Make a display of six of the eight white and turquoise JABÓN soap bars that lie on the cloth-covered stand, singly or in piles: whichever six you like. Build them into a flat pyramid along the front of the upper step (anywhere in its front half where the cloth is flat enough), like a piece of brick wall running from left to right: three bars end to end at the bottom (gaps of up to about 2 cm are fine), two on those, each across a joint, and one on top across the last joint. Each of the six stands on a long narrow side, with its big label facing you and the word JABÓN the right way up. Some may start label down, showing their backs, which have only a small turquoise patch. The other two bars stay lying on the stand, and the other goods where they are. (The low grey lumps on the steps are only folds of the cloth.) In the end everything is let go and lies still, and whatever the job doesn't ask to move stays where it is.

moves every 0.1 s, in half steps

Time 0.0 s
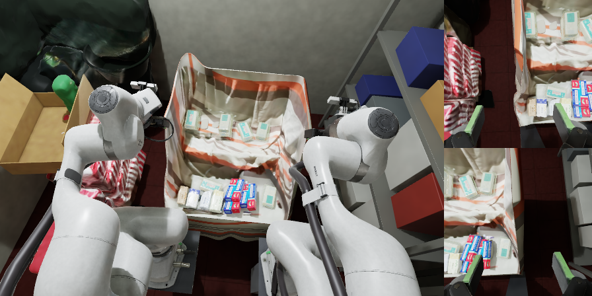C557 R596675381504587549599502489090e566635233 L444677395506588548599499489091e445635245

R491508508500500500488 L508502501497500496470
R484514515498500498488 L517502503495498493470
R465530531496500499490 L536504506487496484473
R450542548496502499500 L554504509482494477484
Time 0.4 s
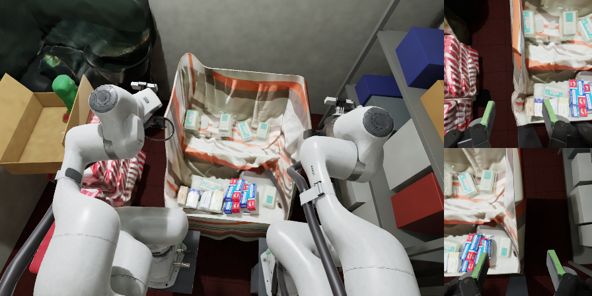C557 R594678382505588547599501489078e567633234 L446678395508588546599496489063e445634246

R450538548 L555500511482496477494
R445544555496502499500 L561498513479496475500
R443544557496500499500 L564496515477494474500
R438548562496500499500 L568496516476494470500
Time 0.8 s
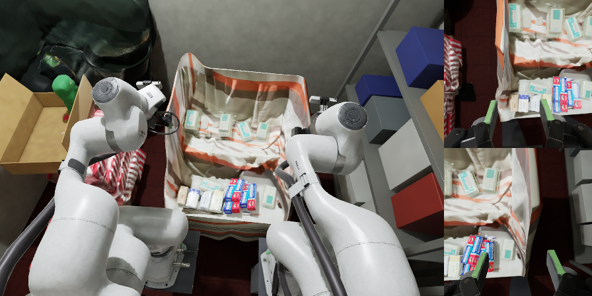C557 R586684388507589545599498489078e568627240 L454680396518590539598484492060e443629250

R434552565494502501500 L570496518474492468500
R432554565494502501500 L570496518474492468500
R433554567494502501500 L570496518474492468500
R431550569494502501500 L568494516474494470500
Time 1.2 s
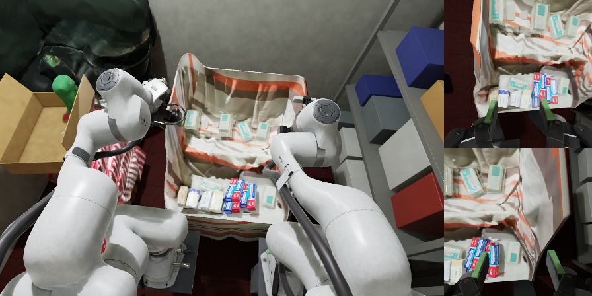C557 R577693396508591542599496489078e568620251 L463681398529591531595470498060e440623257

R431548571494502501500 L564494515477494472500
R430546572494502501500 L559492514477494474500
R430546574494502501500 L549490512480496477500
R430548574494502501500 L540490509484496480500
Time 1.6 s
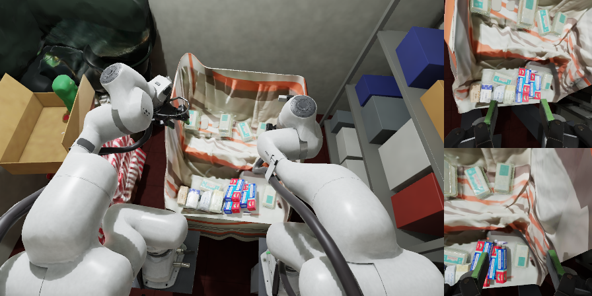C557 R567701403509592539599495488078e567613264 L470682399539589523591460503060e438619264

R434548575494502499500 L534488508487496484500
R438548576494502499500 L525488504490498490500
R443548577493502497500 L518486501492498491500
R445548579493502497500 L514484499495498493500
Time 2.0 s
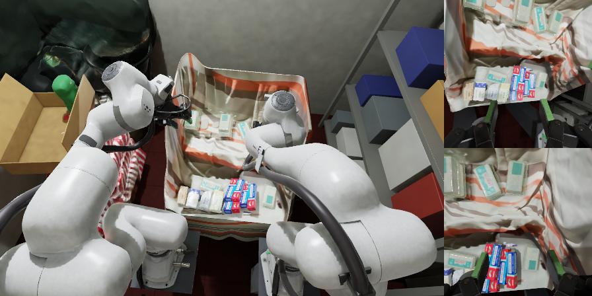C557 R557709411509593535599495488078e565609278 L472682400542588521590456505060e438618266

R445548579493502495500 L512484500495498495500
R443550581495502497500 L512484500495500495500
R443550581495502497500 L512486500495500495500
R441550582495502497500 L508488501
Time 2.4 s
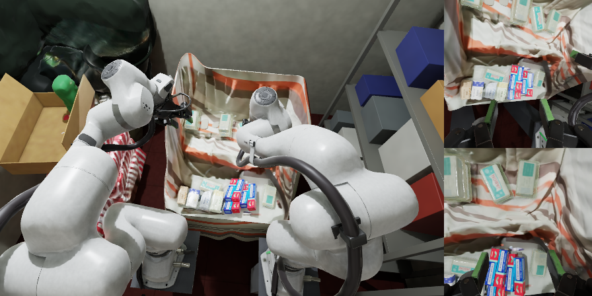C557 R548717419511594531599492488078e565607295 L473681400543588520589455505060e437618267

R441550582494502499500 L506492501
R439550580494502499500 L502498502
R439552580494502499500
R441552578493502497500
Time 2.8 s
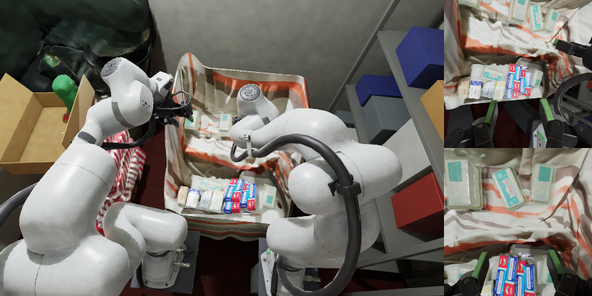C557 R539725428512595529599491489078e567609311 L473680400544588519589454506060e437617268

R440552576491504497500
R440552574491504497500
R436552574491504496500
R434552573491502496500
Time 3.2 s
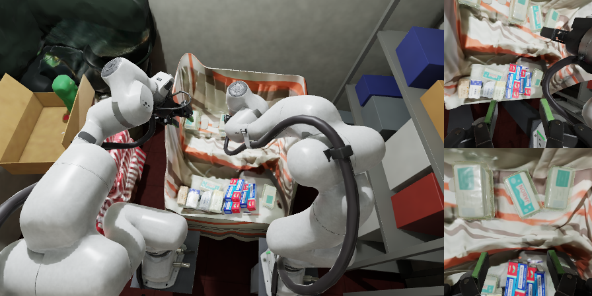C557 R530733436513596525599490488078e569614328 L473680400544588519589454506060e437617268

R434552573491502496500
R436552574493504495500
R444550573493504495500
R460538560495504495500
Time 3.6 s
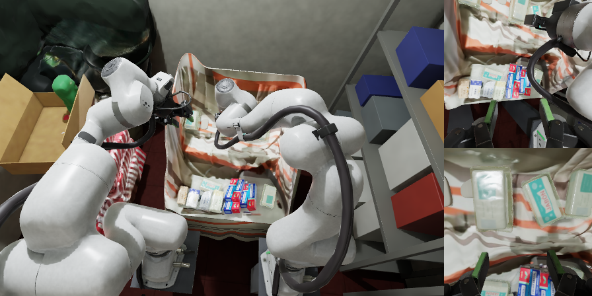C557 R520741443513597520599489488078e568622341 L473680400544588519589454506060e437617268

R467532555497502494500
R473524552499502492500
R476520547499502492500
R477516543499502492500
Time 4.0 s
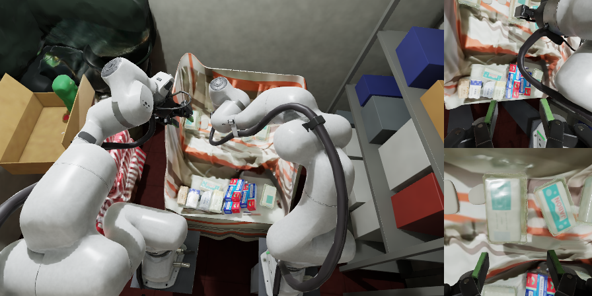C557 R515746448513597518599489488078e566628349 L473680400544588519589454506060e437617268

R482514538499502494500
R488510533499502494500
R493506530501502494500
R495504527501502494500
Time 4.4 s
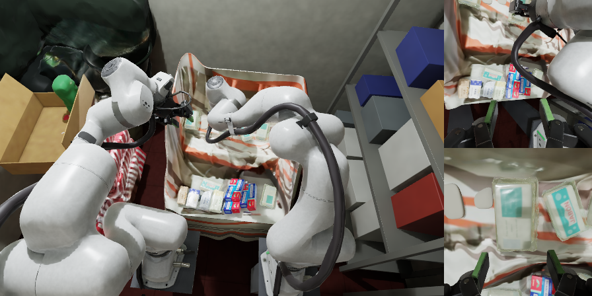C557 R512749451514598517599488488078e564632353 L473680400544588519589454506060e437617268

R494504525501502494500
R494504523501502494500
R496502521501502494500
R499498518501502494500
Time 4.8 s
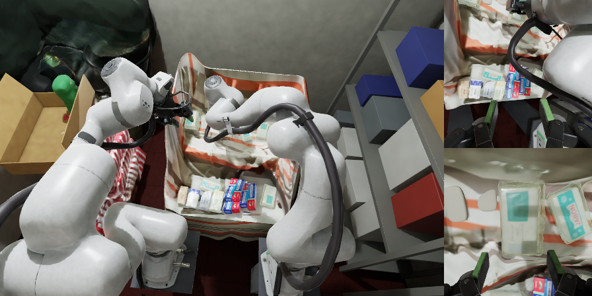C557 R511750453513598516599488488078e563634354 L473680400544588519589454506060e437617268

R503496516503502493500
R507494515503502493500
R508492513503502493500
R508492511503502493500
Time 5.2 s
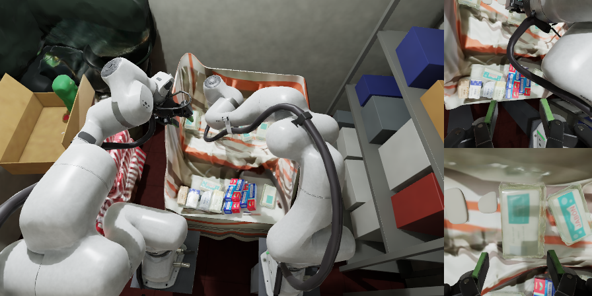C557 R511750454514598516598487488078e563635355 L473680400544588519589454506060e437617268

R506494509501500494500
R503496506
hold
hold
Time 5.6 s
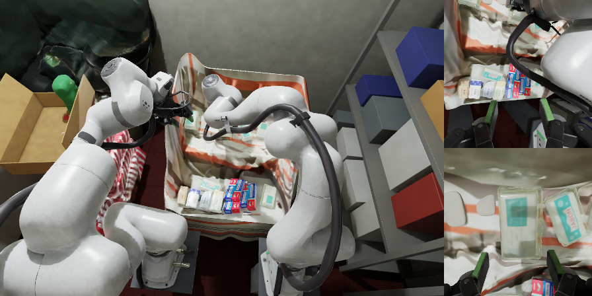C557 R511749455517597517598485488078e562635355 L473680400544588519589454506060e437617268

hold
hold
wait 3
R500504498499502496500
R499508496499504492500
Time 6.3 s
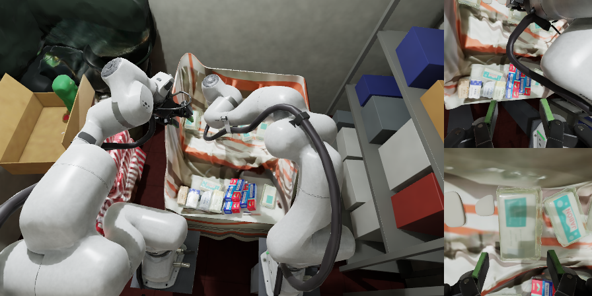C557 R512750455518597516598484487078e561636355 L473680400544588519589454506060e437617268

R500522498498504490500
R500536502499504492500
R503548508
R508554511
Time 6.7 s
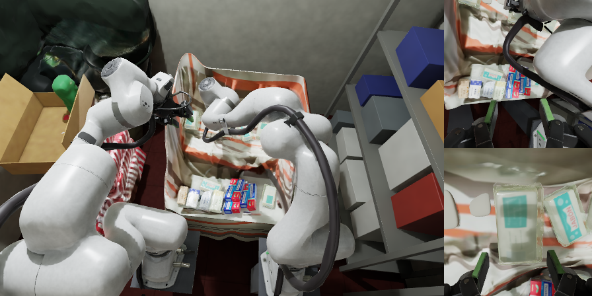C557 R512754454522596515597480486078e559638357 L473680400544588519589454506060e437617268

R508548511
R504540513
R498524513
R494512511
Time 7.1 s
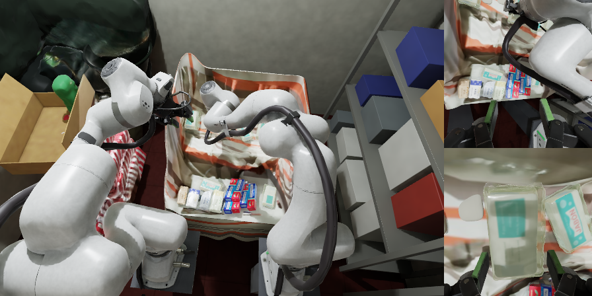C557 R514760455524596513597478486078e559641359 L473680400544588519589454506060e437617268

R492506510
R489502508
R491502506
R491502506
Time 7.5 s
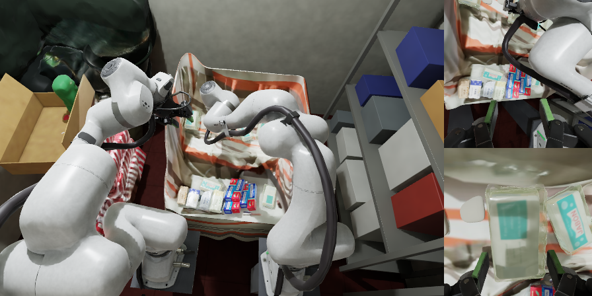C557 R514760455523596514597479486078e559642359 L473680400544588519589454506060e437617268

R493504505503500504460
R496504503502500502460
R500502500500500502460
R500502498500500500460
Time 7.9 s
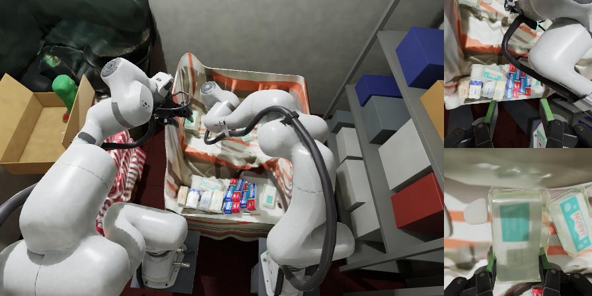C557 R513761456522596515597480486054e559642360 L473680400544588519589454506060e437617268

R500500498500500500460
R502500498500500500460
R499490494500500500460
R498480490
R500456478499498504490
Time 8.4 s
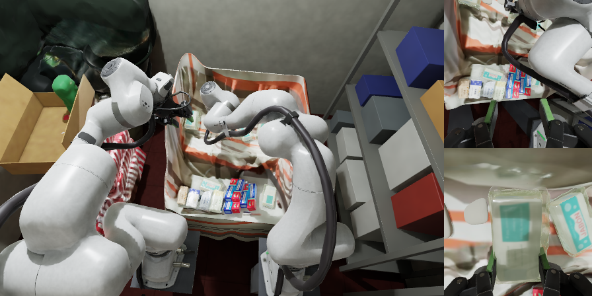C557 R513760456522596515597480486054e559641359 L473680400544588519589454506060e437617268

R503432463497494509490
R514412445495490515490
R525402426492486522490
R535406423490484522490
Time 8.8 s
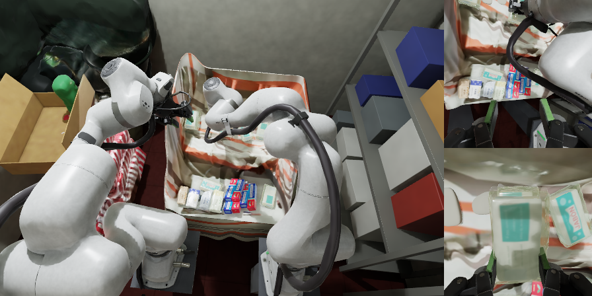C557 R513752453515598515598487489054e563635354 L473680400544588519589454506060e437617268

R546410415488482524490
R549416410488480526490
R547420408489478528490
R548420406489478530490 L510500500500498498500
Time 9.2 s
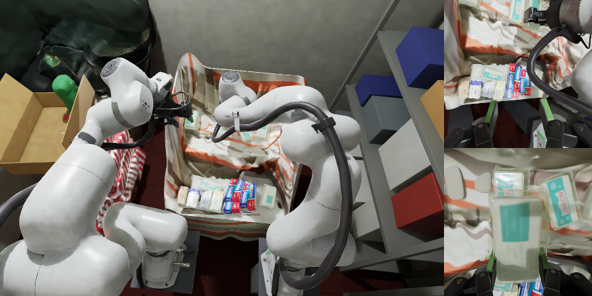C557 R518741444500599511600500497054e570624344 L473680400544588519589454506060e437617268

R548420406491476530490 L518500501497498496500
R547420408493476528490 L527500501497498494500
R547420408493476528490 L551500503492496489500
R547422408495478527490 L570502506489496486500
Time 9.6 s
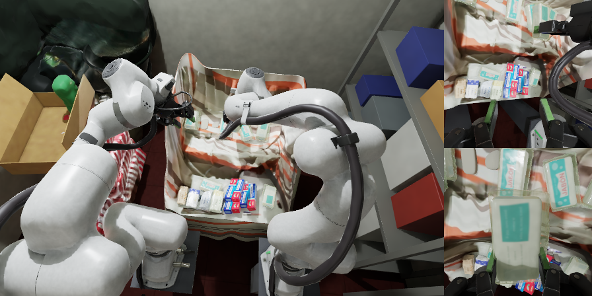C557 R524731435482598505598517505054e574616331 L476680400546587518587452506060e437617268

R545424409494478525490 L585504507487494482500
R546424406492476524490 L597506511482494481500
R542424407492476524490 L606506512480492479500
R539422410492476526490 L612504512478492478500
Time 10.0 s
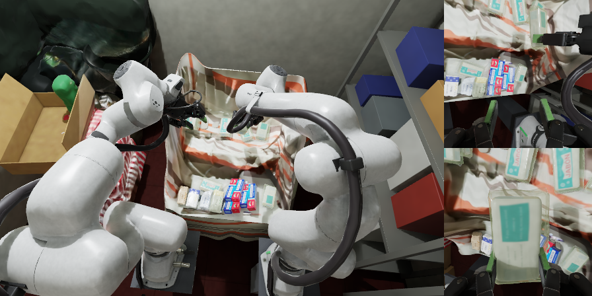C557 R530721425469595499594531513054e572610318 L488682399554583513582444510060e436615272

R526442430495482519490 L584500513483492483500
R524440433496482521490 L586498515483492483500
R524438429494480523490 L590494516483492483500
R527430422493478530490 L604492516480492479500
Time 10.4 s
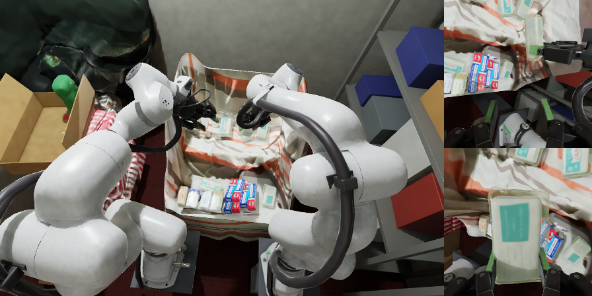C557 R535714416460591493590541518054e568608310 L500683400562578509577438516060e436613278

R522442439496482523490 L584492513483494485500
R520438440498482525490 L586494515483494485500
R517434434497480527490 L592494516481492483500
R518430430495480531490 L602494516480492481500
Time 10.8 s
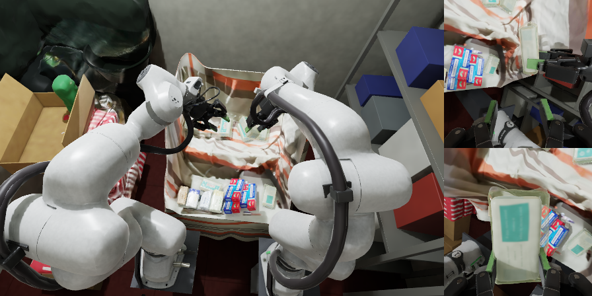C557 R540707409452586486583550523054e567608305 L511683400568573505571432522060e436611283

R514440443497484527490 L586496515483494485500
R511444449498486525490 L580496516483494487500
R506448454498486525490 L572494516486494488500
R502448455498486523490 L568492514486494488500
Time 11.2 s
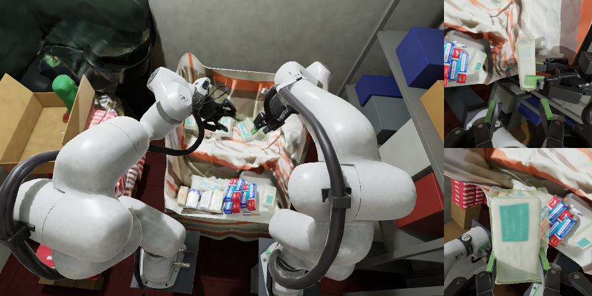C557 R544701402445581481577558526054e567607302 L520684401573568502565429527060e438609289

R501450461500486522490 L563492513486496490500
R498452468502488520490 L557492512488496492500
R495456474501490518490 L549492512491496494500
R494458479501492516490 L545492510491496496500
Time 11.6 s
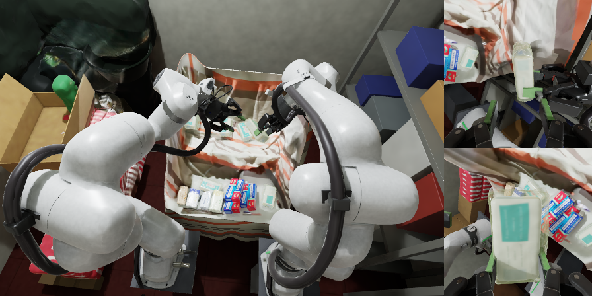C557 R546698398442578478573562527054e567607301 L525684402576565500562428530060e439608292

R493458481503492516490 L542492509491496496500
R493458481503492516490 L542490509491496496500
R493458481503492516490 L542490509491496494500
R493460483503492516490 L540492509493496495500
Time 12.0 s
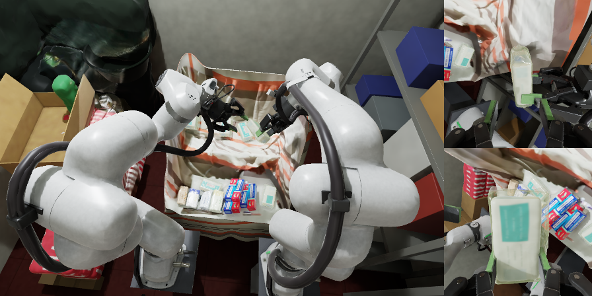C557 R547696396440576476571565528054e567607301 L528684402577563500560427531060e439608294

R490464488502494514490 L534492508493498497500
R488466492502494514490 L528492509494498499500
R487468494502494512490 L524490508
R487470494504494511490 L524490508
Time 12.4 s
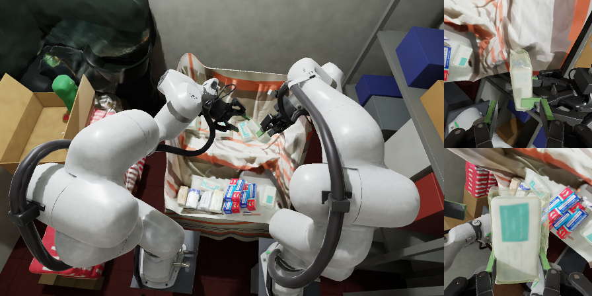C557 R547695396439576476570565528054e567607300 L529684402578563499560427532060e440608295

R487470496504494511490 L523490506
R487472496504496511490 L523490506
R489476498504496509490 L519492505
R493484497 L513496504
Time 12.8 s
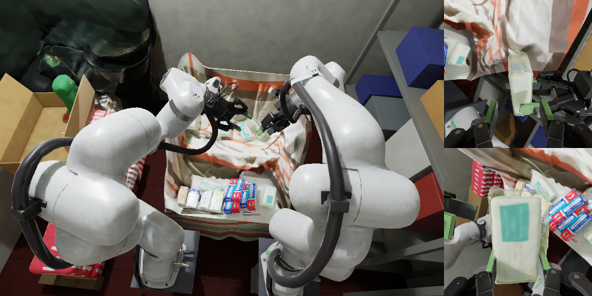C557 R546692395436573476566568530054e566607300 L532683402578563499560427534060e440608296

R495494497 L507498503
R496500499
R498502498
hold
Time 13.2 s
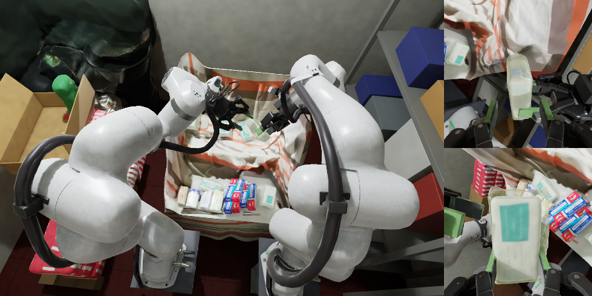C557 R545692395436573475566569531054e566607300 L532683403578563498560427534060e441608297

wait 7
L514510498
L532520498504500499500
L546532498
L552544497
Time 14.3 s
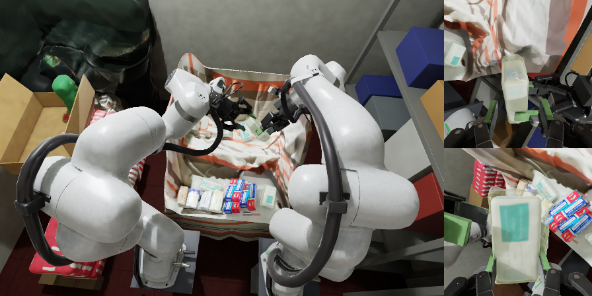C557 R545692395436573475566569531054e566607300 L537684403578562500558427535060e442607298

L546548498
L541548501
L525536502504504501500
L515524503504504501500
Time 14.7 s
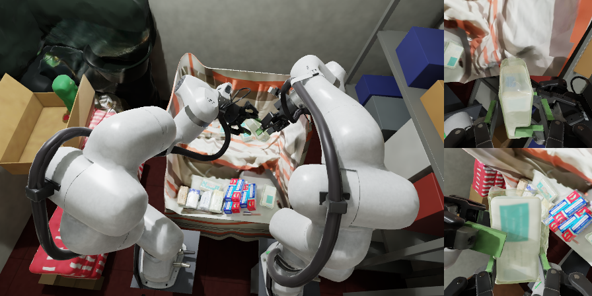C557 R545692395436573475566569531054e566607300 L542689402578563499559427536060e444607301

L507514503504504501500
L503508504504504501500
L503506504504504499500
L503506504504504499500
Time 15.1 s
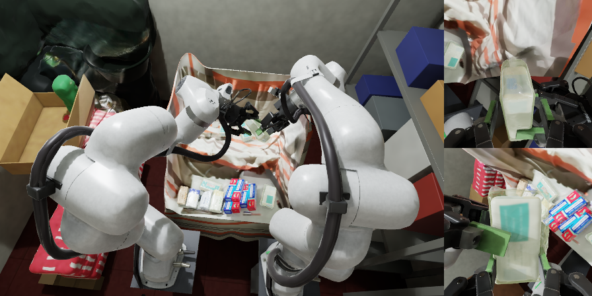C557 R545692395436573475566569531054e566607300 L542690402578563499559427535060e445607302

L503506504504504499460
L503506504502504500460
L503504504502502500460
L503500504500500500460
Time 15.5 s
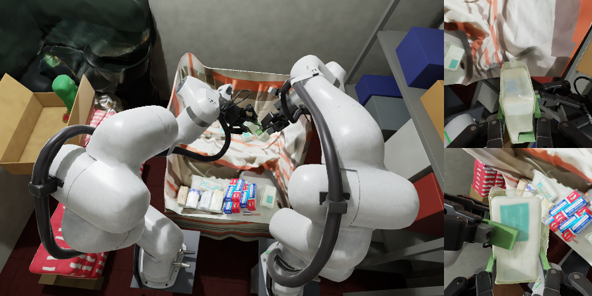C557 R545692395436573475566569531054e566607300 L543691402578563499560427533036e445607303

L500498502500500500464
L500498502500500500465
R498500502500500498521 L500498502500500500465
R498500502500500498521
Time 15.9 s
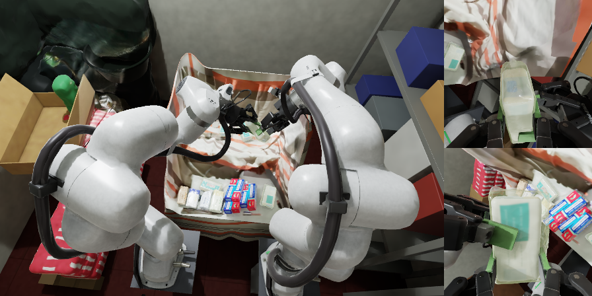C557 R545692395436573475566569531057e566607300 L543691402578563499560427533035e445607303

R509490504500500498521
R518480507500500498514 L500498502500500500466
R535462514 L500496500500500500466
R550446519 L500496498500500500466
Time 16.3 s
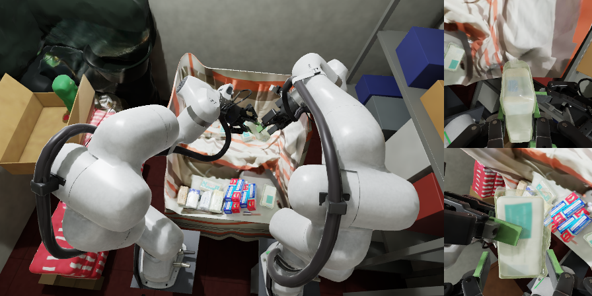C557 R547689396436573477566568532075e566607299 L543691403578563499560427533034e445607303

R554444517496500499493 L501504504496496503490
R551452515494500499493 L501514508494492503490
R539472511494498499495 L507538519487484508490
R526488508494496499500 L514558530480474514490
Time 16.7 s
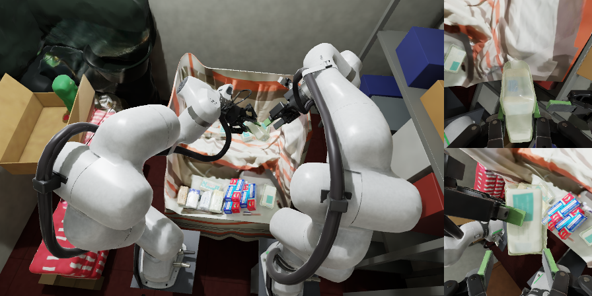C557 R552682398435573479566568532068e567607300 L543693405576564501560429536034e447607305

R517500505492496499500 L521576539473468517490
R513502502492496499500 L527584546471464519490
R513504502493496497500 L523568539475470517490
R513502502493498497500 L522570541475470517490
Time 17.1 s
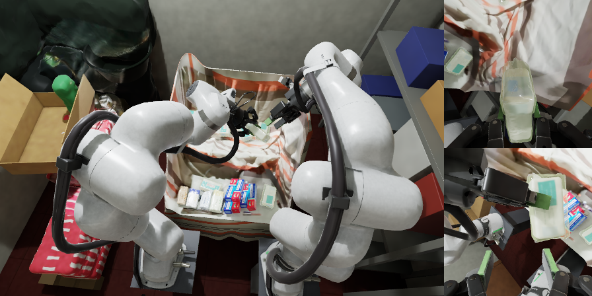C557 R553682398436573477566568532068e568607301 L545704410571570504558438553034e453607312

R511502502494498499500 L520572543475468519490
R507500503 L515560538478472516490
R504500501 L517566540477470518490
L518572544475468519490
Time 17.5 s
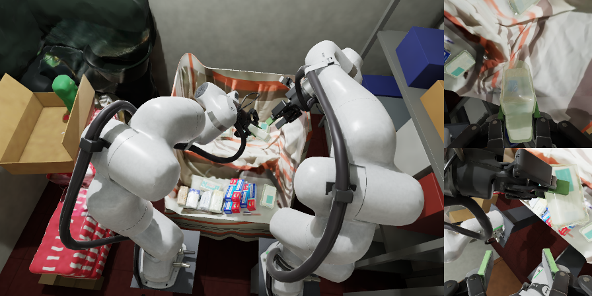C557 R554682399436573475566569530068e570607303 L548714415565576506554449567034e459609320

L515560536479472518490
L517566540477470518490
L518572544475468519490
L515560538478472516490
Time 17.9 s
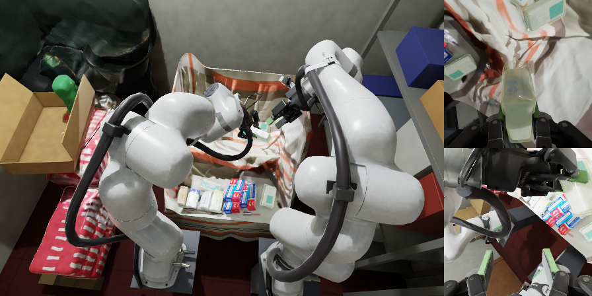C557 R554682399436572475566569530068e570607303 L550723420558581505548461579034e465611328

L516568542479470518490
L516574546477468520490
L515562538481472518490
L516568544479470518490
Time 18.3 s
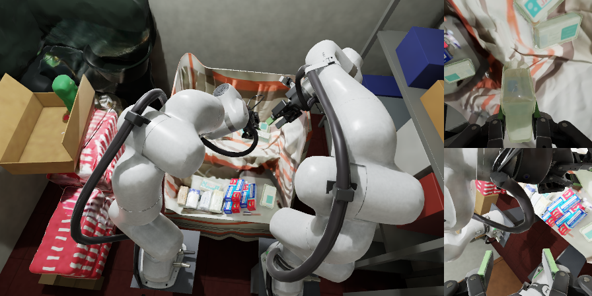C557 R554682399436572475566569530068e570607303 L552733425551586504539473588034e471616336

L515572548477466518490
L510560543481472518490
L512568545479470518490
L512574545475468521490
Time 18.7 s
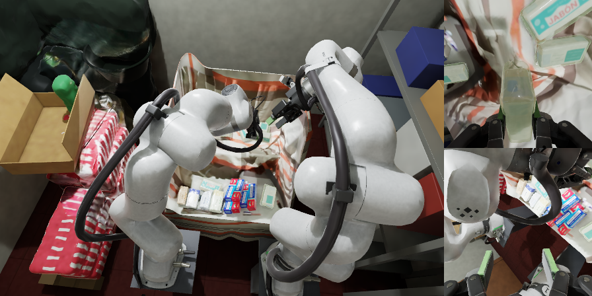C557 R554681399436573475566569531068e570607303 L554743431544590503528483595034e478622343

R500504498 L509562537479472518490
R500504498 L508570535477474516490
R500504498 L508574531478476516490
L502560524482480513490
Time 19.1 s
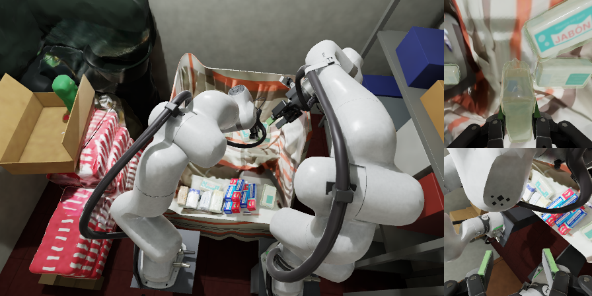C557 R554682398436573475566569530068e570607303 L557753436538592500516493598034e484629350

L499560518486486513490
L498554513488490510490
L495548507489492508490
L492542503491494508490
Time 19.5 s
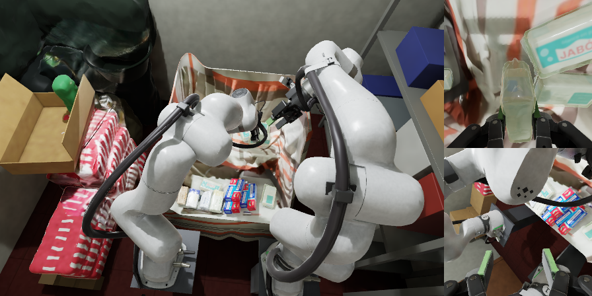C557 R554682398436573475566569530068e569607303 L558761438536593498512497599034e488634354

L490536502493496505490
L490528502495496505490
L490522502494496503490
L490518502
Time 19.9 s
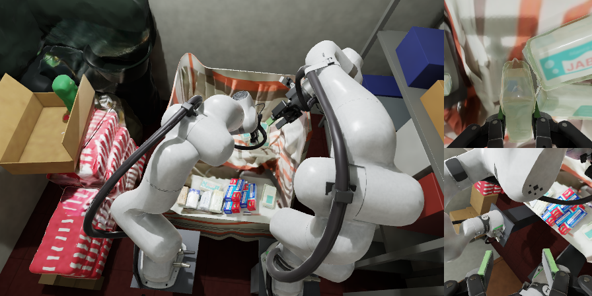C557 R554682398436573475566569530068e569607303 L558766438535594497512499599034e489637356

L492516501
L492516501
L492514503
L492514501
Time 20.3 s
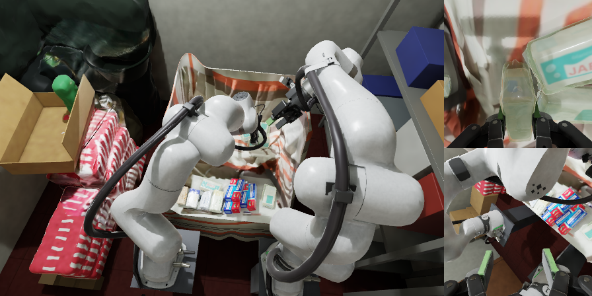C557 R554682398436573475566569530068e569607303 L558767438534594497512499599034e490638356

L490514502
L490514502
L490514502
L490514502
L490514502
L490514502
L490514500
L490514500
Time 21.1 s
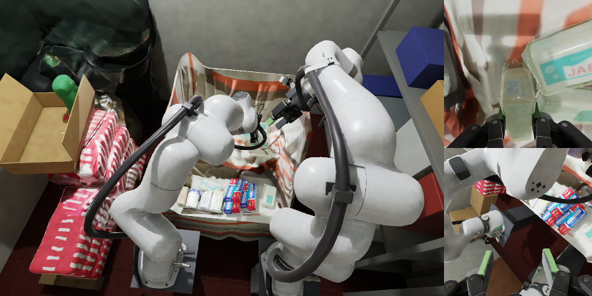C557 R554682398436573475566569530068e569607303 L558767438535594497511500599034e489638357

L491514497
L491514497
L491514497
L491514497
L491514497
L494508499501500504519
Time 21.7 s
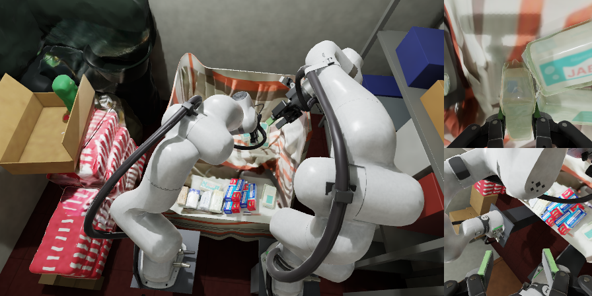C557 R554682398436573475566569530068e569607303 L558767438535593496511500599034e489638357

L498502500501500504519
L498502500501500504519
L500498502500500502511
L501482504
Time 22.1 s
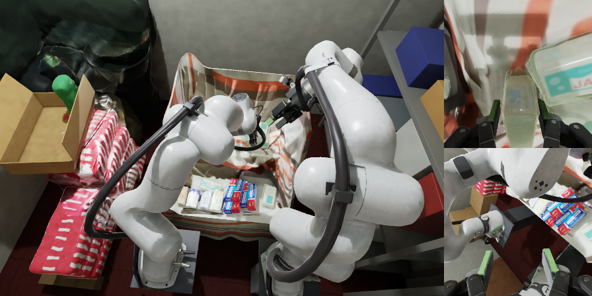C557 R554682398436573475566569530068e569607303 L557770438534594495510501600053e489639358

L501468504
L495446505
L488426502504504499500
R496508509502504498500 L475402498508508497508
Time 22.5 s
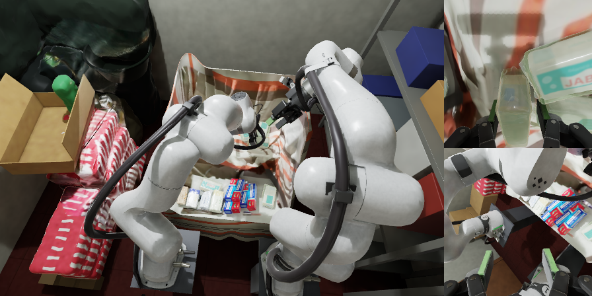C557 R554682398436573475566568531068e569607303 L556768440535594497509500600054e489638357

R495516517503506493500 L464384492511514494508
R493516516501506494500 L462398482508516497506
R487530527502512487500 L452398470513524492500
R483546540503518481500 L447398463518532489500
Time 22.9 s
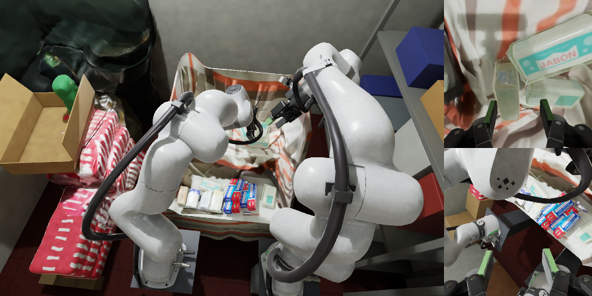C557 R555685402438576480570565530068e569607303 L552757443538592501513494599061e484632354

R482542538501518482500 L453412462516530487500
R479552542500520480500 L453408462520530484500
R479558551502524475500 L454406461523532482500
R481560550502524475500 L459410463523530484500
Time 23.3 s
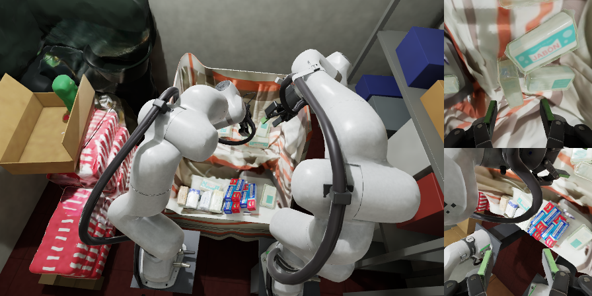C557 R553693409443582489578558524068e568607303 L546747442545589503525484596061e476626351

R479566553501526473500 L457408463525532483500
R482570556501526471500 L455404463527532481500
R485566553499524474500 L459410463525532481500
R486570555499524474500 L456408461525532481500
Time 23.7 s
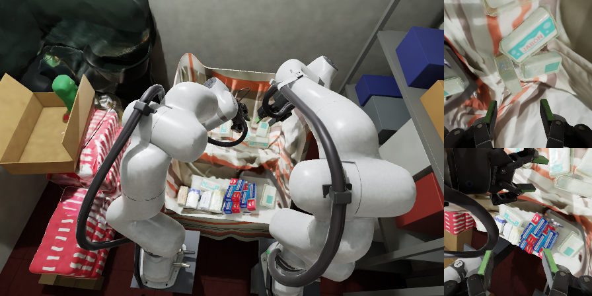C557 R550702417453588499587547515068e567608305 L540738442553585507534471589061e470620346

R490574559501524473500 L456406459525534481500
R491572554499522474500 L462410456523534482500
R495578554500522476500 L464408456523534482500
R501582553500522478500 L464406456523534480500
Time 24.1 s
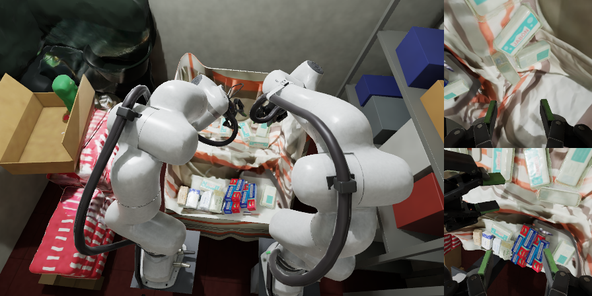C557 R551712425464593505593535505068e570608310 L534729442560579509542459581061e464616341

R505582552502522479500 L466408455523534480500
R509586549502520479500 L466408455523534480500
R511588549502520479500 L464408456525534479500
R511588549501520482500 L464408458525534479500
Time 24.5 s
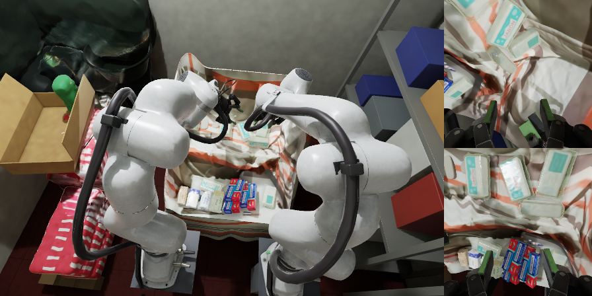C557 R555724432476596511597525496068e574610317 L528719441567573508549447570061e460613336

R511590551501520482500 L466412457523532480500
R511592553503520483500 L468416459523530480500
R513594552503522483500 L473420460521528480500
R514594554503522483500 L481430461519524482500
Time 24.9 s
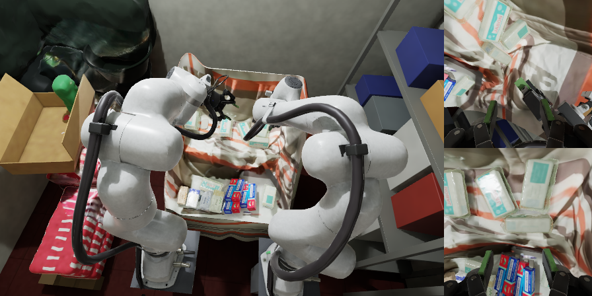C557 R559737437486598515598516487068e579614327 L522711440573568507552438558061e456611332

R514594554503522481500 L487440462516522485500
R512590557503520483500 L493448463512518488500
R505568548502516487500 L498458464510514490500
R502560546502514489500 L502464465506512491500
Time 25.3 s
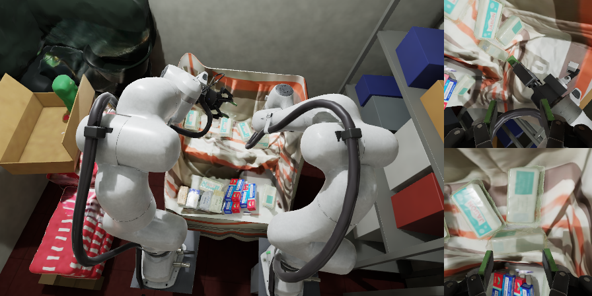C557 R562748442495598517597509478068e581618336 L520707439576565506553434553061e455611330

R504552544502512489500 L504468465505510493500
R503548542502512487500 L504470467505508493500
R503544538502510489500 L504470467505508493500
R500540535503508491500 L504470467505508493500
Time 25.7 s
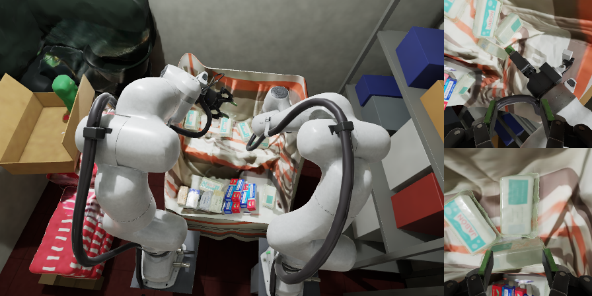C557 R564754445500598519596505474068e580622341 L521706438577564505553433551061e455610330

R499534531503506491500 L503474471503506495500
R501532526501506492500 L500480480
R501530526501506492500 L502490487
R498528525501506494500 L501498496
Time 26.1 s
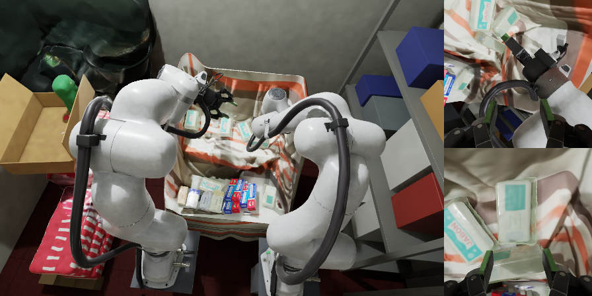C557 R564757447503598519596503471068e580624344 L520703435578563504553431549061e454609326

R498528525503506493500 L504504499
R498526523503504493500 L503506504
R498522521501502494500 L503506506
R495518517 L501504508
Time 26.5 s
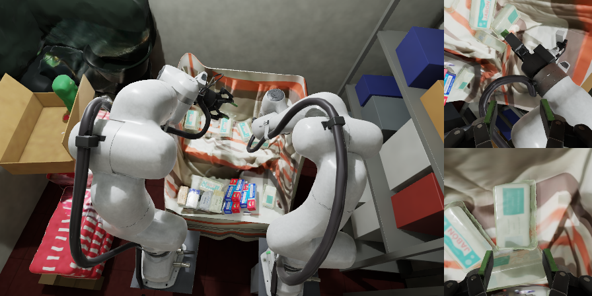C557 R565759448504598520595502470068e579625345 L521703434578563504553431549061e454609325

R495514517 L501504508
R497514515 L501504508
R496514513 L501504508
R496512511 L501504508
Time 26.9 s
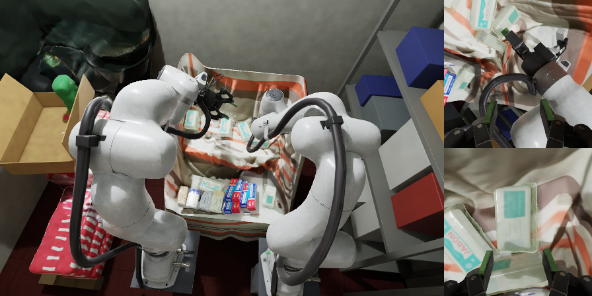C557 R565760450506598520595501470068e579626346 L521703434578563504553431549061e454609326

R495510507 L501502508
R499504504 L501500508
L501498508
R504498497 L501498506
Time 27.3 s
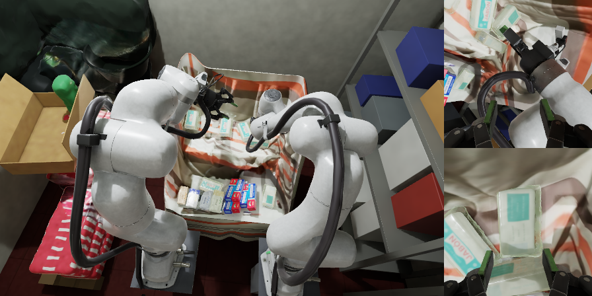C557 R564761451506598520595500469068e578627348 L521703435578563504553431549061e454609326

R503496495
R503498495
R501498496
R501496496
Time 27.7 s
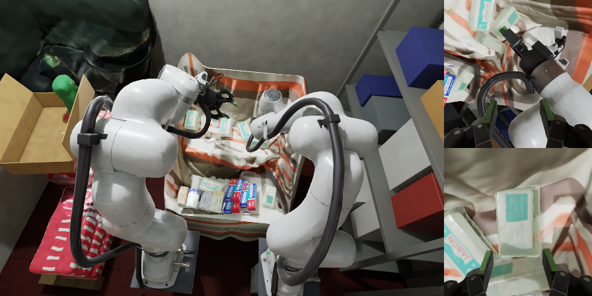C557 R564761451506598520595500469068e578627348 L521703435578563504553431549061e454609327

R501496496
R499496496
R500496498
R498500502500504500500
R497506509500506500500
R498516511
R498528513
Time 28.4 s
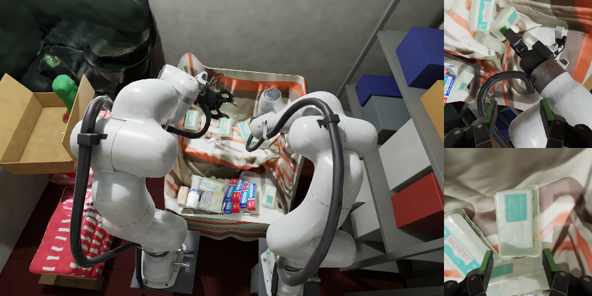C557 R564761451507598519595500467068e578627348 L521703435578563504553431549061e454609327

R501538514
R501544514
R501546518
R500548520
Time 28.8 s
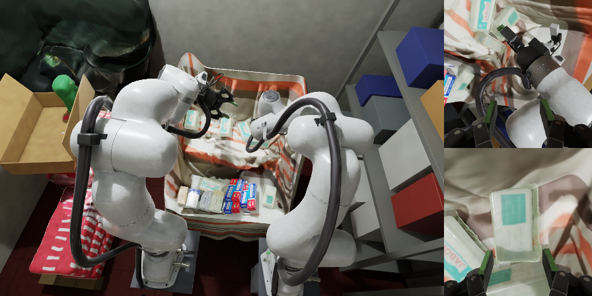C557 R565765451508598518594498467068e578630351 L521703435578563504553431549061e454609327

R498546521
R496544521
R493534519505500503500
R493524519505500503500
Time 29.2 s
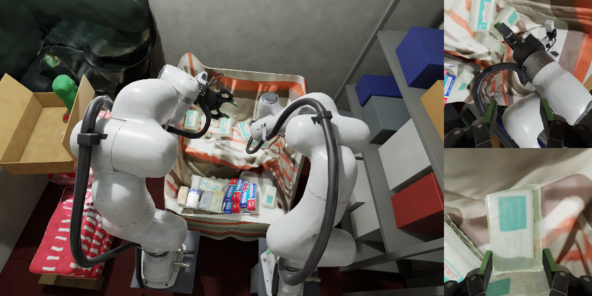C557 R566770452508598517594498467068e578632353 L521703435578563504553431549061e454609327

R495516517505500503500
R495512515507500503500
R494510513505500503500
R494512513505500503500
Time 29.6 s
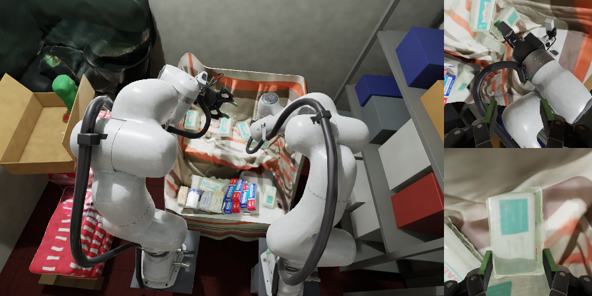C557 R565770453508598518594498466068e578633354 L521703435578563504553431549061e454609327

R496512509505500503460
R497508509502500502460
R499506504502500502460
R498500502500500500460
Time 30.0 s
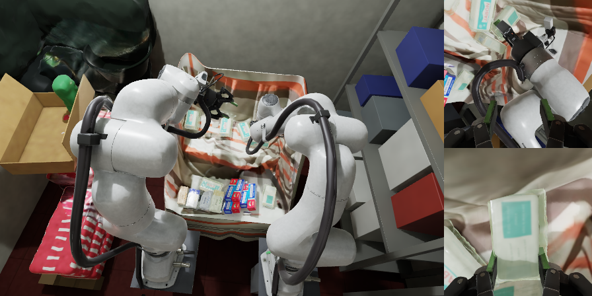C557 R565772454507598519594500466053e578634355 L521703435578563504553431549061e454609327

R500500500500500500460
R500500500500500500460
R500490500
R500480500
R495452497498498502490
R490424492497496507490
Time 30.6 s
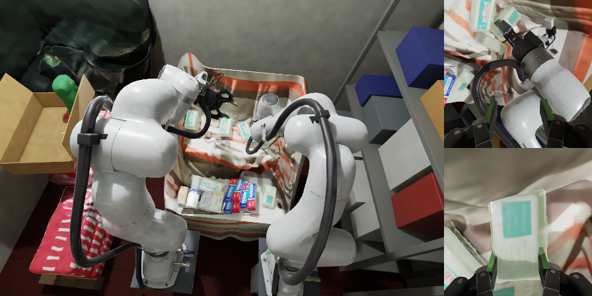C557 R565771454507598520594500466053e578633354 L521703435578563504553431549061e454609327

R480400481492494512490
R476382470489490516490
R478382459487488517490
R476388447483486519490
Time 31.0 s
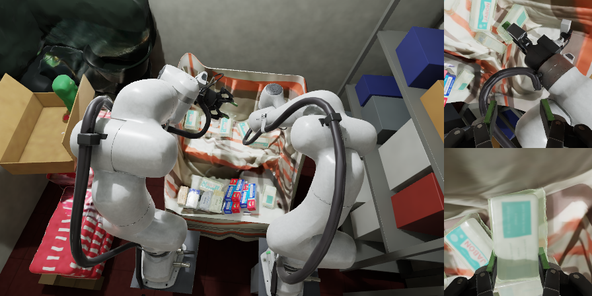C557 R561757455499598518595506468053e580628349 L521703435578563504553431549061e454609327

R473394438482484522490
R468398433480484524490
R465398431480482524490
R463396431480482524490
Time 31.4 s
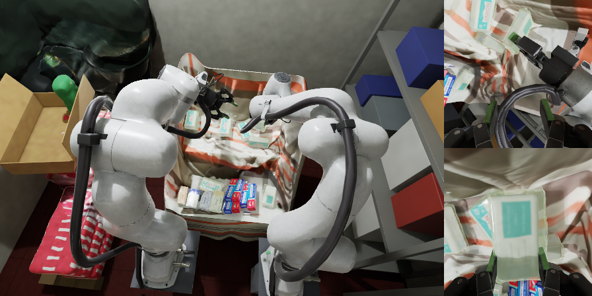C557 R556745450488599510595514473053e582623342 L521703435578563504553431549061e454609327

R462396434482480526490
R458396436483480528490
R456396437481480530490
R459404440483480528490
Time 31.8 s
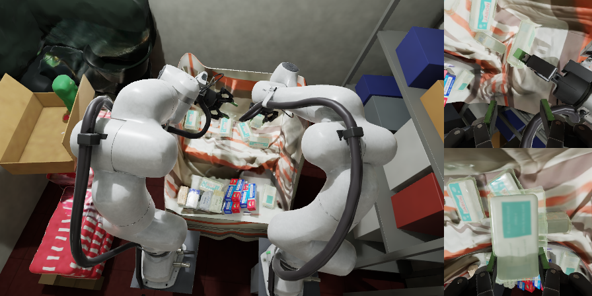C557 R551732444476597500595523477053e582619336 L521703435578563504553431549061e454609327

R453408439481478532490
R446410437480478536490
R451424444483480531490
R449424444484480533490
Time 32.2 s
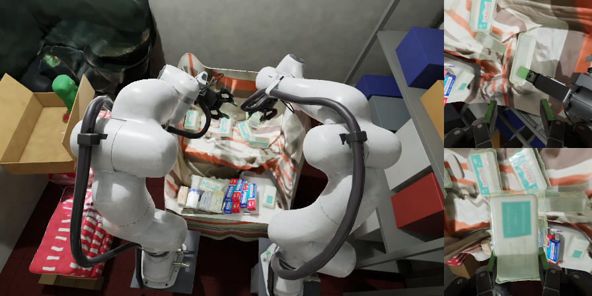C557 R545723437464593490592534482053e582617333 L521703435578563504553431549061e454609327

R449428444484478533490
R449430444484480533490
R452432450485482531490
R458438457487484529490
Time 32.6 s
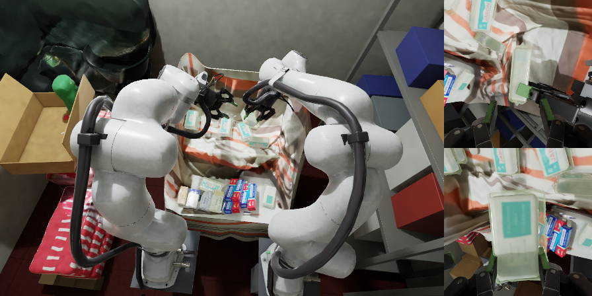C557 R540716432455587480589543485053e582617333 L521703435578563504553431549061e454609327

R463446462490484526490
R466452468492486524490
R470456471494488521490
R473460474493490519490
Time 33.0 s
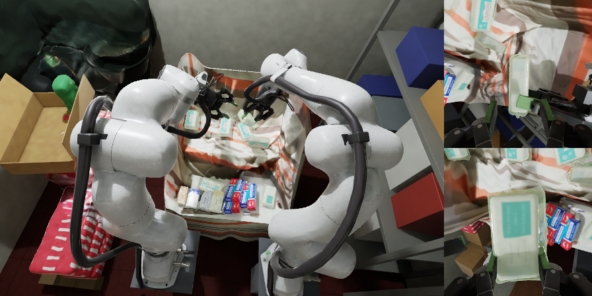C557 R537713429451584475587547486053e583617333 L521703435578563504553431549061e454609327

R473462476493490519490
R473462476493490519490
R473460476494490521490
R476462478495490519490
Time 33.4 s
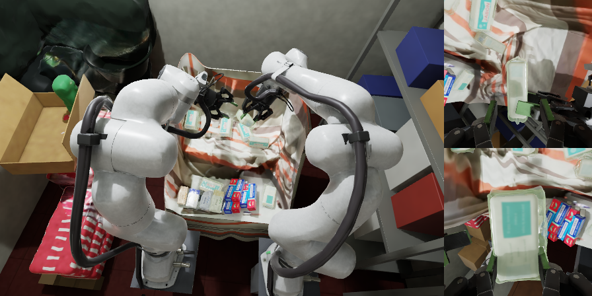C557 R535711427449581472586550487053e583617333 L521703435578563504553431549061e454609327

R478464482497492517490
R481468483499494514490
R483470485499494514490
R485470484499494514490
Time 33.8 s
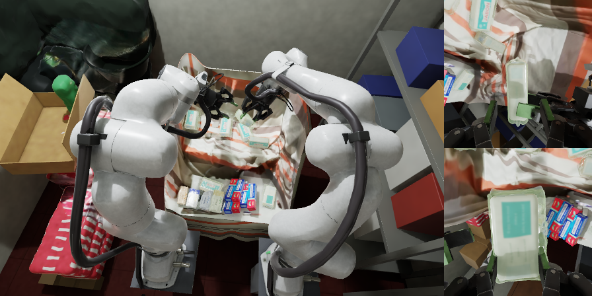C557 R535710427448580472585551487053e583617333 L521703435578563504553431549061e454609326

R485472484499494514490
R485472484499494514490
R488476488500494510490
R492484491501496506490
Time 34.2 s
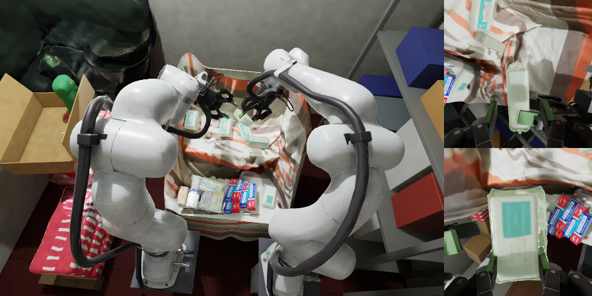C557 R533708426444577470583555488053e584617333 L521703435578563504553431549061e454609326

R497490494
R499496496
hold
hold
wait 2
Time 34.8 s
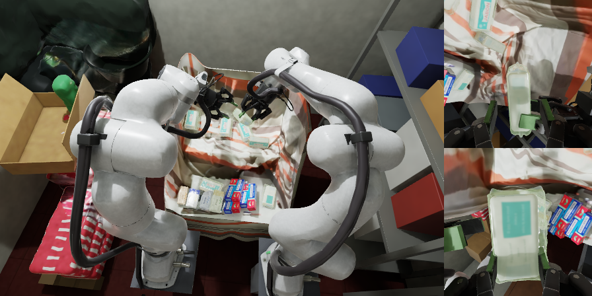C557 R533707426443577470582556489053e584617333 L521703435578563504553431549061e454609326

hold
R502502498
R502504498
R501504496
R501504496
R502504498 L515510503502500500500
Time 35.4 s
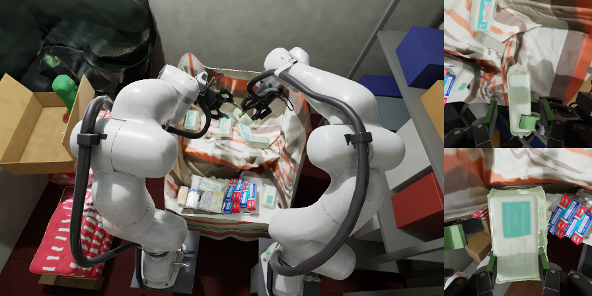C557 R533707425444577470582556489053e584617333 L521703435578563504553431549061e454609327

L531520505504502499500
L544532506
L552538509
L551542511
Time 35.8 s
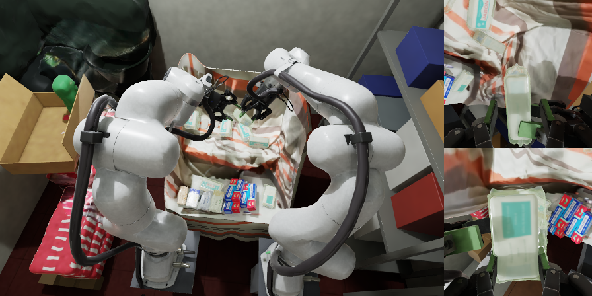C557 R533707425444577470582556489053e584617332 L526706434577564504554432549061e455610327

L547540514
L533530516
L522518518505502495500
L514508520505502495500
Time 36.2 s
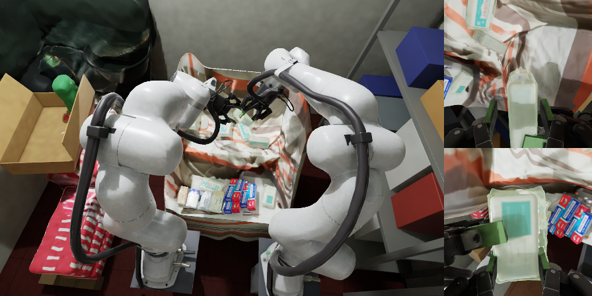C557 R533707425444577470582556489053e584617332 L529710434577564504554432550061e457610330

L512504520505502495500
L511502518505502495500
L511502518505502495500
L509504517504502497460
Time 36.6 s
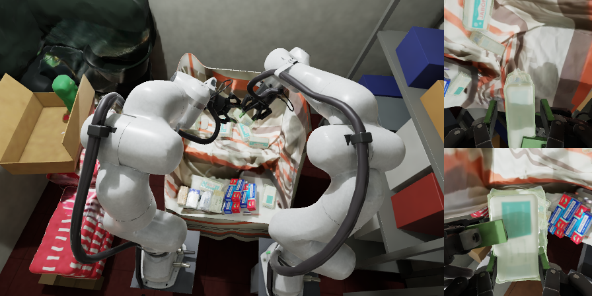C557 R533707425444577470582556489053e584617332 L530710435578563505553431549059e457611330

L506506513502502498460
L506504509502502500460
L503502504500500500460
L500498500500500500464
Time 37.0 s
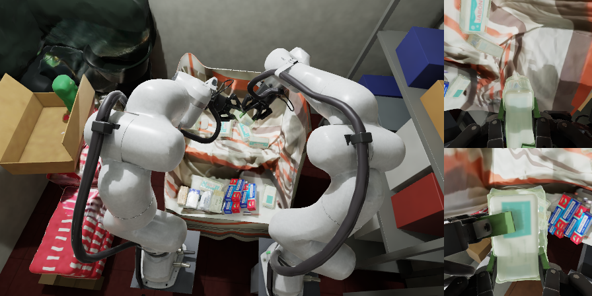C557 R533707425444577470582556489053e584617332 L531711436578563505553430548034e458611332

L498496498500500500466
R496500499500500500521 L498496498500500500466
R496500501500500500521 L498496498500500500466
R505488503500500500521 L498496498
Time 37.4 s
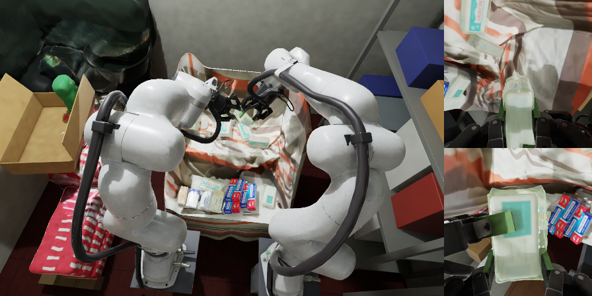C557 R533707425444577470582556489065e584617332 L531711436578563505553430548034e458611332

R514478508500500500514 L498496498
R531460515500498502500 L500496498
R546446520500494502500 L500496498
R551452513503482508500 L496502499498496502490
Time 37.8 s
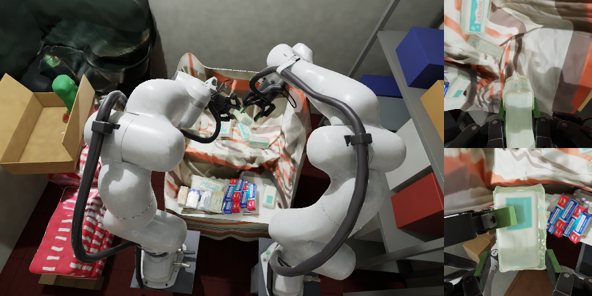C557 R535702427444578471582556490074e583616332 L531711437578563505553430548034e458611332

R552468505506472511500 L492508499497494507490
R543500492510460512486 L482522501493484516490
R536526483513452514486 L474536503490478522490
R529542479513446518488 L464552500485470531490
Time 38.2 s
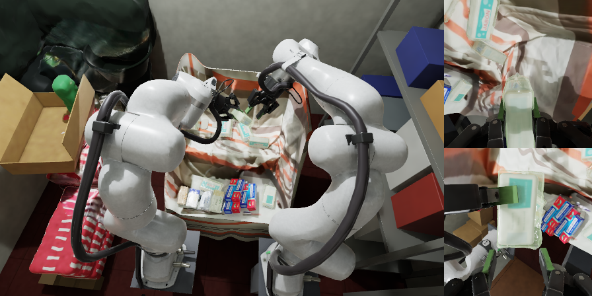C557 R540700425445577467579560508060e585617332 L529714439574567509554434552034e458611332

R526548475513444518500 L457560498482466536490
R526550473514444520500 L453564496481462540490
R524548473516444520500 L453564498481462540490
R523548471516444520500 L453564498481460540490
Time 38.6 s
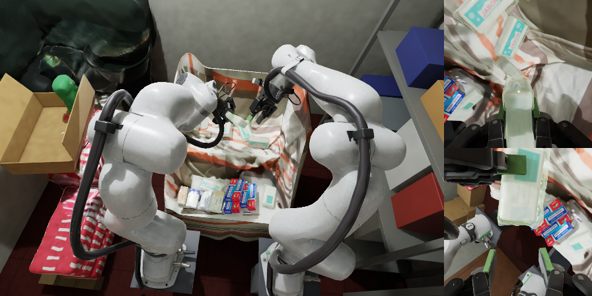C557 R541706421448575459569565532060e587619335 L522722440558580514555449566034e459612332

R523548469515444518500 L453566500483460540490
R523548467515444518500 L454568502483460540490
R524548465516444520500 L452568505483460540490
R524546465516444520500 L450566507485458539490
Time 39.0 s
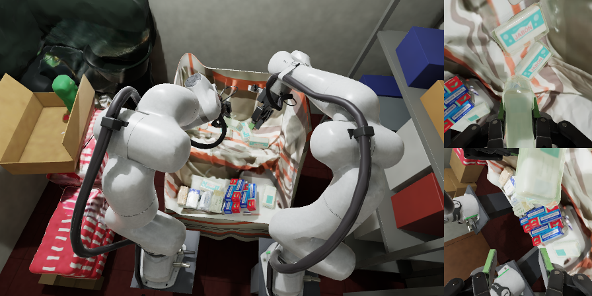C557 R543713417453575453552566554060e588620337 L516731441538591516550465579034e461613334

R527546467518444519500 L451566509485458539490
R525546467518444519500 L451566511487458539490
R525548469518444519500 L453564512486458537490
R523548469518444519500 L455564518486458537490
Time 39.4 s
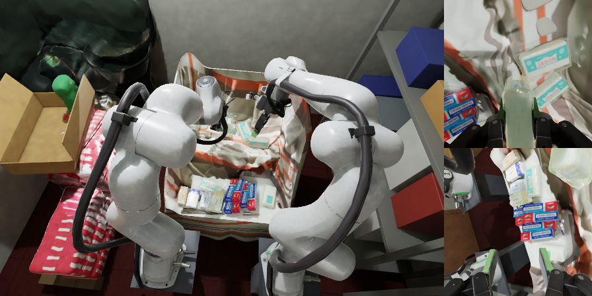C557 R544718412459575448530565570060e588621338 L509740441517597514539480590034e465615338

R523550471518444519500 L455564518487458539490
R522552474520446521500 L454564516483458540490
R522554478520446521500 L452564517483458542490
R521552480520448519500 L456568516484464537490
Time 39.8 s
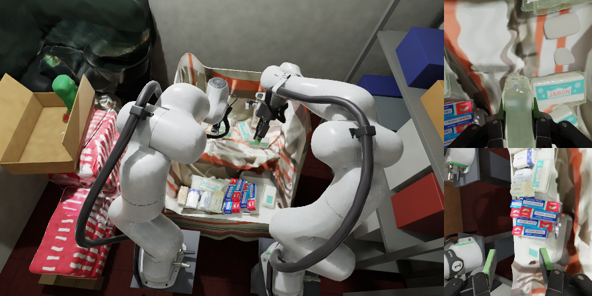C557 R546724406467576444505560580060e588621338 L503749442498600508523492597034e470619344

R521548482520450519500 L458572518488468535490
R518538487517462515500 L468574514490476526490
R515530493512472512500 L475568510494482521490
R516522497510480508500 L481556507497488515490
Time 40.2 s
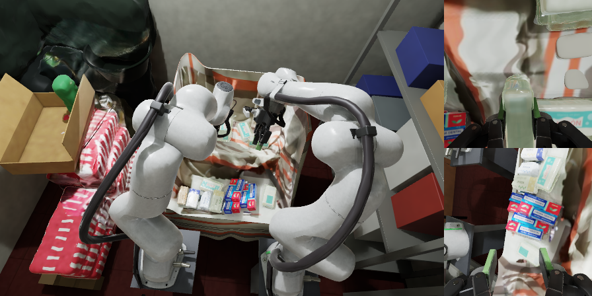C557 R547729403471577444487555582060e588621338 L500759444487599503514498599034e476625350

R515516503507486505500 L483544505498492513490
R513512506507490503500 L485534505497494509490
R512510508506492501500 L487528504499494508490
R512508508506492501500 L489522506501496506490
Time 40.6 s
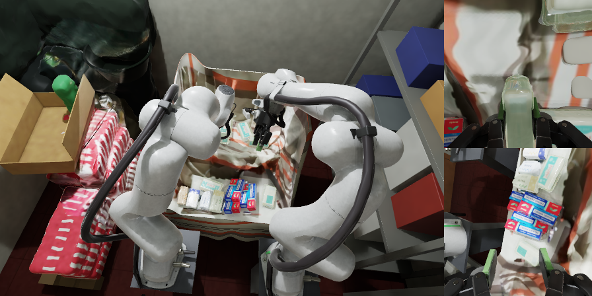C557 R547730403472578444484554583060e589621337 L499765444485599502513500599034e478628353

R511508506504494501500 L491522504501496506490
R509506504 L491522504501496506490
R507506505 L491522506503496504490
R503506504 L493520505503496504490
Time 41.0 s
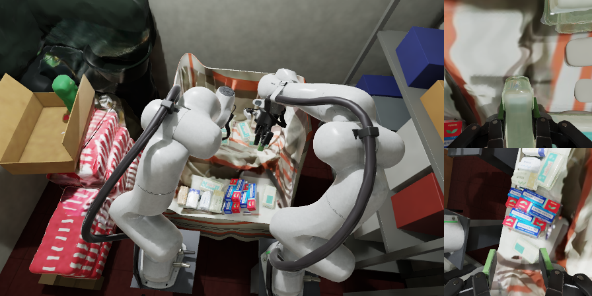C557 R549730404473579444482553583060e589621337 L499767444484599501513501599034e479629354

R498504502 L493518505503496504490
R496502503 L493514505
L492512503
L492512503
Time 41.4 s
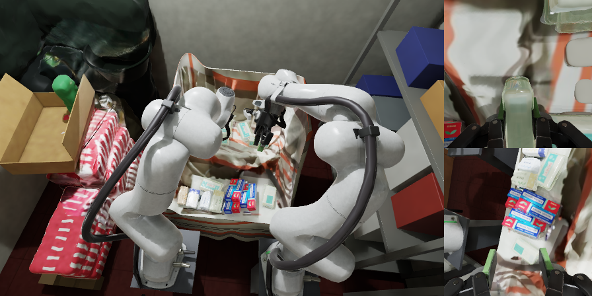C557 R549731404473578444482553583060e590621338 L499767444484599501513501599034e479630355

L492512503
L492512503
L492512503
L492512503
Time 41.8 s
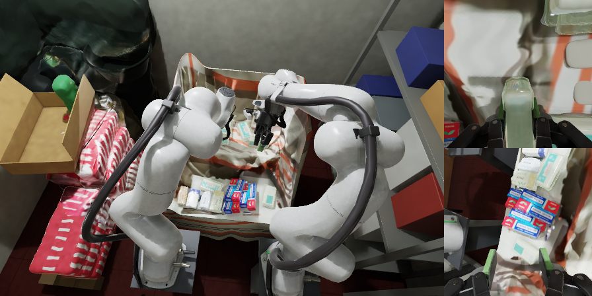C557 R549731404472578444482553583060e590621338 L499767444483599502511500599034e480630355

L494512501
L494512501
L496512501
L496512501
L496512501
L496512501
L496512501
L496512501
L496512501
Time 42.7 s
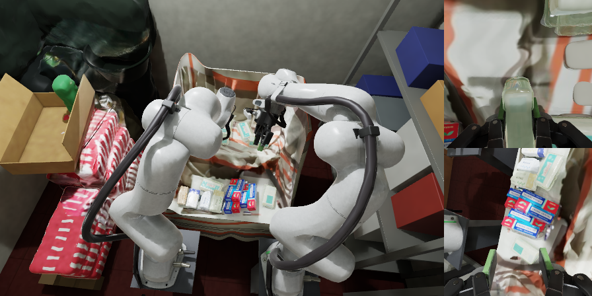C557 R549731404472578445482552583060e590621338 L498767444483599502511500599034e480630355

R506488497 L498508500500500500532
R512476498 L498502500500500500532
R524450496 L498502500500500500532
R537426493 L500498500500500500524
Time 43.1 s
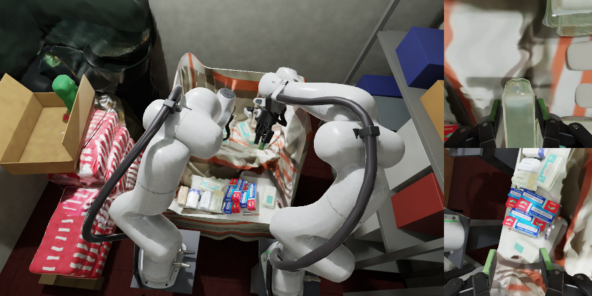C557 R550728405473578444482553583060e590621337 L498769444482598502511500599057e480631355

R537430491 L500492502500500500514
R541420489 L502484502
R540414485 L502480500
R540408483 L502476500
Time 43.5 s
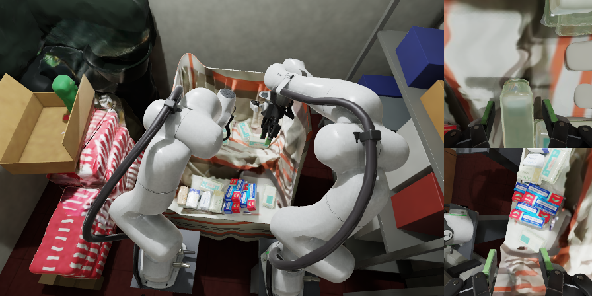C557 R556718405475579444483554583060e589619334 L498769445482598503510499599067e480631355

R542402484501500506500 L506464497
R542398484501500508500 L507452495
R540400485501500508500 L509442492
R540400485501500508500 L514436487496506501500
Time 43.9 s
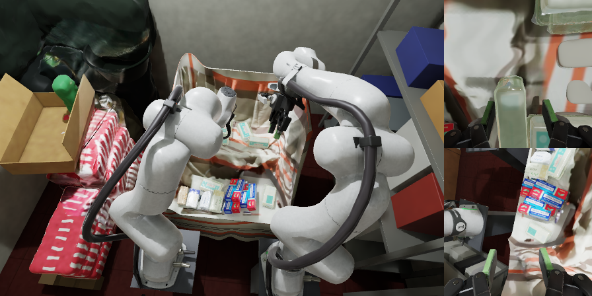C557 R563705404475579444483554583060e587616329 L499767447483598504511498599067e480630355

R538400485501500508500 L520434484496512501500
R536404485501500508500 L523434482494516501500
R544408486503500508500 L533446480494524501512
R552412487504500509500 L539456481492532501512
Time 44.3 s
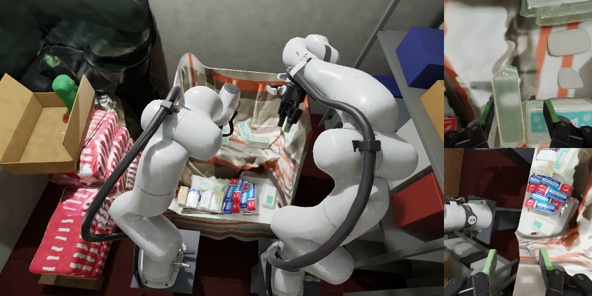C557 R570692403476579444484554583060e586614327 L504761448483598507517496598074e480629353

R550424487502500510500 L540466483492534501509
R562440485501500508500 L542474484492538501500
R572454485501500508500 L543478488494542503500
R576464484501498508500 L541482491494542503500
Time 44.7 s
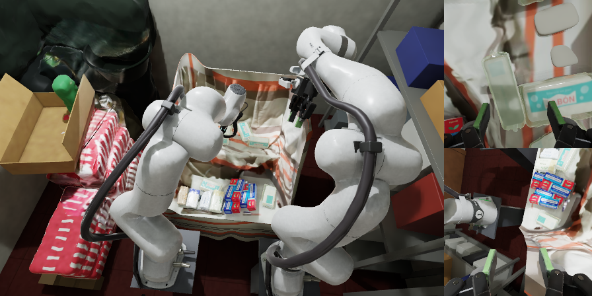C557 R579684402474579444484553583060e587614325 L510760447483598509533497594079e480629352

R586472483501498506500 L548484493494546503500
R593476483 L555488498496550503500
R573484487 L545490500496542501500
R557488490501496504500 L549492503498544500500
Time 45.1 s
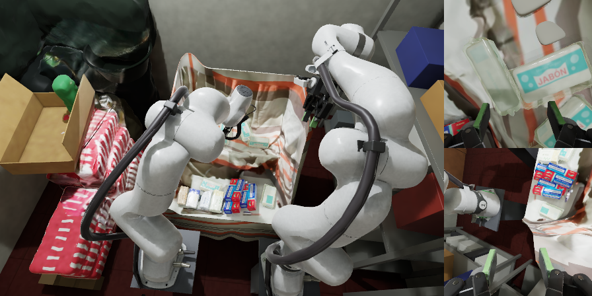C557 R591682400473579445485553583060e589614325 L517760447484598511551498586079e482629352

R545490492501496506500 L556494506498550500500
R529492493501494506500 L565494509498556502500
R519492495501496506500 L571496510498560502500
R511494494501496504500 L571496512498560502500
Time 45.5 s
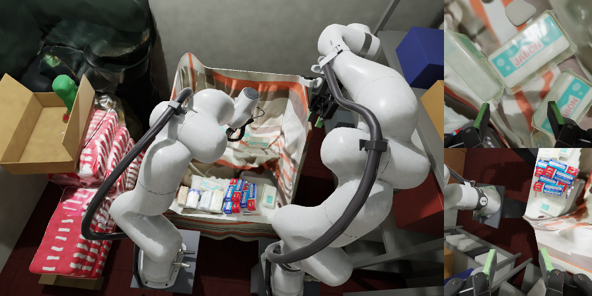C557 R595681400473579445484553583060e590615325 L526761448486598515570499571079e484631354

R507494495501496504500 L572496514498562500500
R505494493501496504500 L568496514498560500500
R505494493501496504500 L559494514500554500500
R505496495 L549494514500546500500
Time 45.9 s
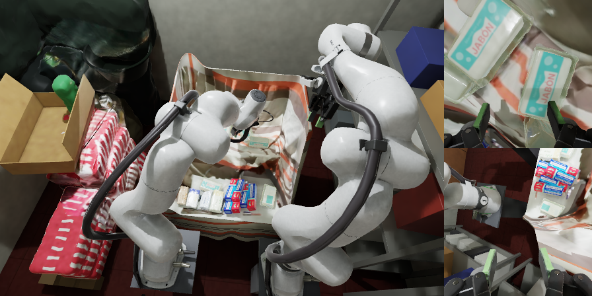C557 R595681400473579445483553583060e591615325 L536762449490598518586499551079e486634355

R505496495 L539492511500538500500
R504498497 L532490510498534500500
L526488510498528500500
L524488508498526500500
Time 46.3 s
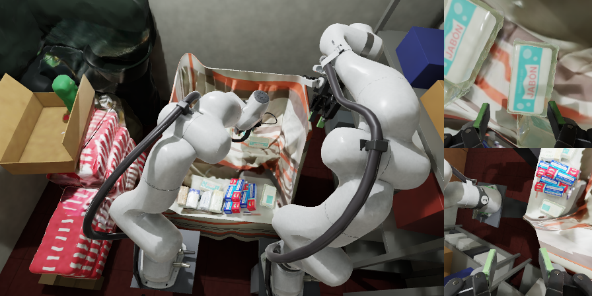C557 R596680400473579445482552583060e591615325 L541762450492598520592500539079e487636356

L521488506498524500500
L521488504498522500500
L519488505498522500500
L515488505498518500500
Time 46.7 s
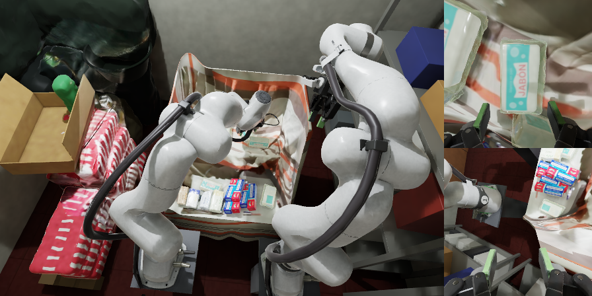C557 R596680400473579445482552583060e591615325 L544763450493598520595500532079e487637357

L509488504498514500500
L505488503498512500500
L502486502498510500500
L502486502498508498500
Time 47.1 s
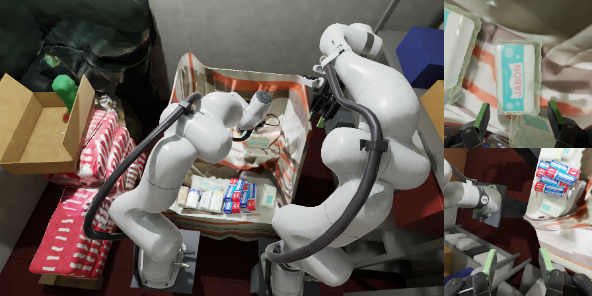C557 R596680400473579445482552583060e591615325 L545763451494598521596500528079e487638358

L500486500498506498500
L498488498
L497492494
L499492492
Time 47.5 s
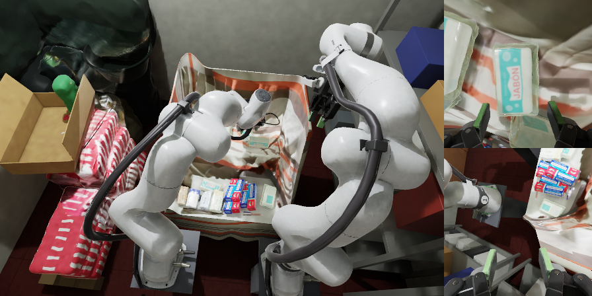C557 R596680400473579445482552583060e591615325 L545762452495598521597500526079e487638358

L498494490
L498494490
L496496491
L494500491
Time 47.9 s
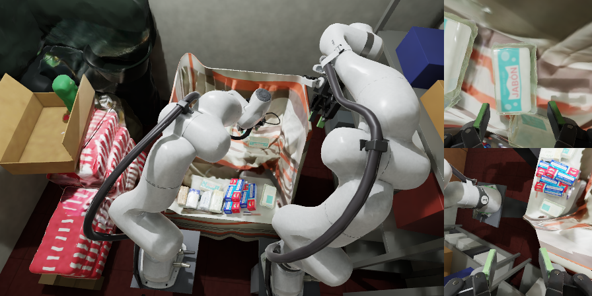C557 R596680400473579445482552583060e591615325 L546761452495598521597499526079e486637358

L494500491
L497502492
L497500494
hold
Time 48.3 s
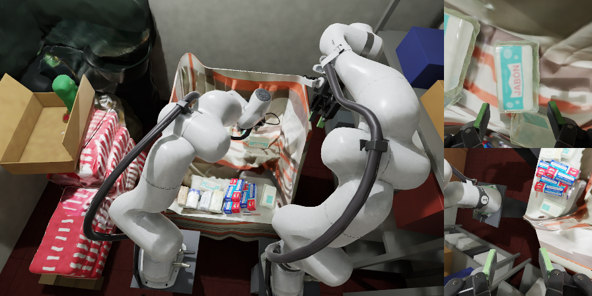C557 R596680400473579445482552583060e591615325 L545761451495598520597500526079e486637358

hold
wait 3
L500514502
L500526502
L501546508
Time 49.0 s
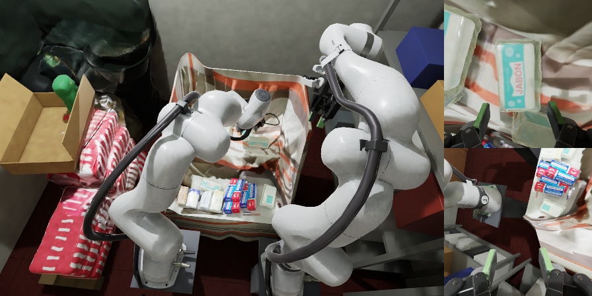C557 R596680399473579444482552583060e591615325 L544762450495598519597500526079e486637358

L502562514
L504566520
L507566527
L510548531506500497500
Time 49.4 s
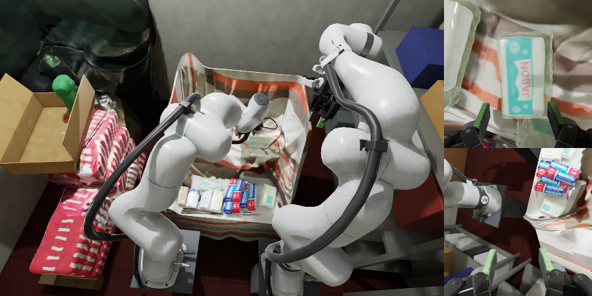C557 R596680399473579444482552583060e591615325 L543769448493598517596502526079e487639359

L514532532508500497500
L516520532508500497500
L517512529508500497500
L515512530508500497500
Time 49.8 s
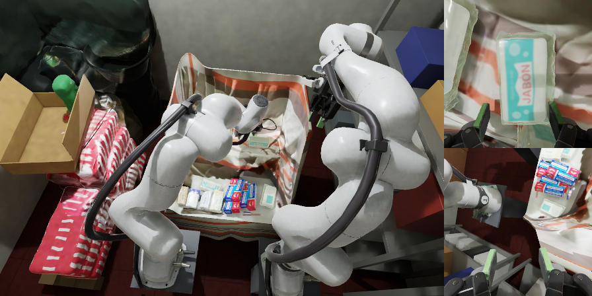C557 R596680399473579444482552583060e591615325 L543771449494598517596502526079e488641360

L515512528508500497500
L512514524506500499460
L509512517504500499460
L506508509502500500460
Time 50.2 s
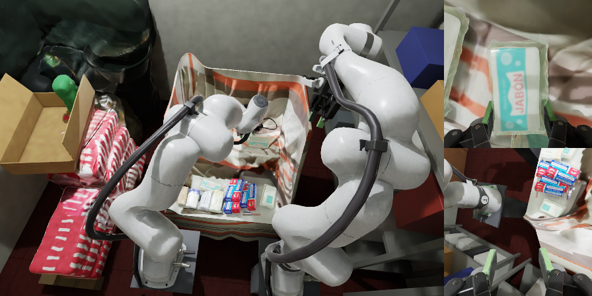C557 R596680399473579444482552583060e591615325 L544772452495598519597500526059e489643361

L503502506502500500460
L500498502502498500460
L498498500500498500460
L498486500500498500460
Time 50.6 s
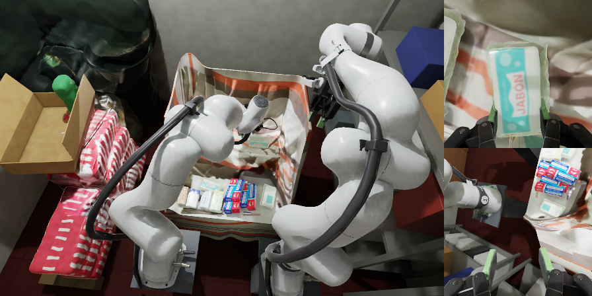C557 R596680399473579444482552583060e591615325 L545773453495598520597500526053e489644362

L498476500
L498450502
L496424503
L493404495501502504490
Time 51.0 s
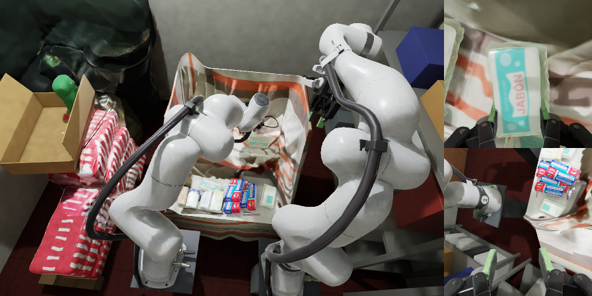C557 R596680399473579444482552583060e591615325 L546769455496598522597498526053e489643361

L487392484499506508490
L482402467501516516490
L477420451502526522490
L472444436505536528490
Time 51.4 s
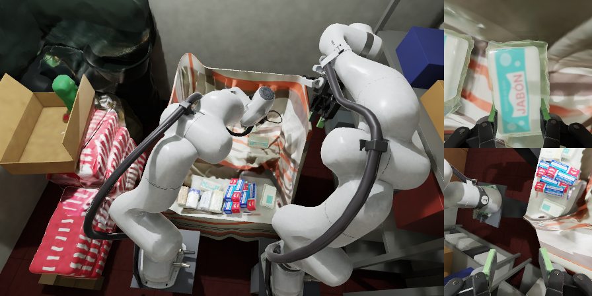C557 R596680399473579444482553583060e591615325 L548757454493596526598502519053e488637357

L468460424506542531490
L463468419508546535490
L463470417508548535490
L461468420508548535490
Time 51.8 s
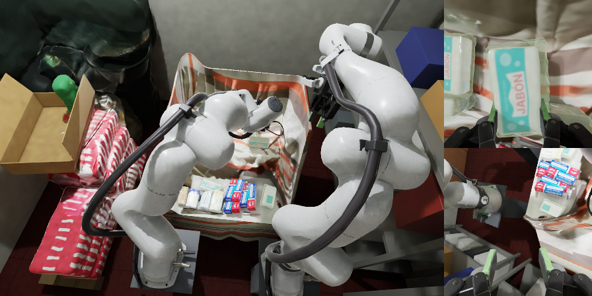C557 R596680399473579444482553583060e591615325 L547755446485593534599517499053e489633350

L462466422508548533490
L462464425510548533490
L462464425510548533490
L462464425510548533490
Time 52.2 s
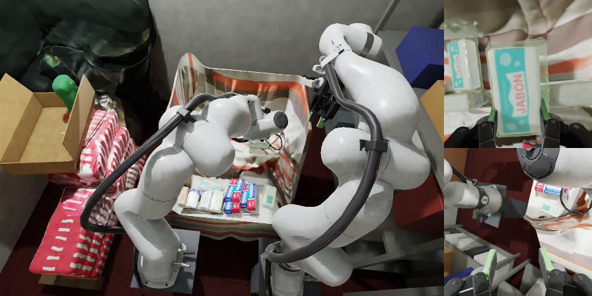C557 R596680399473579444482553583060e591615325 L545753438479587544592533478053e489628344

L464464425510548531490
L463464427510548531490
L463464427510548531490
L463464429512546530490
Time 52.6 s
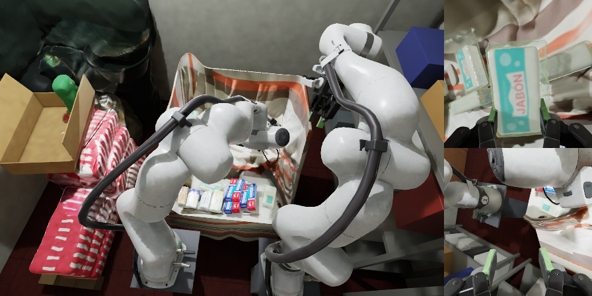C557 R596680399473579444482553583060e591615325 L544751430478581554578548460053e488624338

L465464429512546532490
R488508502 L465462429512544532490
R476516502 L463462429514544532490
R452530505 L460460436514540532490
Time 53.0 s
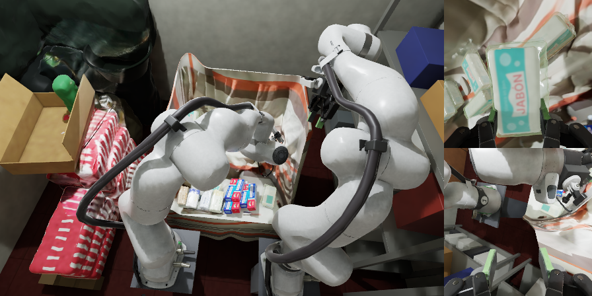C557 R595682400473579445482552583060e590614325 L544750421482575564559560446053e486621333

R432542506 L459460440514538530490
R434540504 L461460452512530524490
R427544503 L464460456512528524490
R425546503 L464460460512526524490
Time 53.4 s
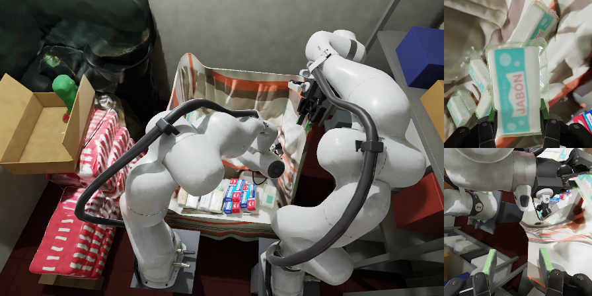C557 R585688401473579444482553583060e588614325 L542749415486570570543568441053e484618329

R419552504 L466462459512528524490
R440538503 L470464467510522521490
R441542502 L470464467510522521490
R441548502 L470462467512524522490
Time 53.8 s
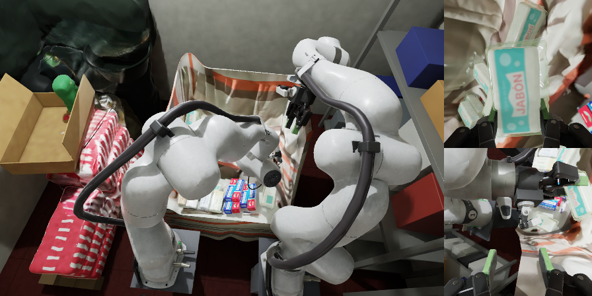C557 R576695402473579444482553583060e586614325 L541748410489567574530573439053e482616326

R434558506 L471460463514528524490
R430570504 L470460459515530526490
R430576504 L472460456515532526490
R432580506 L472458458515532526490
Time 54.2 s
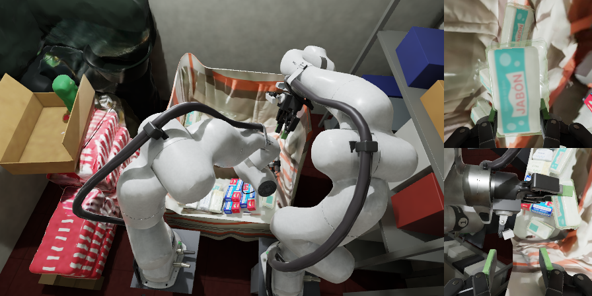C557 R567705402474579445483552584060e585614326 L541747405494563578514578439053e479615324

R450560507 L472460468512524520490
R451560509 L473460472513522518490
R449564511 L473460474513522518490
R441570511 L475460472514522520490
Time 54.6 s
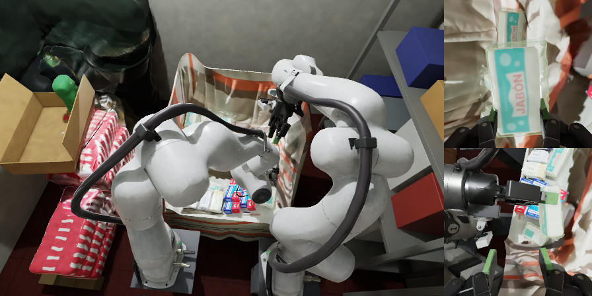C557 R561715402474579445483552584060e585615329 L540746401499560580502580440053e477613322

R449556509 L475462476513518518490
R451552509 L478462482513514514490
R457544510 L479464487510512512490
R461540509 L478466492510510510490
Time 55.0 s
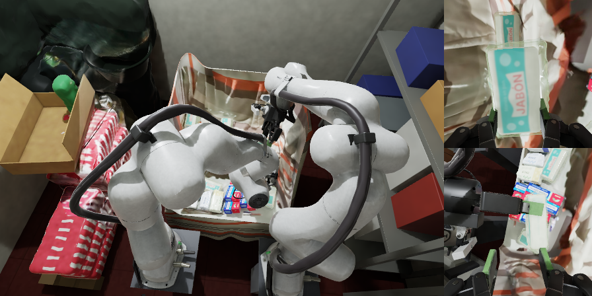C557 R555722403473579445483552584060e586617332 L539745399501559581495581442053e475612321

R465536508 L479466494510508510490
R469532508 L481468493510508508490
R473526509 L481468493510506508490
R477522508 L481468495509506506490
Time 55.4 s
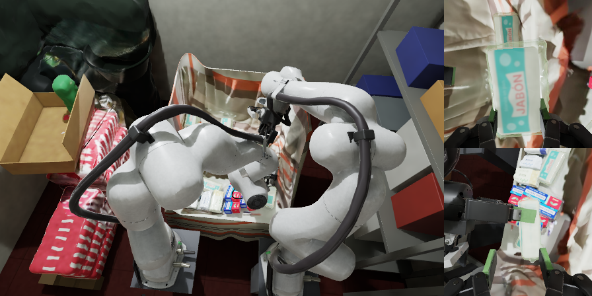C557 R552727403472579445483552584060e586618334 L539745398502558581493581442053e475612320

R479520508 L481468497509504506490
R479518508 L481468497509504506490
R479520508 L481468497509504506490
R481518507 L485472497507502505490
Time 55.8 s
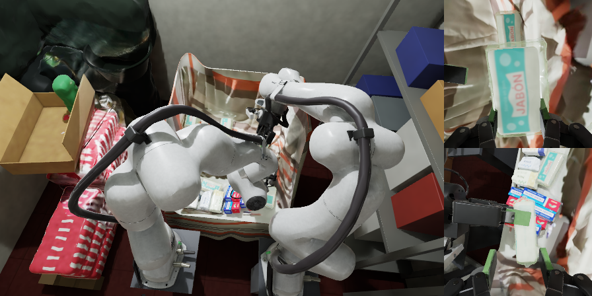C557 R550729403472579445483552584060e586619336 L538743398502556583490582444053e473611319

R485514507 L489480498
R489510506 L494488499
R491506506 L496498501
R493504505 L498504502
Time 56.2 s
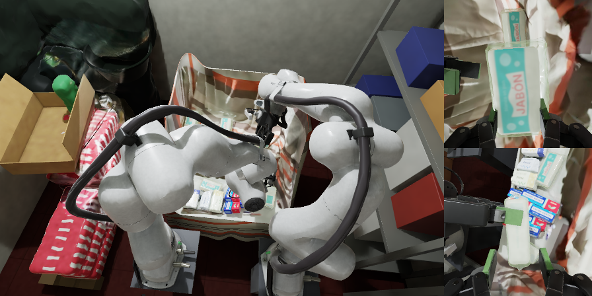C557 R549730403472579445483552583060e587620336 L537740397502555584489583446053e470610318

R493504505 L500506502
R497502507 L500506502
R499500506 L500506502
R501498506 L500506502
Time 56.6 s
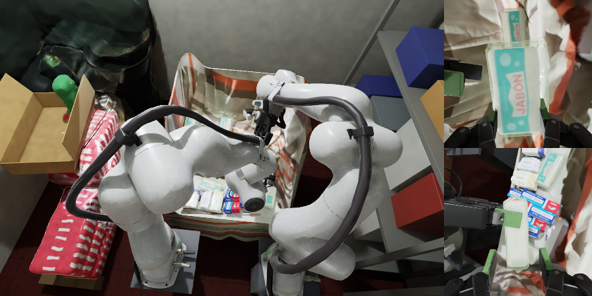C557 R548731403473579445482552583060e587620337 L537740398502555584489583446053e470610318

R503498506 L500506502
R503498504 L502506502
L502506502
L504506501
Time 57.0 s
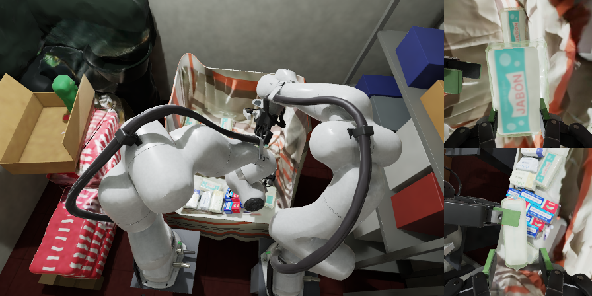C557 R549731404473579445482552583060e587621338 L536741398502555584489583446053e470610318

R501498496 L504504501
R501496496 L504502501
R501496496 L504502501
R501496496 L504500501
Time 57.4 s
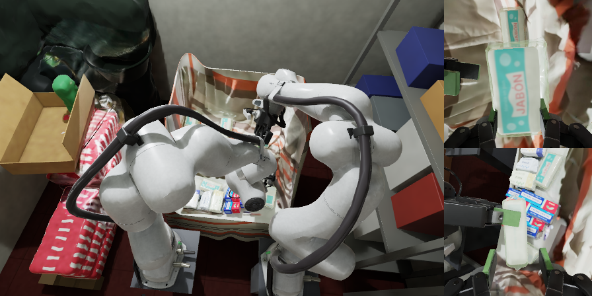C557 R549731404473579445482552583060e587621338 L537741398502555584489583446053e471611318

R501496496
R501496496
R501496496
R502498498
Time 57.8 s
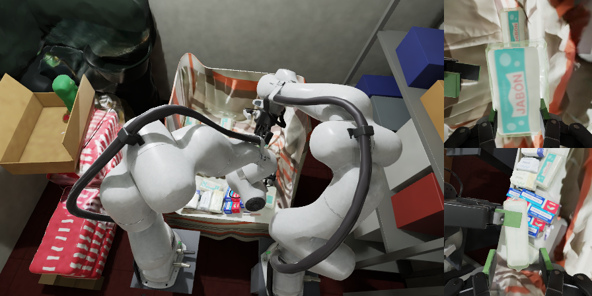C557 R549731404473579445482552583060e587621338 L537741398502555584489583446053e471611318

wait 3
R496514487500498498500
R491528475501496496500
R487544464
R485556460
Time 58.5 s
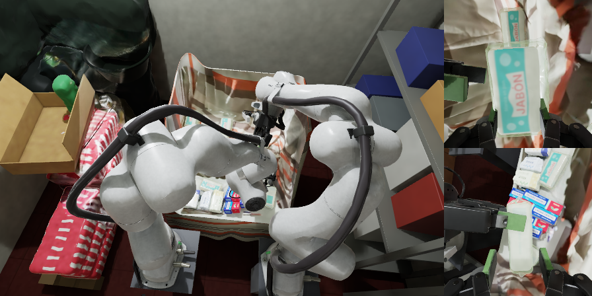C557 R548733401474578443481554582060e587621338 L537741398502555584489583446053e471611318

R485558464503498495500
R488556468505500495500
R492542479505500495500
R494530489506500497500
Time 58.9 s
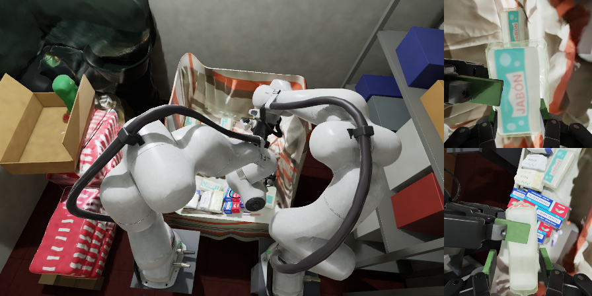C557 R546739397474577442481555581060e587621338 L537741398502555584489583446053e471611318

R497518496508500497500
R498514500508500497500
R498514500508500497500
R498512500506500497500
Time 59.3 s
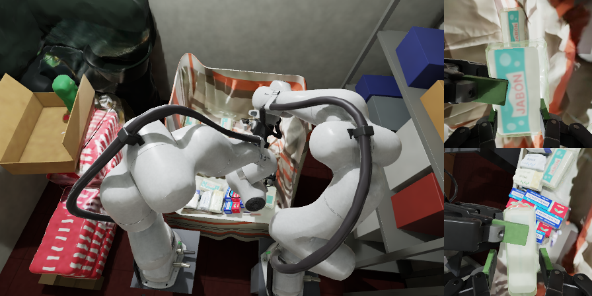C557 R546740397474578443481554582060e587620338 L537741398502555584489583446053e471611318

R498510498506500497460
R500506498504500497460
R502502498502500498460
R504500499502500498460
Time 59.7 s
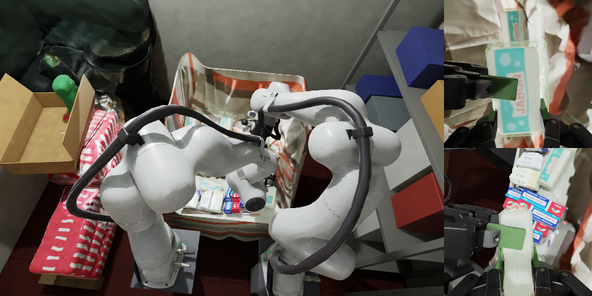C557 R545741397475580445482552583034e586620337 L537741398502555584489583446053e471611318

R506498497498500500465
R504498497498500500466
R502498498498500500466 L498500502500500500521
L498500502500500500521
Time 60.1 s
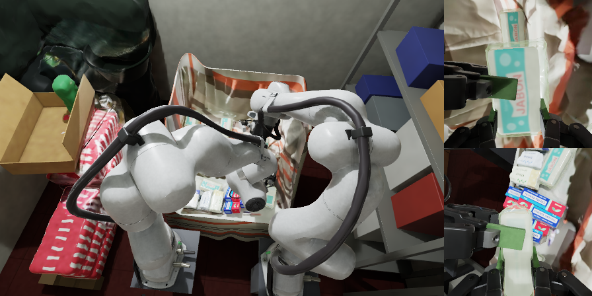C557 R545741396476580445482552583034e586620337 L537741397502555583489583445057e471611318

L496492491500500500521
L496486478500500500513
R498496500 L492470455498500500500
R496496501 L487454429494502503500
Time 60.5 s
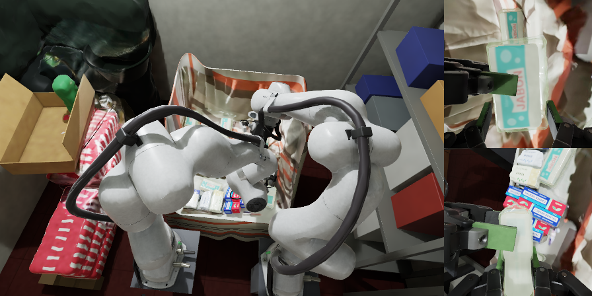C557 R546741396476580445483552583034e586620337 L537740395501556583490582444074e469610317

R496494501 L486456435
R491492508504500501490 L473452430489504504500
R487490517508502499490 L456452427481504507500
R476484535518508497490 L439470430470506512500
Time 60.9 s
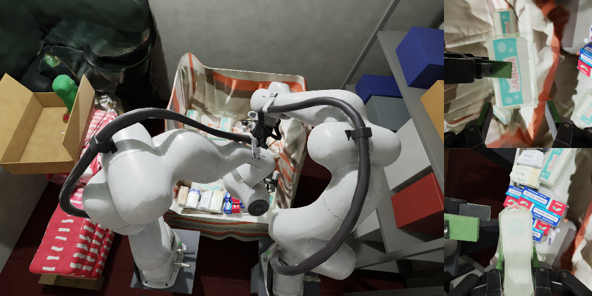C557 R546741397476580445482552584034e585619336 L535735386499562578487577438074e460608312

R463482553528514495490 L428484438460508513500
R451478568537518491490 L420514460457510512500
R446476571541522491490 L415540479457508512500
R455482555535520492490 L427548491465506510500
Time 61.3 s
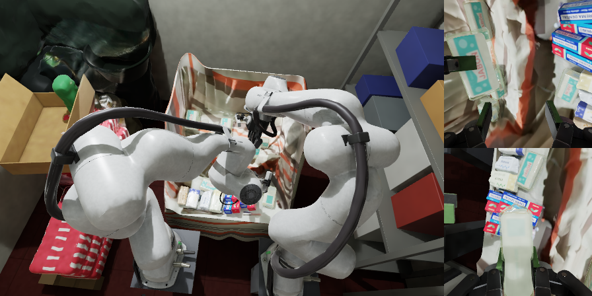C557 R540737406477589460489538592034e581617332 L525736382498577564480562425074e448607309

R460484548531518492490 L434564496469504510500
R466488547531518492490 L441572500472506511500
R464490551531520492490 L440584505470506512500
R470494538524516496490 L454570504475504510500
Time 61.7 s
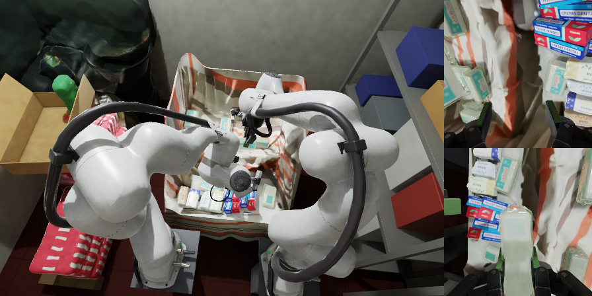C557 R535735413479594475497525597034e577614328 L517744383496585553475551417074e449607312

R475502541522516496490 L454574506473502511500
R480512548522516496490 L455578508473502511500
R480520560524516496490 L450586513470504512500
R488520549520512496490 L462570513477502508500
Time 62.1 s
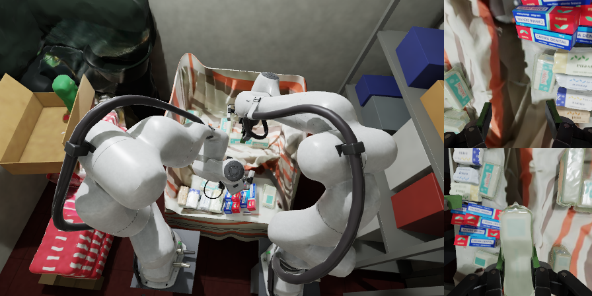C557 R532735419480597486503515599034e576614327 L510753384492591542473538412074e454608317

R494534556516510497490 L460574517477504510500
R499548565516510497490 L458578518475504510500
R502562579516510497490 L453588519472504513500
R498554565512508500490 L460572517477504510500
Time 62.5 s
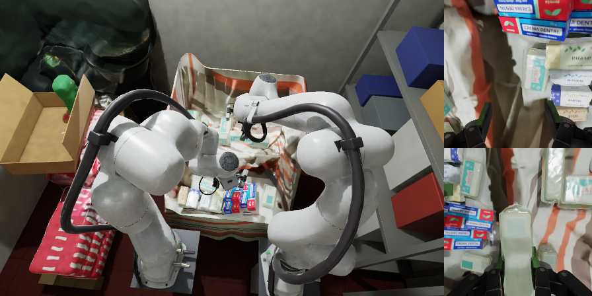C557 R533739426483598493506508600034e576615331 L504762386489595531470526408074e461609324

R496552566510508500490 L458576518477504510500
R494548568511508502490 L456580518475504510500
R495548572510508500490 L450586517472504511500
R493540560509506503490 L460572513477504510500
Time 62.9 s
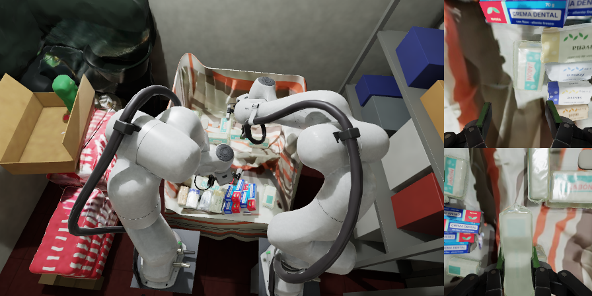C557 R534744432483599497508504600034e578619337 L497771388486597519469514406074e468613331

R493536552507506503490 L465570510479506510500
R492532544507506503490 L473564507481506509500
R493528540506506501490 L476558504483506507500
R492526536506504501490 L476554504485504507500
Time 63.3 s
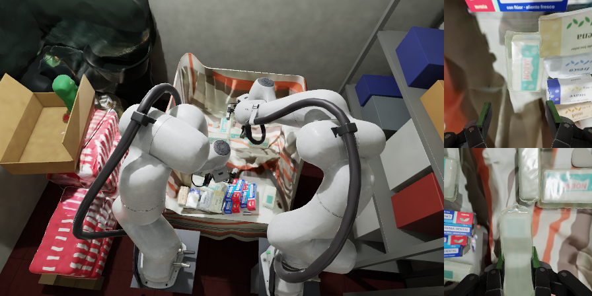C557 R535748435483599499509503600034e579621340 L492778390483598511466505406074e472617338

R492522532504504501490 L480548502487502506500
R491520530504504501490 L484540501489502506500
R491518528504504501490 L487536498489502506500
R493518528504504501490 L489532496491502506500
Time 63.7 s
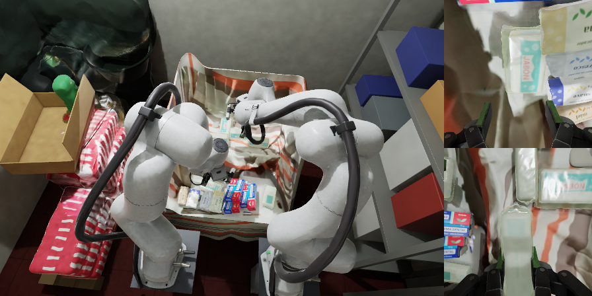C557 R535749436484599499509502600034e579622342 L490782392482598507466501406074e474619343

R492518526505504503490 L487530496491502506500
R492520526505504503490 L485530495489502506500
R492520524505504503490 L487528494489502506500
R492518524 L489524494491502506500
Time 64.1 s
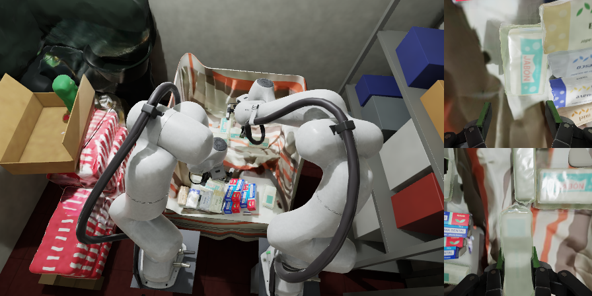C557 R535749437483599499509502600034e579622342 L489785392482598505465498406074e474621345

R492516522 L490518492493500507500
R492514522 L492514489495500507500
R494512521 L494512487495500507500
R494512521 L494510487495500507500
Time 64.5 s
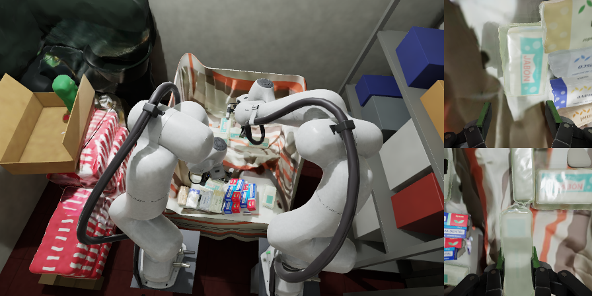C557 R534750438483599500510501600034e580623343 L488786392481598504465497406074e474622346

R493512518 L494510489495500505500
R494510513 L497506494
R495506507 L498504498
hold
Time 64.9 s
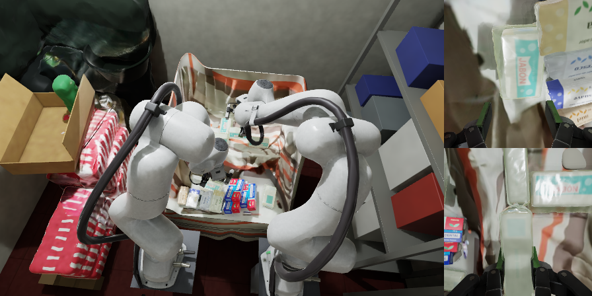C557 R534752440482598501511501599034e580624345 L488787391479598502465494406074e475622347

hold
R502496500
R502496498
R504498497
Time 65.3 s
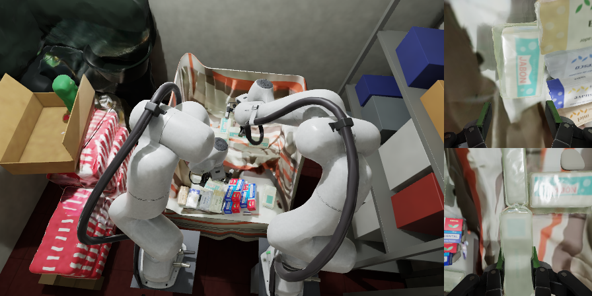C557 R533752440482598502511500599034e580625345 L488787391479598502465494406074e475623347

R503498495
R503498495
R503498495
R503498495
R503498495
R503504495 L501504496
R503512495 L504510491
R501524496 L504522489
R499536496 L504532489
R497546496 L504538491
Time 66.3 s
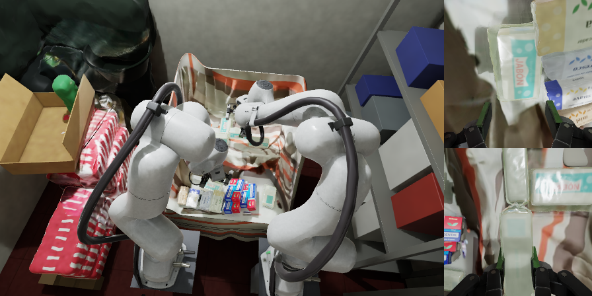C557 R534753440483599501511500599034e580625346 L487788390478598501465493407074e475623348

R496552499 L508538497
R494554501 L508536501
R494552501 L507534505506498499500
R494552501 L507534505506498499500
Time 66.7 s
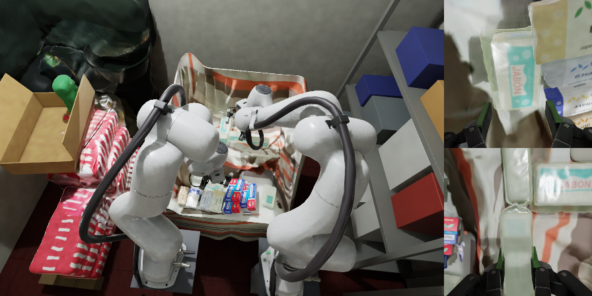C557 R534760439483599501511501599034e580628348 L487792389478598500464492407074e478626351

R494550503 L507536505506498499500
R494546503 L507536505506498499500
R492542503 L507536505506498499500
R492534503 L505528505506500499500
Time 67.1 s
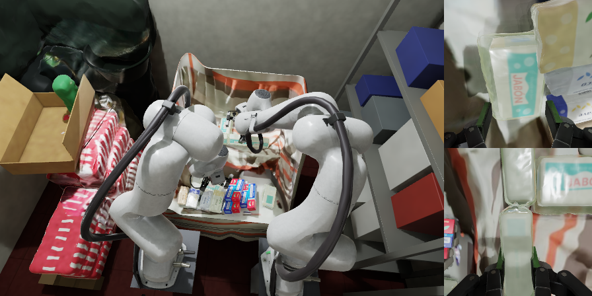C557 R535765439483599501511501599034e580630351 L487796389478598500465492407074e481629353

R493530505 L505520505506500497500
R493520505 L505512505508498497500
R493516505 L507508505508498497500
R493512507 L507508503506498497500
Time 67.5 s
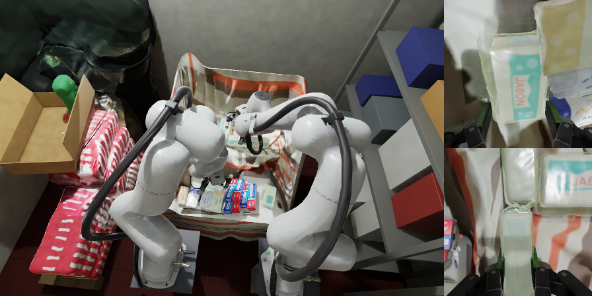C557 R534767439483599501511501599034e580631352 L487797389478598501464493407074e482630353

R493510507 L506508501
R495510507 L506508501504498497460
R495510507 L506508499504498499460
R495508505500500500532 L502506498502498500460
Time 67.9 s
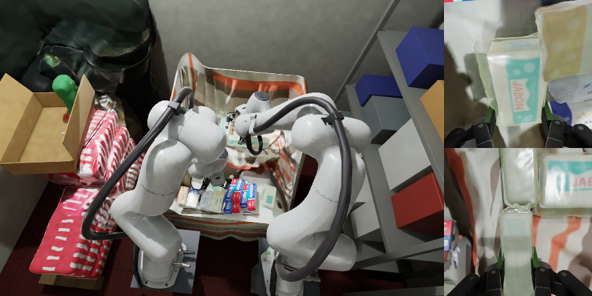C557 R534768439483599501511501599034e580632352 L488798389479598502464494407057e483631353

R495506505500500500532 L500502502502498500460
R497504505500500500532 L500500510502500500460
R498502502500500500524 L499500508500500500460
R502496500498500500514 L500494510500500500460
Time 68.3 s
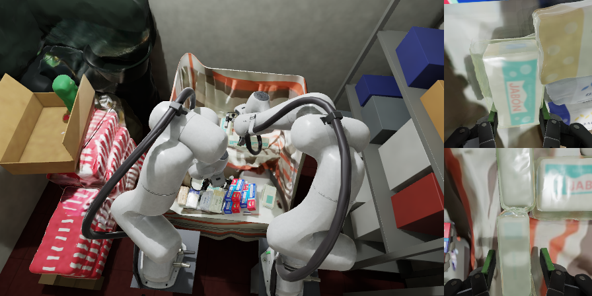C557 R533768440483598502511500599064e580632353 L488798388479598502465494407054e484631353

R502492498 L500488512
R501472496 L503468516
R501456494 L504446520
R503434491494506503500 L511420527499494496490
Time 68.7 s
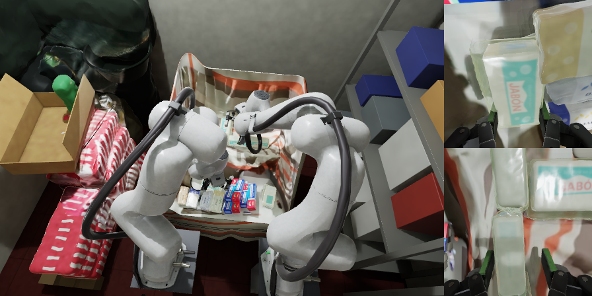C557 R534766442483598503511499599066e580632352 L488798388479598502465494406054e482630353

R503416485491512506500 L516396532497490494490
R507408481486522513494 L525380540494480489490
R512408477483530517494 L528374544493474485490
R514416475480536522494 L526382530487468482490
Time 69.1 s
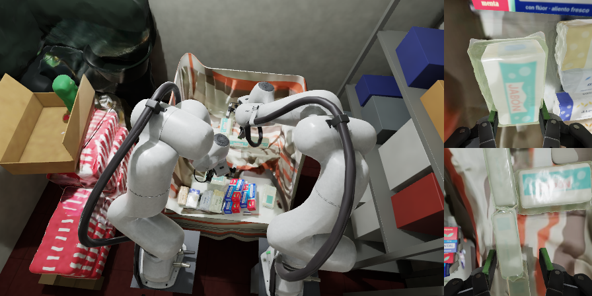C557 R534755443478598502522503598060e581628348 L494786396485599499477496403053e473624350

R514422475476540525500 L525396516482464481490
R510426476476542527500 L530406511480462479490
R508428478477542529500 L534410510478462480490
R504428479477542529500 L538412509478462478490
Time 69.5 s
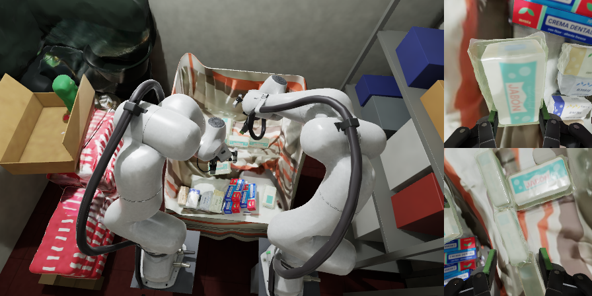C557 R537746443467594500542515590059e584625344 L499775401497600491499491400053e466619346

R504426477477542529500 L543412511477462476490
R502426477477542529500 L545412510479462475490
R502424477477542529500 L546410510479462473490
R502424477477542529500 L548410508479462473490
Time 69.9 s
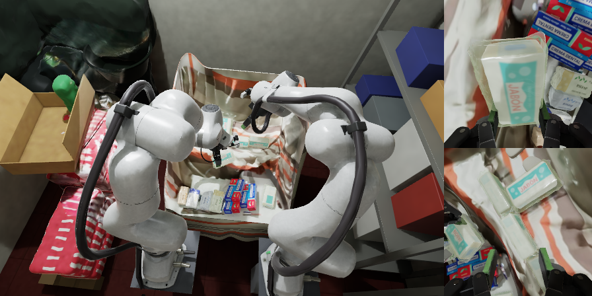C557 R539738444456590500558529576059e586622341 L505765406511598485521483404053e463617343

R502422477477542529500 L550408507479462471490
R500422478477542529500 L550408509479462471490
R500422478479542528500 L552408509478462469490
R500422478479542528500 L554414509480460469490
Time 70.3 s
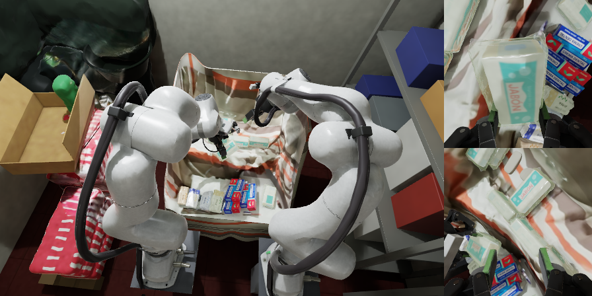C557 R540729445445583503569543559059e586620336 L511756412526595482538473412053e461616342

R500424478479542528500 L554418509481458471490
R501430473481540528500 L554426509479458471490
R501436471482536526500 L552430509478458469490
R498448468485528521500 L553434511480458469490
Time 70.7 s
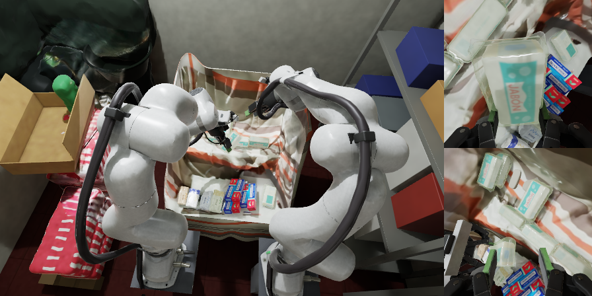C557 R542720446437577509573555540059e586617333 L516749417541590484553462424053e460615341

R496458468487520517500 L553436513480456469490
R492470467490512512500 L553438513480456469490
R490480469493506507500 L555436514480458467490
R488486470495502507500 L556436516482458467490
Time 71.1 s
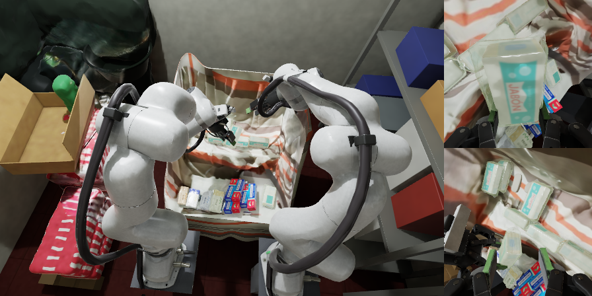C557 R542717446435575511574559533059e585616330 L521744421554583489565451442053e459615341

R488488470497502507500 L556436518482458467490
R491488471497500507500 L556436518482458467490
R491488471497500507500 L556436520482458467490
R493488475 L553438521484460468490
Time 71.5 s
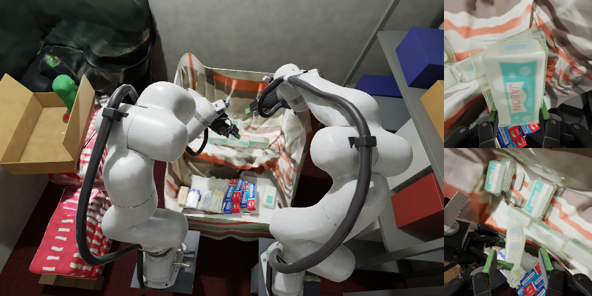C557 R541717444433574510573561531059e585616329 L526739426566575496569438462053e459615341

R497490482 L548442520486464470490
R500494490 L544446517490468475490
R499498496 L539452515492474479490
L535454512495478481490
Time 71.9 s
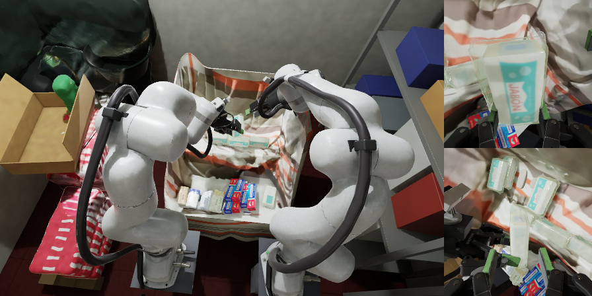C557 R541715441433573510572562531059e584614327 L530736429572569503568430477053e459615341

R501502504 L532456510497480482490
R501502504 L530458511497482484490
R501502504 L526460508499486486490
R499502504 L525460506499486486490
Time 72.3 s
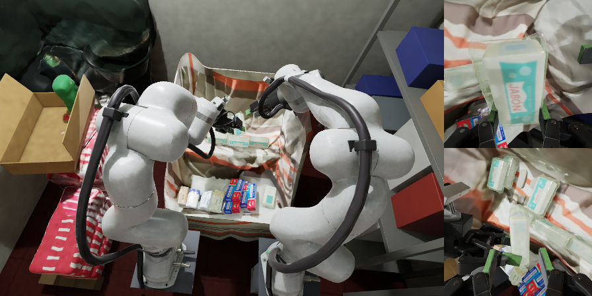C557 R541716441433573510572562532059e584614327 L532734431575566507566427484053e459615341

R499502504 L526460508499486486490
R499502504 L525462504500490488490
R499502504 L522464500500494490490
R499502504 L520466498503496491490
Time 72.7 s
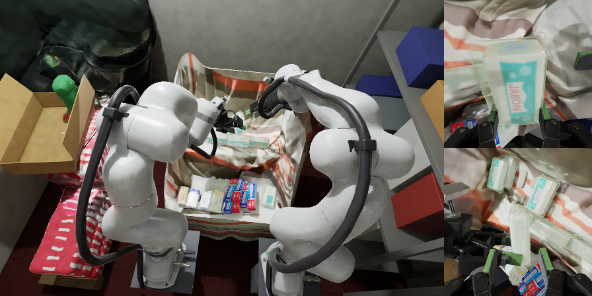C557 R541716441433573510572562532059e584614327 L533734432576565510565425488053e459615341

R499502504 L518466499503498491490
R499500504 L518468499503498491490
R499498506 L518468497503498491490
R499498506 L515470495503500493490
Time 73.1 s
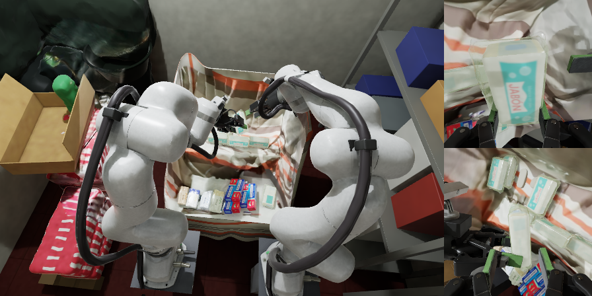C557 R541716441433573510572562532059e584615328 L534732432577563511564424489053e459615341

R499498506 L509476494
R499498504 L503484495
L499492494
L497500492
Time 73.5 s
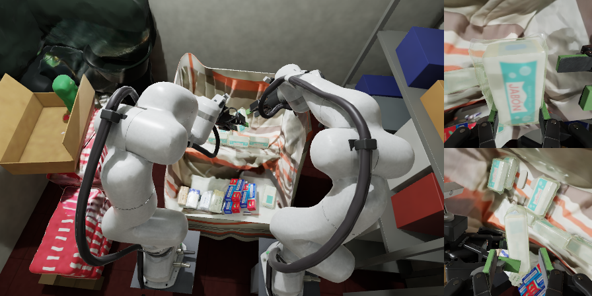C557 R541716442432573510572562532059e584615328 L535729433577562512563424488053e459614339

L496504491
L498504490
L499502492
hold
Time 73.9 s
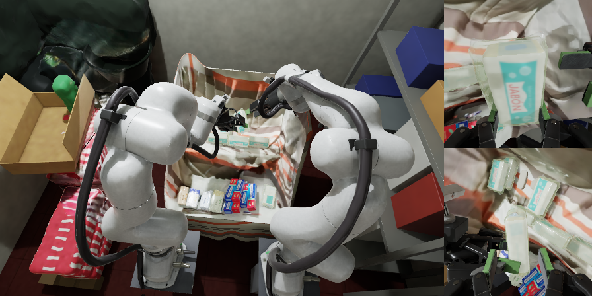C557 R541716442432573510572562532059e584615328 L535730432578562511563423488053e459614339

hold
hold
hold
hold
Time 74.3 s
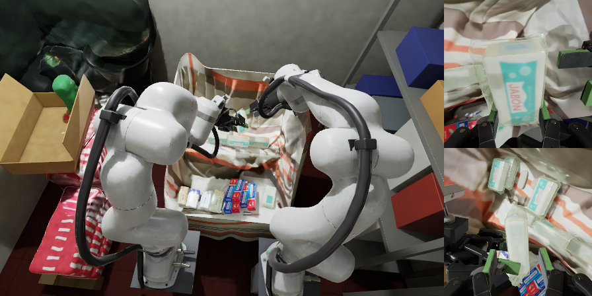C557 R541716442432573510572562532059e584615328 L535729431578562511563423488053e458614339

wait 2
R488514502502496498500
R472526505501492496500
R463540507501492496500
R459550509503494495500
R465550510503496495500
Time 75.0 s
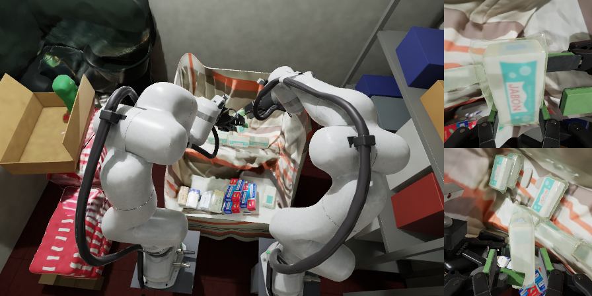C557 R534720442432573508571562534059e585616331 L535729432578562511563423488053e458614339

R473548511503498495500
R487534508
R497522507503498495500
R503512506503498495500
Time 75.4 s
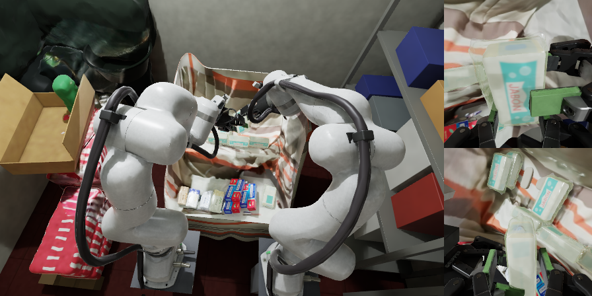C557 R531724442432573508570562534059e585618334 L535729432578562511563423488053e458614339

R507506505503498493500
R507504505503498493500
R507504505503498493500
R503504504501500496460
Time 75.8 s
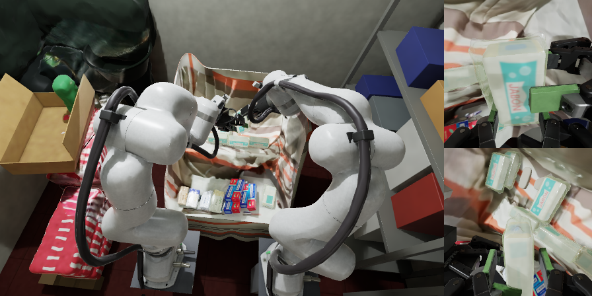C557 R532725443433574508571561535058e585618334 L535729432578562511563423488053e458614339

R500502502500500498460
R498502500500500500460
R498502500500500500460
R500500500498502500465
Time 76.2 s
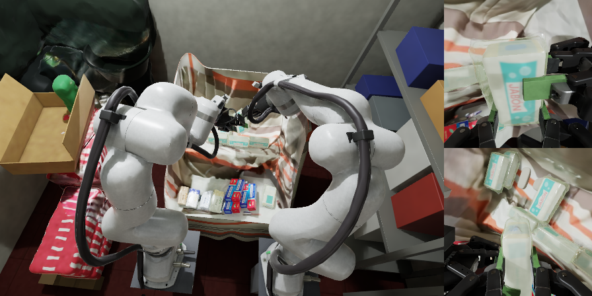C557 R532725443433574508571560536034e585618334 L535729432578562511563423488053e458614339

R500500500498502500466
R500500500498502500466 L502500502500500500521
L502500502500500500521
L492492499500500500521
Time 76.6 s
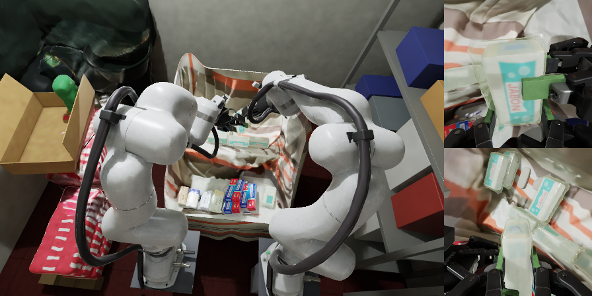C557 R532725443434574508572560535034e585618334 L535729431578562511563423488065e458614339

L479482498500500500513
L454468490501498504500
R500494500 L431460480501498508500
R500494500 L435468475500500510500
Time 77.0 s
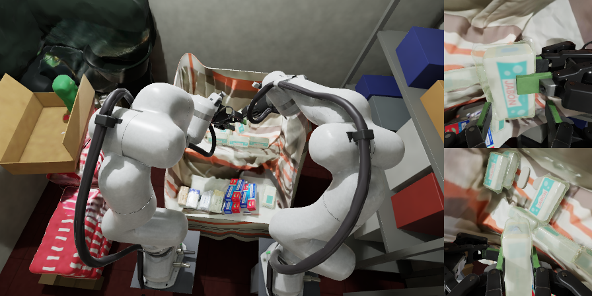C557 R532725443433574508572561535034e586618335 L531725432578561513563423486074e457612335

R502498500502496498490 L427474458497500519505
R504500497503492495490 L421480445497498529505
R504502497503492495490 L434488447495498527500
R503506495504484491490 L428494438498496537500
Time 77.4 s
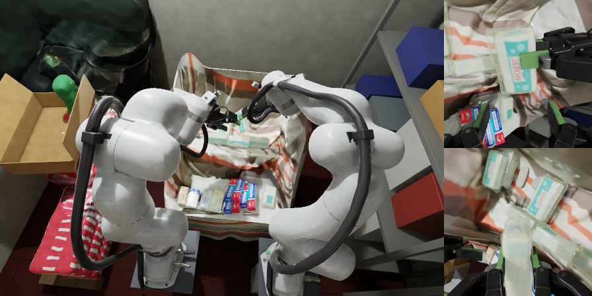C557 R532726443435576507572558537034e586618335 L523721426573568512569429485079e456609325

R505510495506478487490 L423502433500494545500
R503510495506478489490 L433508443501492540500
R503514493508472486490 L435506443502492542500
R507518493509464482490 L434508441504492546500
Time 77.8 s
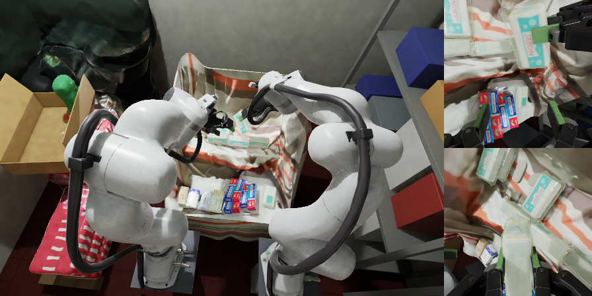C557 R533727443441581504573551546034e585619335 L514721418560579512580441484079e456607313

R511522492510456478490 L440508450504492544500
R511524492510452478490 L448506459504490536500
R512524490510452476490 L461504476505490526500
R514524489510450476490 L470504491505492517500
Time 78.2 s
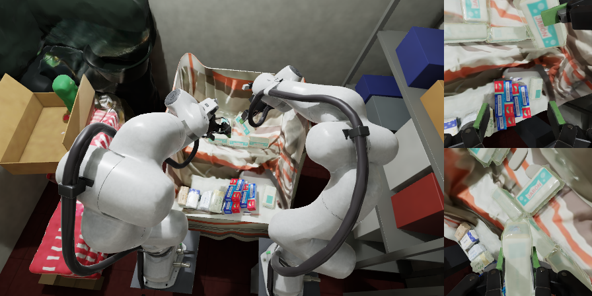C557 R535730442452588498568538563034e584620337 L510721411550586513587452485079e456607303

R516524489510450476490 L476506502504492513500
R516524489510450476490 L479508508502494512500
R516524489510450474490 L483508509502494512500
R518526489510450474490 L484508511502494510500
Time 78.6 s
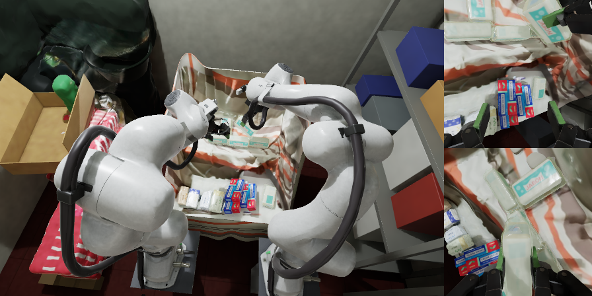C557 R536734442466594495556524579034e582621339 L508721411547587515588455485079e456607302

R518526489510450474490 L490506510501494508500
R518524489510450474490 L493504505501496504500
R520524488510450474490 L496502503
R521524490509450472490
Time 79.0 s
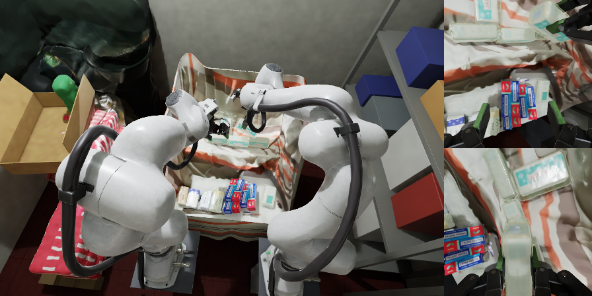C557 R538737441481598495540512591034e580621340 L507722412544588516589457487079e456607302

R521528490509450472490
R523530490509452472490
R520540488508458476490
R520548488507462481490
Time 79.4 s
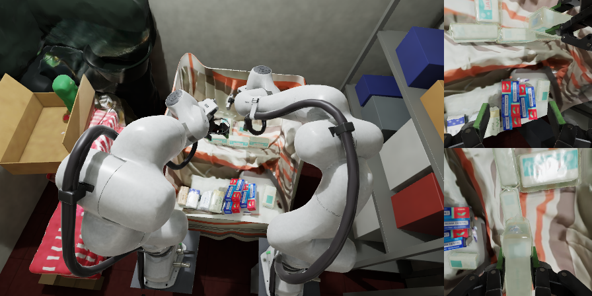C557 R539740441495600498522503598034e578622341 L507722412544588516589457487079e456607302

R516558489506472487490
R514560489503480491490
R515554491501486496490
R513548492499490496490
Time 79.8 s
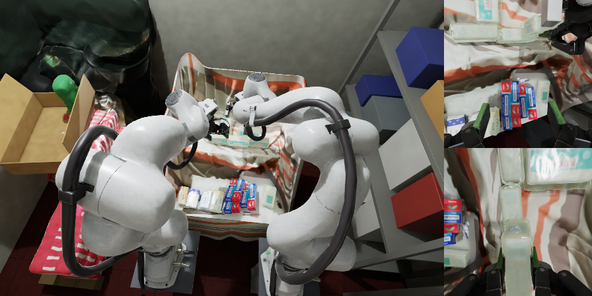C557 R540748440499600499514501599034e577623343 L507722412544588516589457487079e456607302

R513540494500492498490
R511534494500494498490
R509528492500494498490
R509526492502494498490
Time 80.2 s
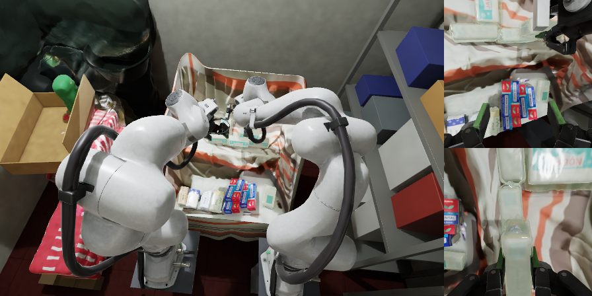C557 R540752440499600499513501599034e578625345 L507722412544588516589457487079e456607302

R509526492
R511524492
R510522490
R510520490
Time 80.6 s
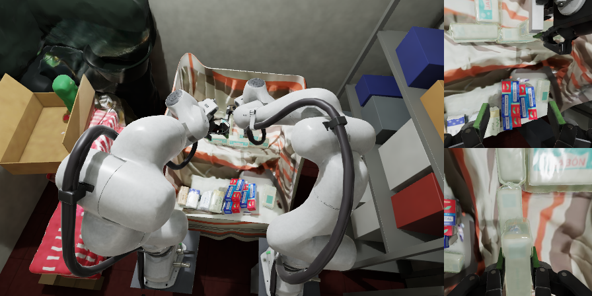C557 R540754440499600500512500599034e578626346 L507722412544588516589457487079e456607302

R510516490
R510516490
R510516490
R510516490
R508516490
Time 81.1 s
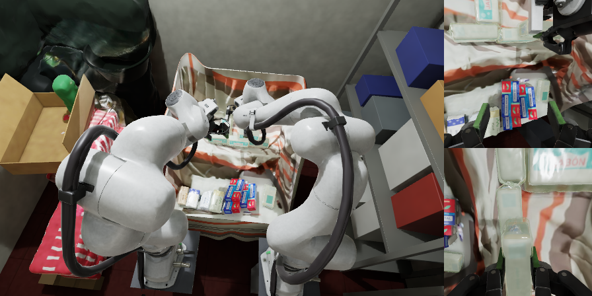C557 R540754441500600500512500599034e578626346 L507722412544588516589457487079e456607302

R508516490
R508516490
R508516490
R508516490
R508516490
R508516490
R508516490
R508516490
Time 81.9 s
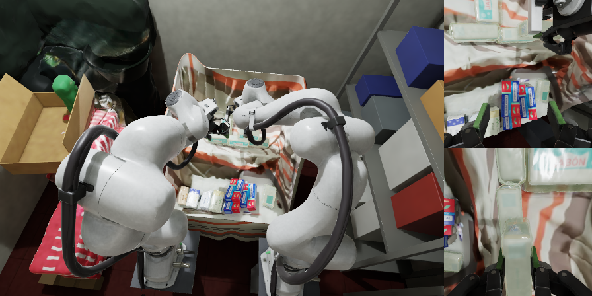C557 R540754441500600500512500599034e577626346 L507722412544588516589457487079e456607302

R505508493498498500532
R503502495498498500532
R503502495498498500532
R501500496498498500524
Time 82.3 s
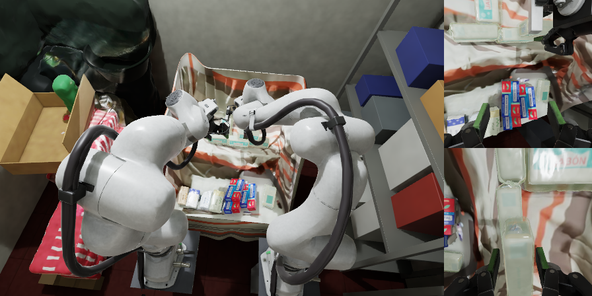C557 R541754441500600500512500599057e577626346 L507722412544588516589457487079e456607302

R501496496498498500514
R501490496
R501472496
R501454496
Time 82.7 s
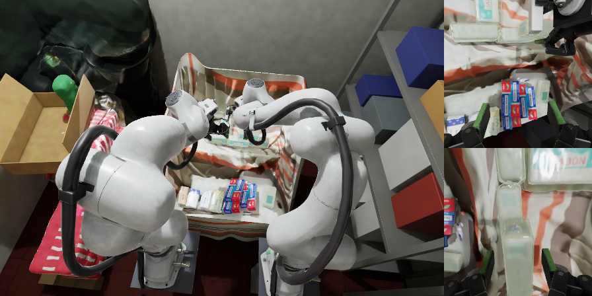C557 R541753441500600500512500599066e577625346 L507722412544588516589457487079e456607302

R508428490494496501494 L504508509501500504500
R515406481491494504494 L505516519
R514416475489494504494 L505516519501500506500
R522414466485490507500 L507528539502500512500
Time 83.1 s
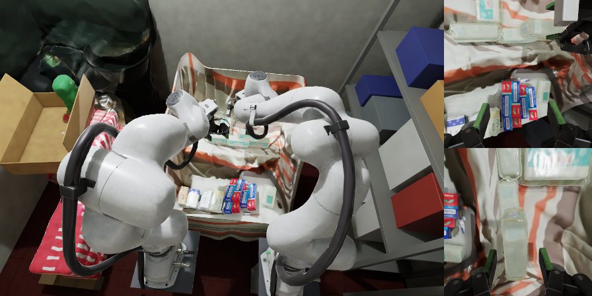C557 R543744441501600500510500599059e577622341 L507723413544589516590458487079e456607304

R531414458481488509500 L510540553503500518500
R533418456480488512500 L513544561503498518500
R538412453478486512500 L517554572502496520500
R540410450476484514500 L517560582502496520500
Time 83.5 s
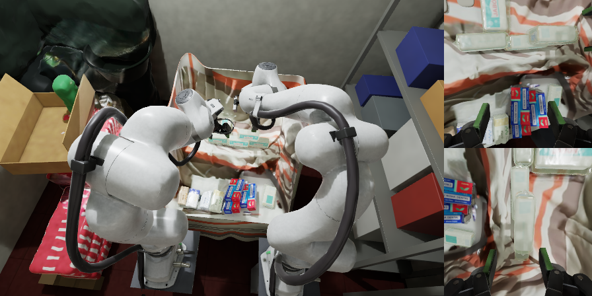C557 R549734437498600493506507600059e577618336 L508729419535592517593467485079e457608314

R538410449476484514500 L518562588502494520500
R536408449477484516500 L521564592502494520500
R533406447477484516500 L521566596502494520500
R531408448477482518500 L523564593503494518500
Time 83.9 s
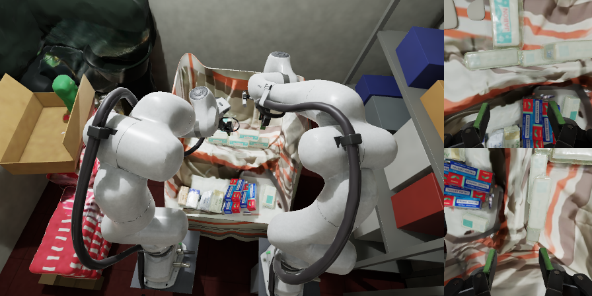C557 R556722432496599483500517599059e578616331 L509738429524596517597479485079e458611330

R528412450477484518500 L523566595503494518500
R524418455479484518500 L523566595505494517500
R519426458481486518500 L526562591505494517500
R508442468484488515500 L525546571504494511500
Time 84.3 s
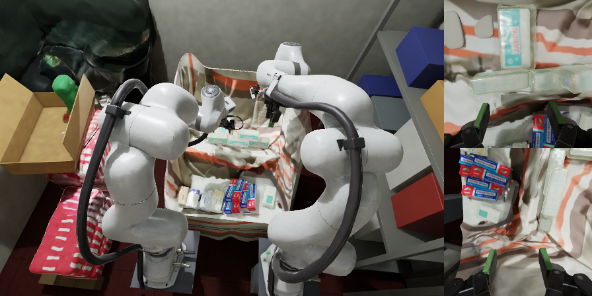C557 R562713427493597475494524597059e579615329 L510748440514597518598489485079e460617344

R501454471486490515500 L523538563504494509500
R496462476488492514500 L518530556504494509500
R494468477490492514500 L513524550504494509500
R494470479492494514500 L512520545504496509500
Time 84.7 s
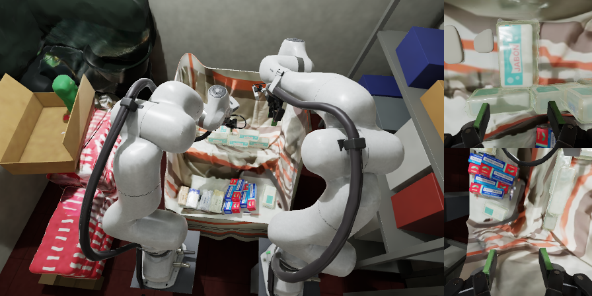C557 R564710426493596472491527596059e579615329 L512753447510598520599493486079e463622351

R495472481492494514500 L511518539502496510500
R493472481492494512500 L508514531501496508500
R493474481492496512500 L507510527499496508500
R491476483494496511500 L504508524499496506500
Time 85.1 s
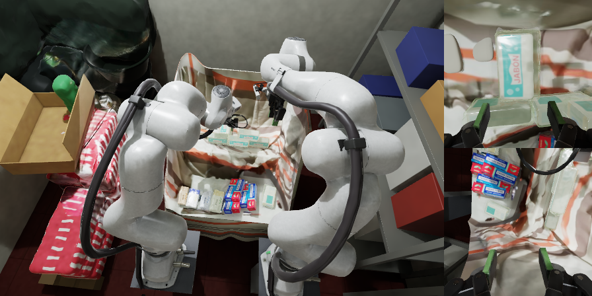C557 R564709425493595471490528595059e579615329 L513756450507598520599496486079e465625355

R489480484494496511500 L504508524501494508500
R489480484494496511500 L504508524501494508500
R489480484494496511500 L504506520501496506500
R492482487496496509500 L505502515501496504500
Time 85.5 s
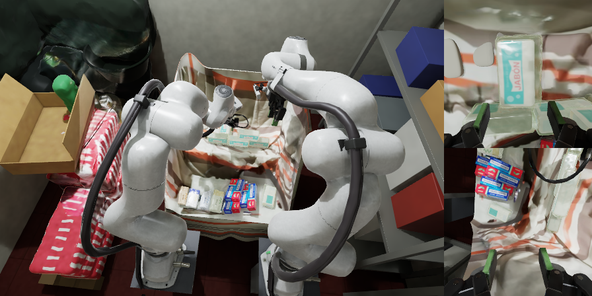C557 R564707424490595469489530595059e580615329 L514758453505598521599498486079e467626357

R495488493497498507500 L502498512
R497494494 L499496508
R497498496 L501494506
L501494506
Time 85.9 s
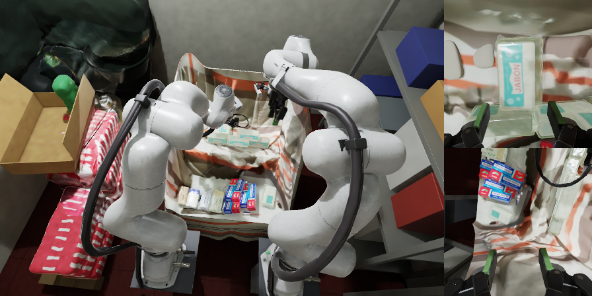C557 R563706423488594468487530594059e580614328 L514758453504598521599499487079e467627357

L501494506
L501496504
hold
hold
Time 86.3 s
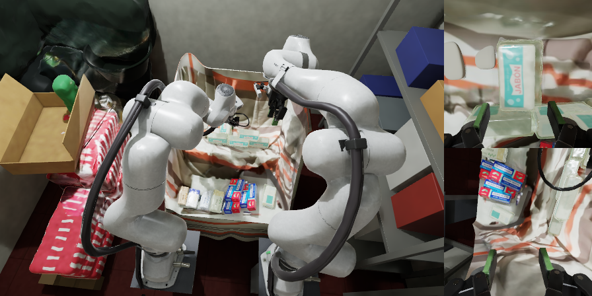C557 R563706423488594468487530594059e580614328 L514757454503598521599500488079e467627357

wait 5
L500512502
L500526502500502500500
L503546508
L504560511
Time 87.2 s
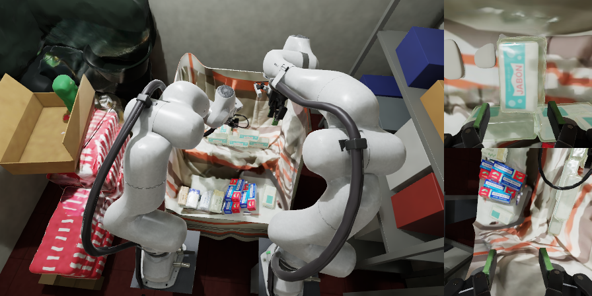C557 R563706423488594468487530594059e580614328 L513761453502598520599501488079e468629359

L507560517
L510558521
L509538519
L511520516
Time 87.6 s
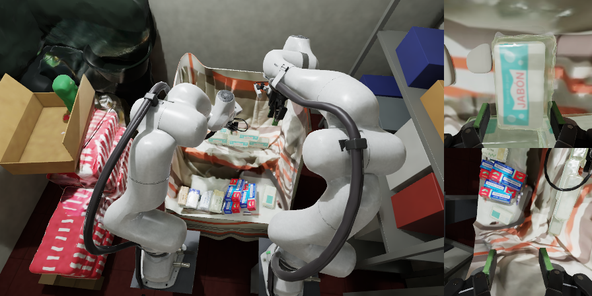C557 R563706423488594468487530594059e580614328 L513769454501598519599501487079e469633363

L510506512
L508498511506502497500
L508496509
L505498507
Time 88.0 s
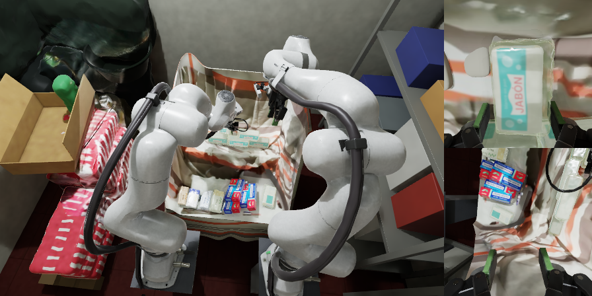C557 R563706423488594468487530594059e580614328 L514769456502598520599501487079e470634363

L505498503504500497460
L502500502502500498460
L500502498500500498460
L499502496500500498460
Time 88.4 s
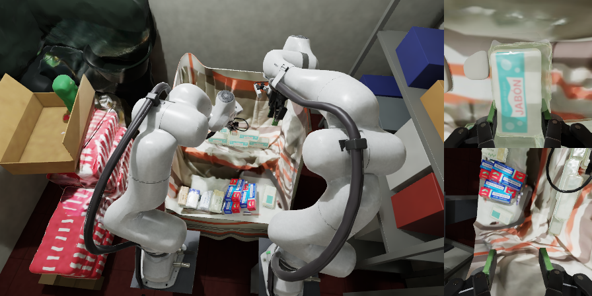C557 R563706423488594468487530594059e580614328 L514769456502598521599500487056e470634364

L499502496500500498460
L499502496500500500460
L500494498500500500460
L500486498
L500462500
L498436502
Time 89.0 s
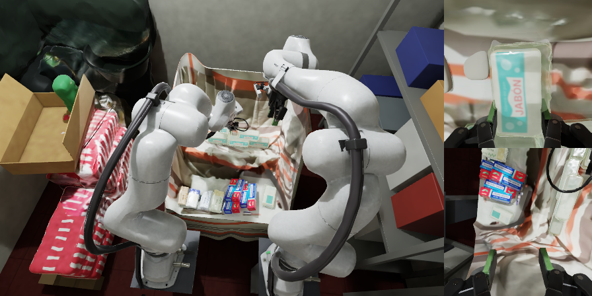C557 R563706423488594468487530594059e580614328 L514768457503598521599500487055e470633363

L499410496500502502490
L498390486501506506490
L496392464502514514490
L494400444506524521490
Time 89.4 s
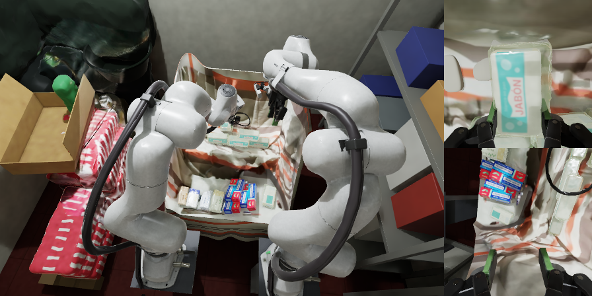C557 R563706423488594468487530594059e580614328 L516757458502597525599502484055e469629358

L491416424507532529490
L487430415510536535490
L483436414513536538490
L481438414515534540490
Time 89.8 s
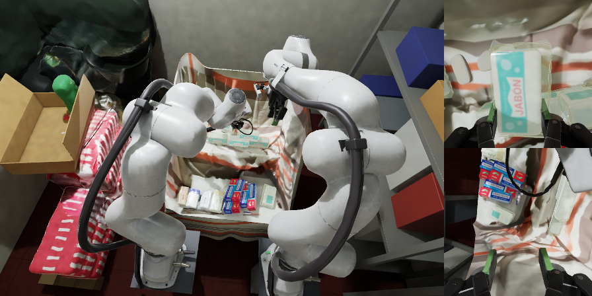C557 R563706423488594468487530594059e580614328 L517750449493595532592518466055e469622349

L479436416517534540490
L477434419517534538490
L476432421519534537490
L474432425519532537490
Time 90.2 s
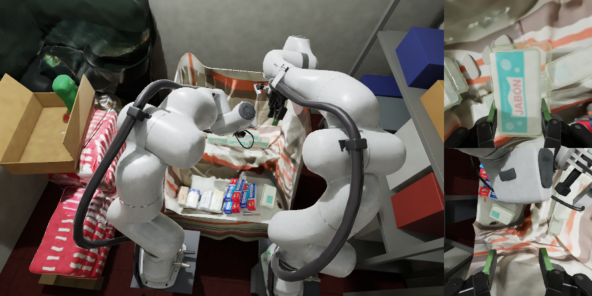C557 R563706423488594468487530594059e580614328 L518745438485589542579536451055e469617340

L475438427519532539490
L475444429521532539490
L475456431521534539490
L477464431523534539490
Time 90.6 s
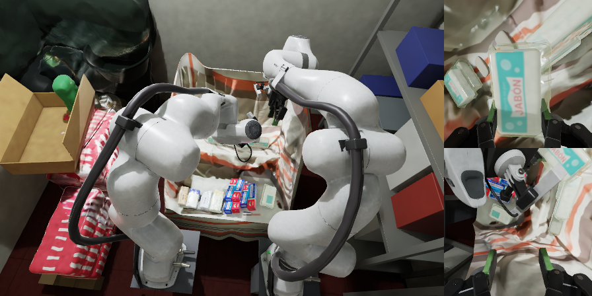C557 R563706423488594468487530594059e580614328 L518741428480582553561553441055e468613331

R487506498498498502500 L478470433523534539490
R479514494496496503500 L480472434525532538490
R453528488491492506500 L483472440525532536490
R434542483485490509500 L484470444524530534490
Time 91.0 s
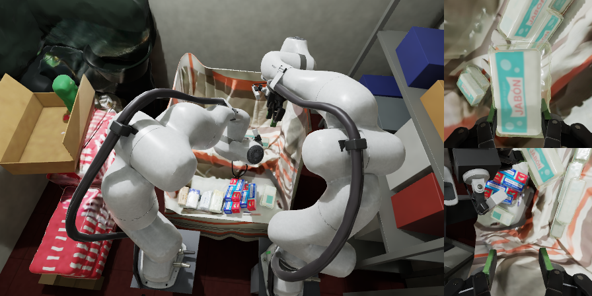C557 R560708422489594467485532594059e579615329 L517743417478574564539567436055e467611327

R437540487485490509500 L485468462521522527490
R430546486482490511500 L484464468521520525490
R427548487480490512500 L485464474523520524490
R420550484478488512500 L487464472523522524490
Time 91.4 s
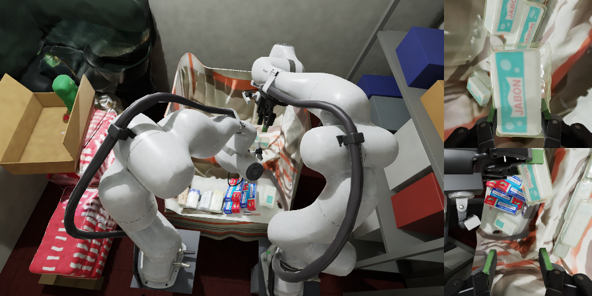C557 R551715419488591460479537590059e579617333 L517744410479568571523574436055e467611324

R414550483476488514500 L489466472522522522490
R410548484474488515500 L491464471522520522490
R414542485474488515500 L490462477522518520490
R435528491480492512500 L490460488521512515490
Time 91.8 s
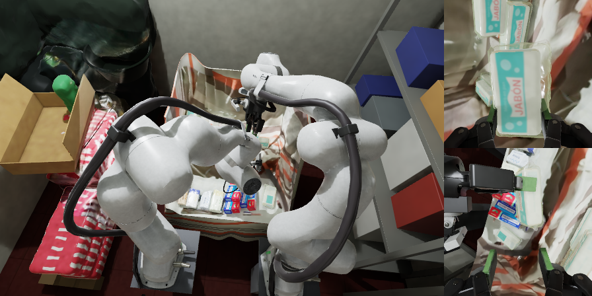C557 R540723415487587452471543585059e579621340 L517745405481562576508578438055e467610321

R442522496482494511500 L491460496518508511490
R451516497481494509500 L490460502516506509490
R453514496481494509500 L493460505516504507490
R455512496483496509500 L493460505516504507490
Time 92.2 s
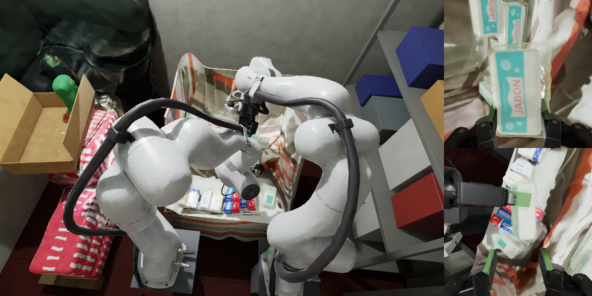C557 R534727414487584447467546582059e579624344 L517745403482560578504579439055e467610320

R461512497485496507500 L493460507516504507490
R467508498485498507500 L493460507515502505490
R471504499487498506500 L494460509515502505490
R474502501487498506500 L494460511513500504490
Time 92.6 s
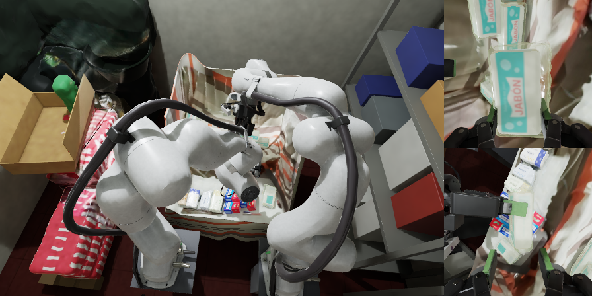C557 R530729413486582445464548580059e579626347 L516745402482559579502580440055e467610320

R473502499487498506500 L494460511513500504490
R473502499487498506500 L494460511513500504490
R475502498489498504500 L496464509511500502490
R480498500489498504500 L497474505509500503490
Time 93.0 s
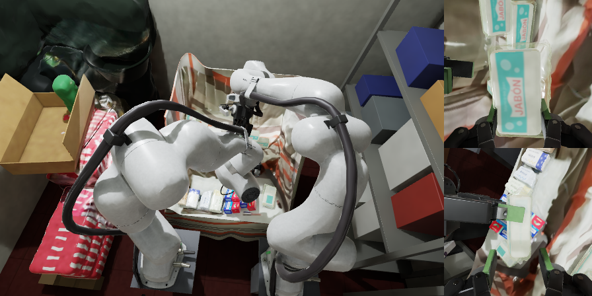C557 R528730412486581443463549579059e578628349 L516741403482555581501583444055e466609319

R484496501491500504500 L498486502
R488494502491500504500
R490494502491500504500 L498504500
R490494502491500504500 L500506500
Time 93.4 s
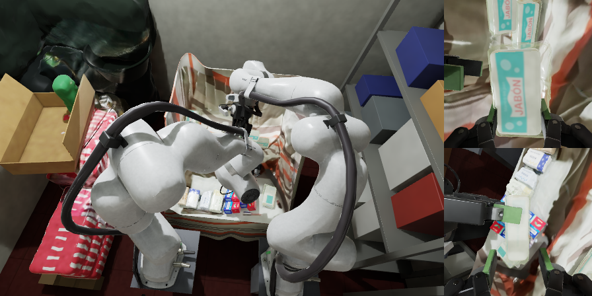C557 R527730412486580442462550578059e578628349 L516739403482554582501584446055e465609317

R489496504492500503500 L500506502
R491498504494500503500 L500506502
R492500503 L500506502
R496498501 L500506502
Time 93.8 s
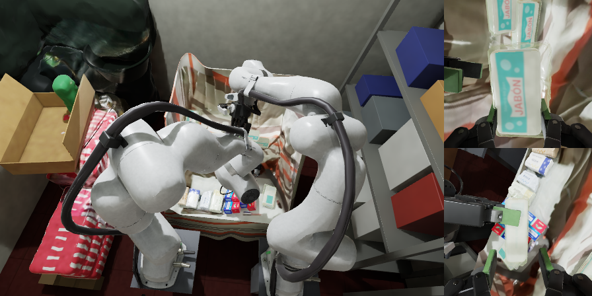C557 R526730413485578439461552576059e578631352 L516739403482554582501584445055e465609317

L500506502
L500506502
R504498497 L502504502
R504498497 L502502502
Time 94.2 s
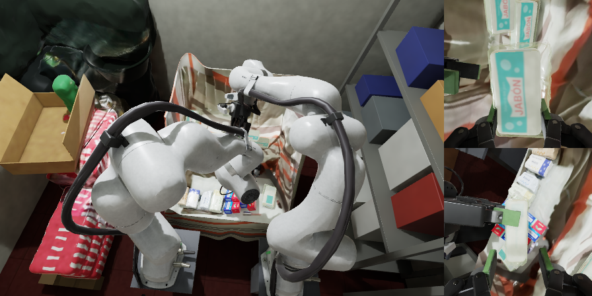C557 R526730413485578439462552576059e578631352 L515740403481554582500584445055e465609318

R504498497 L503500504
R504498497 L503500504
R504498497 L503498504
R504498497 L503500504
R502498498
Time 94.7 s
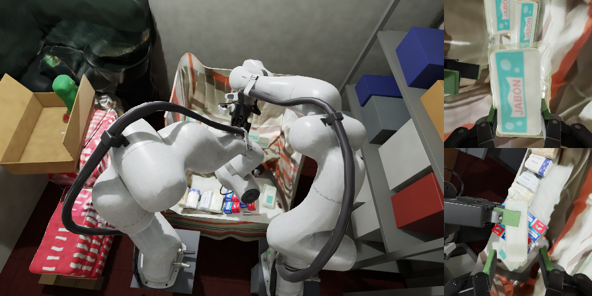C557 R526730413485578439462552576059e578631352 L516740403481554582501584445055e466609318

R501498496
R501500496
R501502496
R501504496
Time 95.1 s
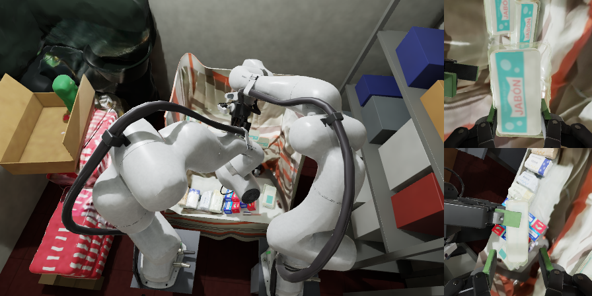C557 R526729413485578439462552576059e578631352 L516740404481554582500584445055e466609318

R501504496
hold
hold
hold
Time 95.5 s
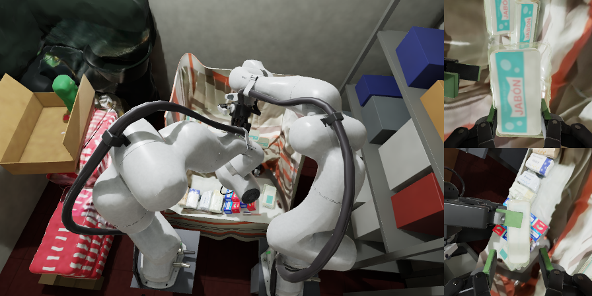C557 R526730412485578439462552576059e578630351 L516740404481554582500584445055e466609318

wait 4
R496518489502502498500
R492534477503506495500
R490546467503506495500
R489552461503506495500
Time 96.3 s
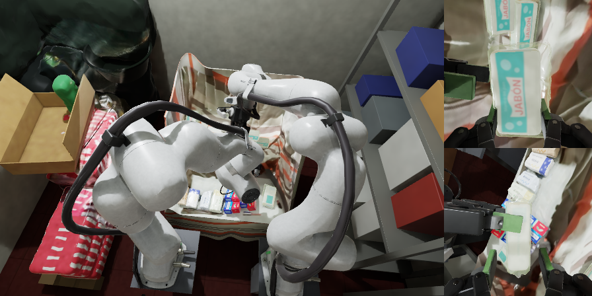C557 R525734409485578440463552577059e578629351 L516740404481554582500584445055e466609318

R491548463503504495500
R492542467503504495500
R494526479
R496512489
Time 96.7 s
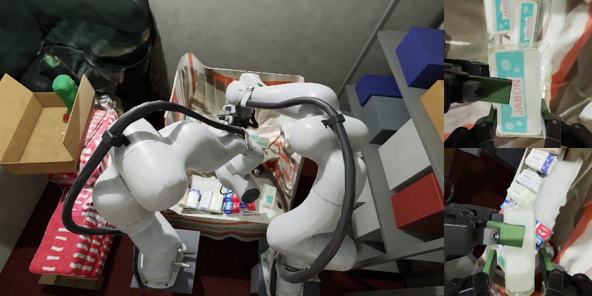C557 R524740404486579440463552577059e577628349 L516740404481554582500584445055e466609318

R495504497
R496500503
R494500503
R494500503
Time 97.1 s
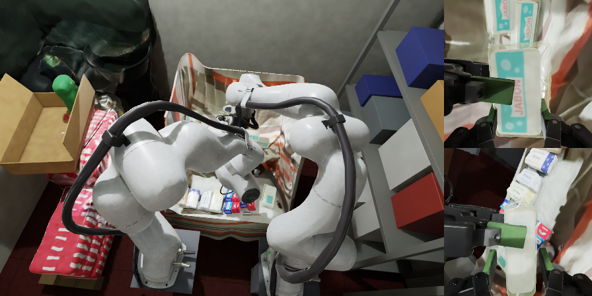C557 R524740404486579441464552578059e577628349 L516740404481554582500584445055e466609318

R494500503500504498460
R494500501500502498460
R496500501500502500460
R496500501500500500460
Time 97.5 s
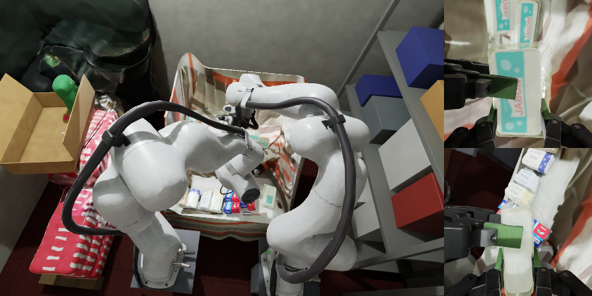C557 R524740405485580441465551578036e577628349 L516740404481554582500584445055e466609318

R497498496498500500463
R497498496498500500463
R497498496498500500463 L500500500500500498521
R497498496 L500500500500500498521
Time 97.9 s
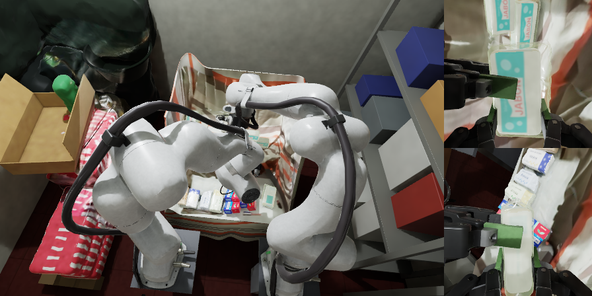C557 R524740405485580441465551579035e577628349 L516740404481554582500584445059e466609318

R497498496 L504492487500500498521
R500498498498498500466 L506484475498500498514
R500498500500498500466 L513476449497498496500
R500498502500500500466 L521468425495496495500
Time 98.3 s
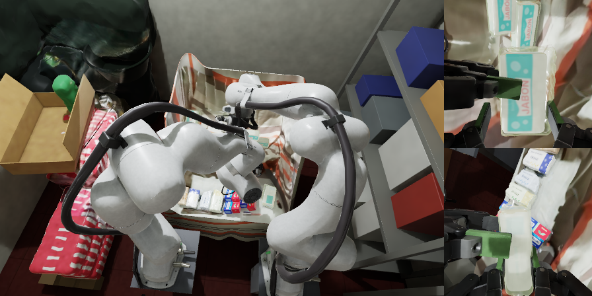C557 R524740404485579441465552578034e577628349 L517738402481555581502583444076e465609316

R500498510504502499490 L534484417492490489492
R497498519506504499490 L540500416489484484492
R493500538516512497490 L545530431486476478494
R488500557524518496490 L549552446483470475500
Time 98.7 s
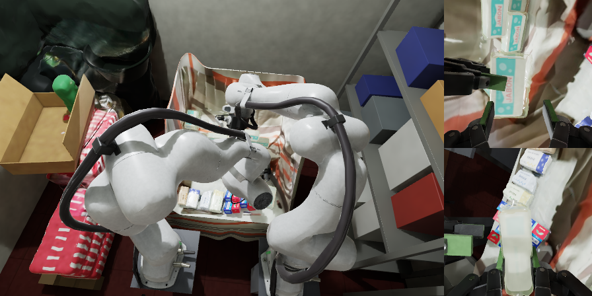C557 R523741406484581444468550581034e577627348 L524737391480562576513579440068e464608313

R489500551522516496490 L543552466488474478500
R486498559528520495490 L551568468485472474500
R484500568531524492490 L561582465481470471500
R486502557527520493490 L553574468483474475500
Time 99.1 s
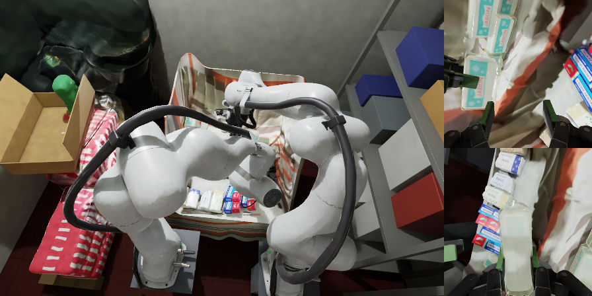C557 R520741415481587455478540589034e576626347 L530743387478569569530572437068e469610317

R486502559529522493490 L559578467483472473500
R490504567533524492490 L563582464481468471500
R496504558529520493490 L553570466483472475500
R497504562531520490490 L559574465483470473500
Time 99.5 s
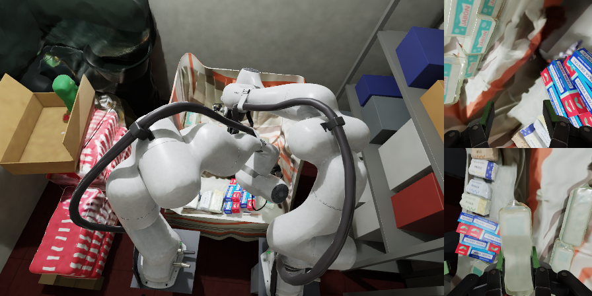C557 R517741424478593469489529595034e575625346 L537751384478577560545563437068e475613322

R494504570535524490490 L562580462483468471500
R498504559530520488490 L553568466486472476500
R501506561532520488490 L557574465483470475500
R503508564534520486490 L562580462481468471500
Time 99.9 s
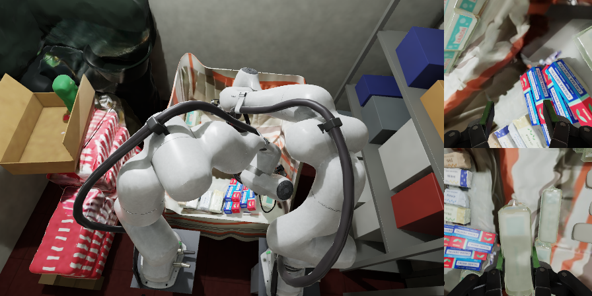C557 R514741432478596484501517599034e573624345 L544758380481583552560552439068e481616327

R508506555528516489490 L553568466483472475500
R514516546525514490490 L555574466483470473500
R522526543523512490490 L559580465481466471500
R524526534519508491490 L548568471483470475500
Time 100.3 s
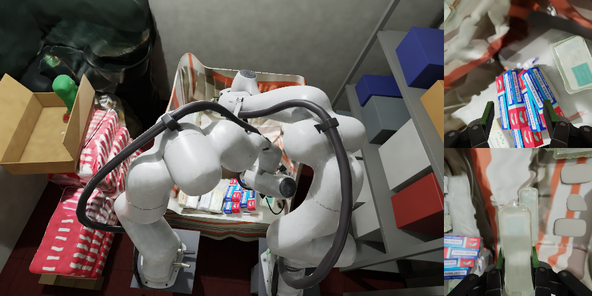C557 R514743439480598495509507599034e572624345 L552766376486589543573539444068e486620331

R527536524515504491490 L552574470481468475500
R528546517511502494490 L557580467479466471500
R523542514509500494490 L548568471483472475500
R519544513507500495490 L549572469481470475500
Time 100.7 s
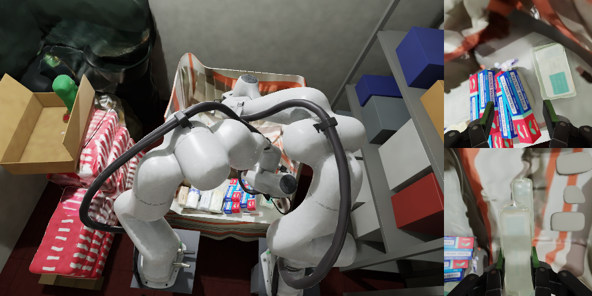C557 R517748439481598498512504599034e572625346 L559773373492593535583526451068e490624336

R513540514507498495490 L547572469481470475500
R509536515507498495490 L547568469482470477500
R507530515508498497490 L544564472484472478500
R507526515508498497490 L538558475487474482500
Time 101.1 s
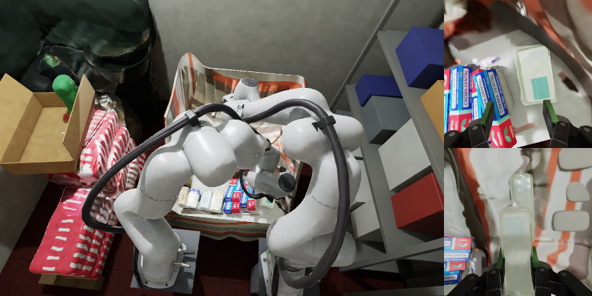C557 R518752439481598499512504599034e572626347 L565780370498596527590513459068e494629340

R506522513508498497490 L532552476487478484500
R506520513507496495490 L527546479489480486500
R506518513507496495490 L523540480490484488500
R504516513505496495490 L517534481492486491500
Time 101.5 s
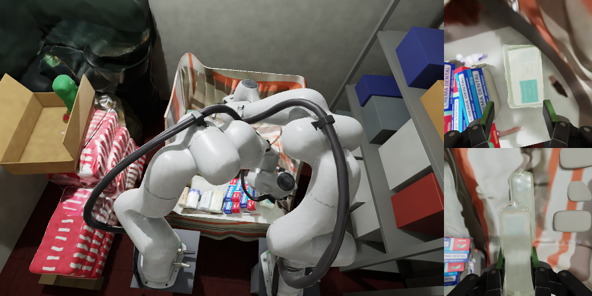C557 R518753439481598499512504599034e572627348 L568784369502597523593506464068e496632342

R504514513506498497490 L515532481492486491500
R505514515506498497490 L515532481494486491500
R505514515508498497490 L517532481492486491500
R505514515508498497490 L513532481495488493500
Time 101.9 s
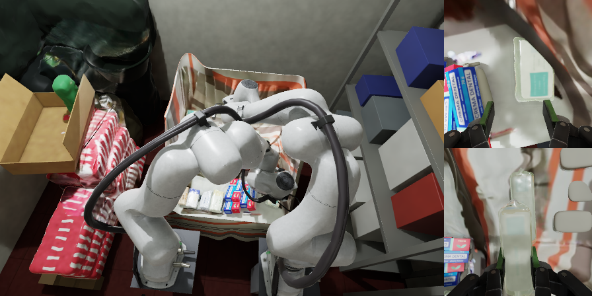C557 R518754439481598499512504599034e572627348 L570786368505598521595503468068e497634343

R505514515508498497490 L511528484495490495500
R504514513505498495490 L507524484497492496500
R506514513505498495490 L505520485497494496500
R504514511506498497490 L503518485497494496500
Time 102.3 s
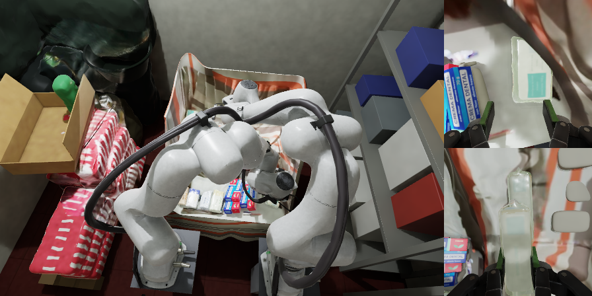C557 R518754440482598500512502599034e572627348 L571787368505598521595501469068e498635344

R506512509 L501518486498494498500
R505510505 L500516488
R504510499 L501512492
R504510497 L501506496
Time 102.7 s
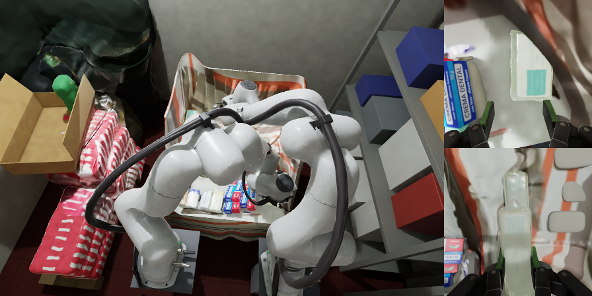C557 R518754442483598502511500599034e571628349 L571789366505598520596501472068e499636343

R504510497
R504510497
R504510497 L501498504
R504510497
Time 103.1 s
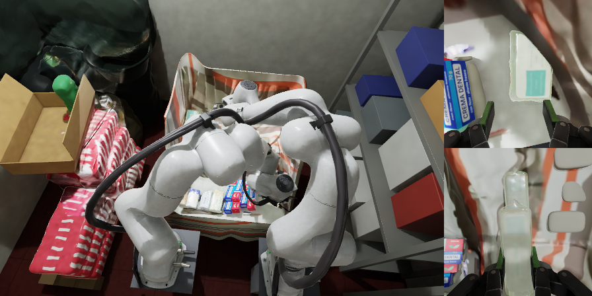C557 R518754442483598502511500599034e571628349 L571789366505598520596500472068e500636343

R504510497
R504510497
R504510497
R502506498498500498532
R502502498498500498532
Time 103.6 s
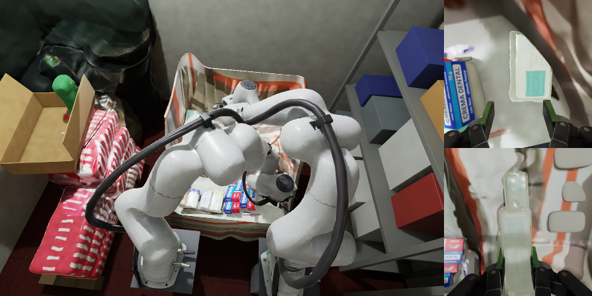C557 R518755442483599502511500599038e571628349 L571789366505598520596500472068e500636343

R502502498498500498532
R500498498498500500524
R494484501500500500514 L498500500497502496510
R492472501 L500500502497502494510
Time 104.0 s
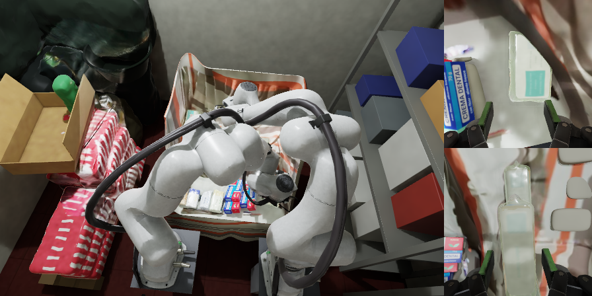C557 R519757441484599501511501599066e571628350 L572789366506598520596500471075e500636344

R492452501 L503502504492502487508
R492432501500500502500 L501504506487504482500
R492404491495504505494 L501508506479504475500
R490384477487508508494 L499510508474506470500
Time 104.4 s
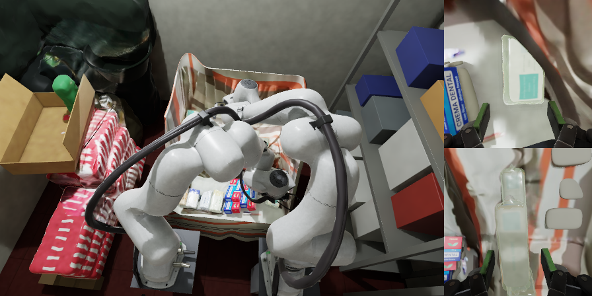C557 R519752442483599502512500599062e571627348 L574789367516598514595489471079e498637347

R488374457476516514495 L497510507474508470500
R486372444469522518500 L499510504477508474500
R489398449475518517500 L500506498484508480500
R486402444471518519500 L505504493487506486500
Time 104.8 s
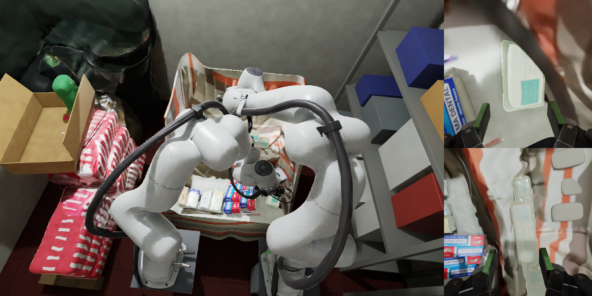C557 R519739438478597494521511597060e572622342 L573791370528596504592474471079e494641355

R482404436467522522500 L506500489492506489500
R480416445471518519500 L508498488495506493500
R480410445471520521500 L504498491497506494500
R478408443473518521500 L503498493497506496500
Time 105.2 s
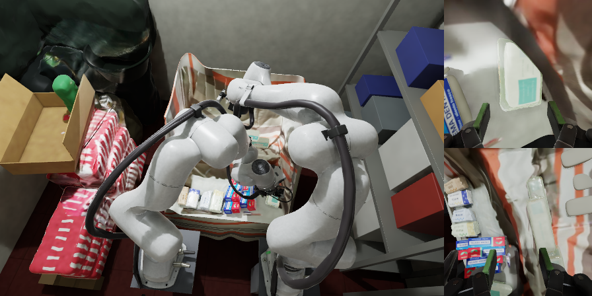C557 R519731432470594484530525592060e573620338 L574791369531595501591470471079e494642357

R478410443473518521500 L501498496
R478412447475516519500 L501498496
R479418453479514518500
R478426457481510518500
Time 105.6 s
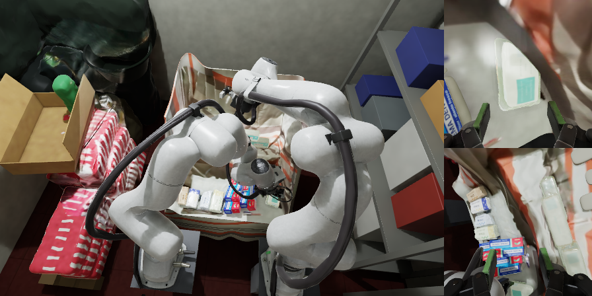C557 R519724427463590478536536586060e574618335 L574790369532595500590469469079e493643358

R477434461484508515500
R478440465486506515500
R478444469488504512500
R478444469488504512500
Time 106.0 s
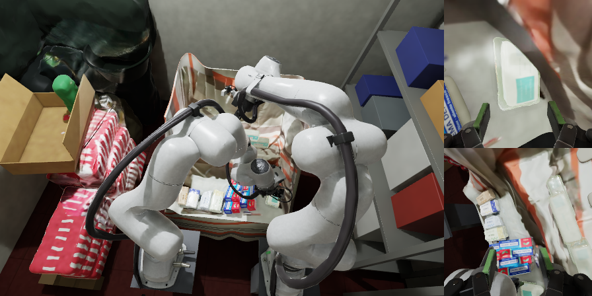C557 R518721425459588475539541582060e574617333 L574790368533595500590469469079e492643358

R478444469488504512500
R478442469488504514500
R479444473490504512500
R480448477494502511500
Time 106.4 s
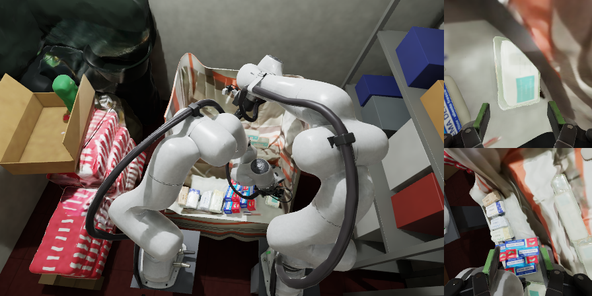C557 R518719423457586473540545580060e574616333 L574791368533595500590469469079e492643358

R480454479496500511500
R478456480496498511500
R480458477496498509500
R480460477496498509500
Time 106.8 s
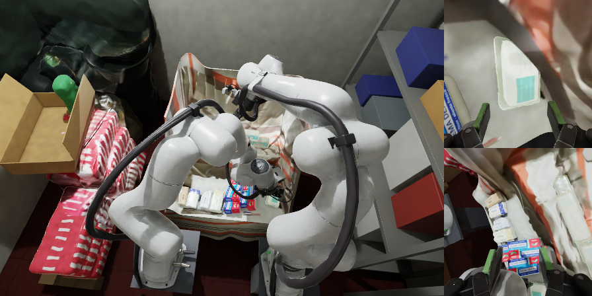C557 R517717422455585473540546579060e574616332 L574791368533595500590469469079e492643358

R485464482497498507500
R490474490
R497488496
hold
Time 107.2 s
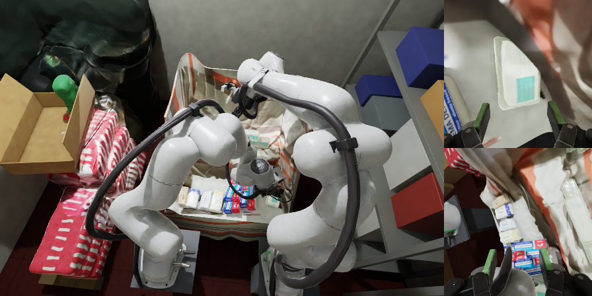C557 R516712421454584472539548579060e574615330 L574791368533595500590469469079e492643358

R500504502
R500506502
R498506502
R498506502
R498506502
R498504502
R498504502
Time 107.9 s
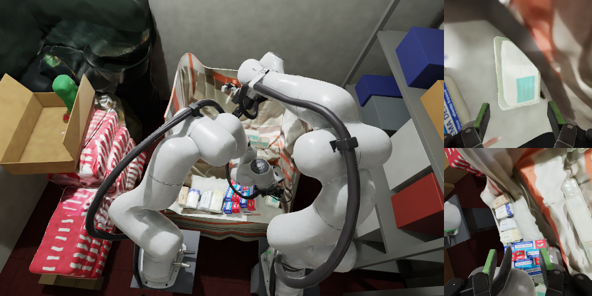C557 R516713420454584471538548579060e574615330 L574791368533595500590469469079e493643358

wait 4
L502506502
L504514501
L508526501
L513536502
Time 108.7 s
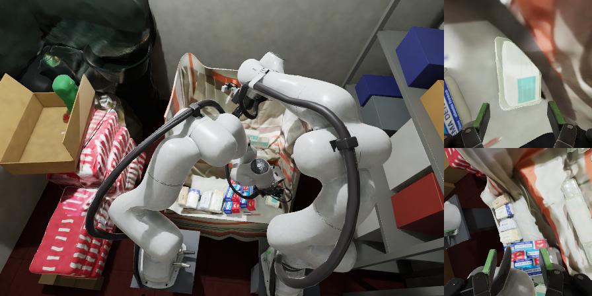C557 R516713421453584471538548579060e574615330 L574791369532595500590469469079e493643358

R508496499498502502500 L516540501
R515492495494506503500 L520544500
R538480487487512508500 L523544504
R559470477482516511500 L525544506
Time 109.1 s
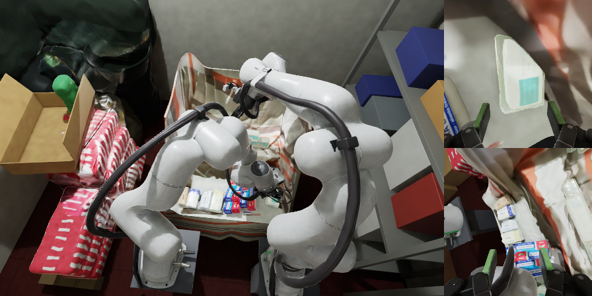C557 R517712420450582470539551576060e575615330 L574794368532595500590470469079e496645357

R580458469476520514500 L525542506
R589450464472522515500 L523542506
R575452464476518512500 L521538504
R573452463476518512500 L521534504
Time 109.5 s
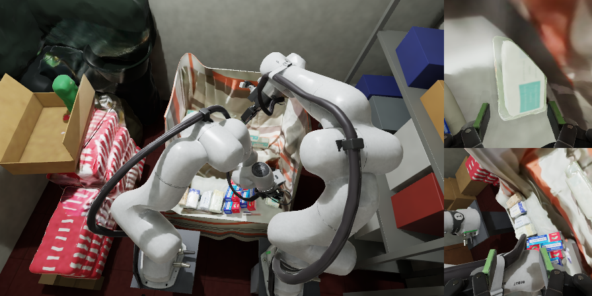C557 R529707418441573466542563565060e579614328 L575797368532595500590470468079e498647357

R572450459476520512500 L521532504
R562456462477518510500 L519530505
R568454461475520510500 L517526505
R572452459472522511500 L515524503
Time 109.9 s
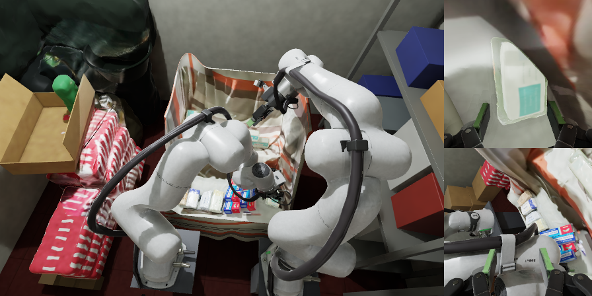C557 R539701414433565464541573555060e581614327 L576798368532595500590470468079e499649357

R562456462473520509500 L515522503
R565456464473522509500 L515522503
R563454464473522511500 L515520503
R553458466475520509500 L513520502
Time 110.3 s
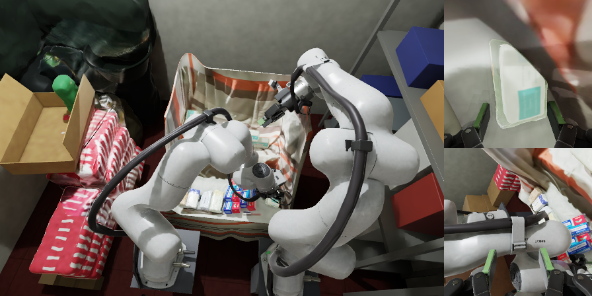C557 R548696410426556464541581543060e584614325 L577800369532595500590469468079e500650357

R544464472479516506500 L510514500
R524474477484512503500 L506508501500496500460
R511482482490506500500 L502502502500498500460
R501486486491504497500 L500496502500498500460
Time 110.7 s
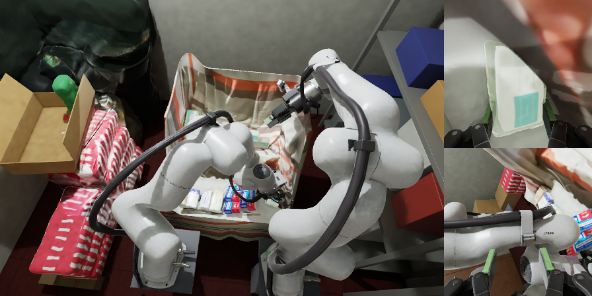C557 R553694409422552465540584537060e585613325 L578801369533594500590469469062e501652357

R499486486491504497500 L496496501500500500460
R499488486493504497500 L494498501500500502460
R499488486493504497500 L494496501500500502460
R502490487495502497500 L491494496500500502460
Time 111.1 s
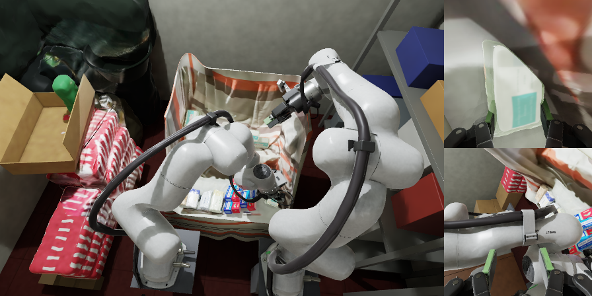C557 R552693408423552464541584535060e585613324 L578801369533594500590469469059e502652357

R502494489 L488492492
R503498493 L484486480
R501502496 L478478469
R499506496 L470460459
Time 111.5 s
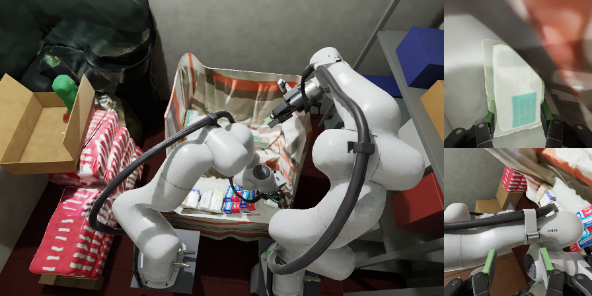C557 R553691407423552464541584534060e585613323 L578801367533594500590469470059e502651356

R499506496 L467442453
R500504498 L467414461
L467392473
L469402483
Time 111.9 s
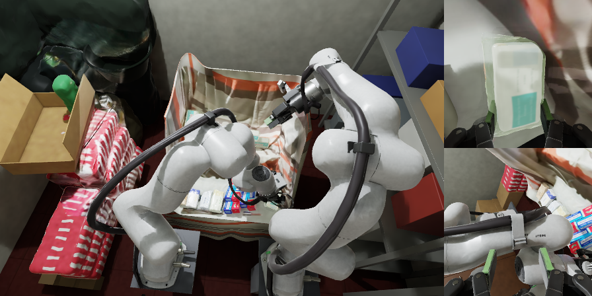C557 R553692407423552464541585533060e585613323 L576793362534594499590468470059e500644353

L462398495502498500490
L458398502
L458404503504498501490
L453400512508498499490e417418470
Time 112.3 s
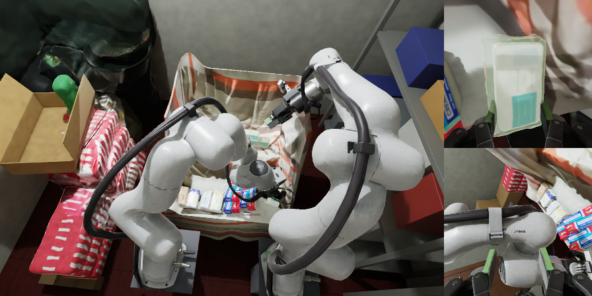C557 R553692407423552464541585534060e585613323 L574781363536593500590465473059e490635352

L451398519509496496490
L451396519511496494490
L449392523512492490490
L450390525512490488490
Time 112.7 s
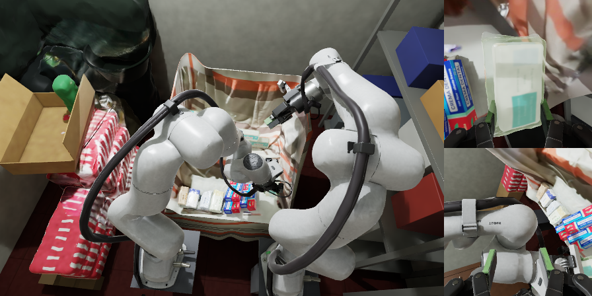C557 R553692407423552464541585534060e585613323 L570769368540592505589462475059e482626348

L450388525512488486490
L458412516510490488490
L458412516510490488490
L458412518510488486490
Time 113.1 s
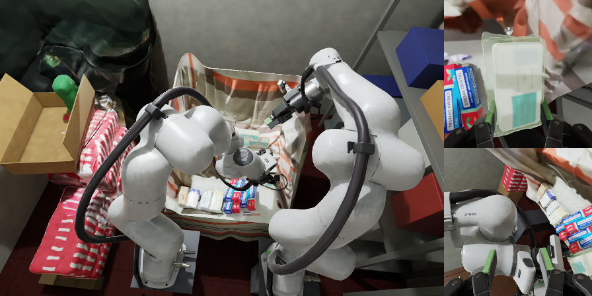C557 R553692407423552464541585534060e585613323 L565757373545588511588458478059e476619340

L461402519509486484490
L468418514508488486490
L466414514510488486490
L464412517510488486490
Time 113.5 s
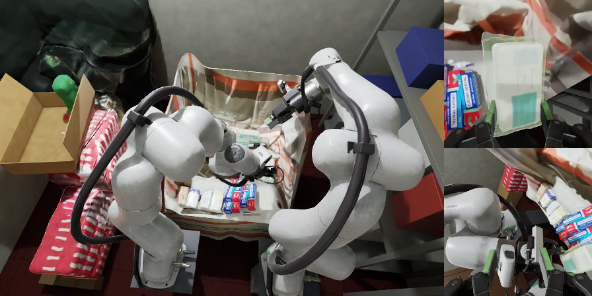C557 R553692407423552464541585534060e585613323 L561747377551584517586452483059e471615333

L461404521509486484490
L466420516508490488490
L463416519510490486490
L461414521510490486490
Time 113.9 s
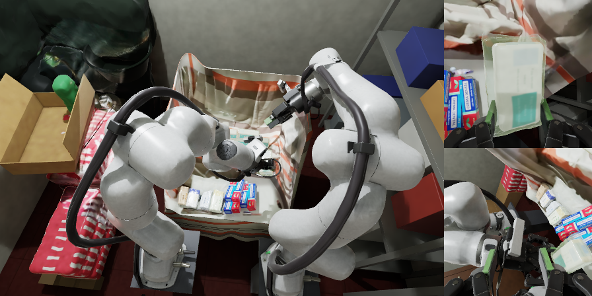C557 R553692407423552464541584534060e585613323 L558736381555580523583447486059e465611327

L458406524511488484490
L462424517510490486490
L460420517510490486490
L460418517510488486490
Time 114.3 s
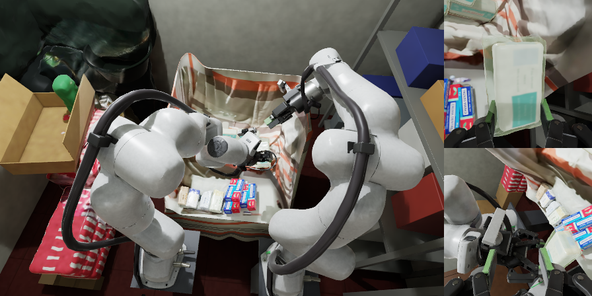C557 R553692407423552464541584534060e585613323 L555725386559575530580441489059e460609321

L460410524509486484490
L464424517510490488490
L464428515510492488490
L467436510508492490490
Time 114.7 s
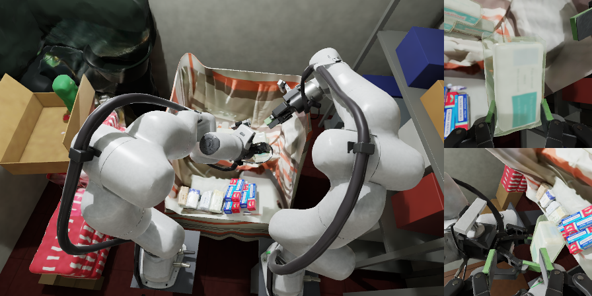C557 R553692407423552464541584534060e585613323 L551715391562570536576436492059e455607315

L469442508508494490490
L473448507507494493490
L476456504507496493490
L478464502505496495490
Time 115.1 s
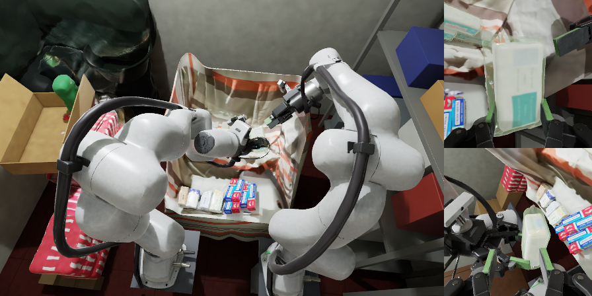C557 R553692407423552464541584534060e585613323 L549709393564566540574433493059e452607311

L482470499505498495490
L482472499506498497490
L482474499506498497490
L482472499506498497490
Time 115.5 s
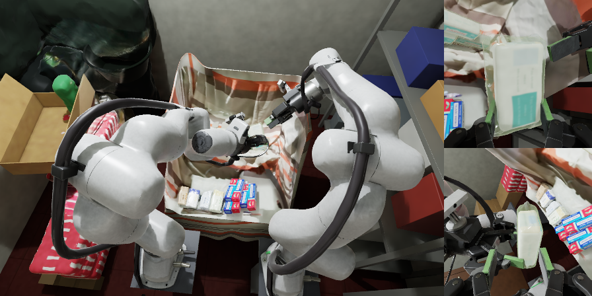C557 R553692407423552464541584534060e585613323 L548706394564565542573432494059e451607309

L482472499503498495490
L485478497
L487484496
L491488494
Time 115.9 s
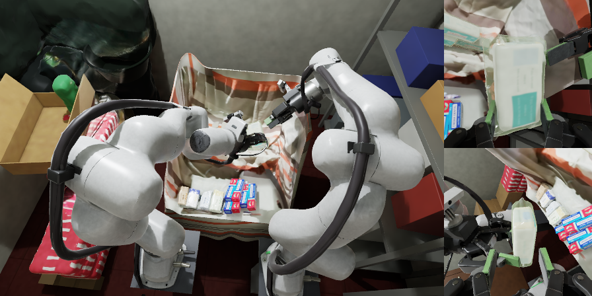C557 R553692407423552464541584534060e585613323 L547704395564563543572431495059e450607308

L492490491
L492490491
L493490493
L491492494
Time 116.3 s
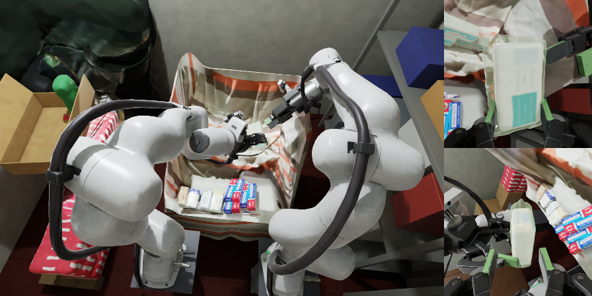C557 R553692407423552464541584534060e585613323 L547704394565563542572431494059e450607307

L491494497
L493496497
hold
hold
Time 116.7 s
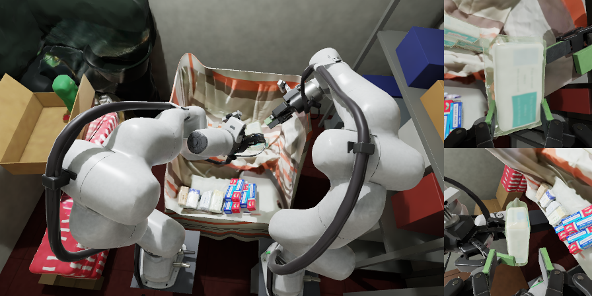C557 R553692407423552464541584534060e585613323 L545703394565563543572430493059e449607306

hold
L502502502
L502502502
L502502502
L502502502
L502502502
L502502502
L502502502
R482510493 L502502502
R467520484 L502502502
R453530476 L502502502
R446534471 L502502502
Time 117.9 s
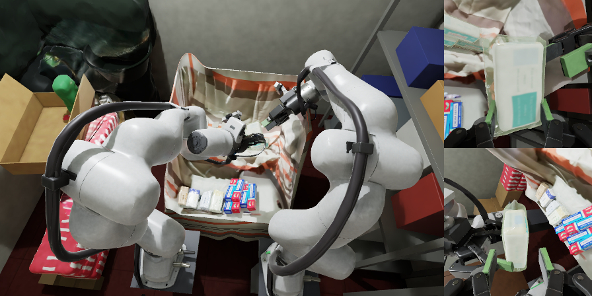C557 R549695406424553463542584534060e584613323 L545703394565563543572430493059e449607306

R446530471 L502502502
R450522472
R464508478502506502500
R475498484503506504500 L503500504
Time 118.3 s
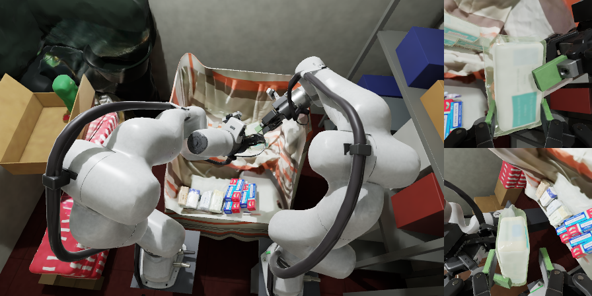C557 R544700403425553461542584534060e582612323 L545703393565563543572431493059e449607306

R484492491503508504500 L503498504
R489490494503508504500 L503498504
R489490494503506504500 L503498504
R489490494503506504500
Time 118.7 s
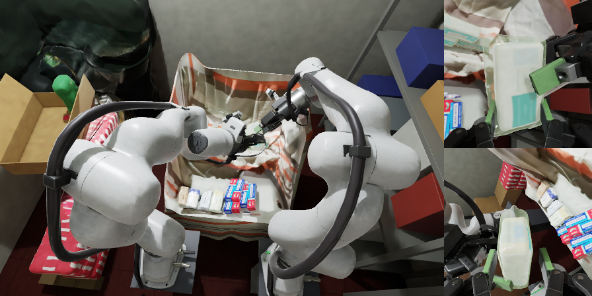C557 R543700403424553462542584534060e581612322 L546703394565563543572431493059e449607306

R491492496503506504460
R495494497500504502460
R499498496500502502460
R502500500500502500460
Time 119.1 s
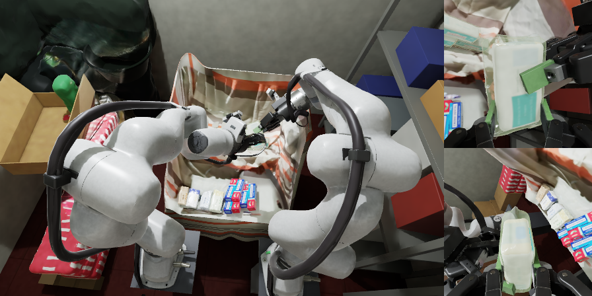C557 R543699403423553465543584534035e581611320 L546703394565563543571430493059e449607306

R499496496498498502464
R497496496498498502466
R497496496498498502466 L496500503500498502521
R497496496498498502466 L496500503500498502521
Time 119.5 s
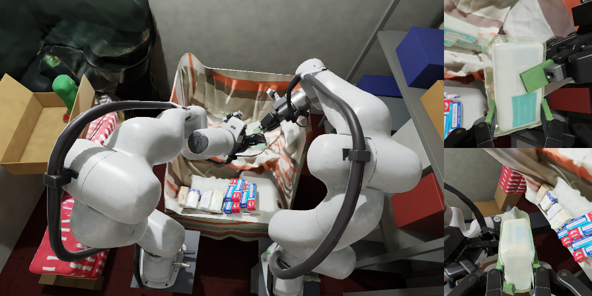C557 R543699402423553465543584534034e581611320 L546703394565563543571430493062e449607306

R497496496 L487492496500498502521
R498496498 L479484487500498502514
R502496502 L461470475e429504466
R505496503 L449454464e406508454
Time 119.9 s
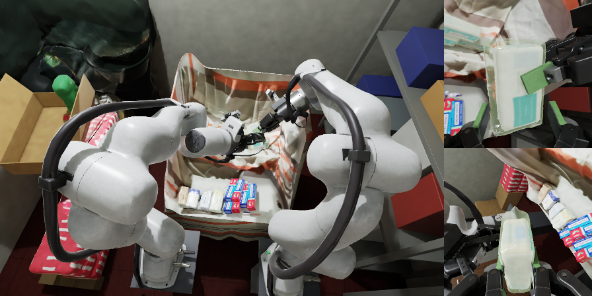C557 R542699402423552464542584534034e580611320 L543702392565563542572431493080e447607305

R503498506498504498490 L451448464
R502498510495508497490 L458446469
R499500516488518492490 L474460480
R496502523484528489490 L484478491
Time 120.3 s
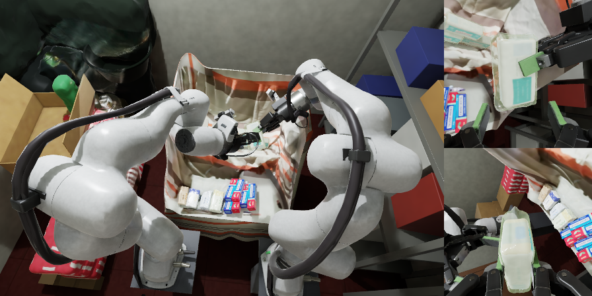C557 R542699402422552465543585530034e580611320 L538695388566563542571430493080e439608299

R493506532479536483490 L491494496e476504492
R492512536476544480490 L493504497e480504500
R492514536473548476490 L495504497
R490516534473548476490 L499500496
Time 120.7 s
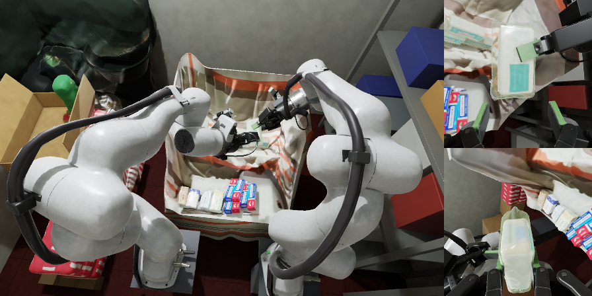C557 R541699407419553474552585511034e580611319 L537695388565563543572431494080e437608298

R488516533473548474490 L499498496
R486516533473548474490 L499498496
R484516533471550475490
R482514534471550475490
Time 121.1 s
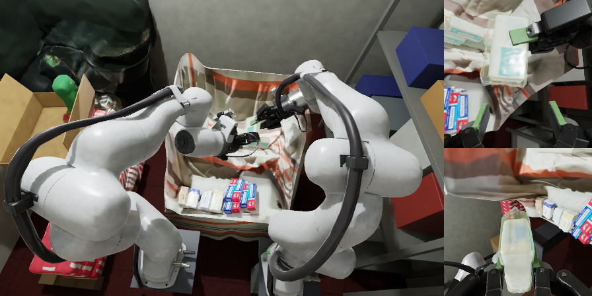C557 R540700413420558484560579487034e578610316 L537694388564563543572431493080e436608298

R483514531471550477490 Le485502507
R483514531473548476490 L498504498e487502506
R485514531473548476490
R486514533473550476490
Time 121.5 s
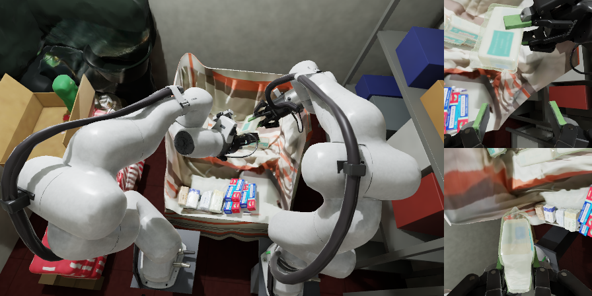C557 R539702417423564493562570463034e576609314 L537694388564563543572431493080e434608299

R486518533473550476490
R486520533471550477490
R486528533471550477490
R488534533471550477490
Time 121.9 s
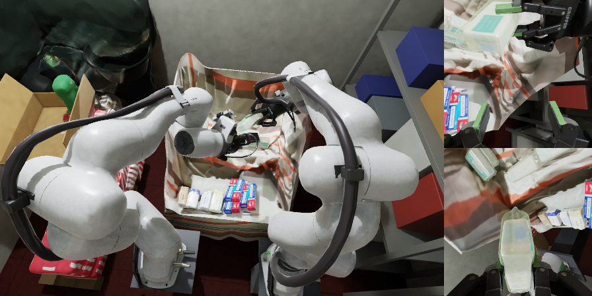C557 R537704422428570500556558441034e574609313 L537694388564563543572431493080e434608299

R490542532473548474490
R492546532473546474490
R492550532473546474490
R492552536471546475490
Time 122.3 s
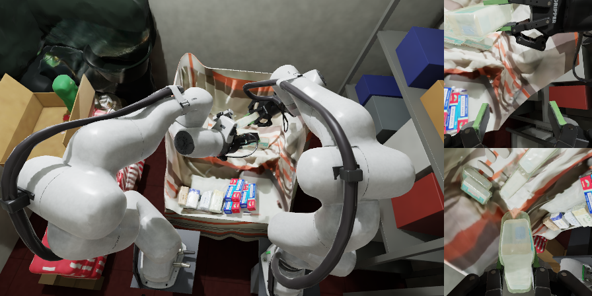C557 R535708426436576506545544422034e573609313 L537694388564563543572431493080e434608299

R493554538471546475490
R493554540471546475490
R489552543473546476490 Le491502508
R488550547473546476490 Le491502508
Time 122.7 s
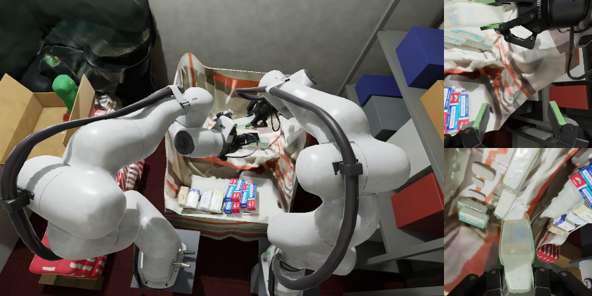C557 R535716429446584507529527408034e573610317 L536695388564563543572431493080e434608299

R487548551476544478490
R485546553476544478490
R484546556476546480490
R482546556476546480490
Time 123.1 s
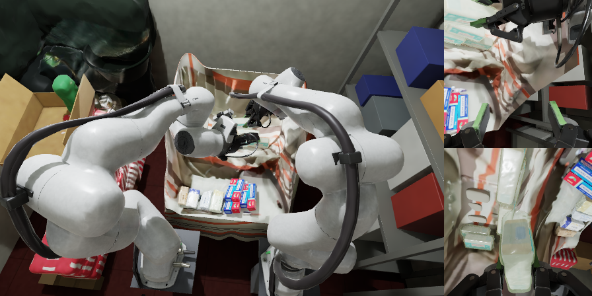C557 R534722433456590506510511401034e574612322 L537694388564563543572431493080e433608300

R483552554478542482490
R485558551481538483490
R488564547487528486490
R491566540492520489490
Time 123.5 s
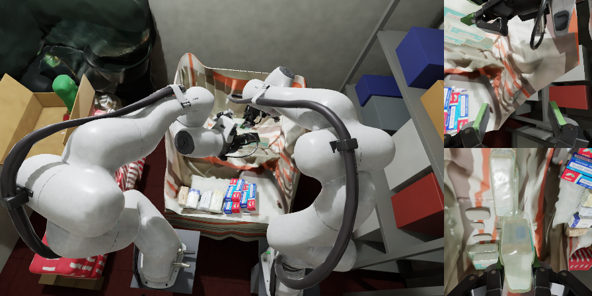C557 R533729437463593503493501400034e575615330 L537695388564563543572431493080e433608300

R492556534497512492490
R493550530499508494490
R493540528501504494490
R494534525503502493490
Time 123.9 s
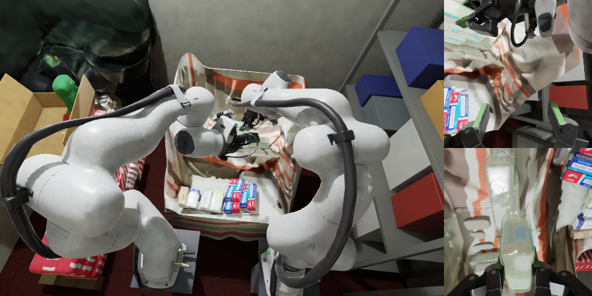C557 R533736438463593502489498401034e576617334 L537695388564563543572431493080e433608300

R492530524505502493490
R492528522505500493490
R493528519505500493490
R493528519503500493490
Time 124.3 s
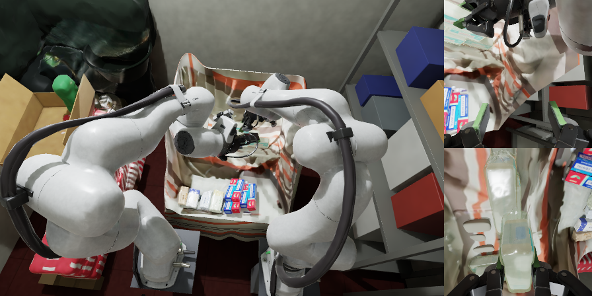C557 R533739438463593502489498401034e576618336 L537695388564563543572431493080e433608300

R495526517503500493490
R495522517505500493490
R495518519505500493490
R495514519505500493490
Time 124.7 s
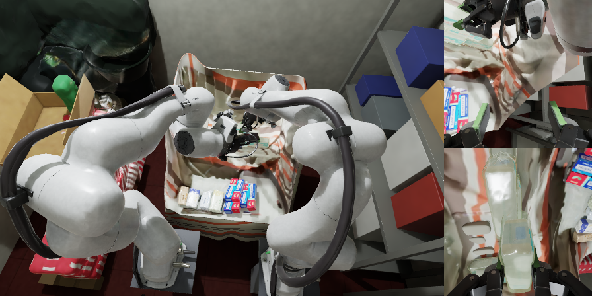C557 R533741438463593502489498401034e576619337 L537695388564563543572431493080e433608300

R495512517505500493490
R495510517505500493490
R495510517505500493490
R492508514
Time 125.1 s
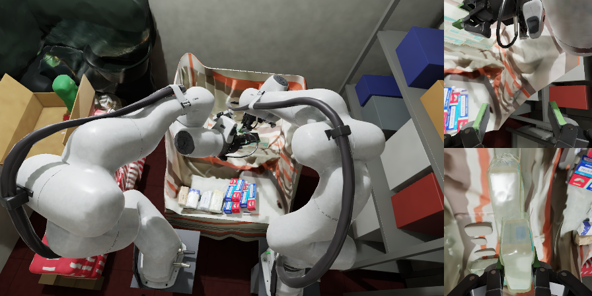C557 R532741439465594503489499401034e576619338 L537695388564563543572431493080e433608300

R494506511
R497502507
R501500504
hold
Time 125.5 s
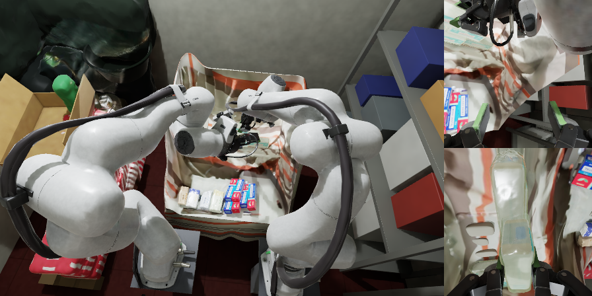C557 R532742441466594504489500401034e575620339 L537695388564563543572431493080e433608300

hold
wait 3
R500502498 L492498499
R500506498 L482498501
R500506498 L462498503
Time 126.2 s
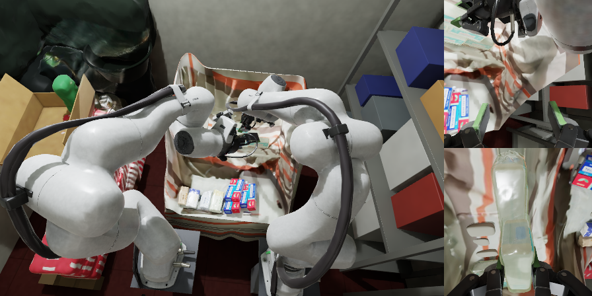C557 R532742441466594504489500401034e575620339 L536695388564563544572431493080e433609300

R500504498 L444498506
L430498504
L422500498
R500504498500500500532 L433502492
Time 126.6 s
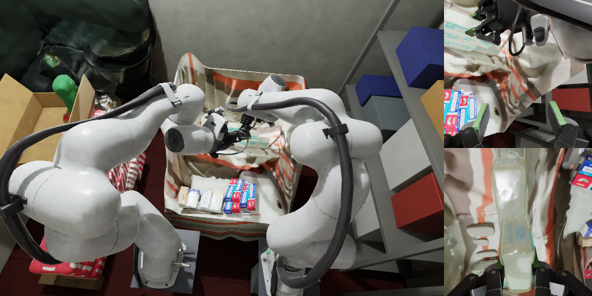C557 R532742441466594504489500401034e575620339 L527694391563563545573432493080e431609298

R502504498500500500532 L445502486
R500504498500500500532 L466502482498504498500
R500502498500500500524 L480504481498506498500
R500496498500500500514 L491504481498506498500
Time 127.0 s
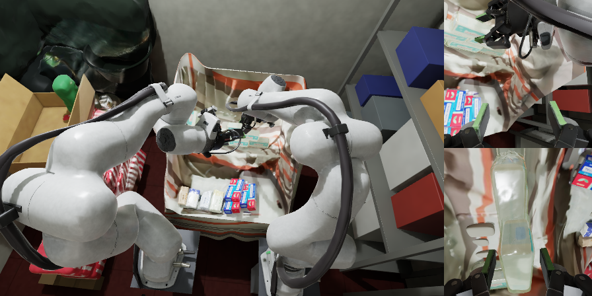C557 R532742441466594504489500401064e575620339 L523694392563563546572431494080e429610296

R500490498 L493506481498506498500
R502470498 L495506481498506498500
R502448498 L495504481498506498500
R511422492500498500500 L496502487
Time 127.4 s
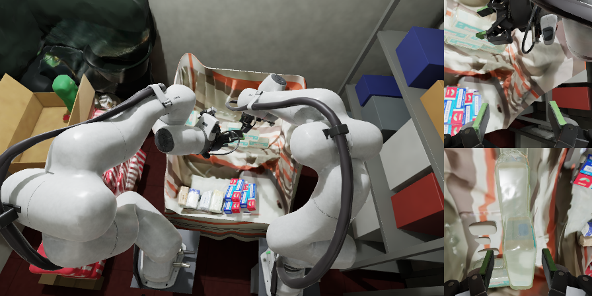C557 R532740442466594505489501401066e575619338 L522694390564563544572431494080e429610296

R521402480 L497500492
R524408475498496500500
R534408465498496498500
R542410460498494500500
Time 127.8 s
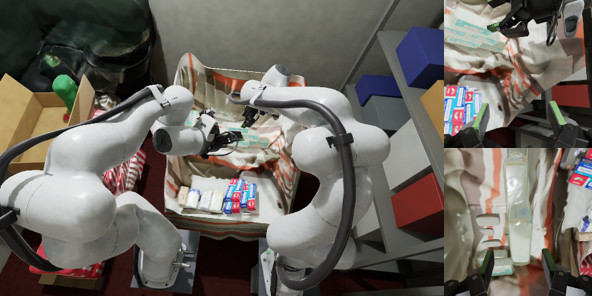C557 R535728441468594506490503401066e574616331 L522694389565563543572431493080e429610295

R548410453498492500500
R556410447498488500500
R557412443500488500500
R556414441500488500500 Le493502505
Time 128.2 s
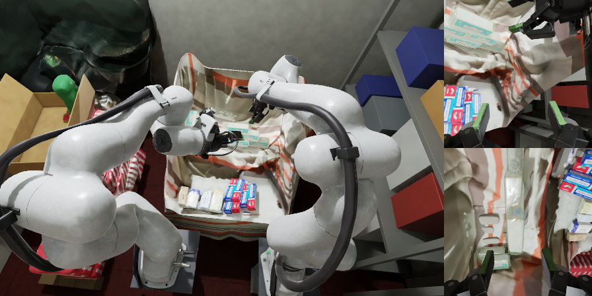C557 R543716438470595505493503400066e574612323 L522694389565563543571430493080e429610295

R538436449500490502500 Le493502505
R543444444500488502500
R550450440500488502500
R560448436500486502500
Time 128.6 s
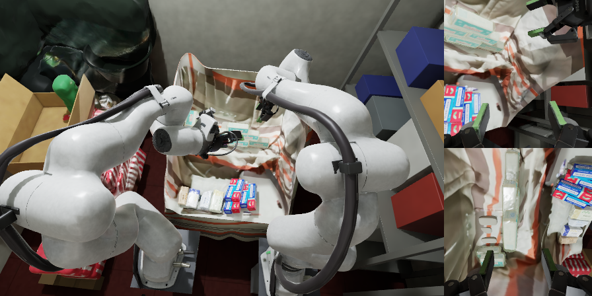C557 R550708433472596505497505400066e573610316 L522694389565563543571430493080e428610295

R545458445501488504500
R541464446501488504500
R533472447501490504500 L499498506
R534478449499490504500 L499496508
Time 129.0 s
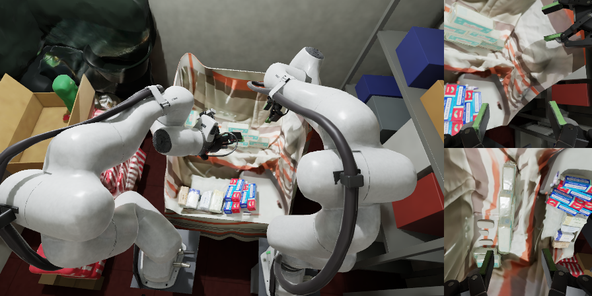C557 R558704429474596505501506400066e572608310 L522695389565563542572430493080e428610296

R530480452499490504500 L499496508
R527480457501490504500 L501496506
R519482460501492506500
R514484463501492506500
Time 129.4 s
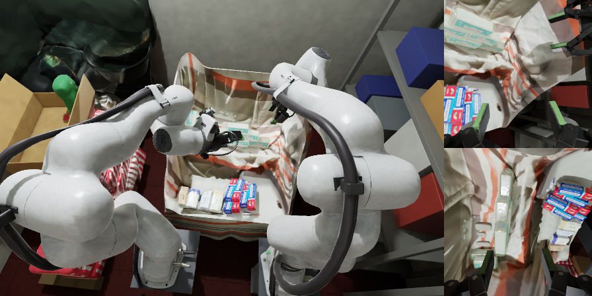C557 R562702426475597505503506400066e572608307 L522694389565563543571430494080e428610296

R512486463499492506500
R510486466499492506500
R510486468499492506500
R510486468499494506500
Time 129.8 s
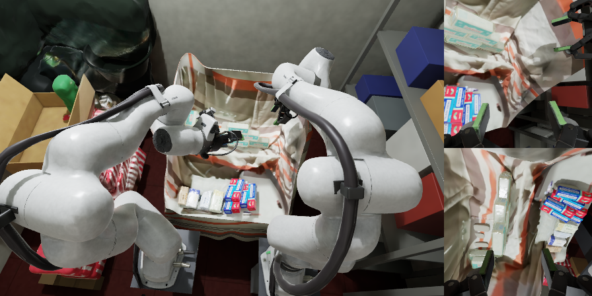C557 R565702425475597505505506400066e571607306 L522694389565563543571430494080e428610296

R507488470499494506500
R501490473499494506500
R498492476499494506500
R496492476499496506500
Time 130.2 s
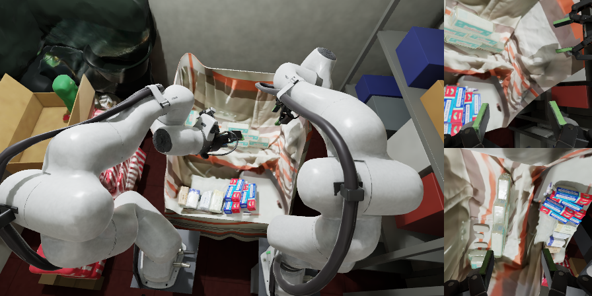C557 R566701424475597505506507400066e571607305 L522694389565563543571430494080e428610296

R496492476499496506500
R496492476499496506500
R496492480499496506500
R498494486
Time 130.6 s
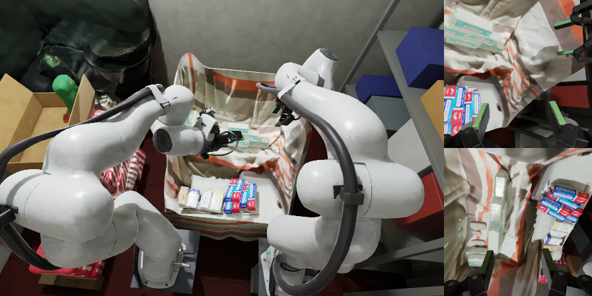C557 R565700422473596504507506400066e571607303 L522694389565563543572430493080e428610296

R499496494
hold
hold
hold
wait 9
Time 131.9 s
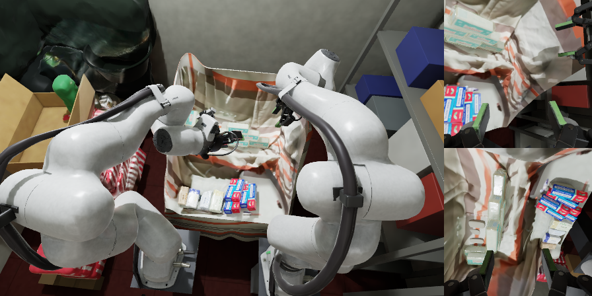C557 R565700421472596504508506400066e571607303 L522694389565563543572431493080e428610296

hold
hold
hold
hold
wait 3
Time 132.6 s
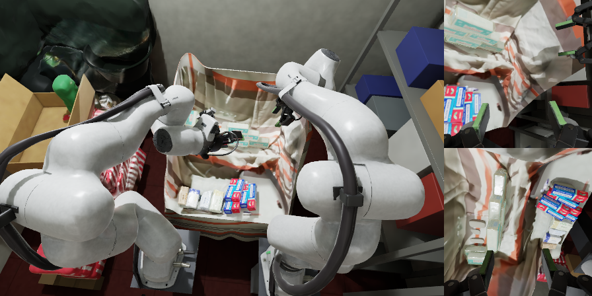C557 R565700421472596504508506400066e571607303 L522694389565563543572431493080e428610296

hold
hold
hold
hold
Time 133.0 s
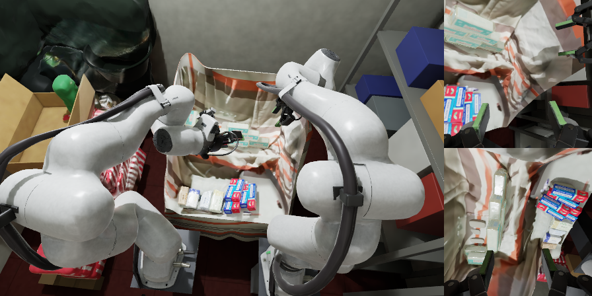C557 R565700421472596504508506400066e571607303 L522694389565563543572431493080e428610296

done
